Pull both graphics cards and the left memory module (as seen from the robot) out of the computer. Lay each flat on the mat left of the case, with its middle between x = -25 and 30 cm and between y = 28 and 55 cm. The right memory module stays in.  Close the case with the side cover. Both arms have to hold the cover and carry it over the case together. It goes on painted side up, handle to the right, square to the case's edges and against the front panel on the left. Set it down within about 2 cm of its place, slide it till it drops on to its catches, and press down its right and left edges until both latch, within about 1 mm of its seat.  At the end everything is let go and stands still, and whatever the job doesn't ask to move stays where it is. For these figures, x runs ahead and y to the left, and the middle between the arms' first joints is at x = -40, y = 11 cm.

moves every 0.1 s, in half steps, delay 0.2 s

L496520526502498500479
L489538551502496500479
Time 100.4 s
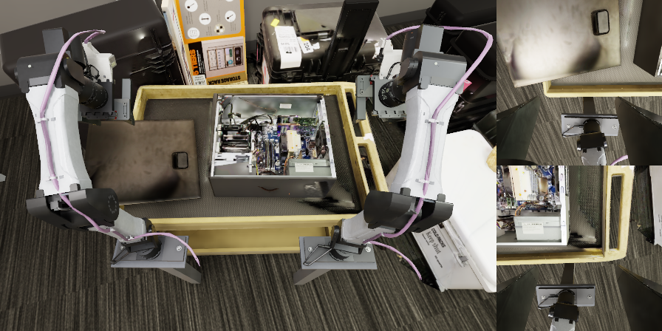C561 R580644363503587549600498498087 L415646364494588547600504506087

L483564578502494500488
L480582596500494500500
L479594604498492500500
L478596606498492500500
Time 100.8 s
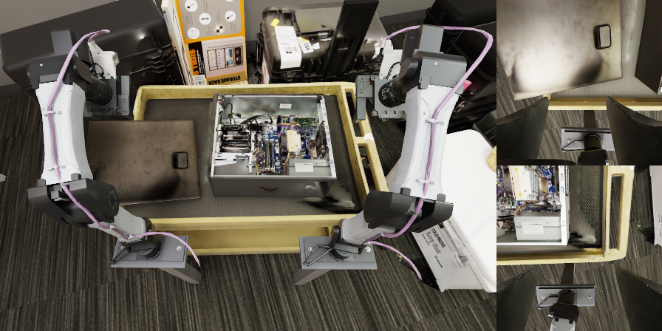C561 R580644363503587549600498498087 L413652375493586550600503508066

L478594606500490500500
L480592606502490500500
L480594606500492500500
L480596608500492500500
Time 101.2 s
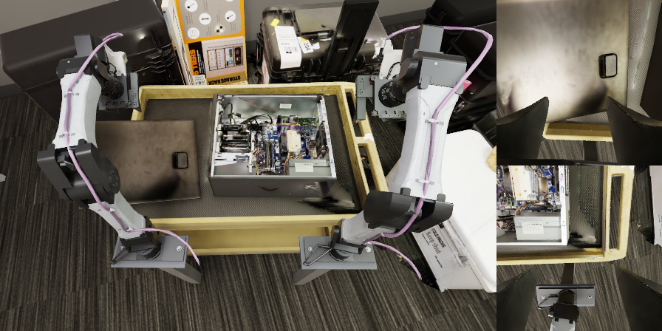C561 R580644363503587549600498498087 L408669395491586551599503512066

L479590614502492500500
L479574624508492501500
L479564628512490504500
L479566628512490504500
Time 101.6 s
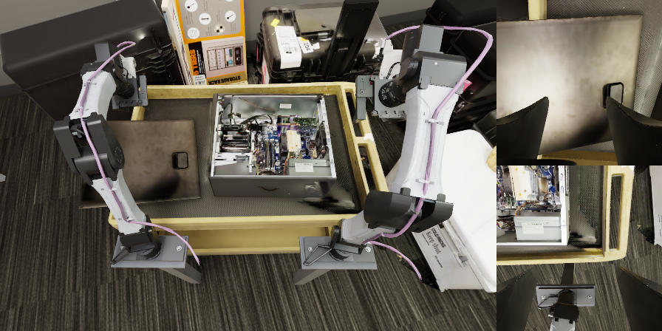C561 R580644363503587549600498498087 L404689412490587549599502516066

L483570613510492504500
L485574601510494504500
L491576580508496503500
L495576566508498501500
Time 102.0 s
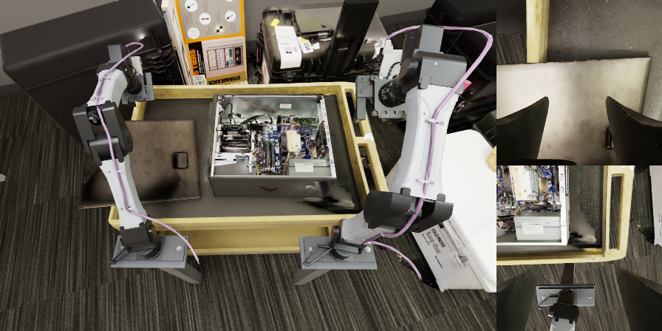C561 R580644363503587549600498498087 L400704431487585551598502520066

L499572553506498501500
L502566547
L504534535
L504506527506500503500
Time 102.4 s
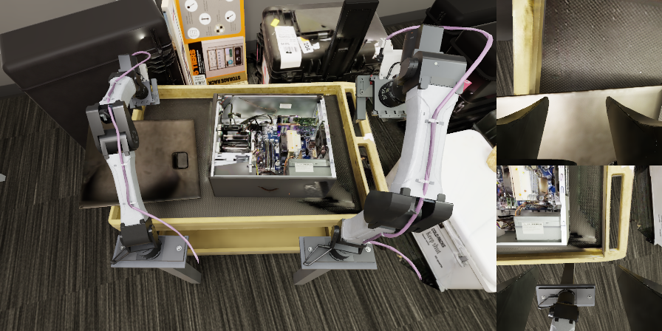C561 R580644363503587549600498498087 L399720439487585551598502522066

L502484525508500503500
L500478524510500504500
L501484520508500503500
L501486518506500503500
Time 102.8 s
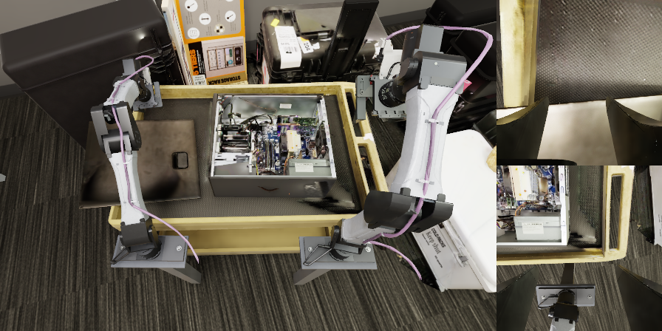C561 R580644363503587549600498498087 L399724441487585551598502522066

L502488514
L501494508
L502504500
L500504498
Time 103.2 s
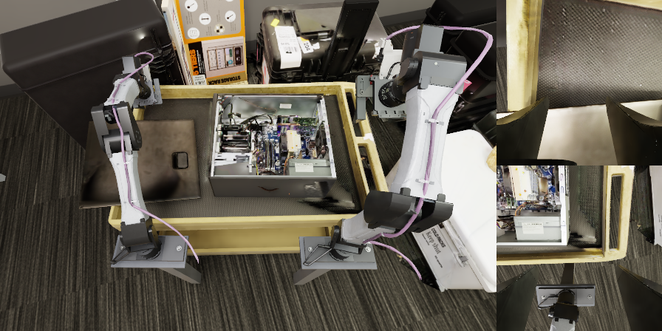C561 R580644363503587549600498498087 L399722443486583554598503522066

L500504498
hold
hold
L500530500496500499500
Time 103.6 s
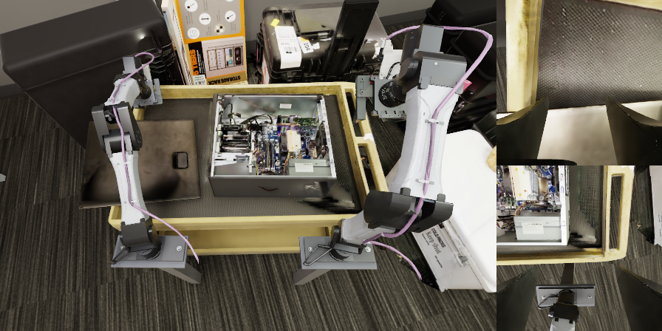C561 R580644363503587549600498498087 L399722443485583553597503522066

L500556500492500499500
L500580498490500498500
L501586496488500498500
L501562494492500499500
L501536492
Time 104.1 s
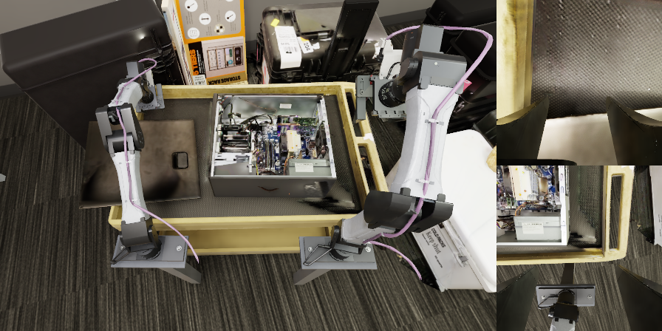C561 R580644363503587549600498498087 L399732443486586549597503522066

L502510486
L503506470
L499496459
L490494448494500497500
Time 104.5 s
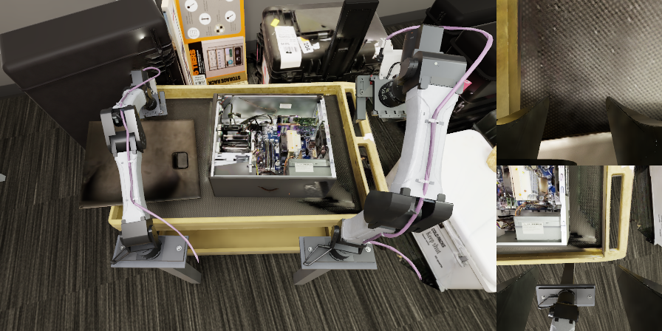C561 R580644363503587549600498498087 L399740443486586549598503522066

L484498440490500496500
L481504434488500496500
L476506425485500495500
L473510416481500495500
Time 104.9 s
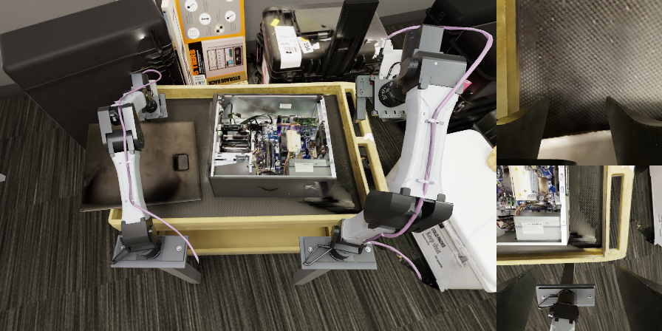C561 R580644363503587549600498498087 L400739439486586550598504520066

L472514410477500494500
L473518404474502496500
L477520417478500496500
L483518434483498495500
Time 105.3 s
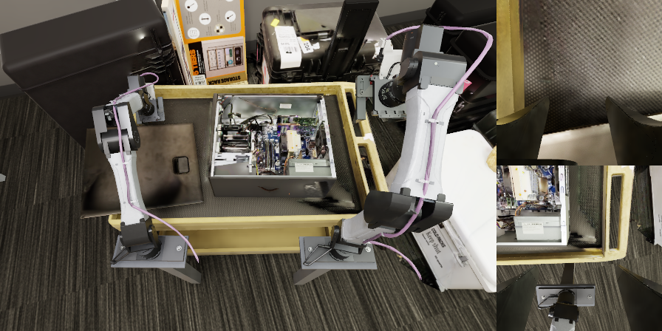C561 R580644363503587549600498498087 L399739433488587547598504518066

L487518445484500497500
L488518449484500497500
L493512466484500497500
L499508484484500497500
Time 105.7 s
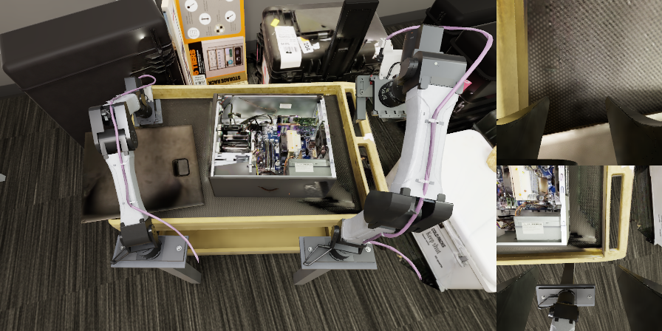C561 R580644363503587549600498498087 L398739430489588545598503519066

L501496506490500498500
L504490527498500502500
L505458529508500503500
L502426525513500504500
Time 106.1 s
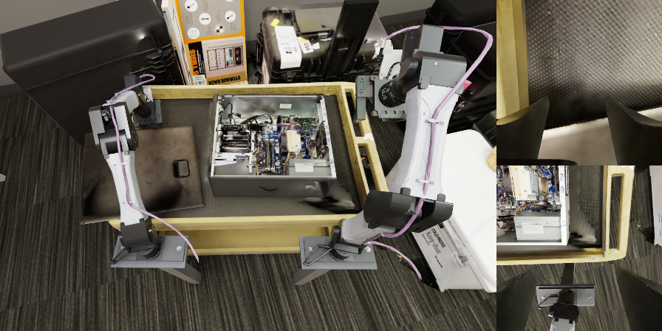C561 R580644363503587549600498498087 L398738428490592538598503519066

L504392523520500503500
L506356527528500505500
L508344528529500507500
L511358522526500504500
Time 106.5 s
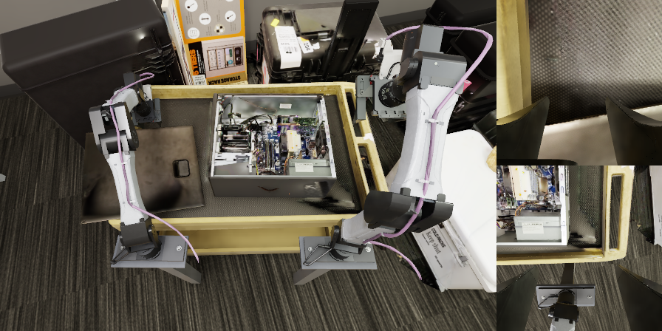C561 R580644363503587549600498498087 L397735429489592538598503519066

L510408512516500503500
L509448506510500502500
L509466506508500501500
L509468506508500501500
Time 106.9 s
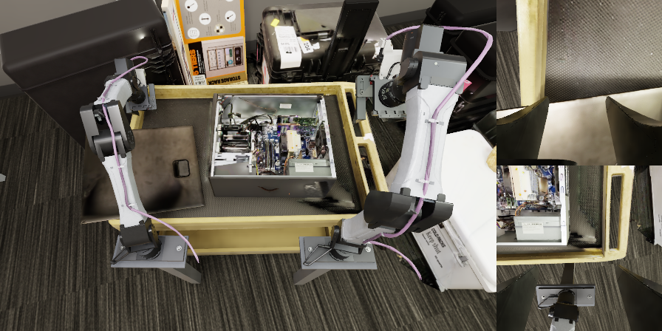C561 R580644363503587549600498498087 L397718431487587547598504519066

L509468506508500501500
L509466508508500501500
L507464509508500501500
L503470509508500501500
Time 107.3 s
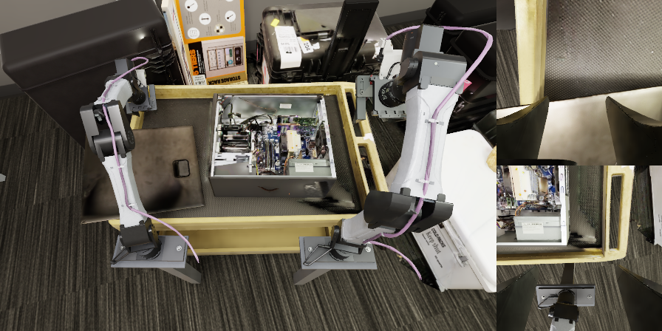C561 R580644363503587549600498498087 L398718431487587547598504519066

L499482506
L500496502
L500506498
L500508498
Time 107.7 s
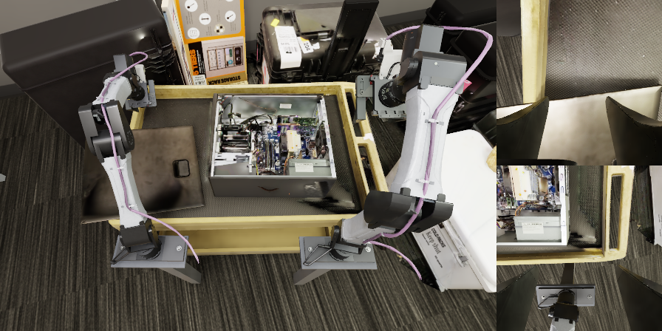C561 R580644363503587549600498498087 L398713432487585550598504519066

L500504500
L500504500
L500504500
hold
L500504500
L500504500
hold
L524482490500504498460
L548460478502506498460
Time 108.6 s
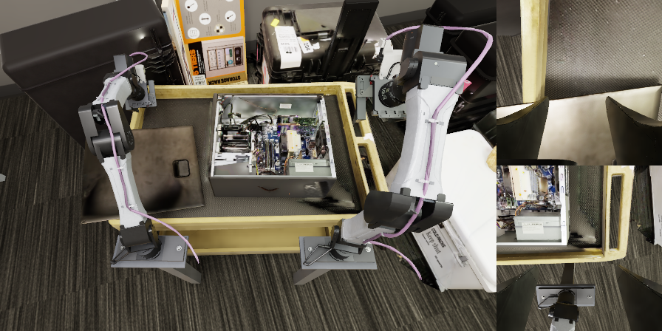C561 R580644363503587549600498498087 L398714432487586550598504520066

L583424463504510499472
L604388461510512500493
L613374456512512500500
L614382448508512499500
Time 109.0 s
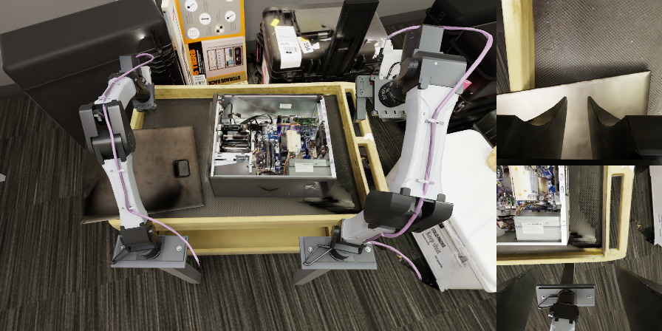C561 R580644363503587549600498498087 L407709427489586550599504515022

L617408443504510499500
L621428443502508498500
L630448441500506500500
L635456442500504500500
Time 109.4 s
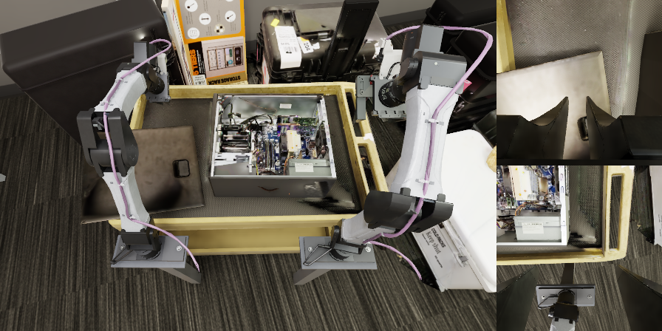C561 R580644363503587549600498498087 L429689420494583556600503506020

L637472444498500500500
L637484446498498500500
L636494450498496500500
L636496452500496498500
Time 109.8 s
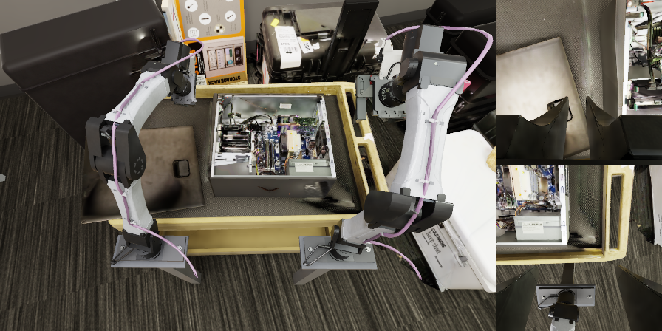C561 R580644363503587549600498498087 L451683412498582557600503499020

L637494458502494498500
L640492465502494498500
L643498469502494498500
L643512469500494500500
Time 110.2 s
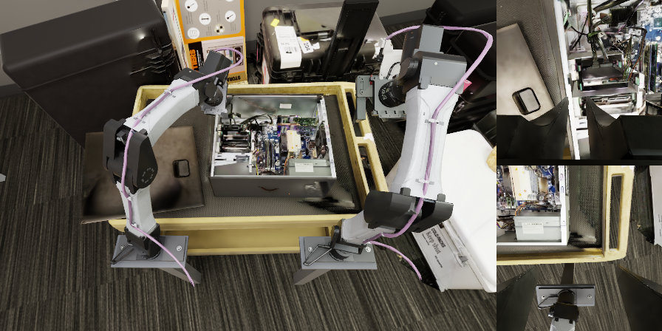C561 R580644363503587549600498498087 L480682401502583556600502494020

L638536474496490501500
L637552482494488499500
L607596502488484498500
L580630517482480497500
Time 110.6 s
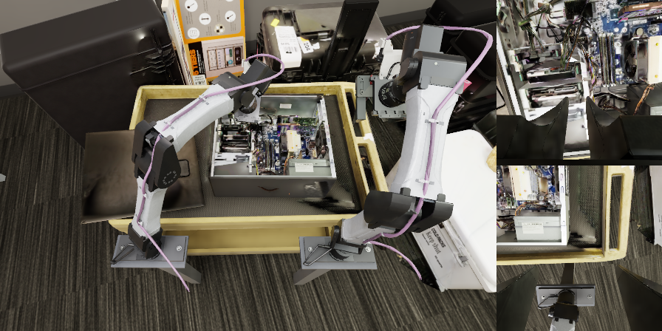C561 R580644363503587549600498498087 L506682393504583555600501491020

L546646526480478499500
L530646527478480496500
L521622522485486495500
L515598521491490492500
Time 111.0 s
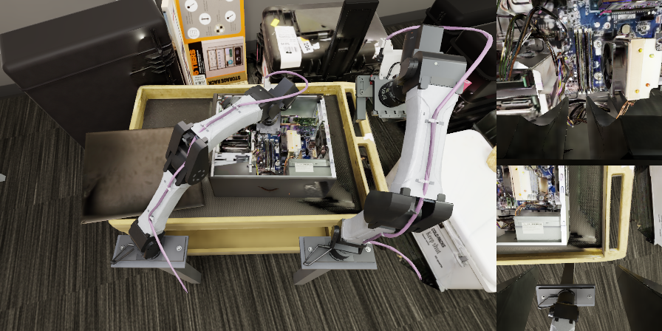C561 R580644363503587549600498498087 L519702394500588548600501498020

L506584515495492495500
L493592505492494501500
L484584497489496506500
L483568495489498506500
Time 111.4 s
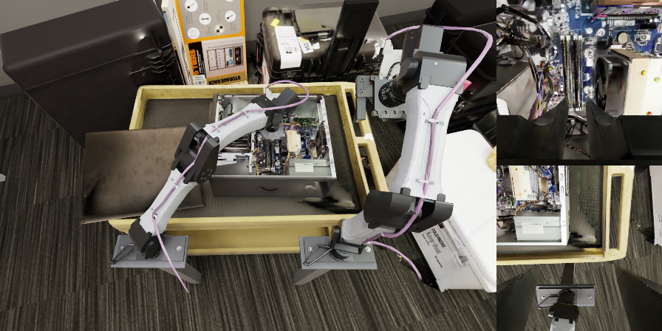C561 R580644363503587549600498498087 L524714397503588548600496502020

L484548497491498505500
L486538500491498505500
L486534500491498505500
L486534500491498505500
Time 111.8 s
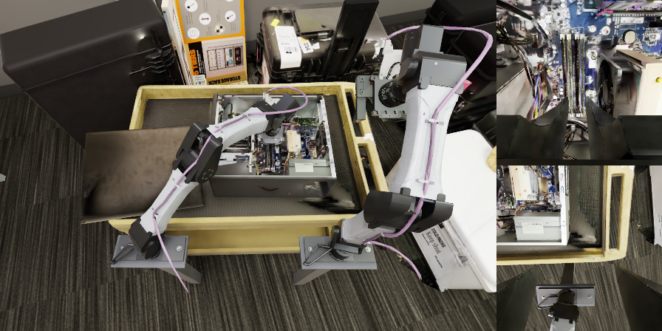C561 R580644363503587549600498498087 L524719397502589546600497503020

L488528500493498503500
L494514501
hold
hold
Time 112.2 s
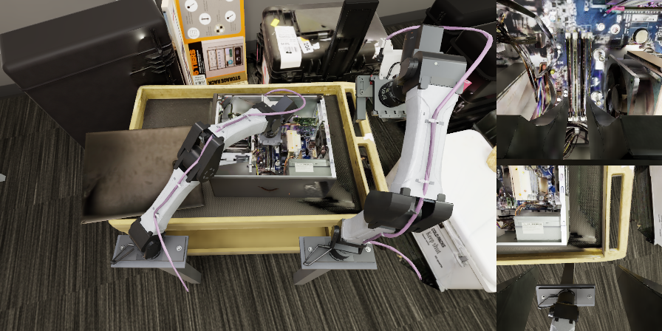C561 R580644363503587549600498498087 L522723397500590544600499504020

hold
L498520500497500504500
L496542497495500507500
L496550497493500507500
L498544500495500505500
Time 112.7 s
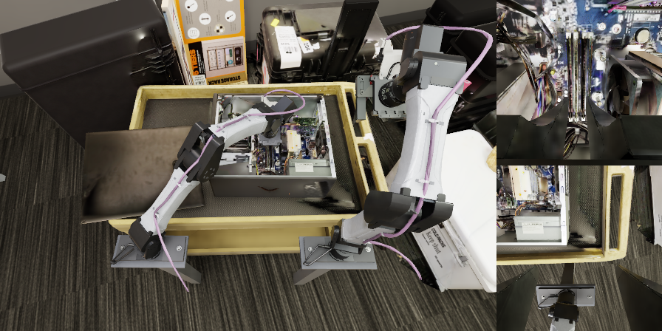C561 R580644363503587549600498498087 L521725396499591542600499504020

L501526504
L505512509
L506510511
L505518509
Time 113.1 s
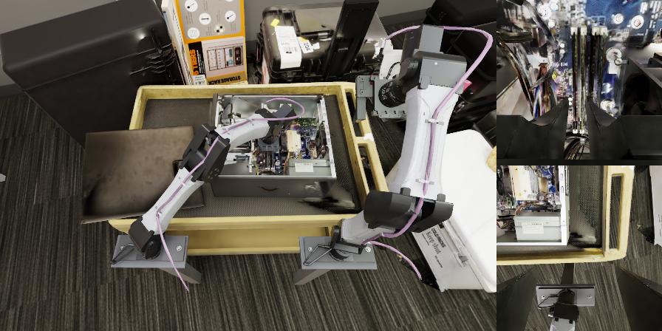C561 R580644363503587549600498498087 L520734395495592538600504504020

L501526504
L498530502
L496524499
L494520497
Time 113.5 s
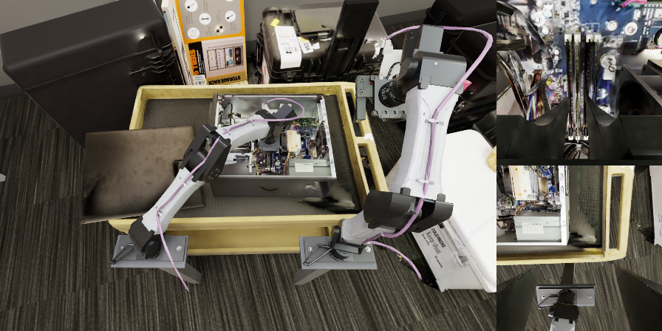C561 R580644363503587549600498498087 L521735396497592540600502504020

L496514497498500500500
L501514496498500498500
L501514496
L499512496
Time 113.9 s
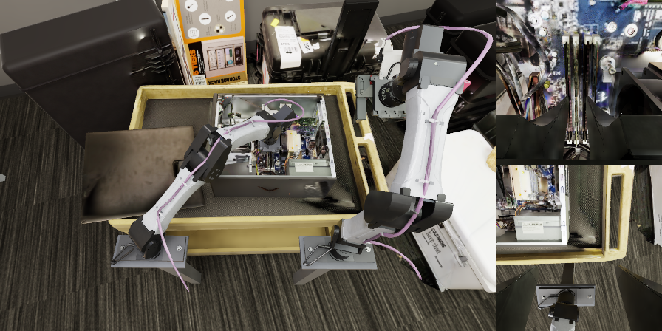C561 R580644363503587549600498498087 L522736396497592540600501504020

L499510496498500500480
L499510496498500500480
L499510496498500500493
L501510496
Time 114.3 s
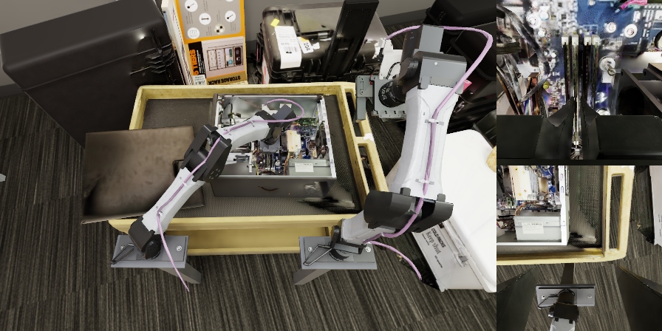C561 R580644363503587549600498498087 L522737397497592540600501504004

L501510496
L501510496
L501510496
L499510496
L500506498
L500502500
L504498503
L504494503
L504484503
L504474503
L502456502
L502438502
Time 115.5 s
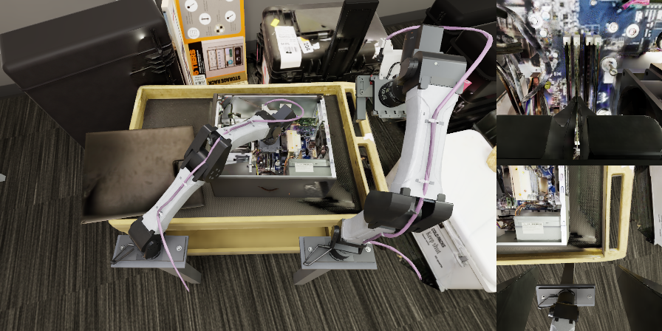C561 R580644363503587549600498498087 L521737397497592540600502504002

L502440502
L504442503
L504444503
L502450500
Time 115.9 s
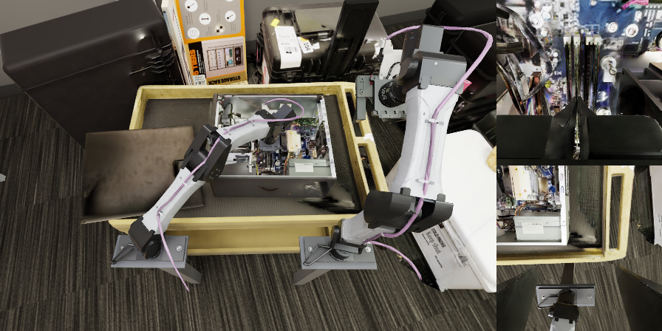C561 R580644363503587549600498498087 L521736397497592539600502504002

L504452503
L504452501
L504456501
L508466503505502497499
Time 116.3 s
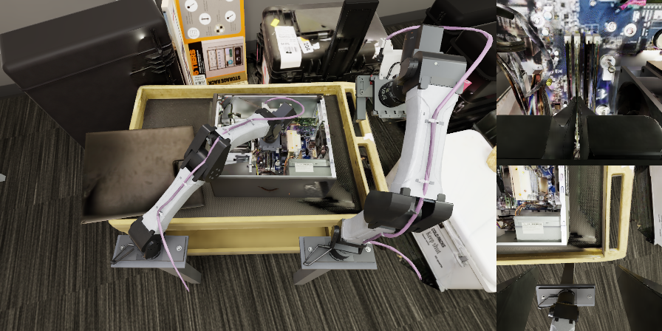C561 R580644363503587549600498498087 L521734397497592539600502504002

L511474506505504495498
L509482508507502497498
L507488507506502499498
L505496507
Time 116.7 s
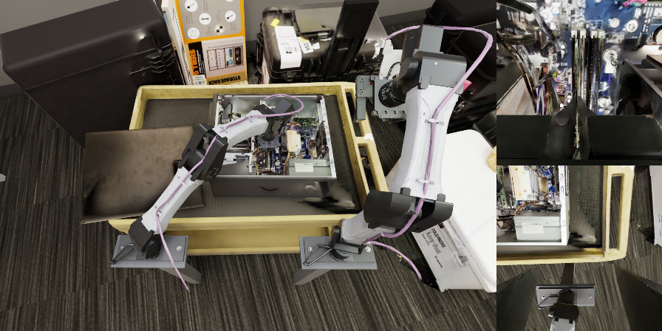C561 R580644363503587549600498498087 L520731396497593537600502505002

L503500505
hold
hold
hold
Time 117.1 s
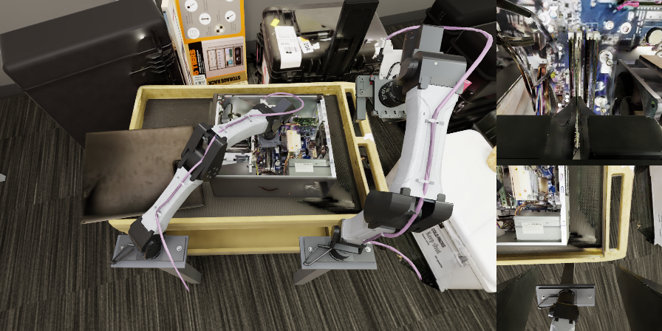C561 R580644363503587549600498498087 L521729396498592538600500505002

hold
hold
hold
hold
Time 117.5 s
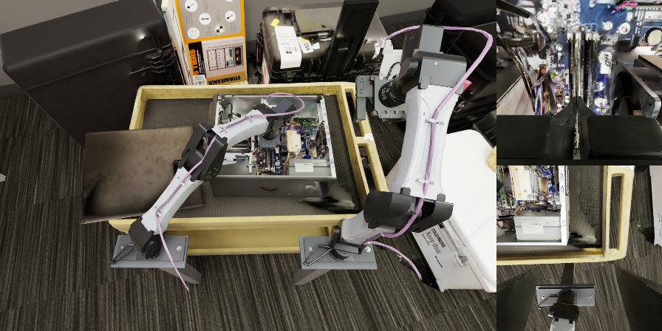C561 R580644363503587549600498498087 L521729397498592539600501504002

hold
L498468500
L496432499
L495382503506500499498
L496346510515500496498
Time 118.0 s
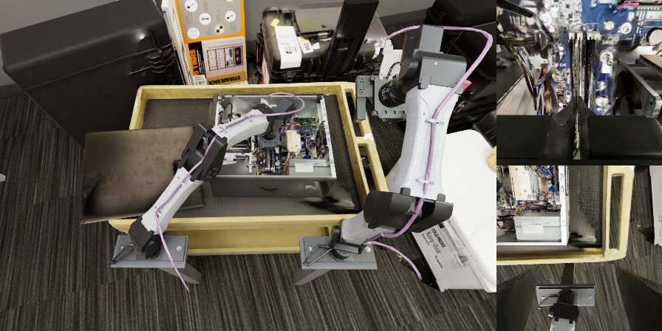C561 R580644363503587549600498498087 L520728396496592538600502504002

L489322518529500497498
L482316523538500500498
L436352530536500512498
L398390542531498523498
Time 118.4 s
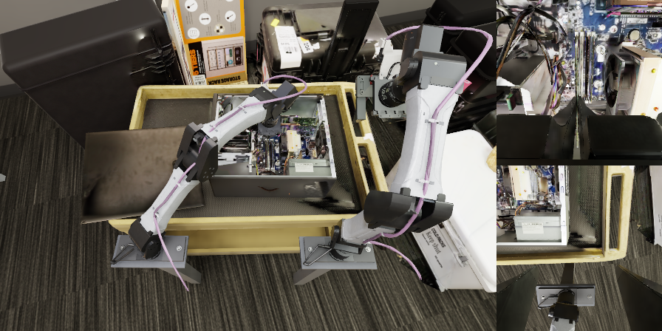C561 R580644363503587549600498498087 L519705398497589546600501504002

L356452549519498534498
L330500559509498542498
L314528558500498547498
L317530553496500546498
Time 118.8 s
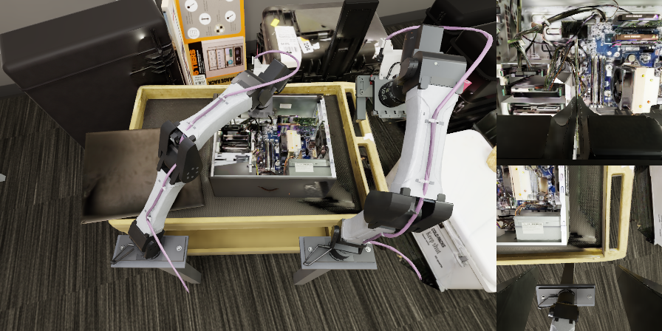C561 R580644363503587549600498498087 L507684404493578562600506504002

R487512516503486494460 L323522550497504544498
R474524532506470491460 L326512548499504542498
R460538544508456487467 L326518546497504544498
R452540547509446483488 L329528542493504543498
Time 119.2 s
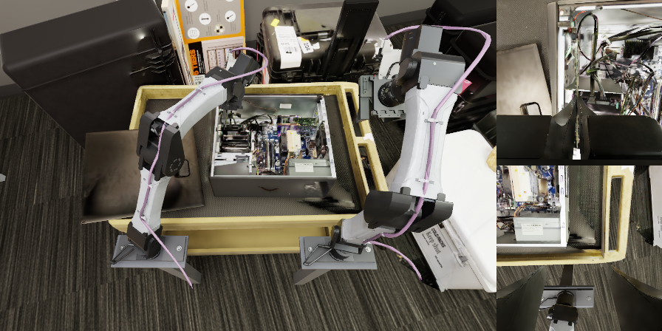C561 R580645365502586550600497501059 L479687414476574563597525507002

R448540546509442481493 L333548541489504543498
R447538548511440482500 L336564537485504542498
R447540548511438482500 L344580537481504541498
R447544550509438481500 L348600535475504540498
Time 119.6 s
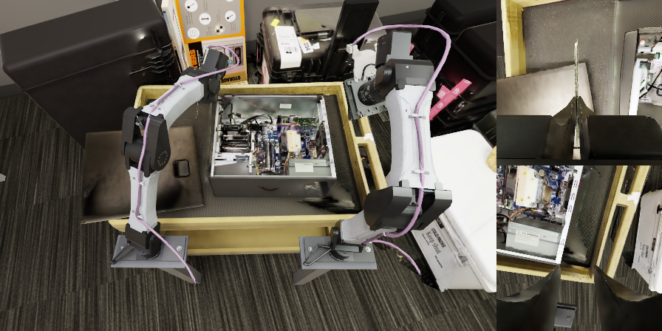C561 R574653373496584554596487527037 L453690425463567565590542509002

R444548554509436481500 L354626534471504540498
R442552553507436483500 L355650529465502539498
R442552553507436483500 L356652527463502538498
R440550553507434483500 L356644527465502537498
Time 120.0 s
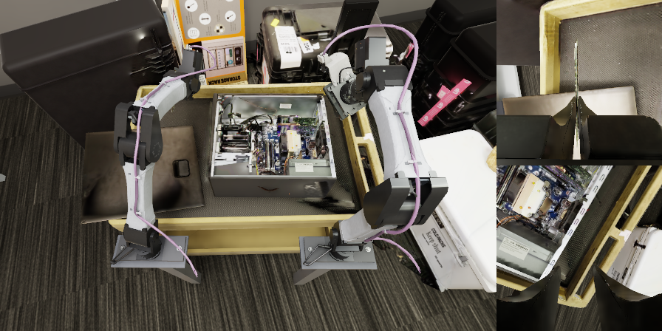C561 R567660382488581557581475553037 L430696435452559564582556510002

R440550553509434481500 L361632533470502534498
R438550553509434481500 L364620540474502532498
R438550553509434481500 L405624537476498524498
R438552555509434483500 L445636527475494518498
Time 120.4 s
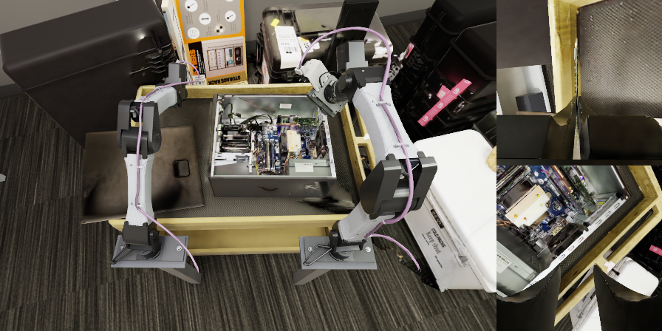C561 R560668391478580555558465574037 L407716441441557557571570503002

R440554557509432483500 L478630512476494508498
R439554559509432483500 L498618502481494505498
R445562564504438488500 L501594496488496502498
R450568571499444492500 L501580494494496501498
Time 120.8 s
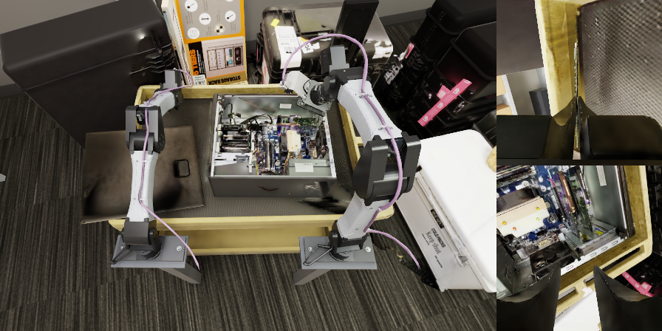C561 R554679400470583548529460587037 L397731448435556550565576499002

R467578565488462498500 L502566488494498499498
R481588552479474503500 L500558488494498499498
R489580541479486505500 L500552486492498499498
R490566535481492507500 L501552484492498499498
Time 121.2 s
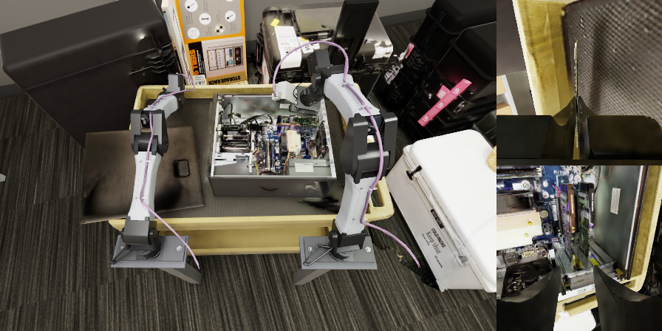C561 R549694409465588533504466594037 L397737448434556549564577498002

R497554532485496508500 L498548486492498499498
R497550530487498508500 L496548485492498499498
R496550526488498508500 L496542487494498499514
R494550521488498508500 L498532489496498499512
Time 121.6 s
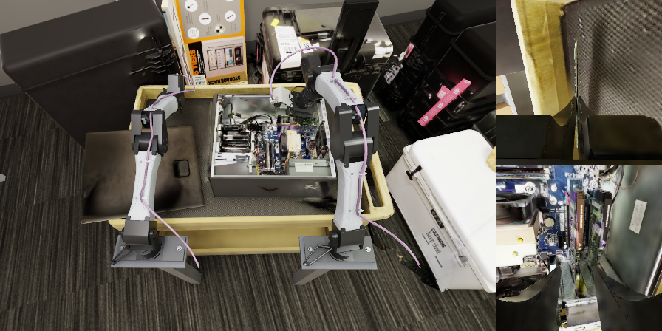C561 R549708413464591520500479598037 L397738448434556549564577498002

R495540517491500507500 L509520483496498499509
R495530515493500507500 L518512475
R496524513495500505500 L528494468494498497500
R498522514497500506500 L531468471
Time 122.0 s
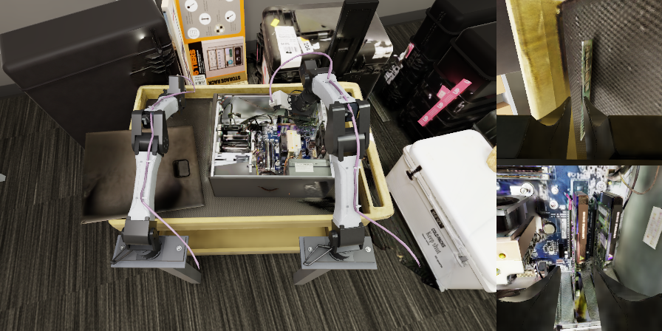C561 R548717415464592512500486599037 L398739447433557548563577497014

R498516512499500506500 L530424481
R498506510499500506500 L525400486509496497500
R498498510501502506500 L514424490506496499500
R498496510501502506500 L504460488504496499500
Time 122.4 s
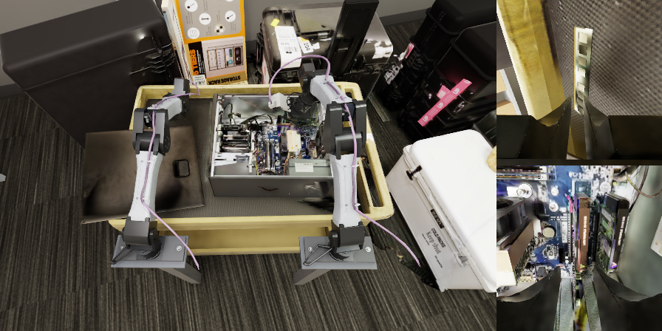C561 R548720415464593510499489599037 L403737443434559547564577493014

R496498510501502506500 L498494486
R497498508501500506500 L497506483
R499498508 L496502485
R499500504 L498502486
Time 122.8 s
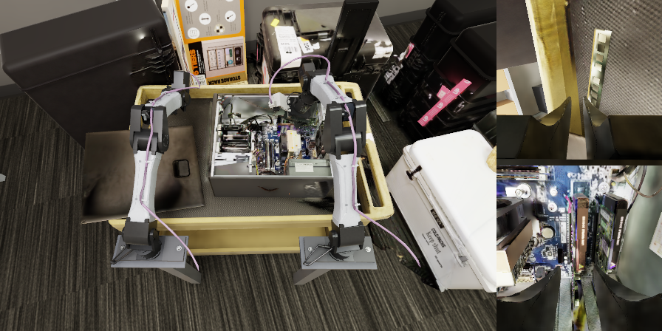C561 R548720416463592510500489599037 L404729444434557548564577496014

L498498489
L498490498
L498488500
L498490502
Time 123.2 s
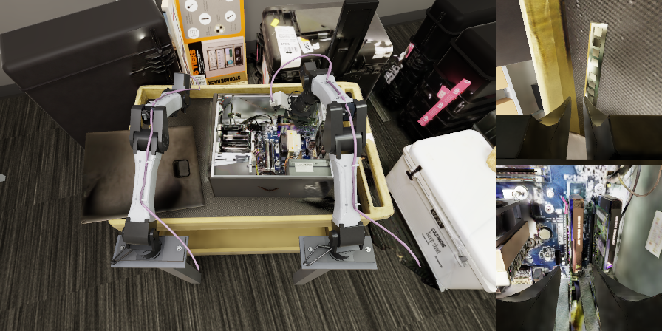C561 R548720417461592511500488599037 L404731442433558547564577495014

L498496500
hold
L498504498
L500504498
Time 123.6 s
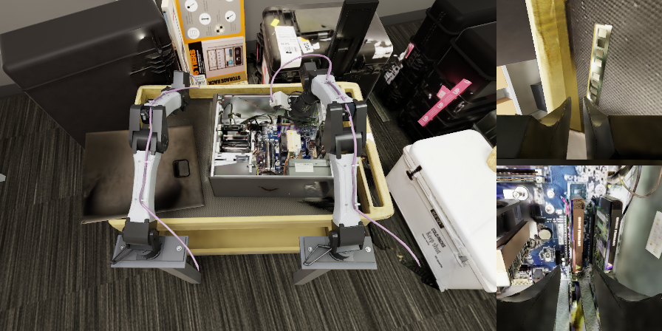C561 R548720417461591511500488599037 L404729442434558547564577497014

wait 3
R500512502
R498522502496500499500
R498534500
R498540502496500499500
R498536500496500499500
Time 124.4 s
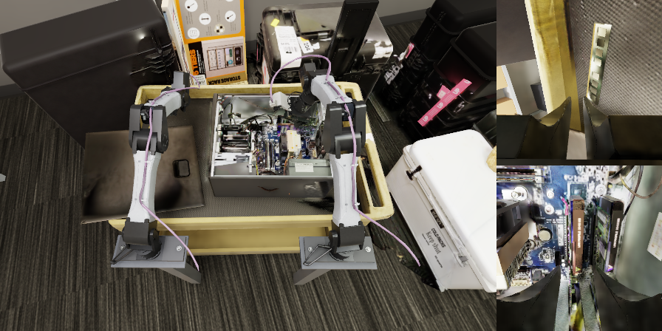C561 R548722417461592510500489599037 L404729442434558547564577497014

R496532501
R495520505
R495508503
R496504501
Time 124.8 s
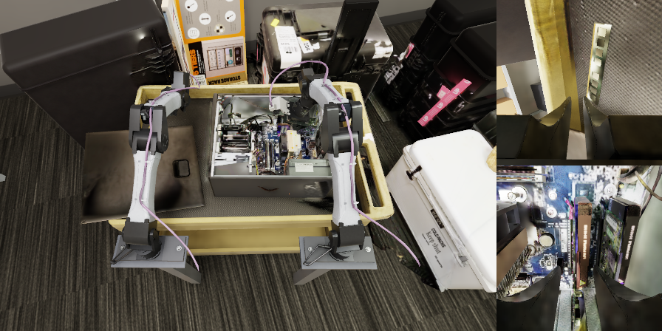C561 R548728416462592507500493600037 L404729442434558547564577497014

R495504503
R496502501500500500473
R496502501500500500473
R496502501500500500485
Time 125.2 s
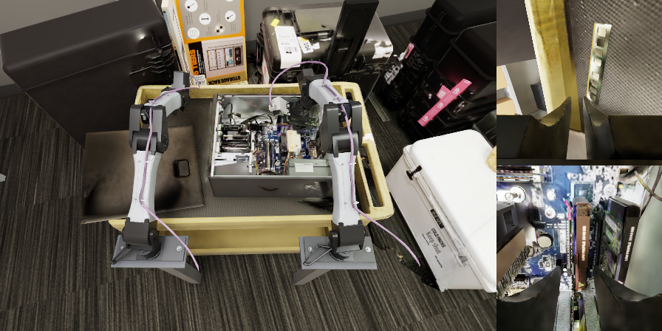C561 R548728416462592507500492600031 L404729442434558547564577497014

R496502497498500500494
R498504498498500500494
R498502500500500500494
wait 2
R500494502
R499484506
R498476512
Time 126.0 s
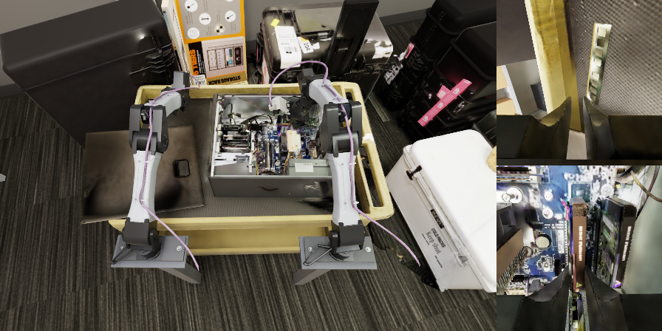C561 R548728417462592508501492600016 L404729442434558547564577497014

R497468516
R497458520
R494450523508498501490
R494440525512498502490
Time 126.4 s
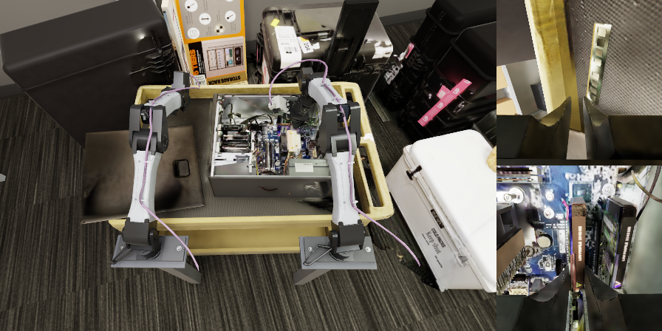C561 R548728417462592505501496600016 L404729442434558547564577497014

R493432527516498501504
R491424527520498501500
R489414529522498502500
R487406530524498502500
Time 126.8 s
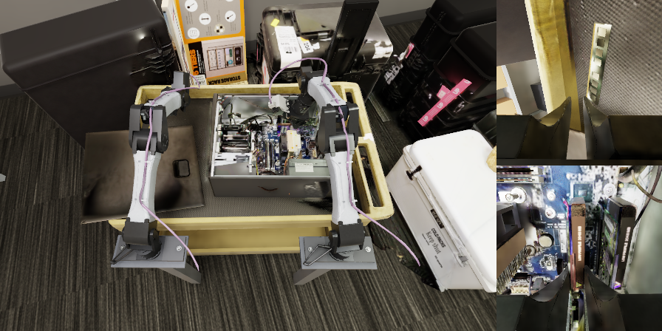C561 R548728417462593502502498600015 L404729442434558547564577497014

R485396532526498502500
R485396530526498502500
R487398532526498502500
R487398530526498502500
R485398530526498502500
R485398530524498502500
R487398528524498502500
R487398530526498502500
R487400530524498504500
R487404528524498504500
R490438523518498503500
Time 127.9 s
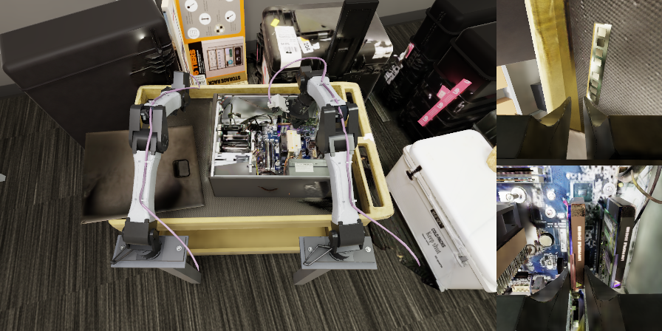C561 R548725417463593504502497600015 L404729442434558547564577497014

R505516495
R513570484482502497500
R513578480480502497500
R511572482482502497500
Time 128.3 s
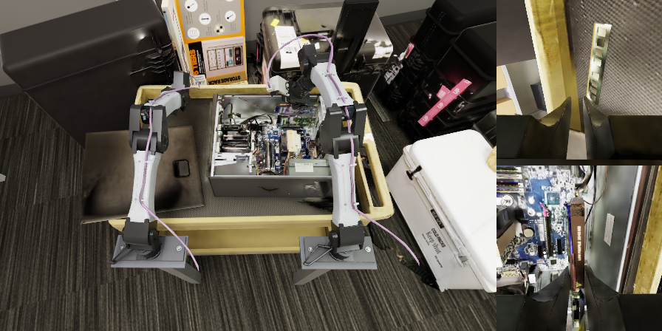C561 R544706424460590519500479598015 L404729442434558547564577497014

R507552483486502498500
R505524493494502499500
R505516495
R505516495
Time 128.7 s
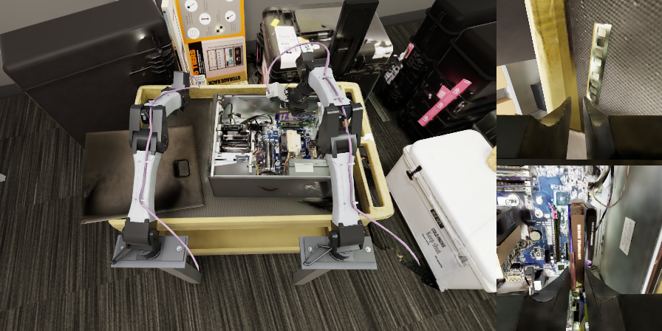C561 R545713421461591513499485599015 L404729442434558547564577497014

R505512495
R505510495
R505508495
R505508497
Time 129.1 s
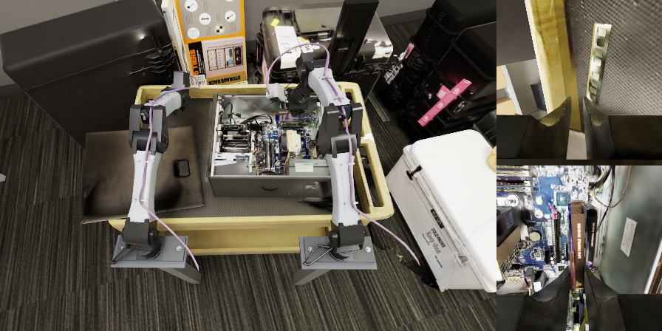C561 R545714421461591513499485599015 L404729442433558547564577497014

hold
R501482506
R499478508
R499478508
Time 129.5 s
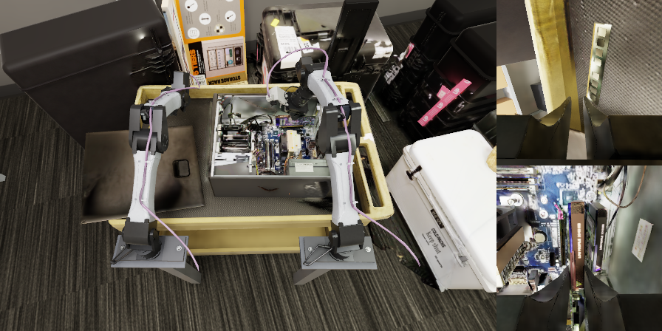C561 R546718420462592510500489599015 L404729442433558547564577497014

R499478508
R487478504 L495470491500500500540
R478478500 L491438480500500500540
R468460495512498502490 L497386467499502494540
R467440488518498501490 L506338466506504489534
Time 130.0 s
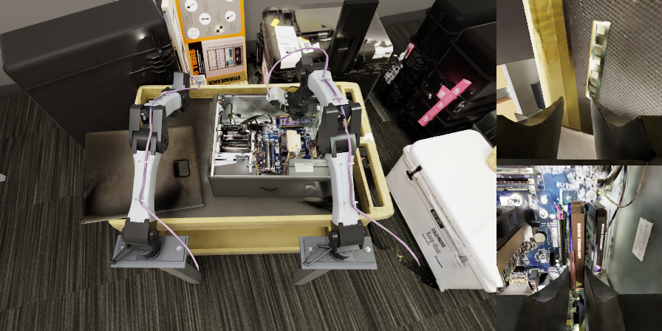C561 R546718420462592510501489599015 L404730440433559546564577495042

R459404481526498500490 L541332462506512466525
R455376480535498500490 L573354451500518449509
R451350478542498501490 L605398444495524432500
R450340471548496502490 L623430443491526421500
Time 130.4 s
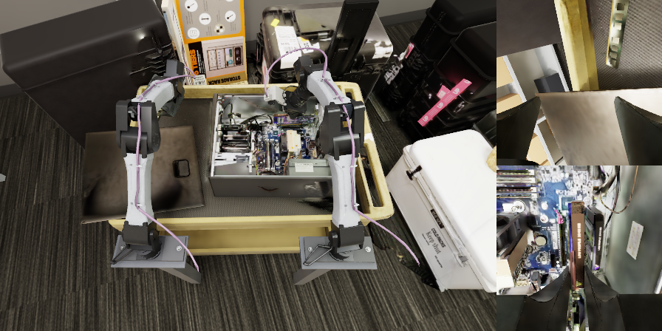C561 R542712419461590518501481598015 L406709431439566544568572488086

R427356462551486509490 L637444442488530417500
R405376452553474513490 L649440444488530413500
R382420440546460518490 L657424447491530411500
R371456434539448519490 L658408451495530410500
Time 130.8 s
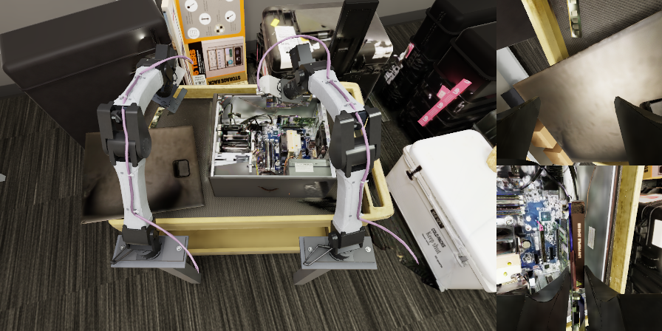C561 R533688416456580541499453589015 L420697417469587539586543473086

R365478433537440522490 L660394452497530410500
R362484430537434522490 L663390448495530410500
R360480428538432525490 L663388448493530410500
R358472426540430525490 L661386448491530411500
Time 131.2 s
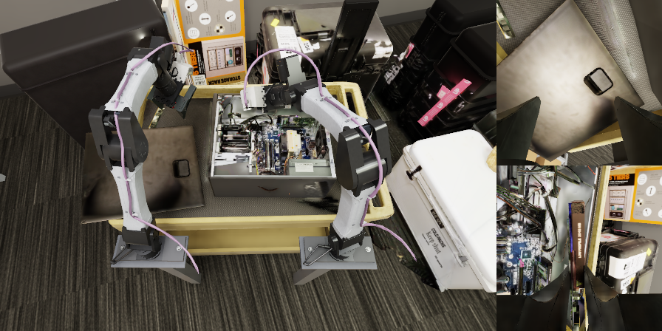C561 R513682410437562546487433573015 L439687406509595529591504460086

R374470428537438522490 L641394455493526420500
R392470433531444519490 L626406462496524428500
R431480450520462513490 L587434474498516449500
R461490467511476506490 L557450487502510466500
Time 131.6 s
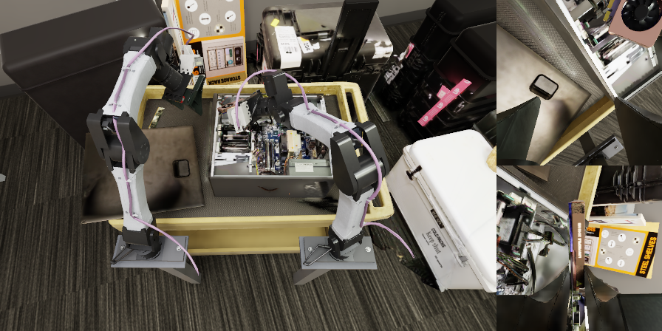C561 R493680403417544535478418552015 L459674397546587519581468450086

R479502478506486501490 L536462494504506478500
R485502483506490501490 L525466498505504485500
R487502484504492501490 L522468500504504487500
R486502486504492501490 L520468499504502488500
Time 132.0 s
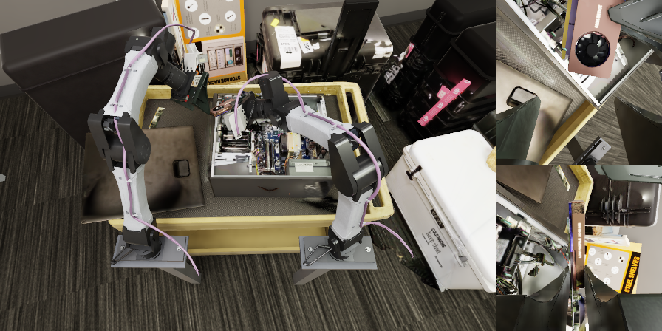C561 R488678400412539528476414545015 L465670395557580515574457448086

R488500488504494501490 L516476499504502490500
R491498492 L511488498501502494500
R497500495 L504492499
L502494500
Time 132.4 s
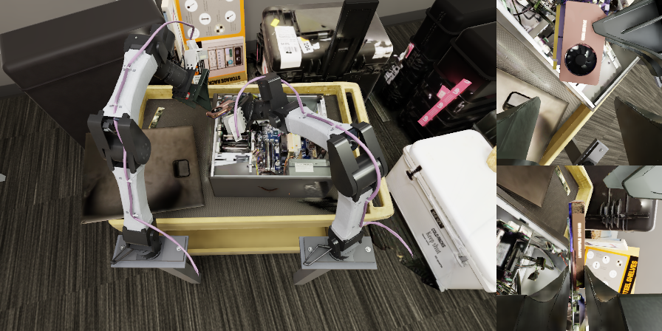C561 R486678399412539526475413543015 L468667395561578515571454447086

hold
hold
hold
hold
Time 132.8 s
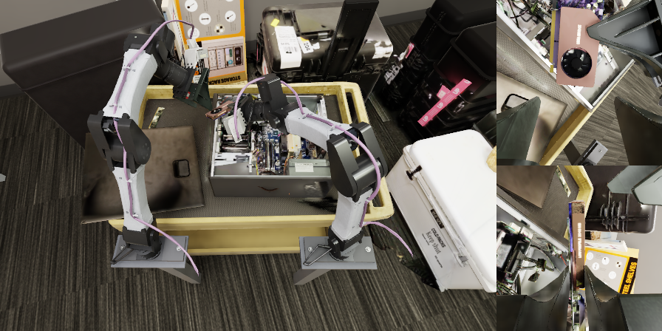C561 R486678399411539526475413543015 L468666395562577516571453447086

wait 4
L515524509500506498500
L532548517501514494500
L539562521499516492500
L540578517493516493500
L535586510488510496500
L534582506488506498500
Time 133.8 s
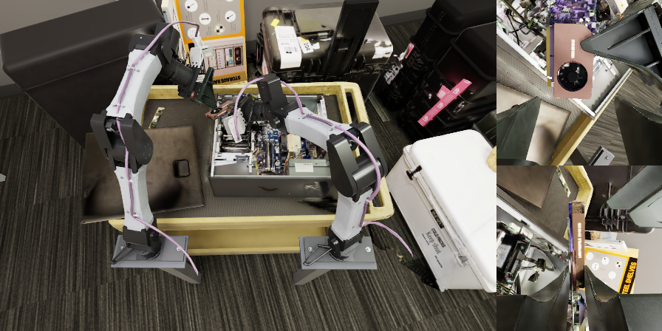C561 R486678399411539526475413543015 L473667397565574516566455441086

L522564500488504500500
L511550496488502500500
L502544498488500500500
L500544500488500500500
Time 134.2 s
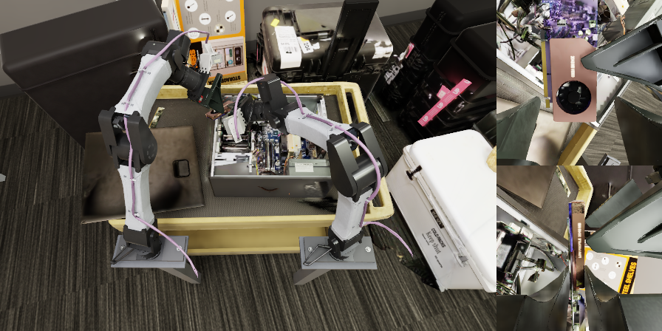C561 R486678399411539526475413543015 L477673398567573514564454438086

L500540500488500500500
L500540500488500500500
L500536500490500500460
L498524500494498499460
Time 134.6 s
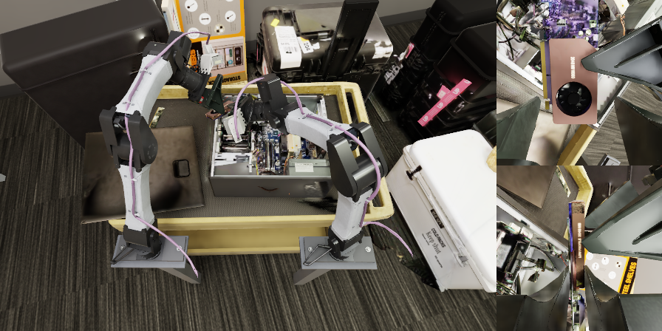C561 R486678399411538526475413543015 L478675398567573513563453438086

L500508498498500498471
R498492502 L500502498498498500473
R497488504 L498498498498498500473
R497488504 L498498500498498500473
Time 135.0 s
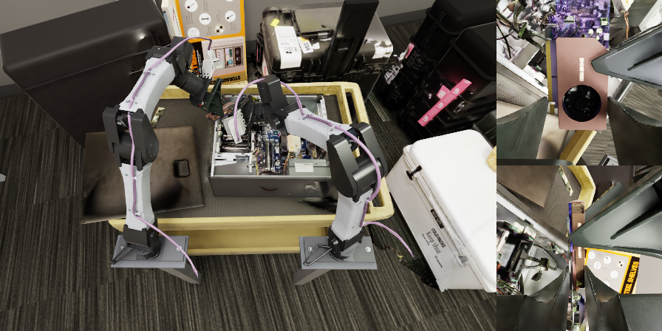C561 R487680398412539526474414544015 L478679398567574510563451440068

R497488504
R497488504
R497488504
R498490502
R497490504
R497490504
R498490502
R498490502
R498490502
R498490502
R498490502
R498490502
R498490502
R498492502
R498492502
R498492502
R498492502
R498494502
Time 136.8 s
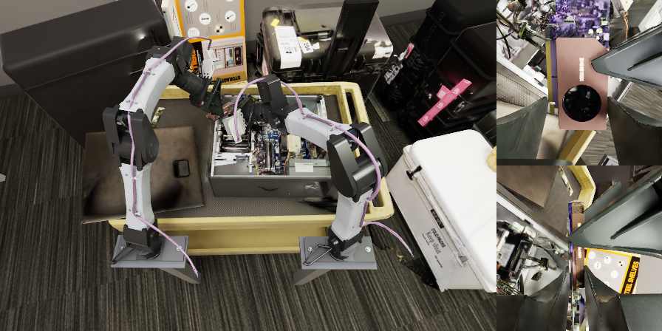C561 R487679398412540526474414544015 L478679398567574510563451440068

R498494500
R498496500
R498496500
R498496500
R498496500
R498496500
R498496500
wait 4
R498498500500498500522
R498498500500498500522
R500502498498500500516
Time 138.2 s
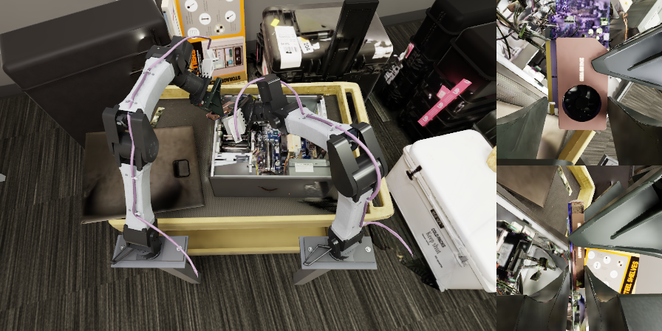C561 R486679398412539526475414543017 L478678398567573510563450441068

R503520494 L500504500506504503490
R505520495 L500504500505504505490
R505520495 L498506500505504505490
R525508486 L466506496505504505490
R544498479 L434508493505502505490
R569492477495504495500 L400510516510486514490
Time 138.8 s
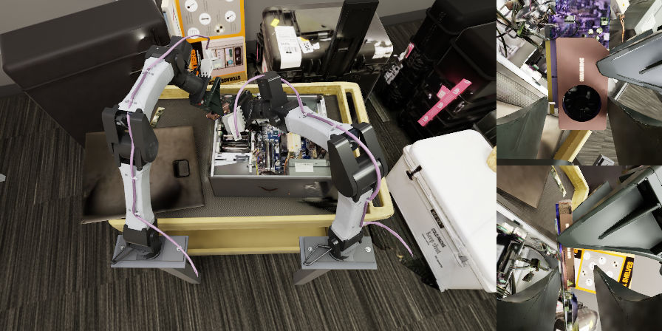C561 R486676399411537526476412542037 L478678398568573510564449442068

R589488487493512493500 L371506545518468523490
R615520517483530483500 L356498573525450533490
R624582537462544473500 L366476587531442534487
R632612559453556468500 L371466590533436534487
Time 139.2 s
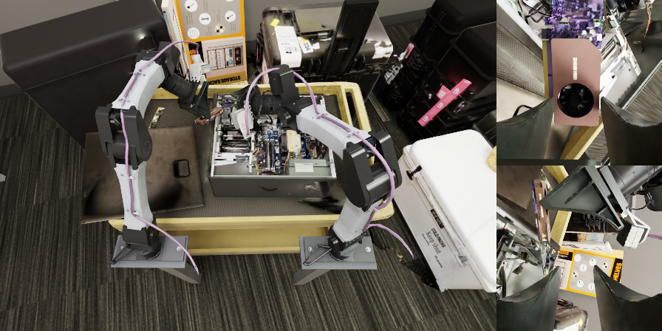C561 R492664396409533526478410537037 L464686402560578516572455447054

R640602572453564466500 L369472590531432534487
R645594577455568464500 L370500586527432531490
R649604578453570464500 L372524584528434529490
R652616574449570463500 L386554574525442522490
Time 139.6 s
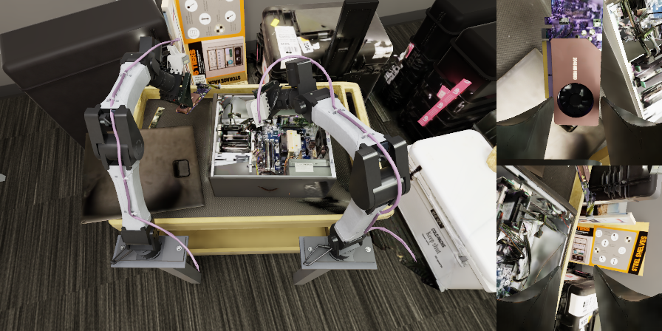C561 R509666401419545537479419554037 L444689419536583544591479465054

R656616571447572463500 L400580566521448518490
R651624568447568463500 L413608558518456515490
R647632565447564465500 L422630554514462513490
R622662557446550469500 L430638541507468509490
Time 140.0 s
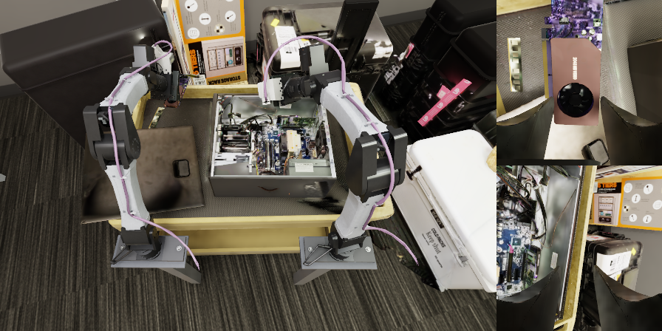C561 R526670410434560546486430570037 L430697432513577563599495486054

R602684547446540473500 L438632534505472507490
R576690529445528477500 L449614524499478504490
R560684518448520481500 L463602514494484501490
R551664509454516482500 L474574512494490499490
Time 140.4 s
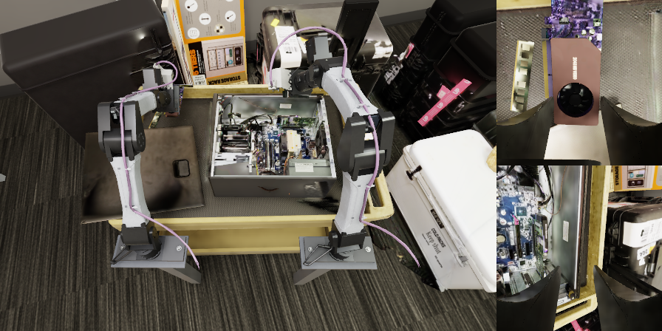C561 R540683422451575545497447585037 L421724440498573568600502501054

R546650504458514485500 L478544525500492500490
R543644497460512485500 L481520529504494499490
R541644495462512486500 L481516531504494499490
R539638486462510487500 L484514522502494498490
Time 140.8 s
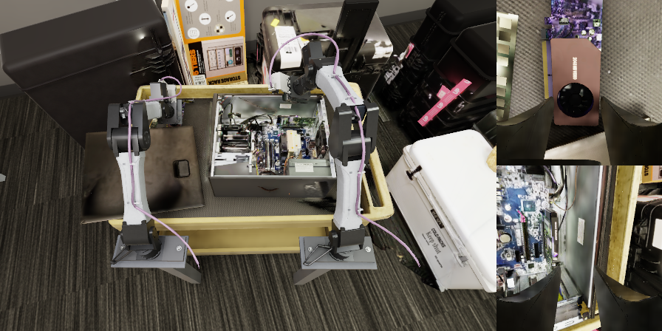C561 R543698427454582535498459591037 L419741438495579562600503504054

R538630480464510488500 L486514514502494498490
R536620478468510487500 L487514506501494496490
R537612476470510487500 L487514506501494496490
R537614472470510487500 L487514506501494496490
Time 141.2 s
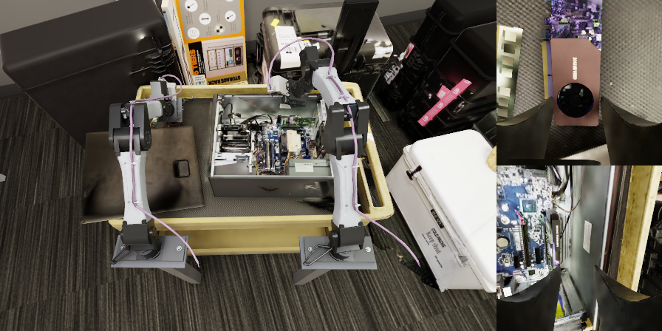C561 R543707430455584530498466594037 L418741441494577563600504504054

R538616468468510487500 L487514506501494496490
R538618468468510487500 L488514502501496496528
R538618468468510487500 L488514502499496496528
R538618466468510487500 L489476502504496499520
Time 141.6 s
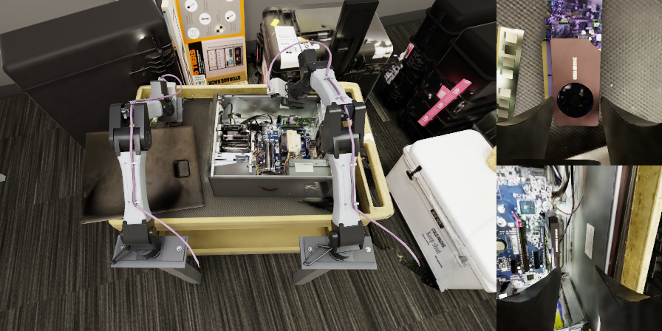C561 R543712431455585528498468595037 L418742442494577563600504505057

R500500500500500500500 L500500500500500500500
R500500500 L500500500
R505502497
R516514488493504493500
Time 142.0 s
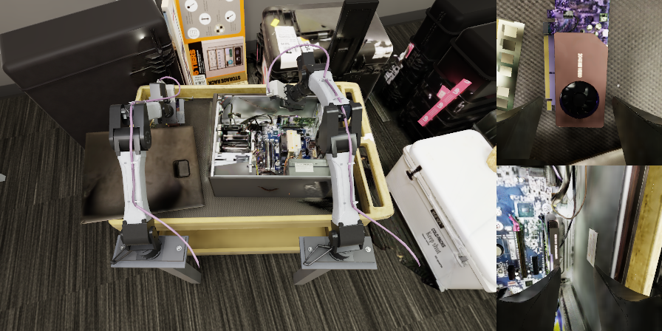C561 R542715433454584527498468595036 L417744441494578562600502507081

R520518489493504493500
R520518489493504493500
R520518489493504491500
R520518489493504491500
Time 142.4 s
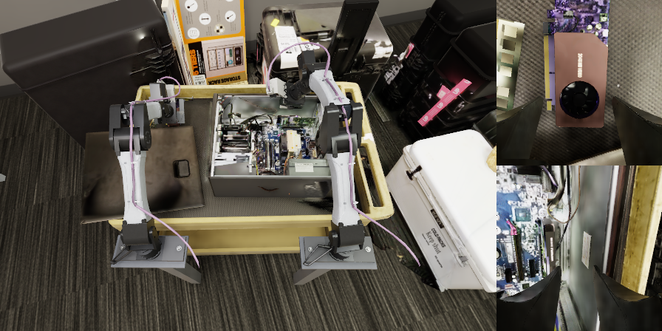C561 R541714433452583528498467594036 L417744441494578562600502507081

R520518491493504491500
R519518483493504491500 L500492502502500500500
R518516477493504493500 L500486502
R519518469491504492500 L500480502
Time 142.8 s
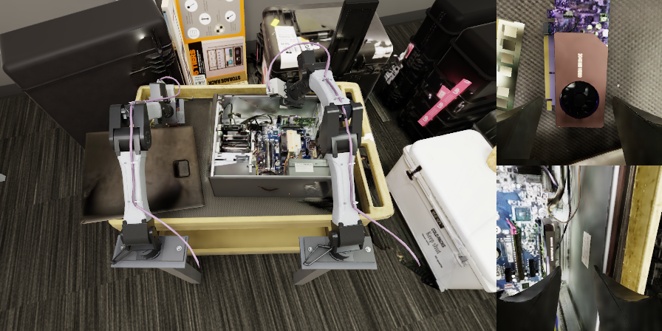C561 R541714433453583528498467594036 L417744441494578562600502507081

R520520467491504492500 L500474502504500501500
R530530465482508489500 L499466504
R539536462474510484500 L499458504506500501500
R542546466473512481500 L499436506510500502500
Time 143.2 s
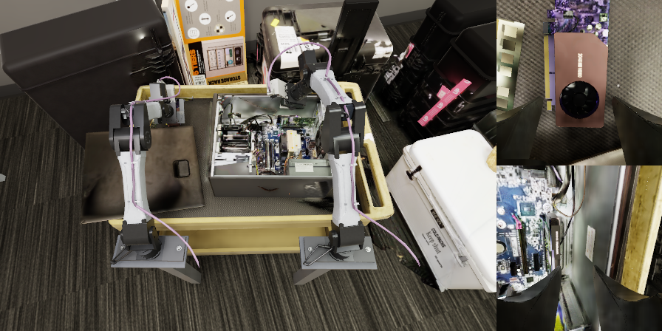C561 R543712431455585528497467594036 L417744441494578562600502507081

R541556485480512485500 L501414508514500500500
R537584486480512487500 L500394510516500501500
R534606479477510490500 L499374516520500501500
R528596478479510492500 L499388516520500501500
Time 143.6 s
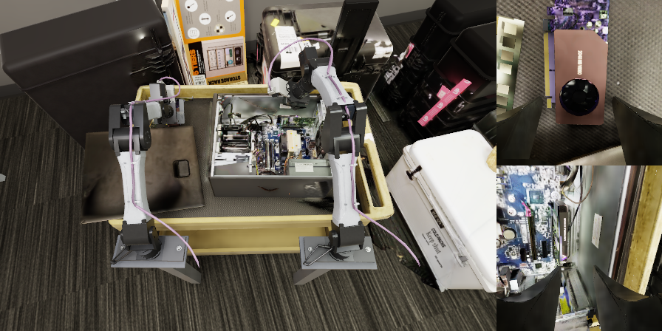C561 R546709428460588525498472596036 L417743440494578562600502507081

R524584478481508495500 L500412510516500503500
R521578473479508494500 L499440504510500502500
R521578473479508494500 L500452502508500501500
R521578473479508494500 L502450502508500501500
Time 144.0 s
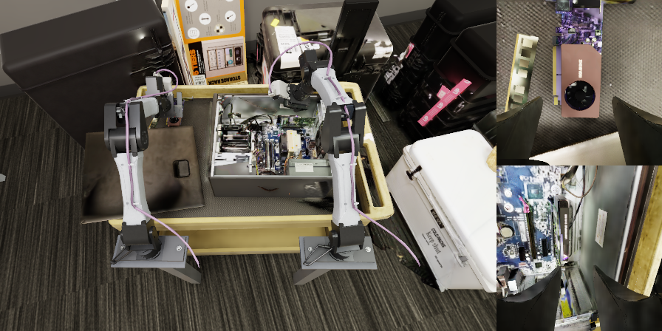C561 R547712429462589525498472596036 L417734442494575566600502507081

R519578473478508496500 L501450504508500501500
R516568474480506497500 L501450506510500502500
R511542484488504498500 L501458508508500501500
R505512493 L501474506
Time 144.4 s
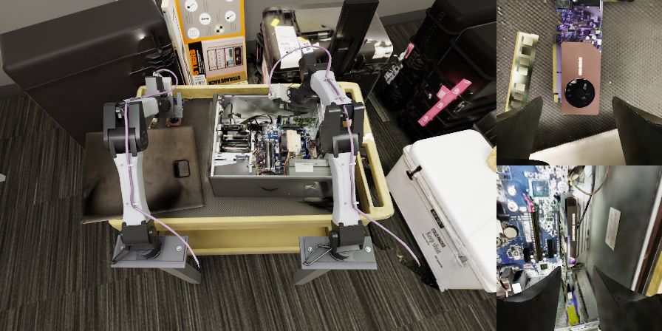C561 R549718427464591521500478598036 L417732442494574567600502507081

L500494502
R498494500
R498496500
R498496500
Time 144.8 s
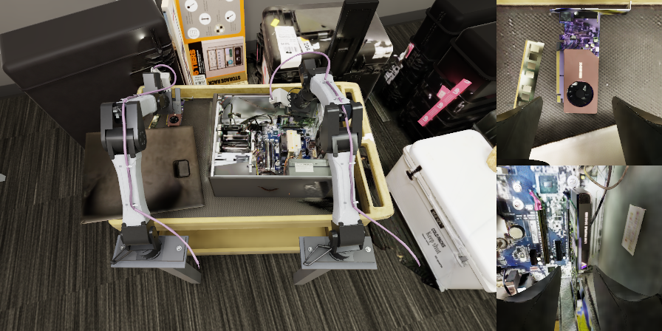C561 R550722425465592518501482598036 L417727443493572569600502507081

R498494502
R498494502
R500492502
R500494502
R498494502
R498494502
R498494502
R495500507502498502500
R490506512501496506500
R487514516501496506500
R485522520503496507500
R487534514499496506500
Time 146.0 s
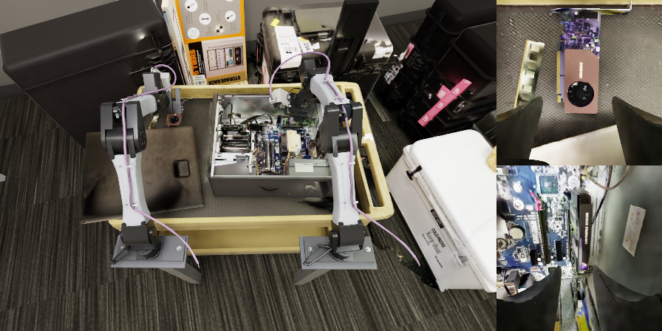C561 R549722426464592518501481598036 L417727443493572569600503507081

R488540512499496504500
R488530512
R490520511
R490514509
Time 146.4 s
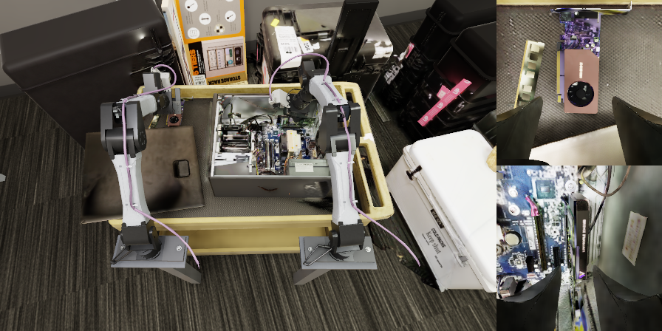C561 R549725426463591517501482598036 L417727443493572569600503507081

R491514507
R491514505
R491514505
R491512507
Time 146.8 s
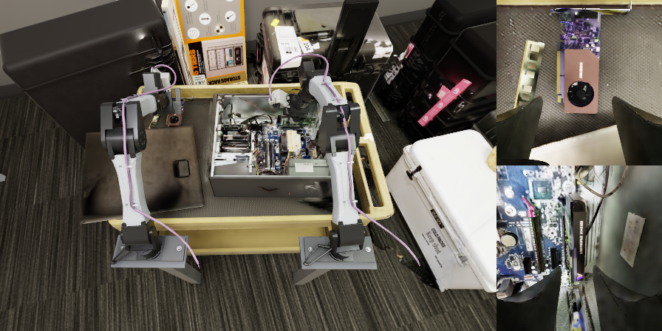C561 R549726427463591518501481598036 L417727443493572569600503507081

R493508505
R495500505
R495496503
R495496503
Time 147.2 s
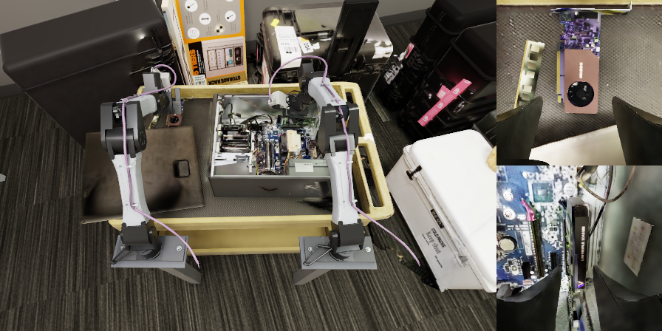C561 R548728427462591517500482598036 L417727443493572569600503507081

hold
hold
hold
hold
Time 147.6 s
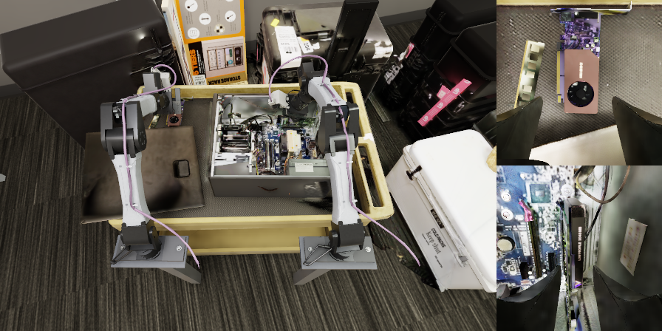C561 R548728428462591517500481598036 L417727443493572569600503507081

R500500500500500500474
R500500500500500500474
R502500500500500500485
R501500504502500500492
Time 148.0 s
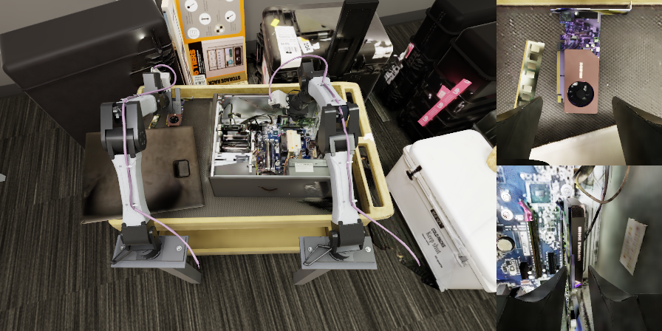C561 R548728428462591517500482598021 L417727443493572569600503507081

R500500502502500500492
R500500502500500500492
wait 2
R499490506
R498482510
R496472513
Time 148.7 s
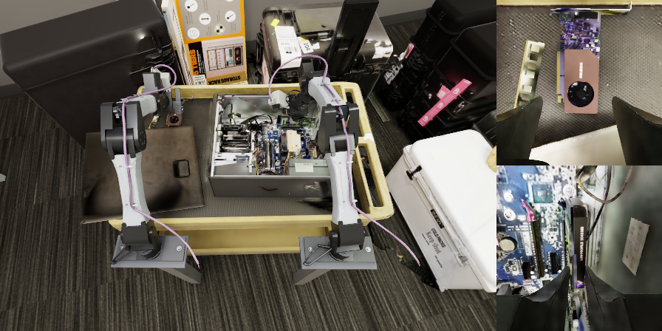C561 R548728427462591517501482598018 L417727443493572569600503507081

R495464517
R496456522508498501490
R496446524510498502490
R494438525514498500490
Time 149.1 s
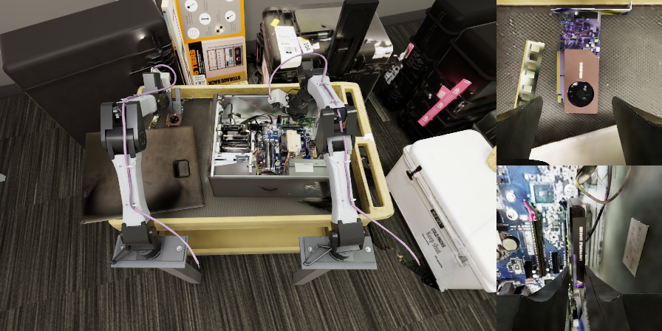C561 R548727427462592513501486599017 L417727443493572569600503507081

R491428527518498501490
R491420529520498501490
R491410531522498502490
R488402533524498502490
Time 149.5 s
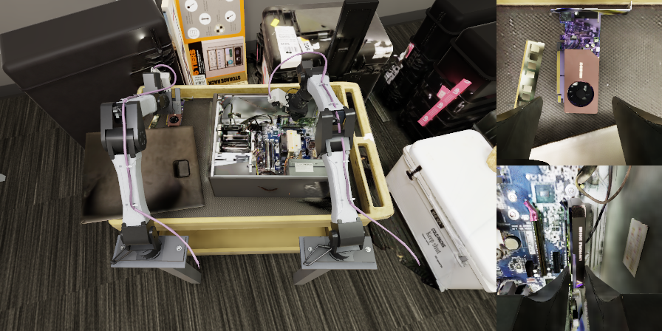C561 R548727427462592511502488599017 L417727443493572569600503507081

R487394532528498501490
R487394532528498501490
R487396530526498502490
R487394530526496502490
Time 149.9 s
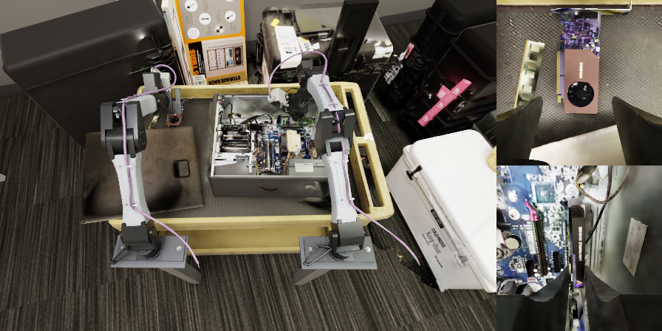C561 R548727427463592511502489599016 L417727443493572569600503507081

R487394532526496502490
R487394532528496503490
R487394532528496503490
R487396530526496502490
R487398530526496502490
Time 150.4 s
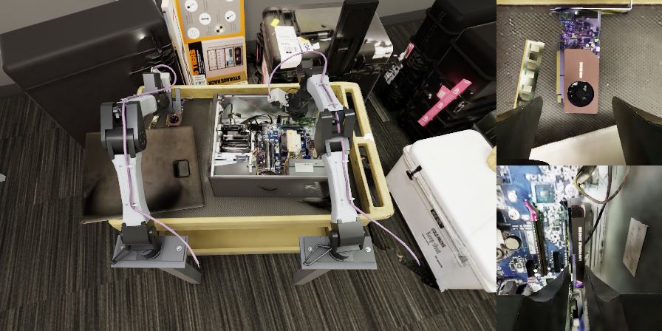C561 R548727427463592511502489599016 L417728443493572569600503507081

R489398531526496502490
R489400531526496504490
R489408531524496504490
R497462504506498503495
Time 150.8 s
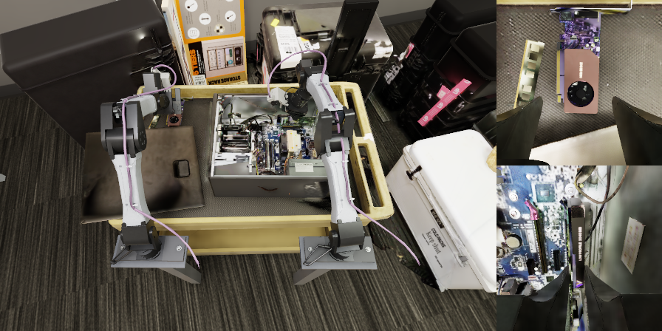C561 R547723429463592515502484599016 L417728443493572569600503507081

R509548483486500498495
R515582484483500495494
R515580484483500495490
R513572486485500495504
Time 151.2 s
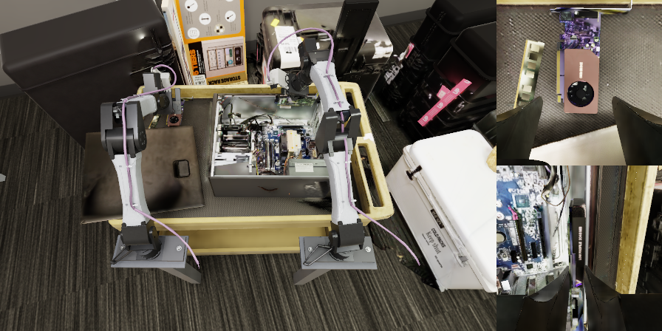C561 R544705434460587528502470595015 L417728443493572569600503507081

R508558487487500496500
R508544487488502496500
R508526489492504499500
R506508491494506499500
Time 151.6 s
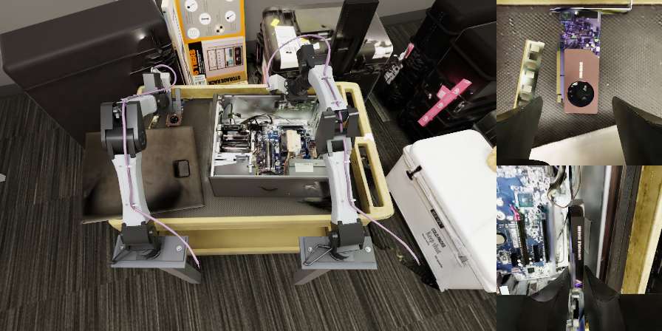C561 R545712433460589524498473596015 L417728443493572569600503507081

R504498490494506501500
R503490494496506501500
R502488500500506502500
R501490506502506502500
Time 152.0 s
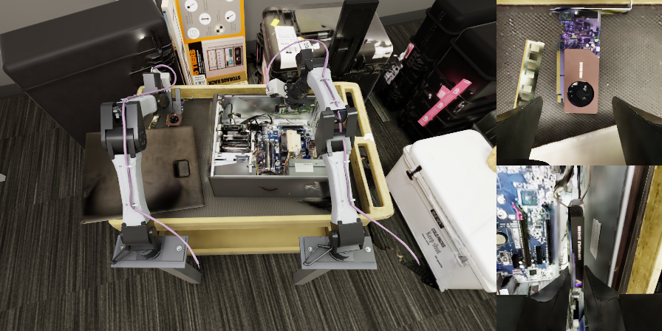C561 R545715432461590522497475597015 L417728443493572569600503507081

R501494504
R502494502
R501494504
R501494504
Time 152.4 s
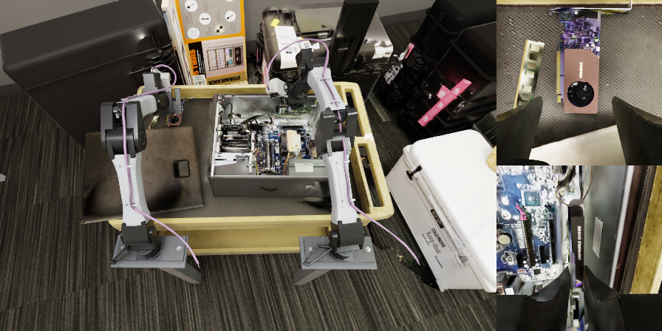C561 R545715431462590521500477597015 L417728443493572569600503507081

R501494504
hold
hold
hold
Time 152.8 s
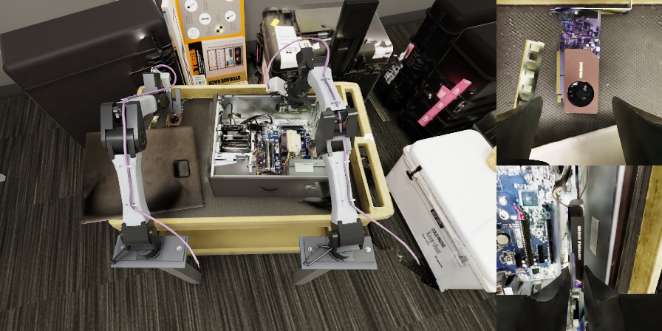C561 R545714432461590522500476597015 L417728443493572569600503507081

hold
R488474488508498499490 L497466491500500500506
R478448476516498501490 L493434481500500500506
R466404448522498500490 L496386463500504498500
R456354438530500501490 L501326460507508495500
R437328427534496502490 L528296456508522487500
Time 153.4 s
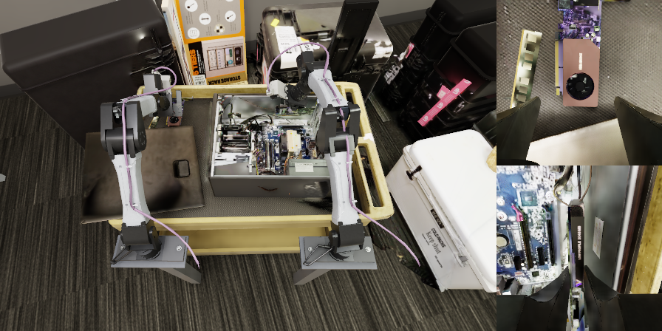C561 R545715430462589525501473596015 L417729438493576564600503507086

R431334417534494504490 L560304445505534481500
R415370413535484510490 L592340432496546473500
R401400411536474514490 L609360429493554468500
R385436414536460518490 L623358433496558465500
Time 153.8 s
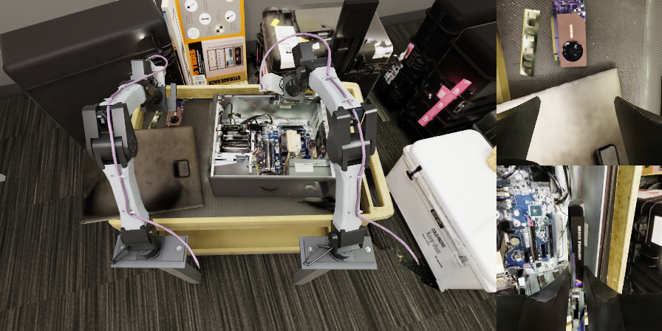C561 R536691421458581541499455589015 L421708426503582558600497499086

R370460415533448522490 L633346435500560462500
R363476420533440524490 L636338438504558462500
R362482418535436524490 L636338440507556461500
R362478418536434524490 L637346442506552463500
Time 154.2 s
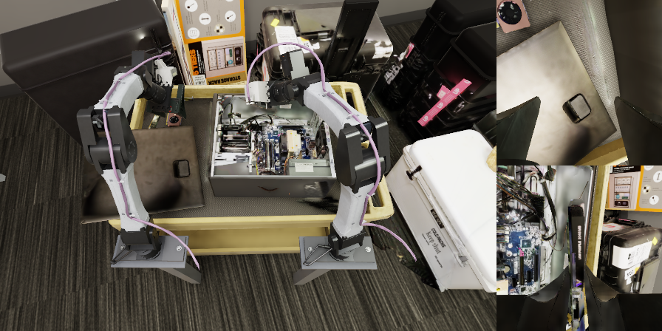C561 R518681413442566548489435575015 L437696410530588537595478477086

R362474414536432524490 L637352444504550462500
R379472421533438522490 L621372455506542466500
R397474426529444519490 L603398467505534470500
R437484443518462511490 L564444478501522480500
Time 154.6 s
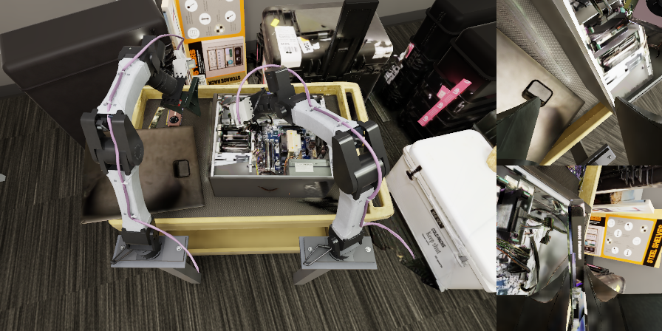C561 R497680406421548539479420556015 L457676398551583522581462456086

R465498456509476506490 L536468490502512486500
R483508469504486501490 L519474497504506488500
R488506474502490500490 L512472498504504490500
R490506476502492500490 L512474498506504491500
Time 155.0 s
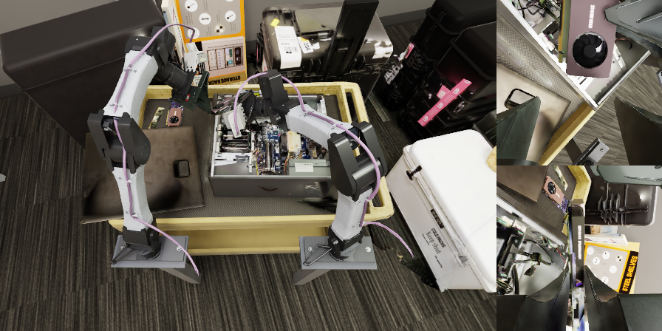C561 R487677401412539529476413544015 L466670395559580515574456449086

R490506476502492500490 L512474498505504493500
R491502480502494500490 L511478498505504493500
R494494487 L507480497505502495500
R499488494 L505488497
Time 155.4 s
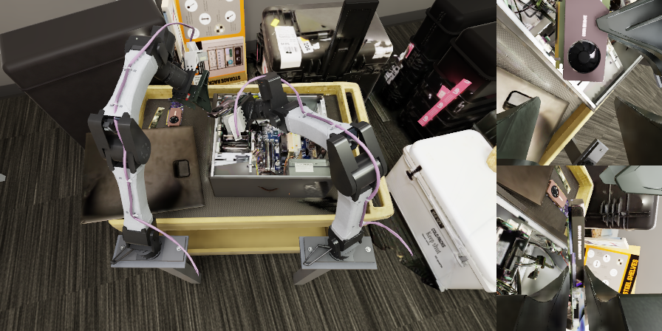C561 R487679399412539527475414544015 L467668395561578515572454448086

R500488498 L503492496
R500486498 L501492496
R500488500 L500492498
R500492500 L500494498
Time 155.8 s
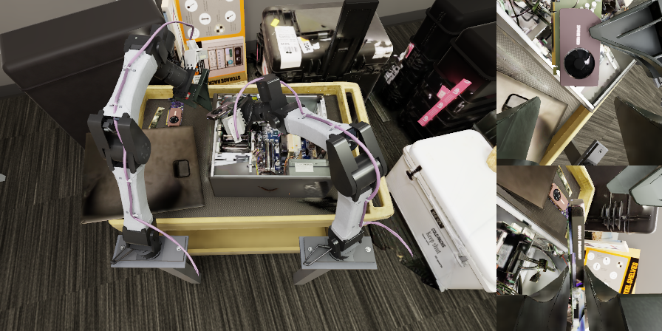C561 R486679398412539525474414543015 L468667395562577515571453447086

L500494498
L500494498
L498494498
L498494498
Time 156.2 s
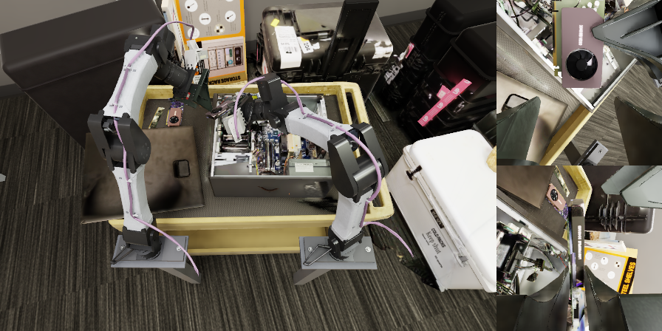C561 R486677398411538526475413542015 L468667395562577515571453447086

hold
hold
L500504500
L500506500
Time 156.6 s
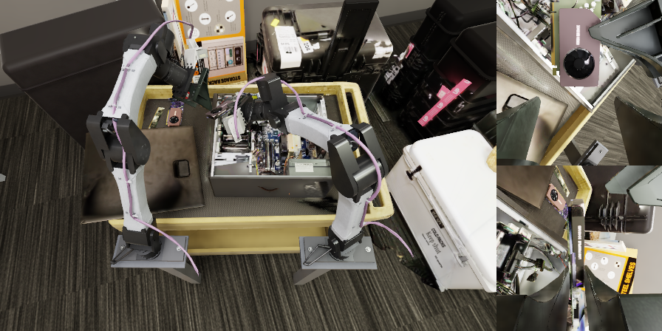C561 R486677398411538526475413542015 L468666395562576516571454446086

L498504500
L498504500
L498504500
L500504500
L500504500
L517526507496502499500
L534546516494504499500
L542556515492506499500
L540564515488504500500
L533570512486500500500
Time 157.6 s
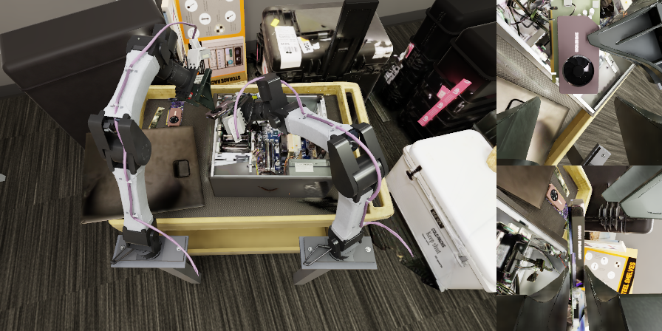C561 R486677398411538526475413542015 L471667396563576517569455444086

L531568509486498500500
L520552503488498500500
L510538502489498502500
L504530503489498502500
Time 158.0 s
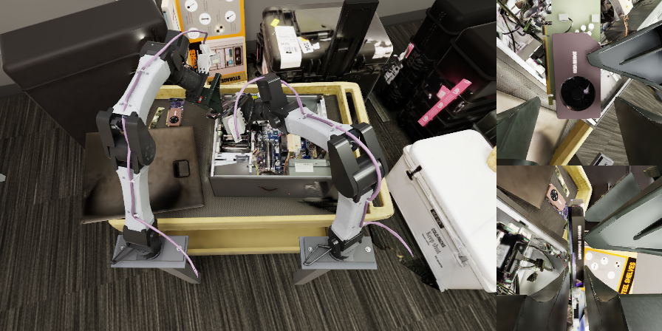C561 R486677398411538526475413542015 L476673398564575515568454443086

L501526504492498501500
L501526506492500501500
L501528504491500503500
L501524506494500501460
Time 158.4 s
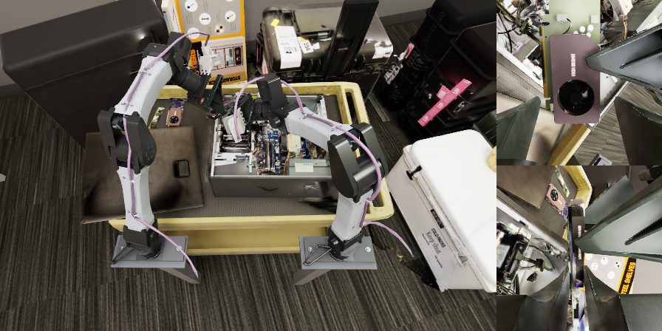C561 R486677398411538526475413542015 L477674397564576514568453444086

L501512504498500502460
L500498502500500500471
L502496500500500500472
L502496500500500500472
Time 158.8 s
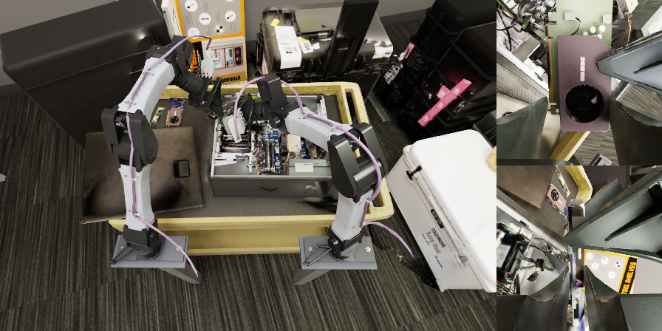C561 R486678398411539526475413543015 L477678398563577512569452445068

L502496500
hold
hold
hold
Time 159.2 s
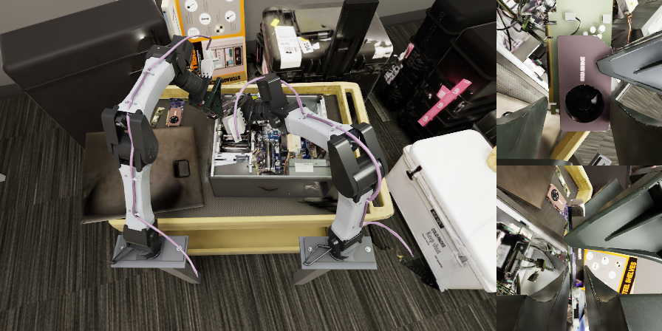C561 R486678398411539526475413543015 L477678398563577512569452446068

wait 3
R500500500500498500522
R500500500500498500522
R500500500500500500517
hold
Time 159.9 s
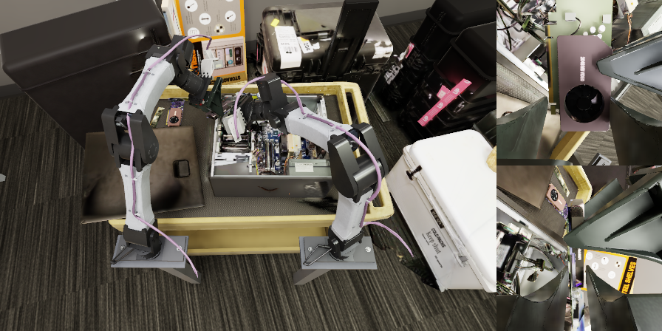C561 R486677398411538526475413543019 L477678398563577512569452446068

L497498504
L497498504
R526490488 L466500496
R552476478 L435500489
R554476470478516511500 L403506512517496507490
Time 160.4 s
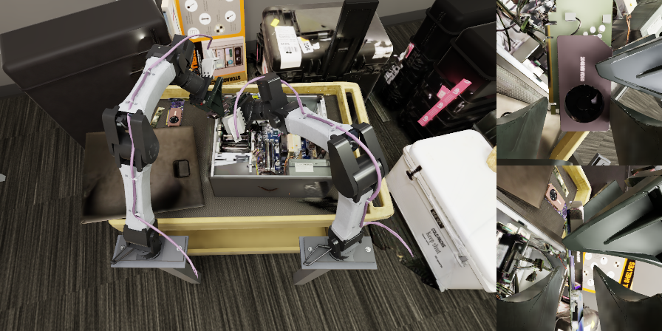C561 R486677398411538526475413542036 L478678398563577512569452446068

R549490476458534521500 L382506537532494513490
R527520484434550532500 L376498564553492521490
R516542490417562535500 L373490578564490529490
R511550496409568535500 L369490581565488533490
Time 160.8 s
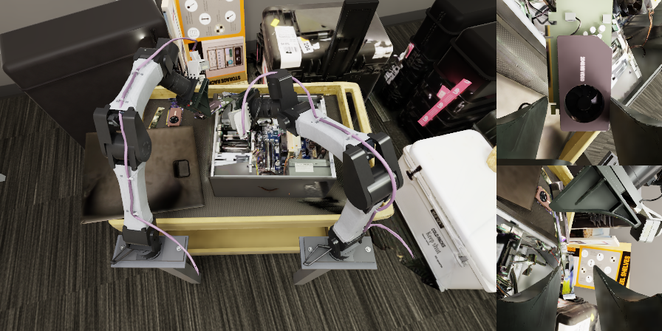C561 R491667395410531531486413547036 L464682403559578520573458446068

R503546492408570539500 L365496581561486535490
R505540495410574542500 L367510581557486536490
R509538497410576542500 L371518582555486538490
R504538499410576542500 L407546572539490531490
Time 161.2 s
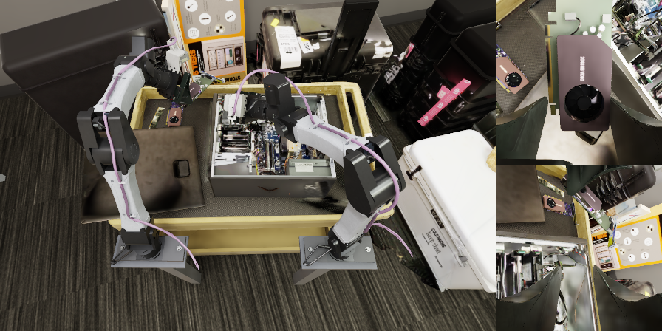C561 R489668393415528545519436575036 L444683421546572552581490443068

R499536504412574544500 L442574565524496526490
R482530509413570546500 L487612551503502517490
R469534515413566550500 L514650537484506512490
R455558517409560550500 L531652532481508507490
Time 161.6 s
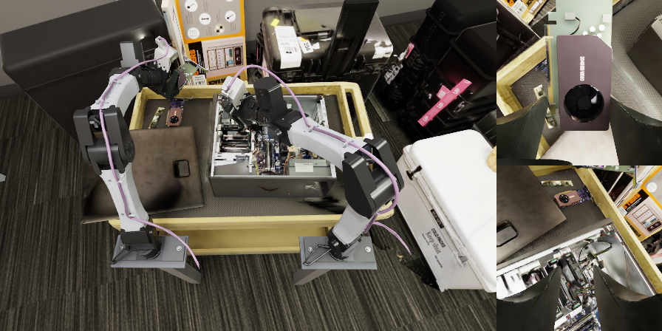C561 R486670390426534558554477581036 L431688436534561571584514447068

R445574515404554551500 L542622541487512506490
R433578513404550553500 L538592539493510505490
R423576511406546555500 L529580531495508503490
R417574509407542558500 L523582518493508503490
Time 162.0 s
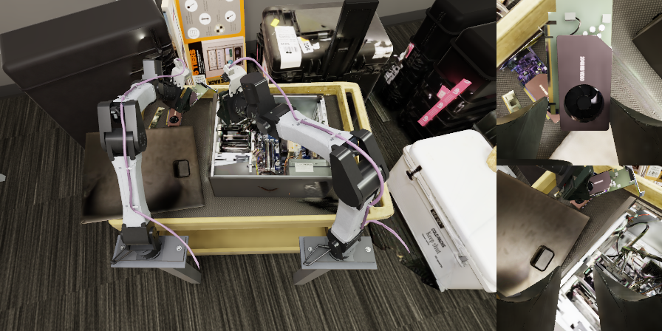C561 R477673392432541561573525564036 L436716440536571560581508442069

R415574508405540557500 L520588512491506505490
R422568507412536554500 L517578507491506503490
R426562504418532551500 L513562504493506503490
R451546500443522535500 L507542505
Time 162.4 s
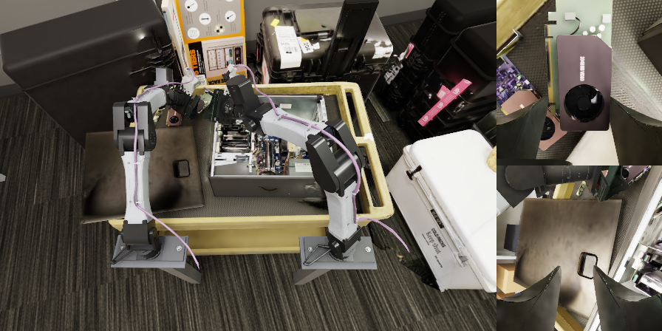C561 R465680394432547556569566529036 L441732442538575554579504439069

R472534499464514520500 L503528509501502504490
R488524500480508509500 L500524510501502504490
R493522503488504502500 L500528510
R495526503492502501500 L499528504
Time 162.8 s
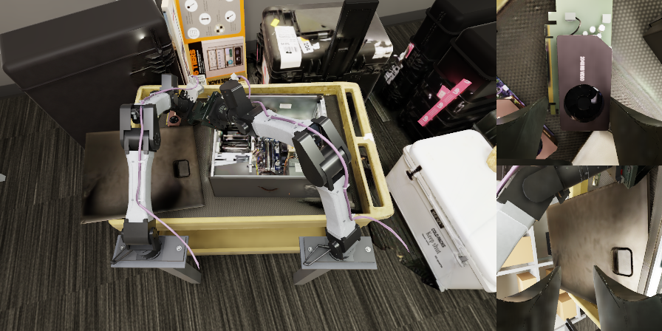C561 R458683395429548551557582503036 L442740442538577551579501438069

R495528503494502499500 L499518504
R498534502494502497500 L499506506
R500526500 L497502506
R500512500 L497502506
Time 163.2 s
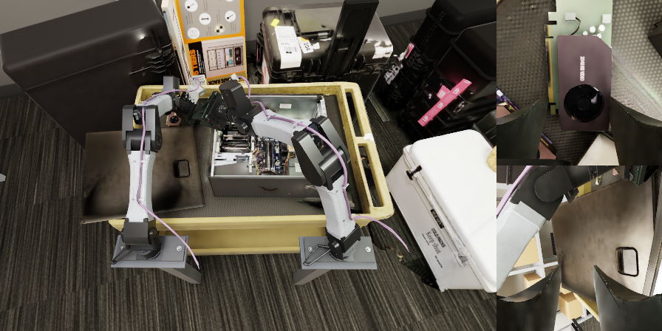C561 R457684395428548550556583500036 L442743442539578550579501438069

L497502506
L497502506502502502514
L500502502500502502514
R502504500 L500500502500502500512
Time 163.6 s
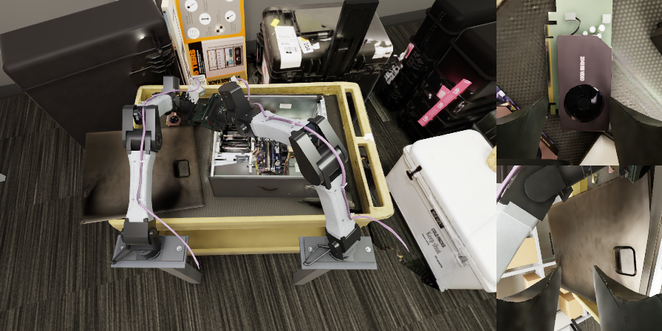C561 R457686395429549550556583499036 L442743442538577551578502438069

R502504500 L501506494
R502504500 L499508492
R502504500 L499508492
R502504500 L499498494
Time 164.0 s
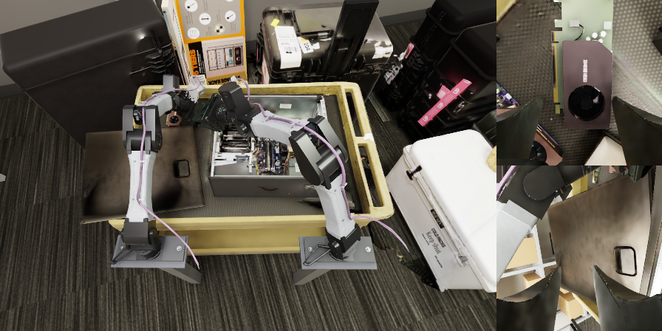C561 R456686395428549550556583499036 L442742444538577552578504437081

R502504500 L501488496500500500500
R502504500 L500464502506500499500
R502504500 L501442506510500500500
R502504500 L501414506512500500500
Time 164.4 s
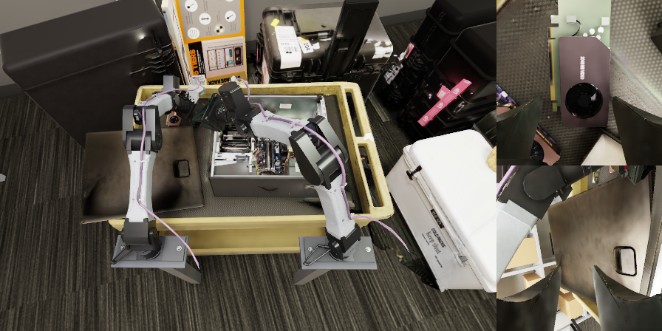C561 R456686395428549550556583499036 L442743443538578550578503437081

R502504500 L500382512518500499500
R502504500 L499386516518500499500
R502504500 L500412512514500500500
R502504498 L499448504508500499500
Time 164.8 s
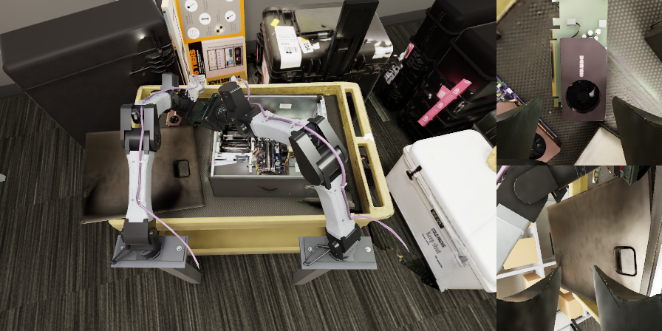C561 R456686395428549550556583499036 L442740442538577551578503437081

R502504498 L500468498
R502504498 L500470498
L500470498
L500468500
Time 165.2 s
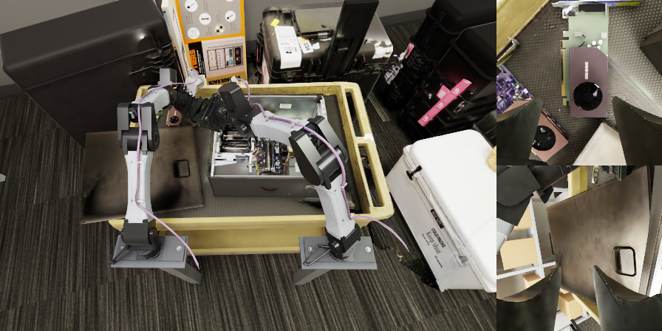C561 R457686395429549550556583499036 L442732444538575555578506437081

L499470504
L499478504
L500494500
L500504498
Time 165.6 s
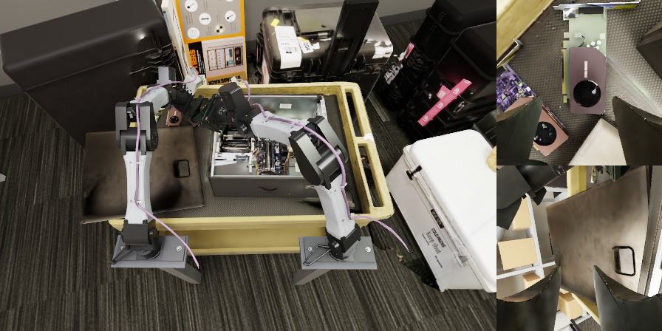C561 R457686395429549550556583499036 L442729444538574556578507438081

L500506498
hold
hold
hold
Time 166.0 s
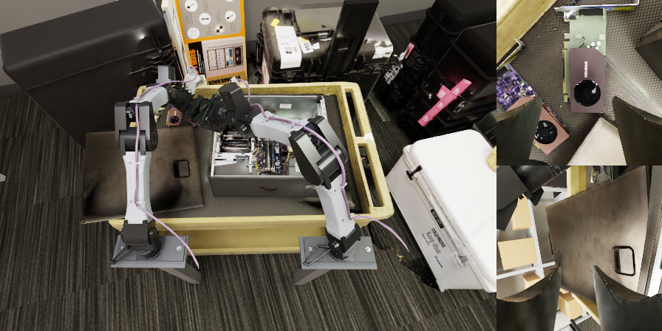C561 R457686395429549550556583499036 L442728444538574556578507438081

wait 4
L500504500
L498474502504498499500
L496446501508498499500
L464426482508490487500
L435410467512482478500
L402410445508474465500
L376422429501468456500
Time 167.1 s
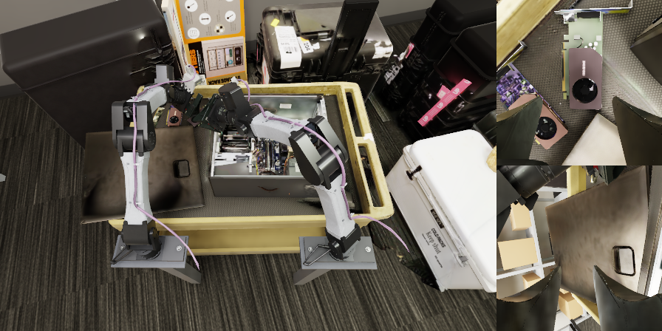C561 R457686395429549550556583499036 L441723442539571559578507438081

L375434420498468449500
L386438416497470447500
L396438416499472445500
L400432418501472445500
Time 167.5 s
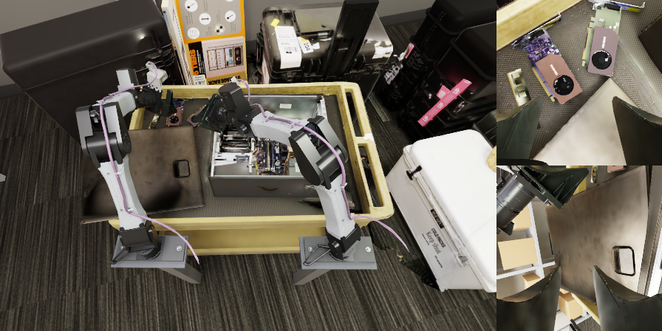C561 R457686395429549550556583499036 L419710431541560569589493454081

L400428418501472445500
L398428418501474445500
L396428418503474446500
L398430416501474443500
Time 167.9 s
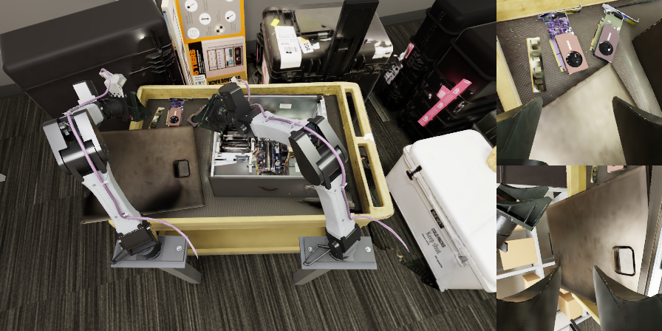C561 R457686395429549550556583499036 L398700418541549577591470471081

L401434412499474443500
L401434412501474443500
L394442415504472442500
L388448418506470440500
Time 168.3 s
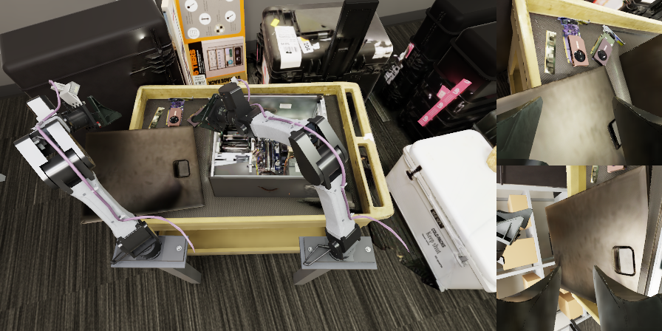C561 R457686395429549550556583499036 L377691405537537585583446487081

L389478425507466436476
L388512431507464432476
L406568430500464417487
L421616428492464399500
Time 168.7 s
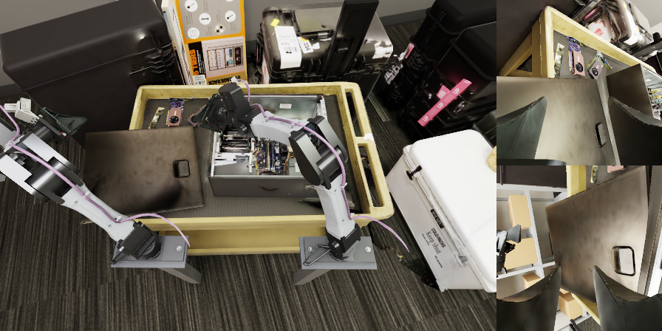C561 R457686395429549550556583499036 L355682392525522594572431497065

L428634431490464393500
L430632436492462391500
L453630454493470410500
L474632471492478424500
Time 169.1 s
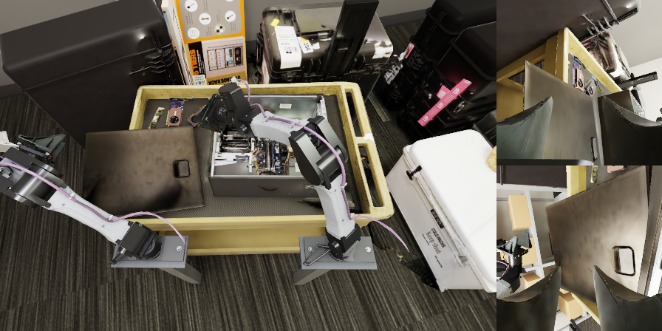C561 R457686395429549550556583499036 L337695381510510599550413504058

L491626490493486446500
L498616500493490466500
L493576503495492481500
L487542504498492489500
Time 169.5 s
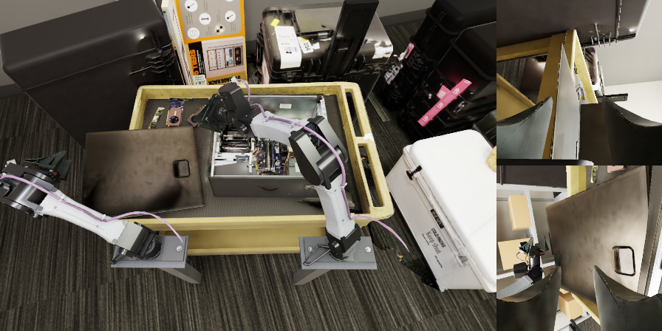C561 R457686395429549550556583499036 L333714375505510599520402508058

L483518505498492498500
L483518505498494498500
L485520506497494495500
L485520506497494495500
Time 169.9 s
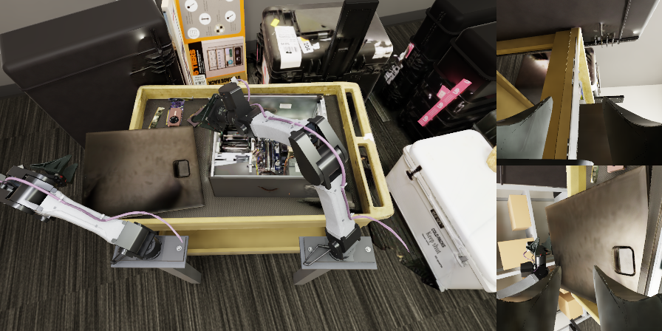C561 R457686395429549550556583499036 L334719375504510599516402509058

L491520503497494495500
L496518501
L498510502
L500504502
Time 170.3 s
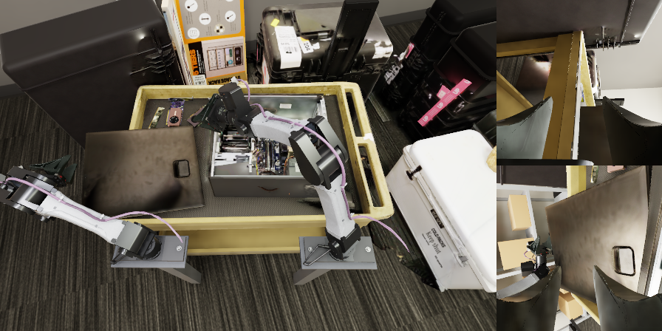C561 R457686395429549550556583499036 L332720375502511599515402510058

L500500502
hold
hold
hold
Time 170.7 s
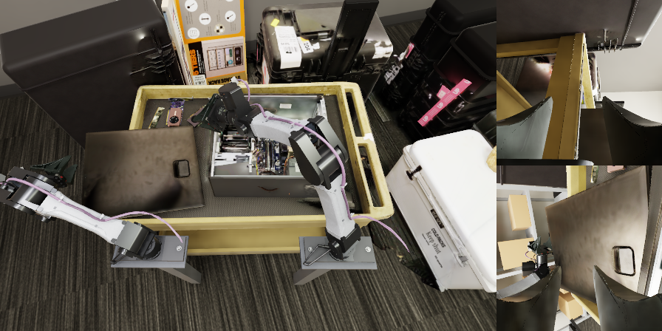C561 R457686395429549550556583499036 L332721375501511599513402511058

hold
L516502515500506500500
L529502531500512500500
L542502541500514500500
L545502544502516502500
L539504535502512502500
L530502525502510500500
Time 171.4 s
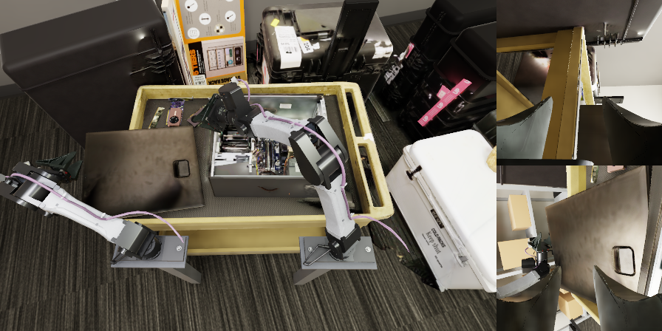C561 R457686395429549550556583499036 L337721381507512599514402511058

L525500520500508500500
L523498520500508500500
L516498513502506500478
L507496505502504502478
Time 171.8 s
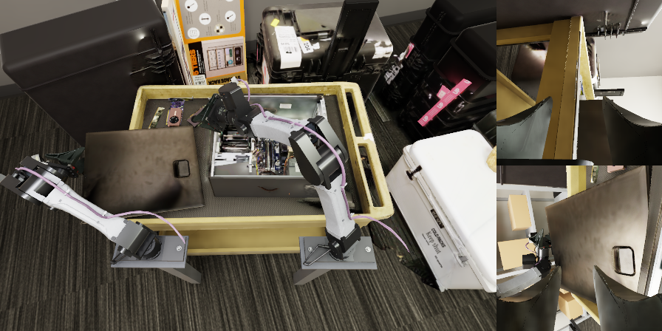C561 R457686395429549550556583499036 L342722386513512599514401510058

L500496498502502502487
L499496496
L498496498
L500496498
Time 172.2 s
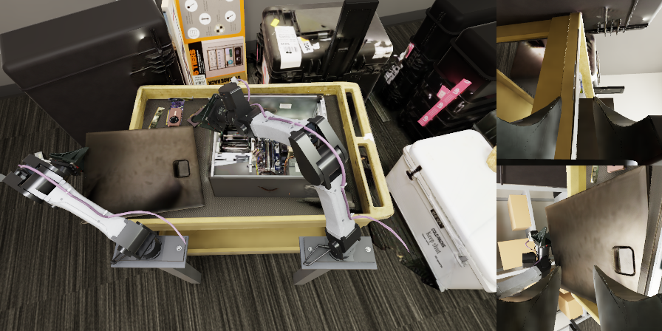C561 R457686395429549550556583499036 L344722388514511598515402509036

L501498496
L501498496
L501498496500500500464
L502498498500500500464
L502498498500500500485
L502496498
L502496498
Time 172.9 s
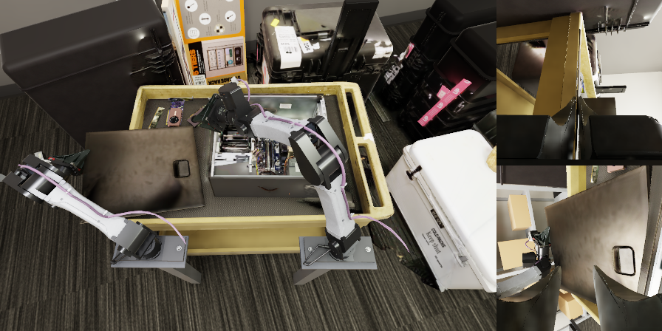C561 R457686395429549550556583499036 L344722388514511598516402509003

L502496498
L502496498
L502496498
L500504498499500494497
L498510498498500489497
L488518496495500483497
L482524497494500477497
L475530494493500470497
L467536492491498466497
L467544490488494462497
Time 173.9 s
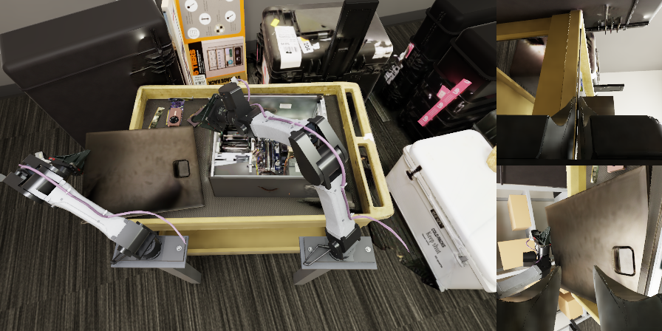C561 R457686395429549550556583499036 L343723388517511598514401509003

L472548487487492459497
L474552486485490457497
L476552486485490455497
L480560487484488451496
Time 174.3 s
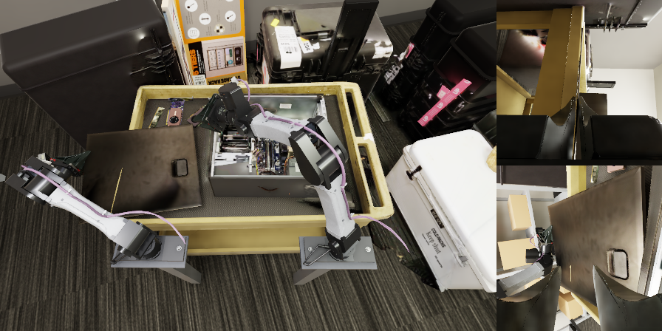C561 R457686395429549550556583499036 L342727389522511597504401511004

L484568485481488444496
L488574484478490439496
L494580485476490437495
R482510497 L499588484476490435494
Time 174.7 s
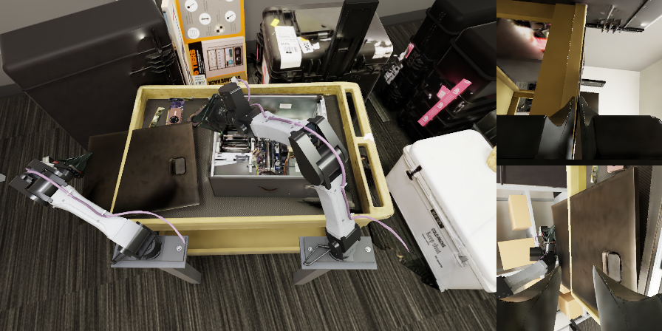C561 R457686395429549550556583499036 L341731389525511596491401514006

R465522492498500498500 L505596483475490433494
R449534489 L511600482471492428493
R440544492 L517600483471492428492
R457544501 L513586484475492441491
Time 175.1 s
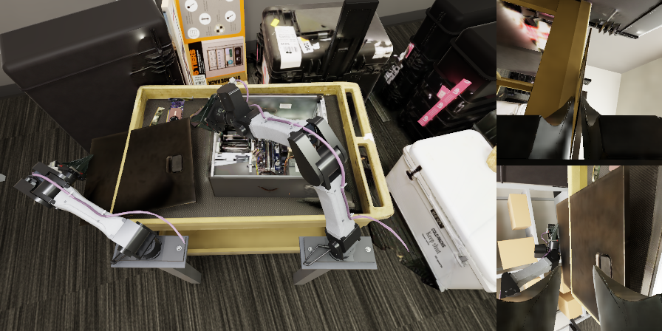C561 R455686394428549550556583500036 L341737389529511595474405519009

R476532510 L511570486480490452490
R487516516 L508558487482490463489
R489508516 L508554489481490466490
R489510514 L510552491483492469490
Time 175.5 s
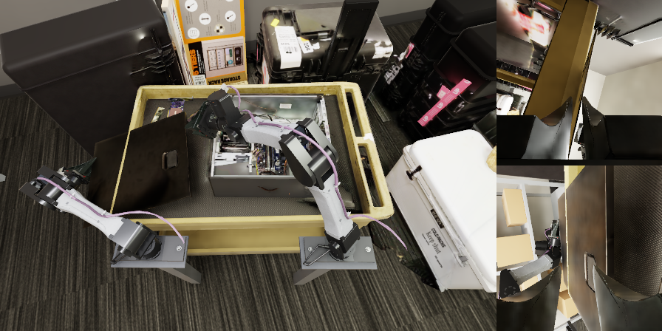C561 R449691391429551548558582500036 L342742388531511594461411523011

R489512514 L510552491483492469490
R492512511 L509546493486492475490
R497512506 L507536495489492480490
R498506502 L504524501491494490490
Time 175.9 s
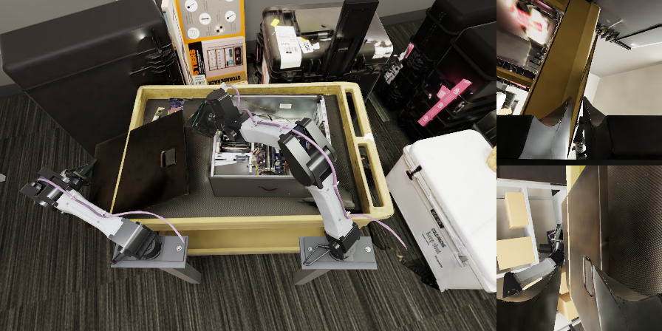C561 R449691392429550550557582500036 L342744387531512594456414525013

L504514503494496497490
L507506509
L507504509
L505502509
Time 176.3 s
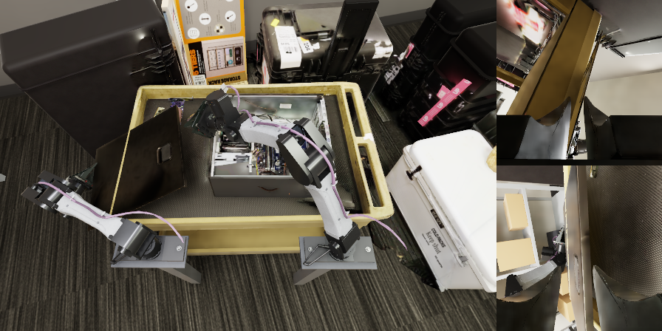C561 R448692393429550550557582498036 L342748385529513595446421528015

L505502509
L503500509
L502500511
L500498510
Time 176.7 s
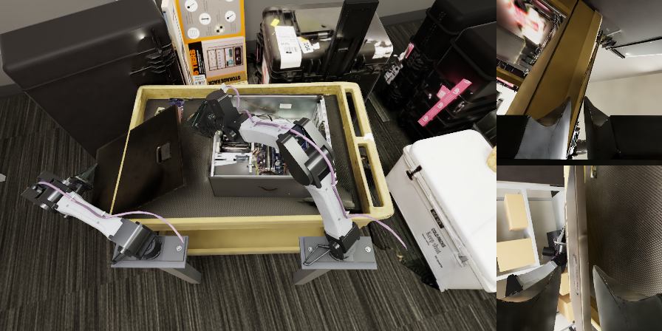C561 R448692393429550550557582498036 L342749385529513595445421528015

L501496508
L501496508
L501494506
L501492506
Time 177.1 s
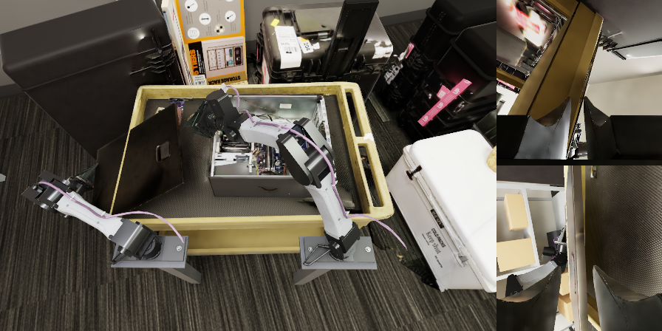C561 R448692393429550550557582498036 L342750385528514595446421528015

L501492504
L501490504
L502490502
L502490502
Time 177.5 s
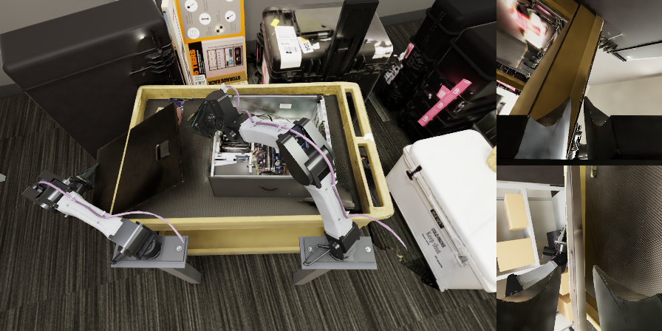C561 R448692393429550550557582498036 L342750386527515595446420528015

R481508505498496500500 L502490502
R462518508498494500500 L502490502
R455526505496494499500 L502490502
R458532495494492499500 L502492502
R465526490494494499500 L502492502
R469518489 L502492502
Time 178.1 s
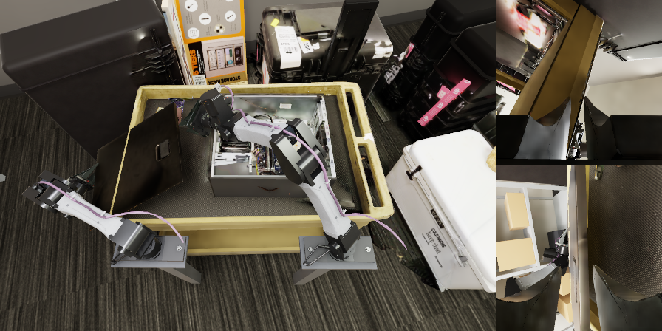C561 R442695395428550549557582500036 L342750386527515595446420528015

R472516487 L502492502
R472516487 L502492502
R483514491 L502492502
R494510497 L502492502
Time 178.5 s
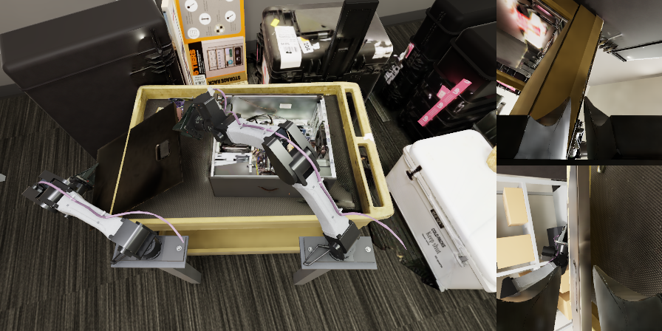C561 R436698394427550547556583501036 L342750386527515595446420528015

R504506503 L502492502
R505502505 L502492502
R506504503 L502492502
R506504503 L502492502
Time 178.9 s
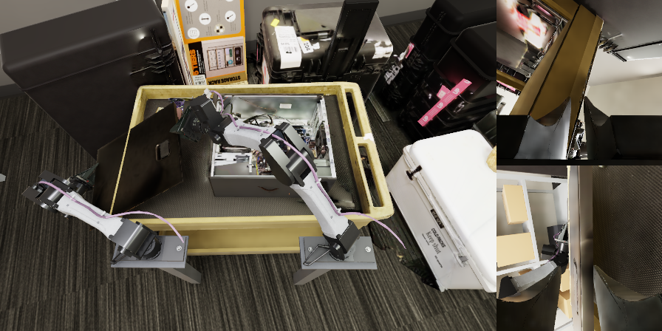C561 R434699393426550546556583501036 L342750386527515595446420528015

R504502503498502498464 L502492502
R504502503500502500464 L502492502
R502498502500500502484 L502490502
R498496500500498502490 L502490500
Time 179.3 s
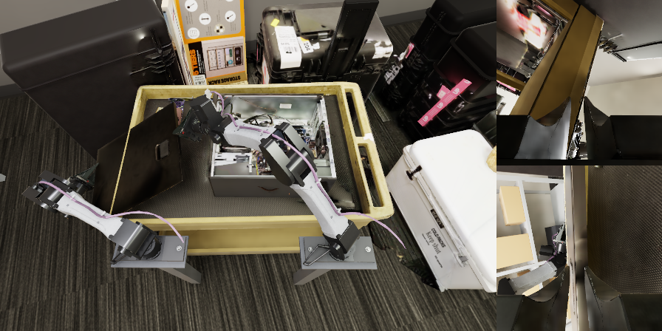C561 R435700393428552546558582499013 L342750386527515595446420528015

R498496500500498502490 L502490498
R498496500500498502490 L500490498
L500490500
R498496500 L500490500
R498496498 L500492500
R498496498 L500492500
R498498498 L500492500
R498496498 L500492500
R498496498 L500492500
R498498498 L500492498
R498498498 L500492498
L500492498
L500492498
L500492498
L500494498
L500494500
L500494498
R507478495501502504490 L500460500502498502490
R513458494502504511490 L500426502503496509490
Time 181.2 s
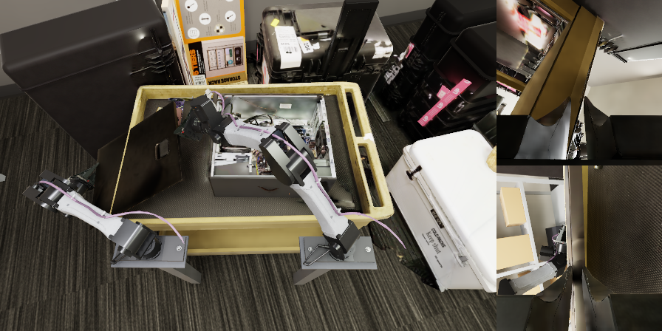C561 R435700393428551546557582499011 L342750386527516595446420528015

R518440487502508514490 L498390510504498513490
R517420472501508516491 L493364517509504522490
R514402466509506522490 L491346527513508531489
R512390464516504527490 L491334529518512539491
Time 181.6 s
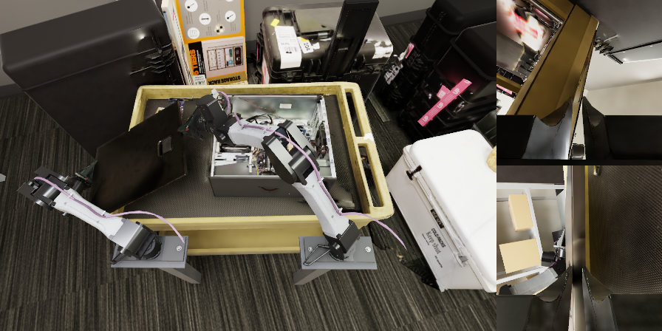C561 R439699396428549548553584493011 L343743387524517595445421528010

R514396464517504529490 L497336530521512544492
R518408464517504531490 L503344529523512546492
R520422465515504531490 L510358526523512546493
R522430467513504533490 L514364527523512546493
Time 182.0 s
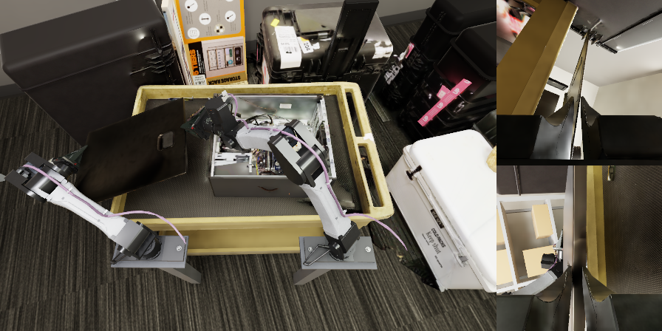C561 R444693395425539554540591491011 L341721392525516595458413526007

R521434469511504534490 L518366525524512549493
R519432471510506538490 L518362525526512549493
R515430472508506540490 L520360526532510552493
R513432474505506541490 L520356526537510555493
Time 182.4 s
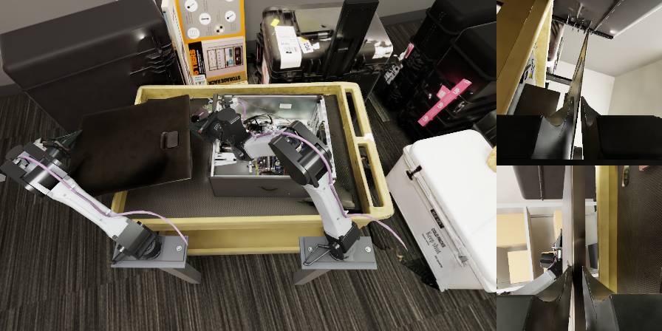C561 R449692393423524560526596494011 L344704398528513595474406520007

R504436478503504531490 L510390514528506541494
R497450483499502520490 L503424505516504525495
R493460483496500513491 L498444500511504518500
R491460482498500512491 L496448499511504518500
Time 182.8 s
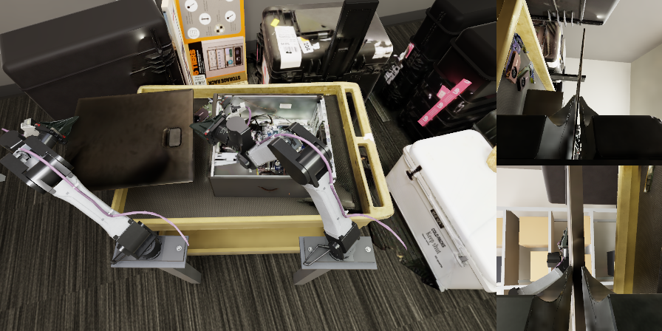C561 R453688392423510563512599499010 L347690402530507595492401510005

R491460482498500512491 L496448499511502518496
R490460484498500512491 L496448499511502518496
R490462484498500512491 L496450497512502516496
R490464484498500510491 L496456497510502516496
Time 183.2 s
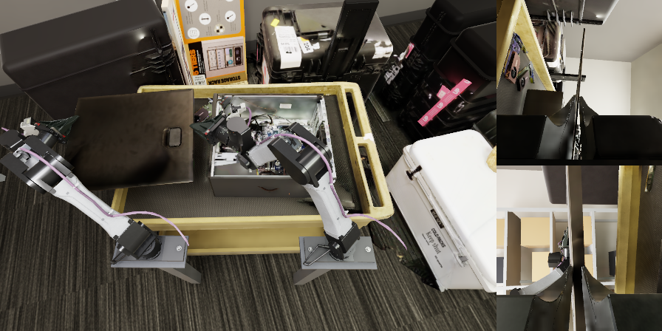C561 R453688392423510563511599498010 L347689402530507595493401509005

R492468487499500508491 L496470497506502511496
R494472487 L496484497503500507496
R494478489 L496498497
R494482489 L498504498
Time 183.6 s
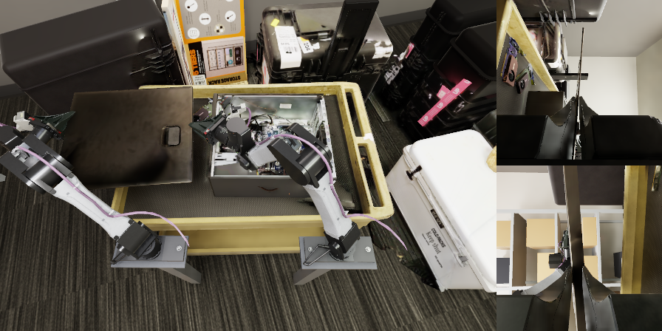C561 R453685391424508564508600497011 L347683403531505595499400505004

R494482489 L498506498
R494482489 L496506497
R494482489 L498506498
R493480491 L498504498
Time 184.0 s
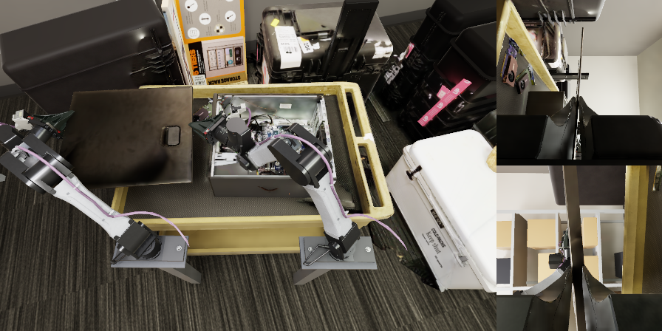C561 R453685391424508564507600497011 L347682403531505595500400505004

R495480491 L498504500
R495480491 L498504500
R495480493 L498504500
R495480493
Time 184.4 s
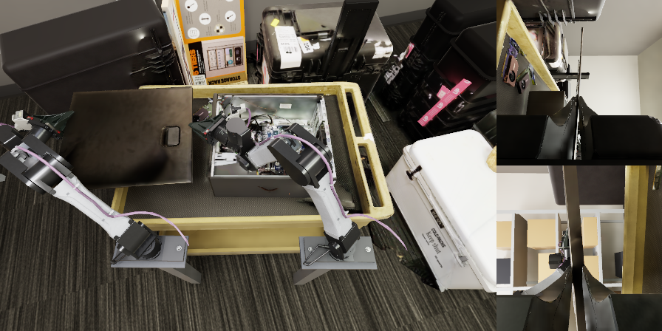C561 R452685391424508564507600497011 L347683402531505595501400505004

R495482495
R495482495
R495482495
R495482495
R495482495
R495482495
R495484495
R495482495
R495484495
R495484495
R525484498 L529504507500504500497
R552484503 L559504514500508502497
R590484509502500502490 L596500522501512506497
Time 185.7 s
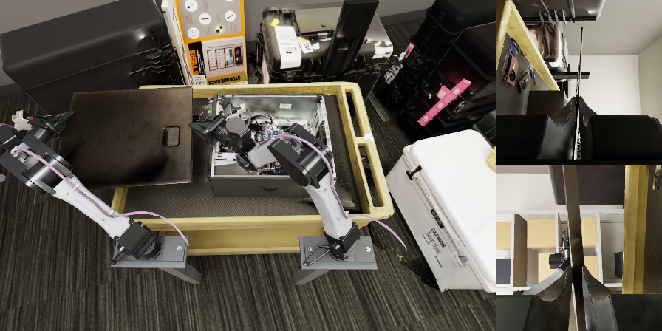C561 R453685390424508564508600496011 L347683402532505595501400505004

R616484519 L622496533502518511497
R634486524506498501490 L640496534504522515497
R640490525508498499490 L647498529503524519497
R640494523506496499490 L648502523503526519497
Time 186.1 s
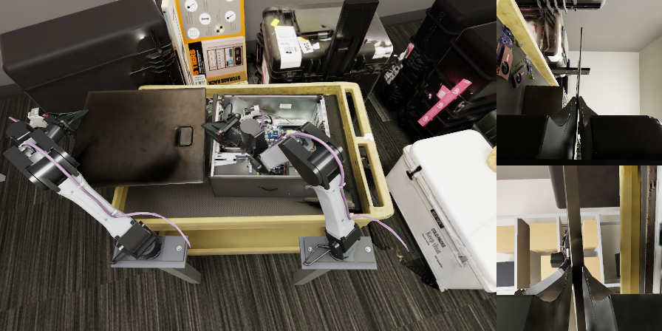C561 R466684390425509566506600494011 L361683406535506593501400507004

R642496522507498497491 L649504521505528519497
R643496520509498495491 L651508519505530519497
R643498518509498495491 L651510517505532521497
R643496518511496496491 L652508515508532524497
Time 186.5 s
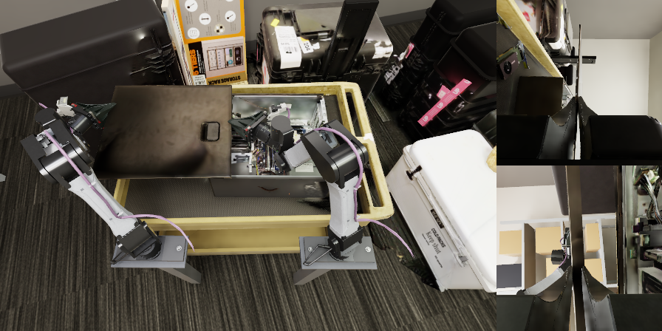C561 R489683394427509567504600492010 L385682412543510590505401509003

R645494518513496494491 L652506513510534526497
R645494516513496494491 L652508511510534526497
R644494514513496494491 L652510511512534526497
R644494512515498492491 L652514513512534524496
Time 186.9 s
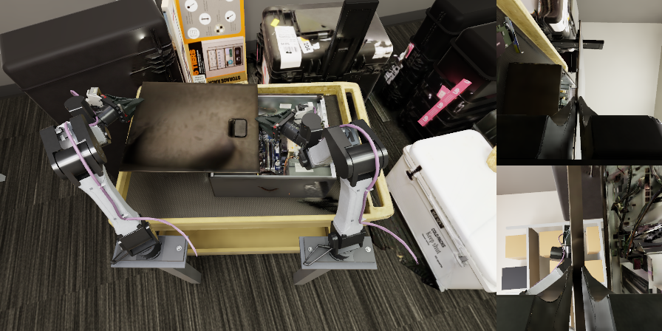C561 R512684397428509568503599490010 L409681417551516584510401512004

R644494510515498492491 L652516513510534524496
R647494508513498492491 L652516513511534522496
R646494510513498492491 L651508517512534522495
R646494514514498490492 L650500523515528519494
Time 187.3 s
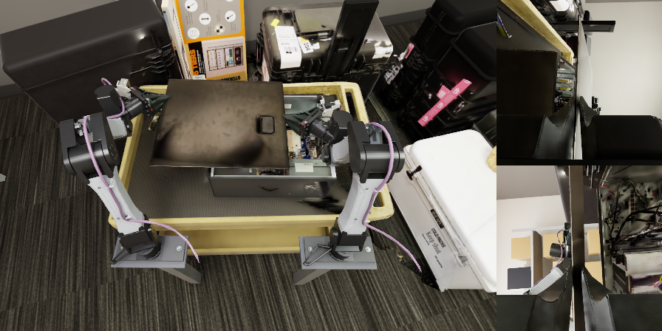C561 R535683399429508570502600490010 L432682421559522578518403514006

R645492520516496490492 L648500525518522515494
R641498519514496490492 L644506524514520511494
R639510519510498491492 L642514526511518510493
R615534515507498493492 L618536524509516510493
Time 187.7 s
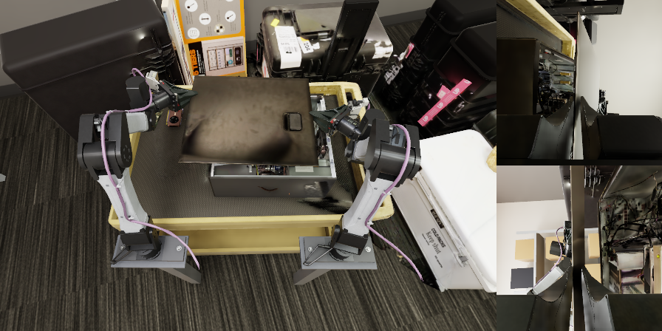C561 R557680401430506571502600493009 L456680424564523573523403511007

R595554512505498493492 L598558520507516509493
R560576506503498492492 L563584513505514509493
R538586504505498493492 L539594509507514507493
R524568502505496493492 L526576504507514507493
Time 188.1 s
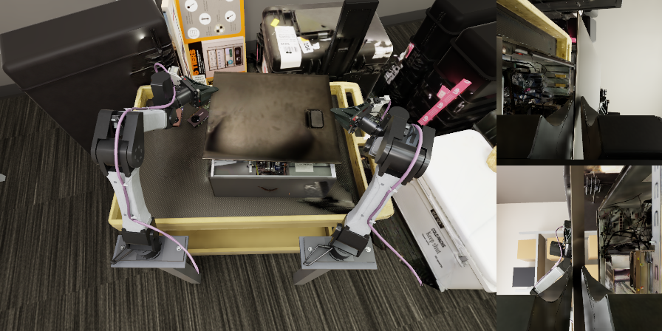C561 R573681403430505572501600495009 L472681428565523573524403509008

R518552499503496494492 L522560500505514509493
R519534497503496492492 L521544497505514509493
R519528497505496493492 L521540497505514507493
R519528497505496493492 L521540497505514507493
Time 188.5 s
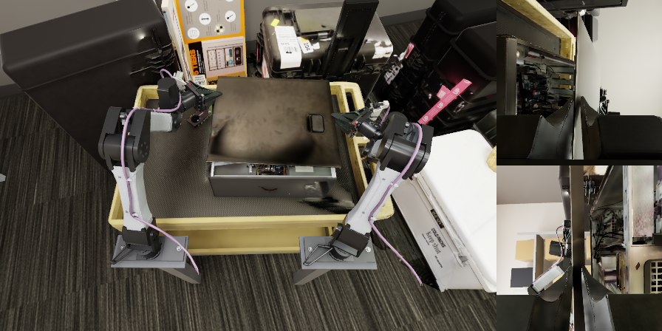C561 R575687404431505572502600495009 L474687429565523572524403509008

R519528497505498493492 L521540497505514507493
R517524497505498493492 L519536497505512509493
R512514498505500493492 L513526494505512507493
R508504501507500495492 L509512495507510505493
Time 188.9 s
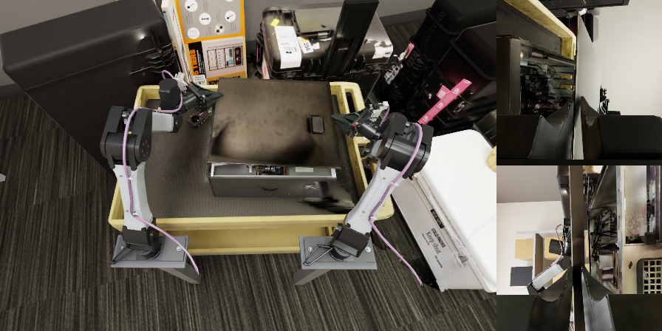C561 R576690403430506571502600494010 L475689429566523572525403509008

R504500503 L505504497506506503492
R504500503
hold
hold
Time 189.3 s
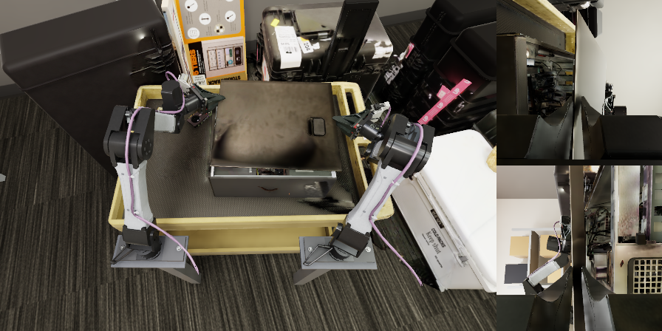C561 R577691403429506570505600497010 L476692429568523570527404505009

hold
R499510496498500502492 L499502492
R498518488498498502492 L498504486500498500491
R498528488 L497514483
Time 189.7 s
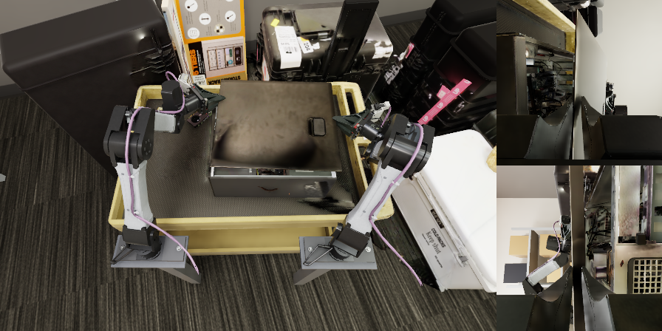C561 R577691403429505570505600498010 L476692428568523569528404504009

R498536489 L497524481494496499491
R499540492493500503491 L497522483492496499491
R499540494493502503491 L496518487492496499491
R499540496495502503491 L498512489492496497491
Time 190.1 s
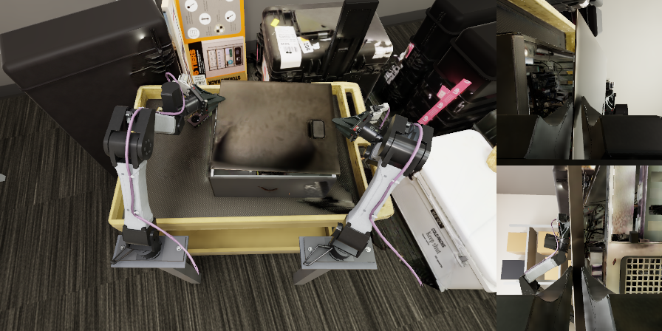C561 R577694402428505569506600499010 L476692427568522570529404501009

R500542498495502503491 L497510491492496497492
R500532498493502503491 L497510491490494496492
R500522500493502503491 L497510493491494494492
R502520500493504503491 L497506495490494496492
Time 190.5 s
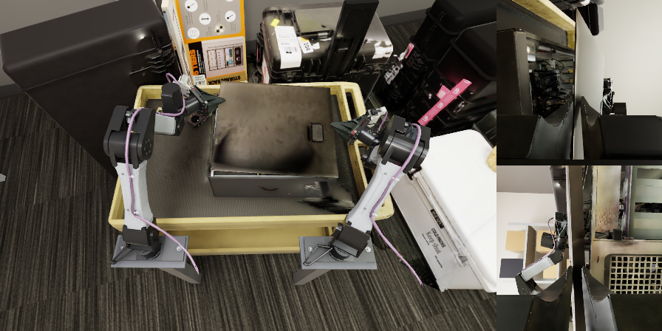C561 R576698401427504568506600500010 L476693427569522569530405501008

R502518502493506503491 L498502498492494497492
R502518502493506503535 L500498500494496497492
R502518502493506503535 L500496502496496497492
R502516502493506503525 L499494504
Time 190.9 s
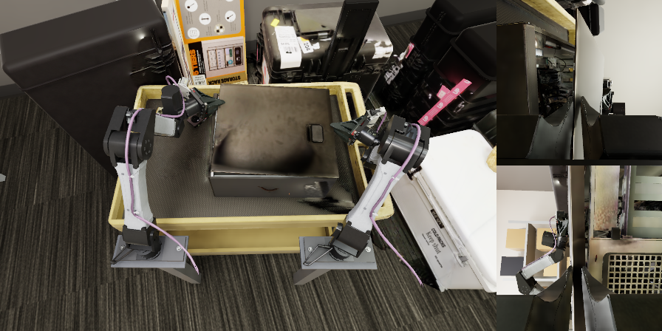C561 R576698401426504567506600500014 L476695426569523569529404504008

R500500500500500500500 L500500500500500500493
L500500500
hold
R498508498495502503500
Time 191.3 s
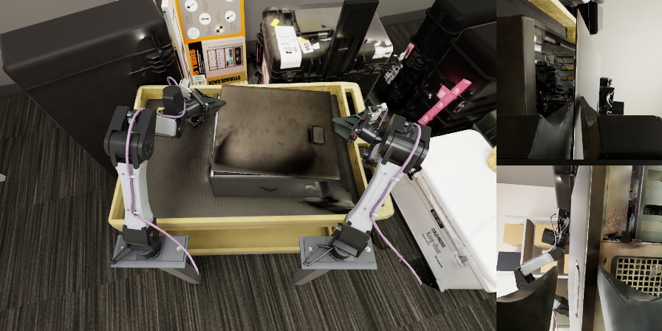C561 R577695402425503566508600505044 L477695425569523568527404506007

R499510496493502503500
R499510496493502503500
R498512498489506506484
R500514498485510508484
R500514498482512509490
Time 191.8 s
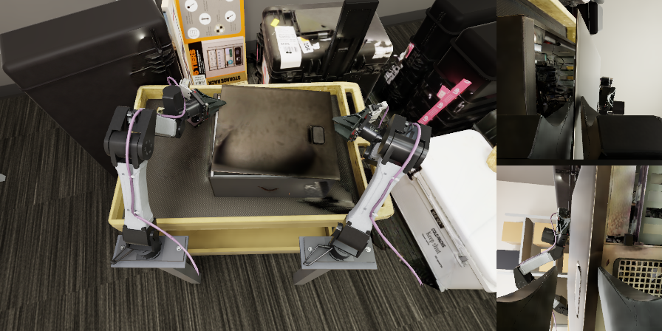C561 R577695402425503566508600505041 L477695425569523568527404506007

R500508498483512507500
R500504500487510504472
R502496502496508501472
R502492502502506498489
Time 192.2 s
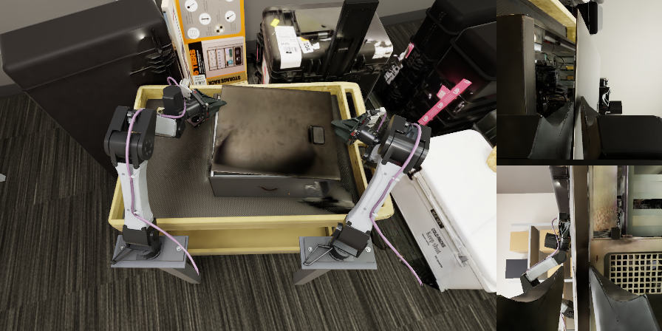C561 R577698402427506568503600495020 L477695425569523568527404506007

R500490502502506498491
R502490502500506498491
R502490502500504500491
R500490502
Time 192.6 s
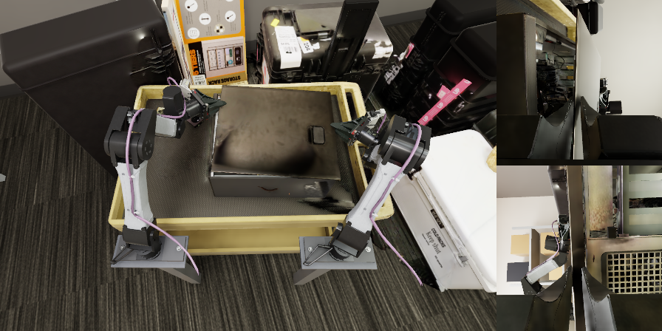C561 R577699402427507569503600494010 L477695425569524568527404506008

R500490502
R501490504500504500491 L501496506
R503488507 L502494512500502500493
R504488511500504500491 L505492517
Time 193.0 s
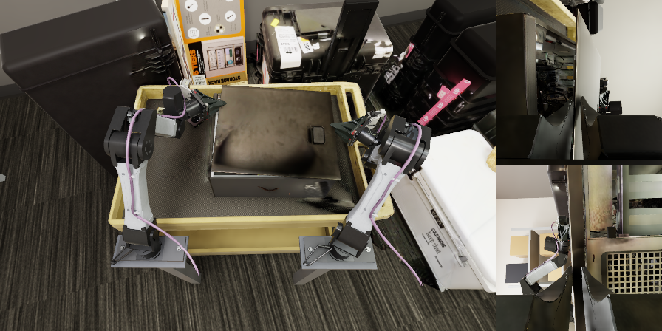C561 R577699402428507569504600494010 L477695425569524568527404506008

R504486513 L506488523
R506486513502504500491 L506488525502504500493
R506486515 L508488528
R506486515502506498491 L507490530504504499493
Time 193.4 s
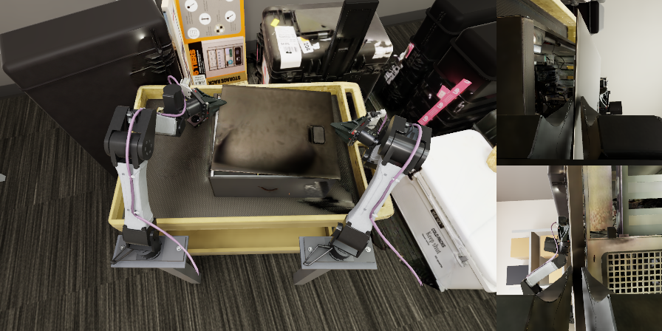C561 R577698402429507570503600493010 L478694426570525567527404507008

R505486517502506498491 L507490530504504499493
R506486515 L506490525
R504488513 L505492521
R504488513 L501494516
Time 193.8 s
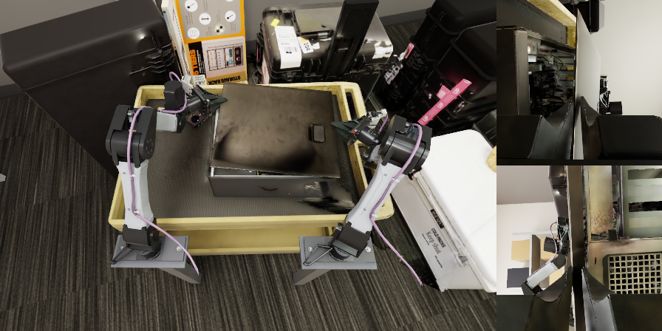C561 R577698403430507571503600493010 L478694428571525566528404507008

R502488512 L501494516
R502488512 L501494516
R502490511 L501494516
R502492511 L500496512
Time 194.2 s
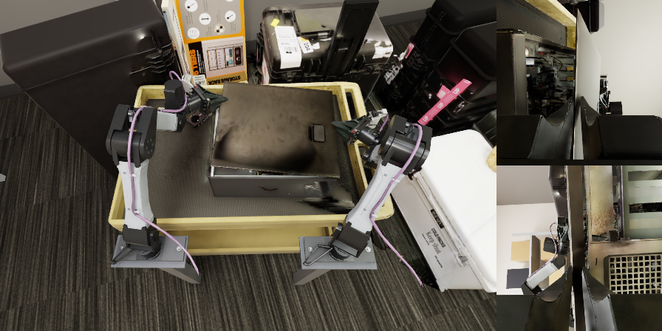C561 R578698403431507572503600493010 L479693429571525566528404506008

R501494508 L499498508
R501494506 L499498506
R501496506
R501496504
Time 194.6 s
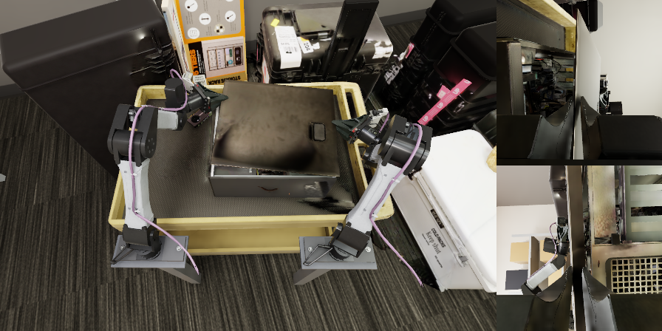C561 R578697404431507572504600494010 L479693430571524566527404505008

hold
hold
hold
R500506500 L498504498
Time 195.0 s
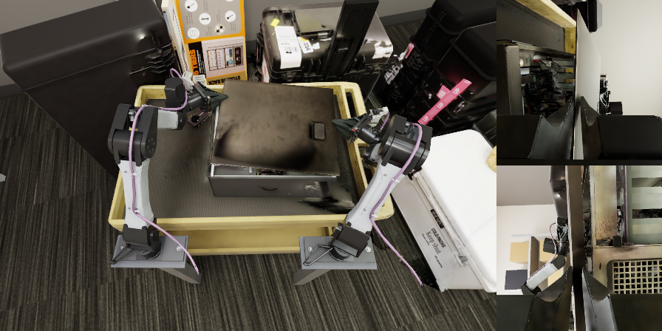C561 R578697404431507572504600494010 L479692431571523566527404505008

R500514500 L498504498
R498522498 L498506498
R498530498 L496506497
R496540497 L496508497
R497548495 L496512497
R497546495 L497512495
R497542495 L497508495
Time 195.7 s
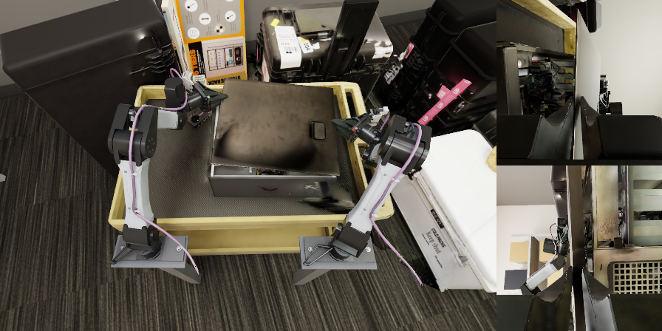C561 R578697404432506573504600495010 L479692431571523566527404504008

R497536495 L497504495
R497534495 L497502495
R497534495 L497504495
R497534495 L497504495
R497530493 L499504496
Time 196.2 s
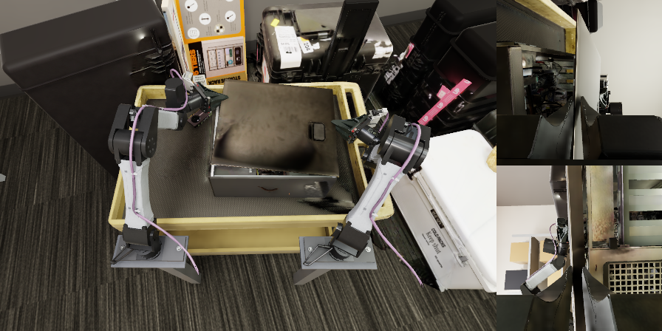C561 R578698404432506573504600495010 L479693431571523566528404504008

R499526492 L501502496
R499526492 L501504494
R499524494 L501502496
R499524494 L501502496
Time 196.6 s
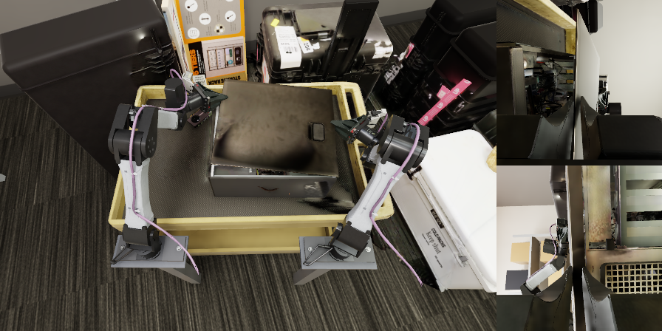C561 R578699405432506573503600495011 L479693431571523566528404504007

R499524492 L501502496
R499524494 L501502496
R499524494
R499524494
R499524494
R499524494
R499524492
R499524494498502500517
R499524494498502500517
R499522492496502499513
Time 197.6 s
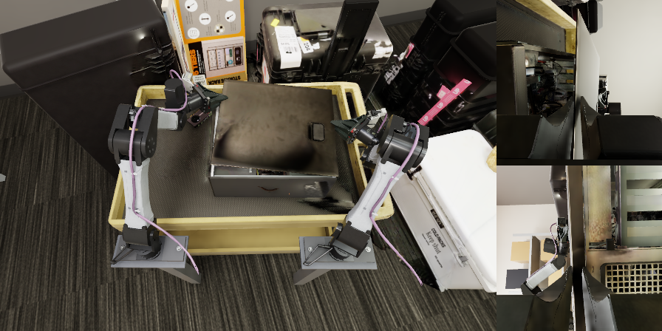C561 R577699405431506572503600495011 L479693431571523567527404504007

R501508492
R501506492
R501506492
R501506492
R501506492
R501506492
R501506492
R501506492
R501506492
R501506492
R501506492
R501506492
R501506492
R501506492
R501506492
R501506492
R501506492
R501506492
R501506492500500498517
R501506492500500498517
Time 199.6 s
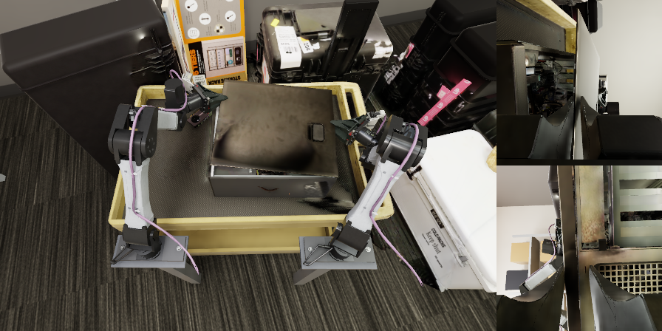C561 R577701405432506573503600494027 L479693430571523566527404504007

R499502492500500500510
R501496492
R501494494
R501492496
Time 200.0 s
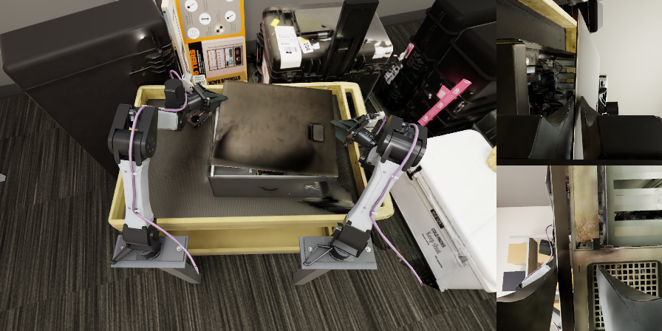C561 R577703404432507573504600494043 L479694430571523566527404505007

R498492498
R498492498
R519494497500504502500
R537494494500510500500
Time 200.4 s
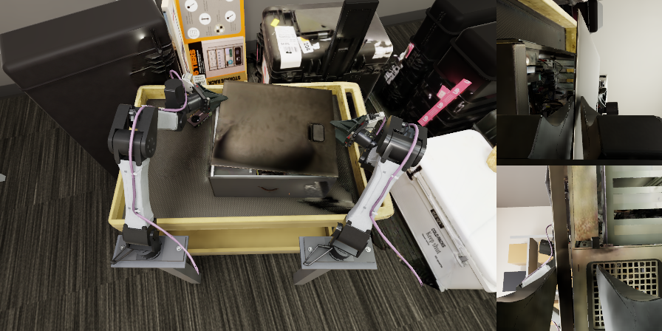C561 R577703404432507573504600494043 L479694430571523566527404505007

R554496493500514500500
R564494492500516498500
R564492492502516498500 L496498497500498498493
R562492492502514498500 L491498492
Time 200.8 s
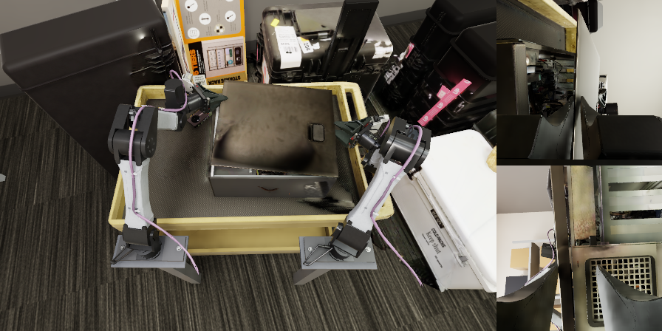C561 R582703403436507576502600493043 L479694430571523566527404505007

R541490495503510496500 L488498488500496500493
R523492498 L486498487
R505468497501492480477 L482498489502494498493
R499442496498484461477 L479500490502492498493
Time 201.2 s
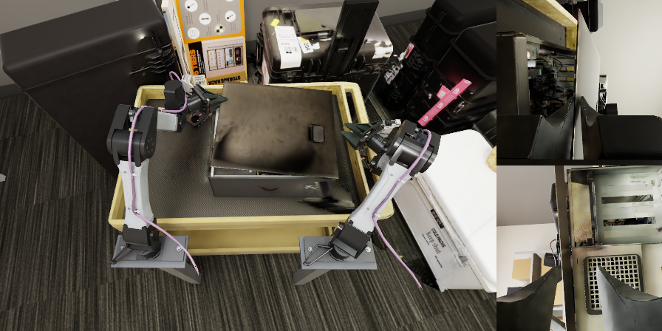C561 R590703402442508581501600492043 L478694428571524566527404505008

R497404495517476432487 L477498492502492500493
R501376506544466408500 L475494494502494500493
R486402510551462401500 L473494493504494501493
R464442508546462404500 L471496493504494501493
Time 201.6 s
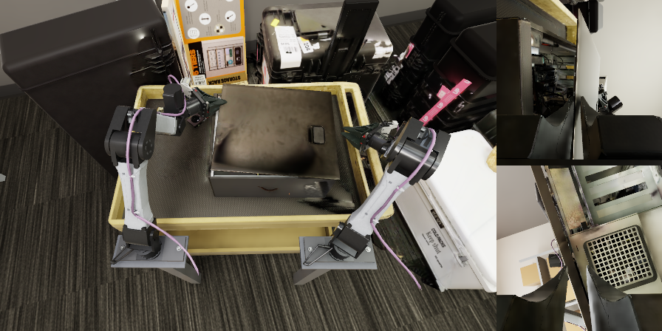C561 R588702399437525573499594466021 L478694426570524567527404506007

R446474505535466415500 L469498493504492501493
R445484503525470425500 L467498492504494501493
R451484504519476434479 L468496499504494501493
R455484505516480440479 L469496503504496501493
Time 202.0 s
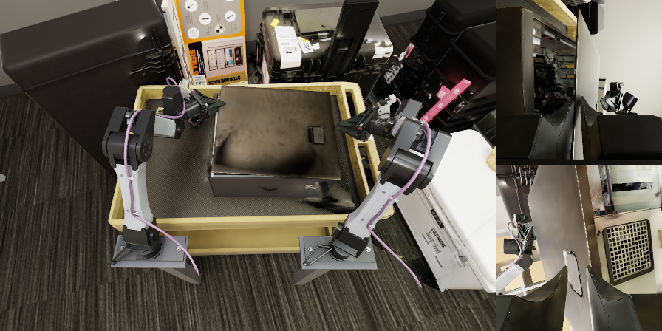C561 R578692396436544562543588482021 L477694423569524568527404507007

R474494508513488456493 L471496505504496501493
R493508507511494471500 L470496507504496501493
R505508505509498483500 L470496507504496501493
R504504501506498491500 L472496508504496501493
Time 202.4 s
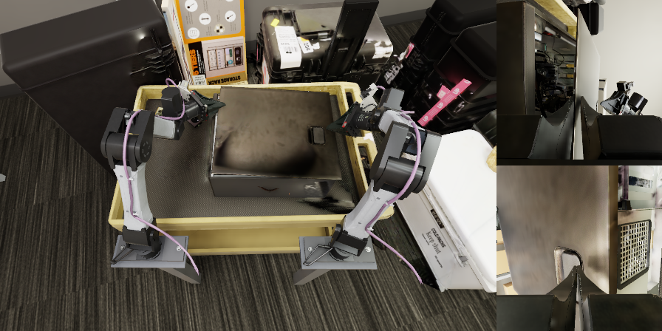C561 R570694395442557558565575491000 L477694423568525569527404508007

R502496500505498495500 L477496504
R500492502505498495500 L481498505
R500492502505498497500 L481498507
R498490502505496497500 L485498508
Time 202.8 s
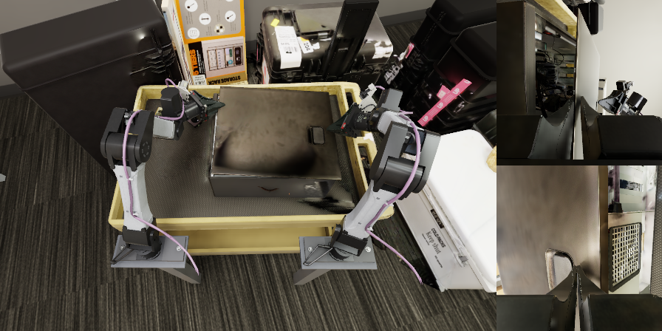C561 R570696396444559558568572492000 L476694422569524569527404508007

R498490502505496497500 L499496504
R498490502 L505496505
R498490502 L505496505
R498490502 L503496505
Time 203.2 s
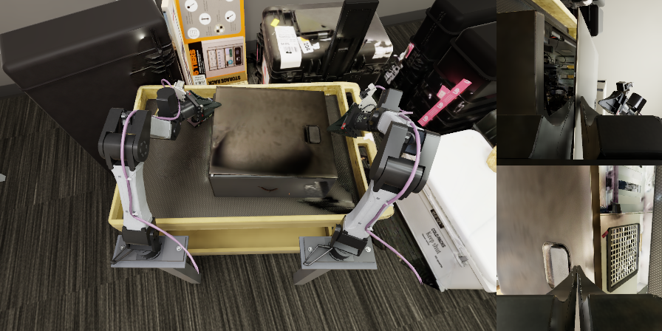C561 R571696396445560558570571493000 L473694423568524569526404508007

R500490502 L503496505
R500492502 L501496506
R500494502 L501496506
R500494502 L501496504
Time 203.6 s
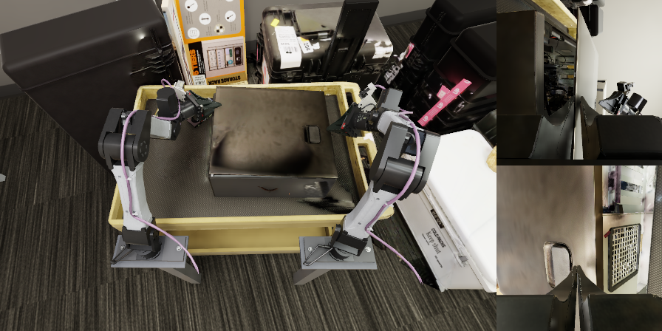C561 R570695395445560558570571494000 L473694423568524569526404507007

R502494502 L501496506
R502496502 L501496504
R501496504 L501498504
R501496504 L501498504
R501496504 L501498504
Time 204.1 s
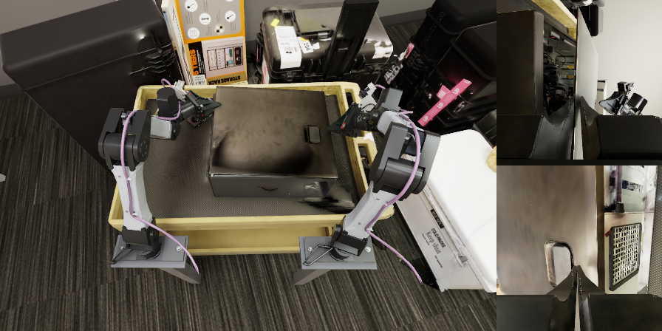C561 R570695395445560558570571494000 L473694423568524569527404507007

L501498504
L499498504
L499498504
L497498504
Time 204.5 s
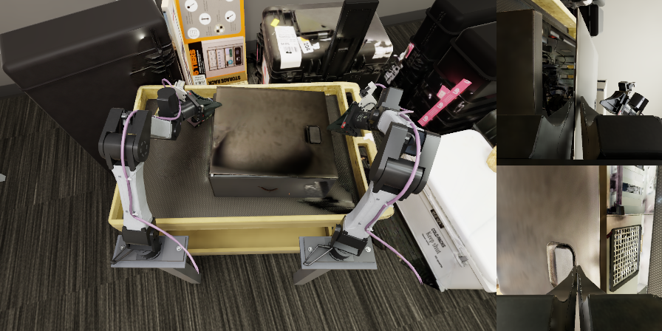C561 R570695396445559559570571494000 L473694423568524569527404507007

R500516500 L497502504
R500530500 L499508504
R500534498 L499514504
R497542491493500503500 L497518504
R494548485491500505500 L497524504
R495552483489500504500 L498532502
R493556481487500506500 L498534502
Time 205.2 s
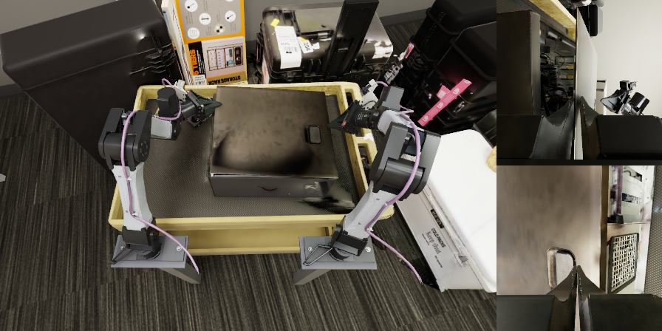C561 R571694398446558561571570497000 L473693423568523570527404506007

R495556483489500506500 L496538501
R493556483489500504500 L496538501
R493554481489500506500 L496538501
R493554481487500506500 L496536499496500501514
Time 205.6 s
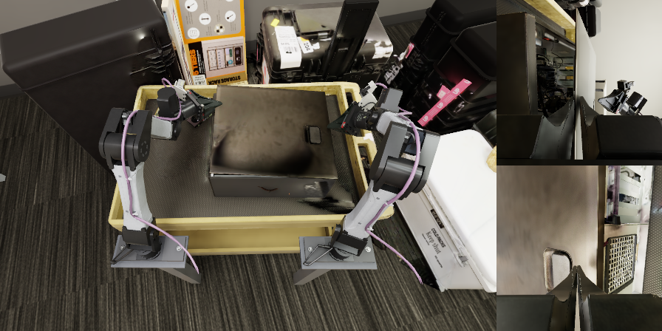C561 R571696398446557562571570498000 L474693423568522570526404504006

R493554483487500506500 L496534499496500501510
R493550483489500506500 L496526499496498499507
R493546481489500504500 L496508499
R493544481489500506500 L477498504497494495500
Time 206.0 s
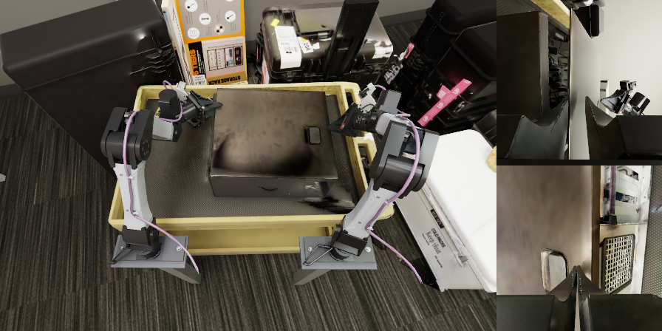C561 R571698398446557561571570498000 L474697423568523570528404505018

R493542481489500506500 L458500509496492497500
R493542481489500506500 L445500513496488497500
R493542481489500506500 L428500518497484495500
R495540481487502504500 L415500524497480495500
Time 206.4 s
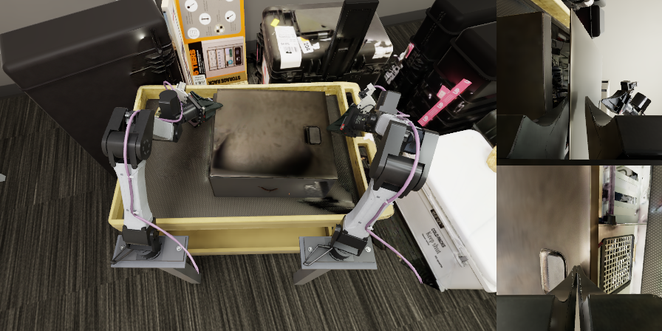C561 R571698398446557562571570498000 L473697423568523570528404504017

R497540483486502502500 L411500524495480495500
R499540484486502502500 L432502517493484495500
R501538484488502500500 L456502509493490495500
R500532488490502498500 L487486482489502514500
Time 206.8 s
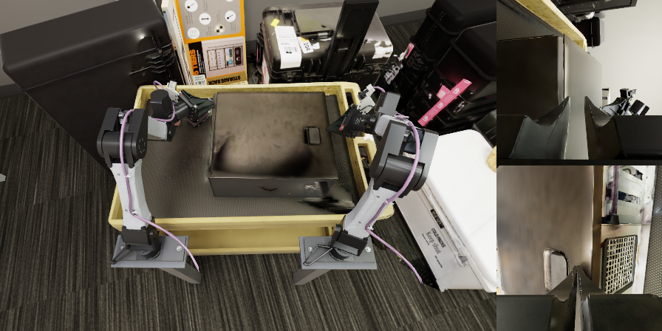C561 R570699397444555561569572499000 L463696426562522575528404505016

R502532488490504496500 L501468460487510532500
R502532488490504496500 L511444445496516548500
R502532488488504496500 L519428444509522554500
R502532488489502494500 L530452442512520549500
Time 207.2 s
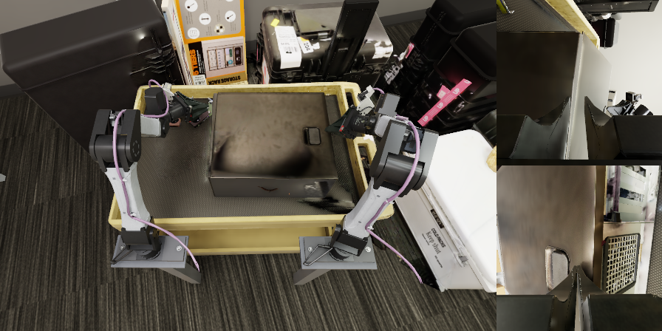C561 R570699397442555561568573499000 L460697423560537571536408517016

R504532488489502494500 L533486439509516544500
R504530490491502494500 L536512433502512539500
R504530490491502494500 L535526425494510537500
R504530490491502494500 L529536422490508535500
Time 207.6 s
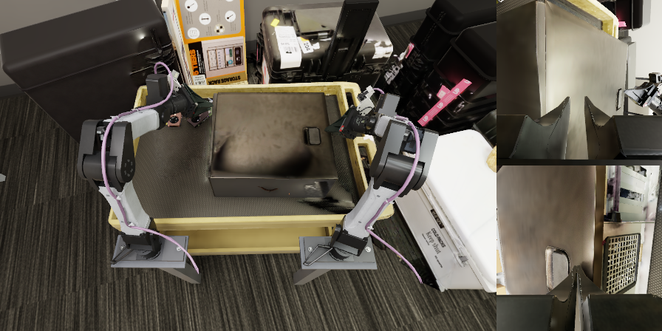C561 R570699397442554561568573499000 L468686414557547567559420506016

R504530490491502494500 L527538423488506533500
R504530490491502494500 L512552443490502525484
R504530490491502494500 L498566461489498516484
R504530490491502494500 L486578473488496510495
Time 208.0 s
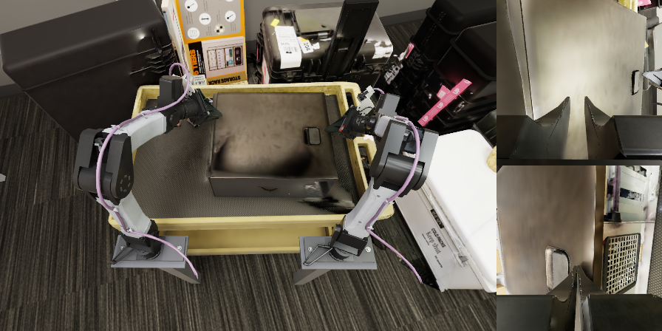C561 R570699397442554561568573499000 L476686403554556563572430500011

R504530490491502494500 L485580479487496506500
R504530490491502494500 L489574478485496504500
R504530490491502494500 L492574476481496503500
R504530490491502494500 L492574474479498505500
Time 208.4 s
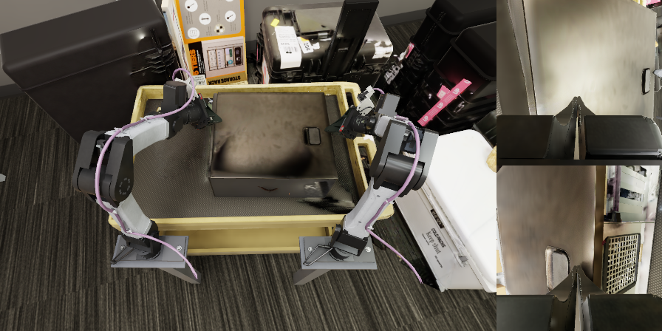C561 R570699397442554561568573499000 L476689402552556565575434498000

R504530490491502494500 L492572476479498503500
R504530490491502494500 L492570476481498503500
R504530490491502494500 L492570474481498503500
R504530490491502494500 L492570474479498503500
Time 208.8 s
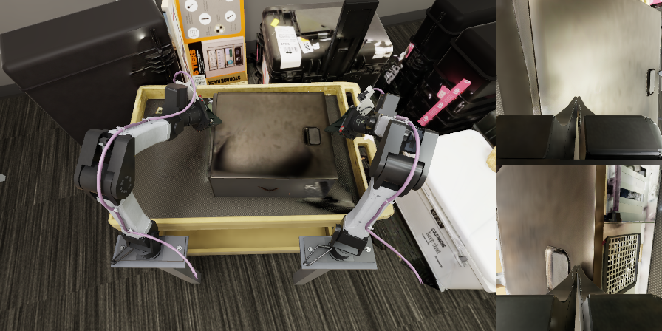C561 R570699397442554561568573499000 L476692402551556565575434498000

R504530490491502494500 L492570474479498503500
R504530490491502494500 L492570474481498503500
R504530490491502494500 L492570472481498503500
R504530490491502494500 L492566472481498503500
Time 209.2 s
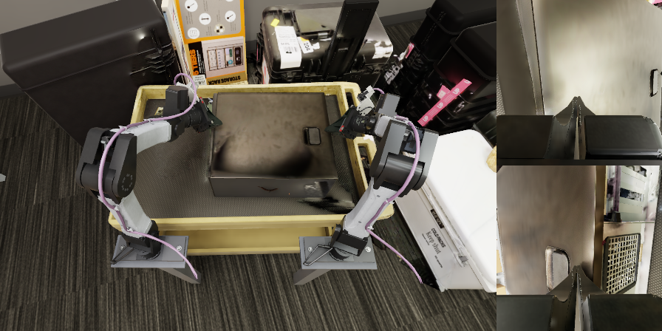C561 R570699397442554561568573499000 L476694402551556565575434498000

R504530490491502494500 L492562472479498503500
R504530490491502494500 L492558474479498503500
R504530490491502494500 L492558474482498501500
R504530490491502494500 L494556475482498501500
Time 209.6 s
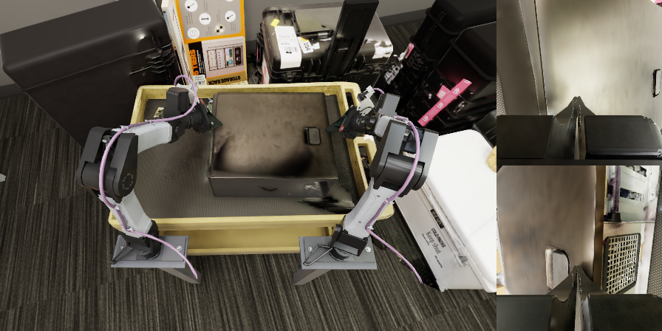C561 R570699397442554561568573499000 L476696402551556565575434498000

R504530490491502494500 L492556472481498503500
R504530490491502494500 L494546477484498501500
R504530490491502494500 L496526485488498500500
R504530490491502494500 L498520488490498500500
R504530490491502494500 L496520489492498501500
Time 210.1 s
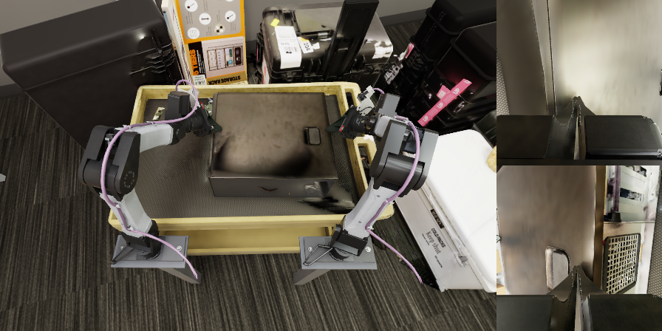C561 R570699397442554561568573499000 L476700401550559563576435501000

R504530490491502494500 L496520489492500501500
R504530490491502494500 L498518489494500501500
R504530490491502494500 L497518491
R504530490491502494500 L495518493
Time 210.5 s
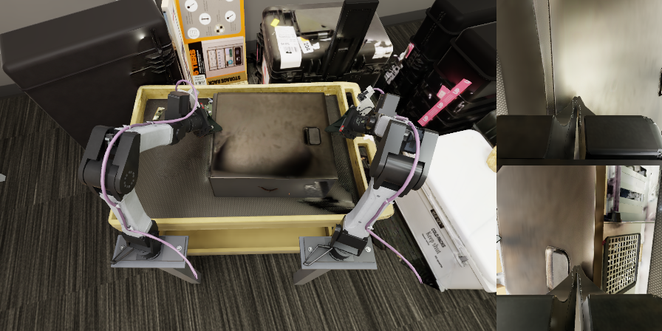C561 R570699397442554561568573499000 L476700400550560563575434502000

R504530490491502494500 L497516491
R504530490491502494500 L497516491
R504530490491502494500 L497516493
R504530490491502494500 L497516493
R504530490491502494500 L497516493
R504530490491502494500 L497516493
R504530490491502494500 L497516493
R504530490491502494500 L497516493
R504530490491502494500 L497516493
R504530490491502494500 L497516493
R504506490491502494500 L497492493
R504482490491502494500 L497468491
R514456490493502493540 L490440488498502502540
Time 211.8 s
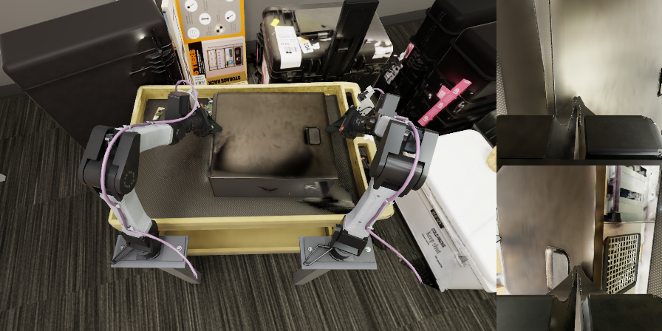C561 R570699397442555561568574498000 L476700400550560563575434503000

R527428496502502488540 L483412491504502501540
R548406494511502486537 L471390493512502502537
R564396490513504482512 L456378495518500503512
R569380499523504484506 L457362505526500500506
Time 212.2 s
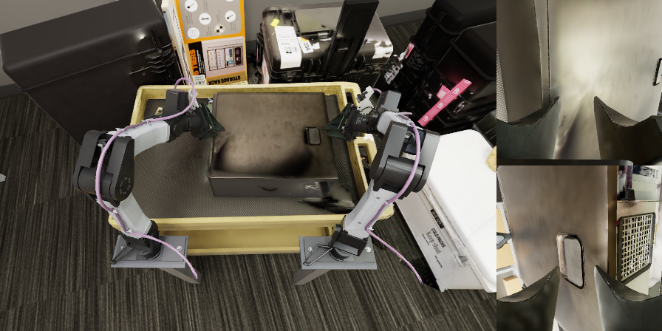C561 R568695392439559553565576490041 L475697394551567554576435510041

R562372506529500483500 L463350518533500497500
R541398511529498485500 L481362531537502494500
R526424514528496489500 L494384534536504494500
R514440514524498490500 L503404529532504493500
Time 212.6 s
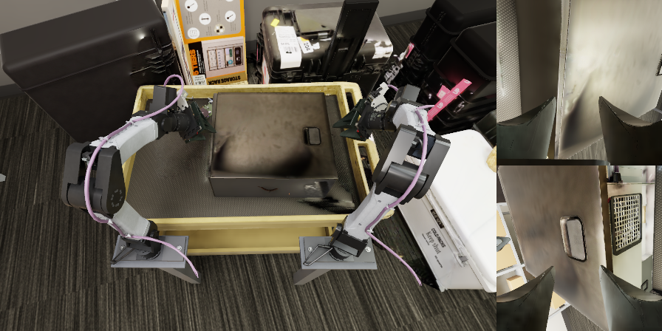C561 R576686388442563552566573485050 L467691389547572552578439515050

R512442514521498493500 L505410529529504495500
R512442514521500493500 L505410529529504495500
R512442514521500493500 L505410529529504495500
R510448512519500495500 L504420525525502494500
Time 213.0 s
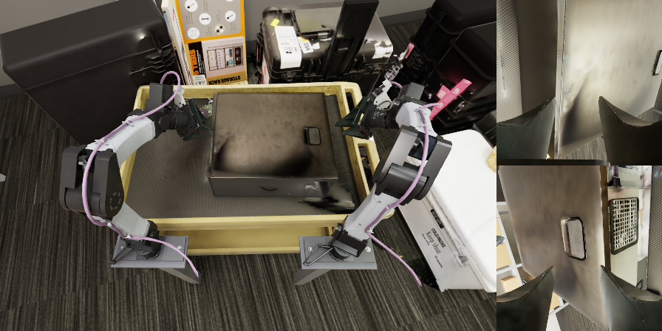C561 R577685388443562553568572488050 L467688389547570553578438513050

R507462509513500496500 L501448516517502495500
R501484504 L501478508507500497500
L499498504
hold
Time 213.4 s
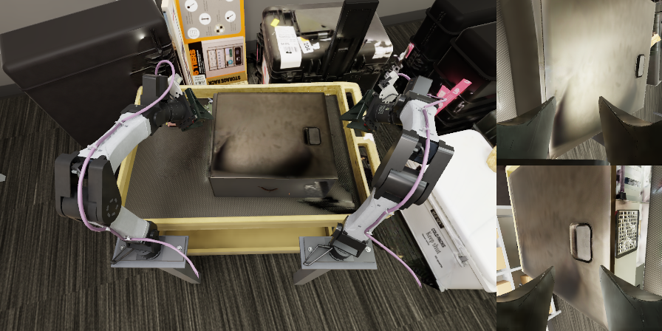C561 R579678390445559558570571494050 L467678392550563560576435505050

hold
hold
hold
hold
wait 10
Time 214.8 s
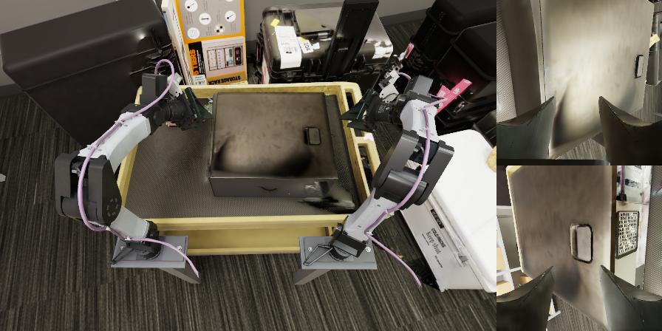C561 R579678390445559559570571494050 L467677393550562560576435504050

done
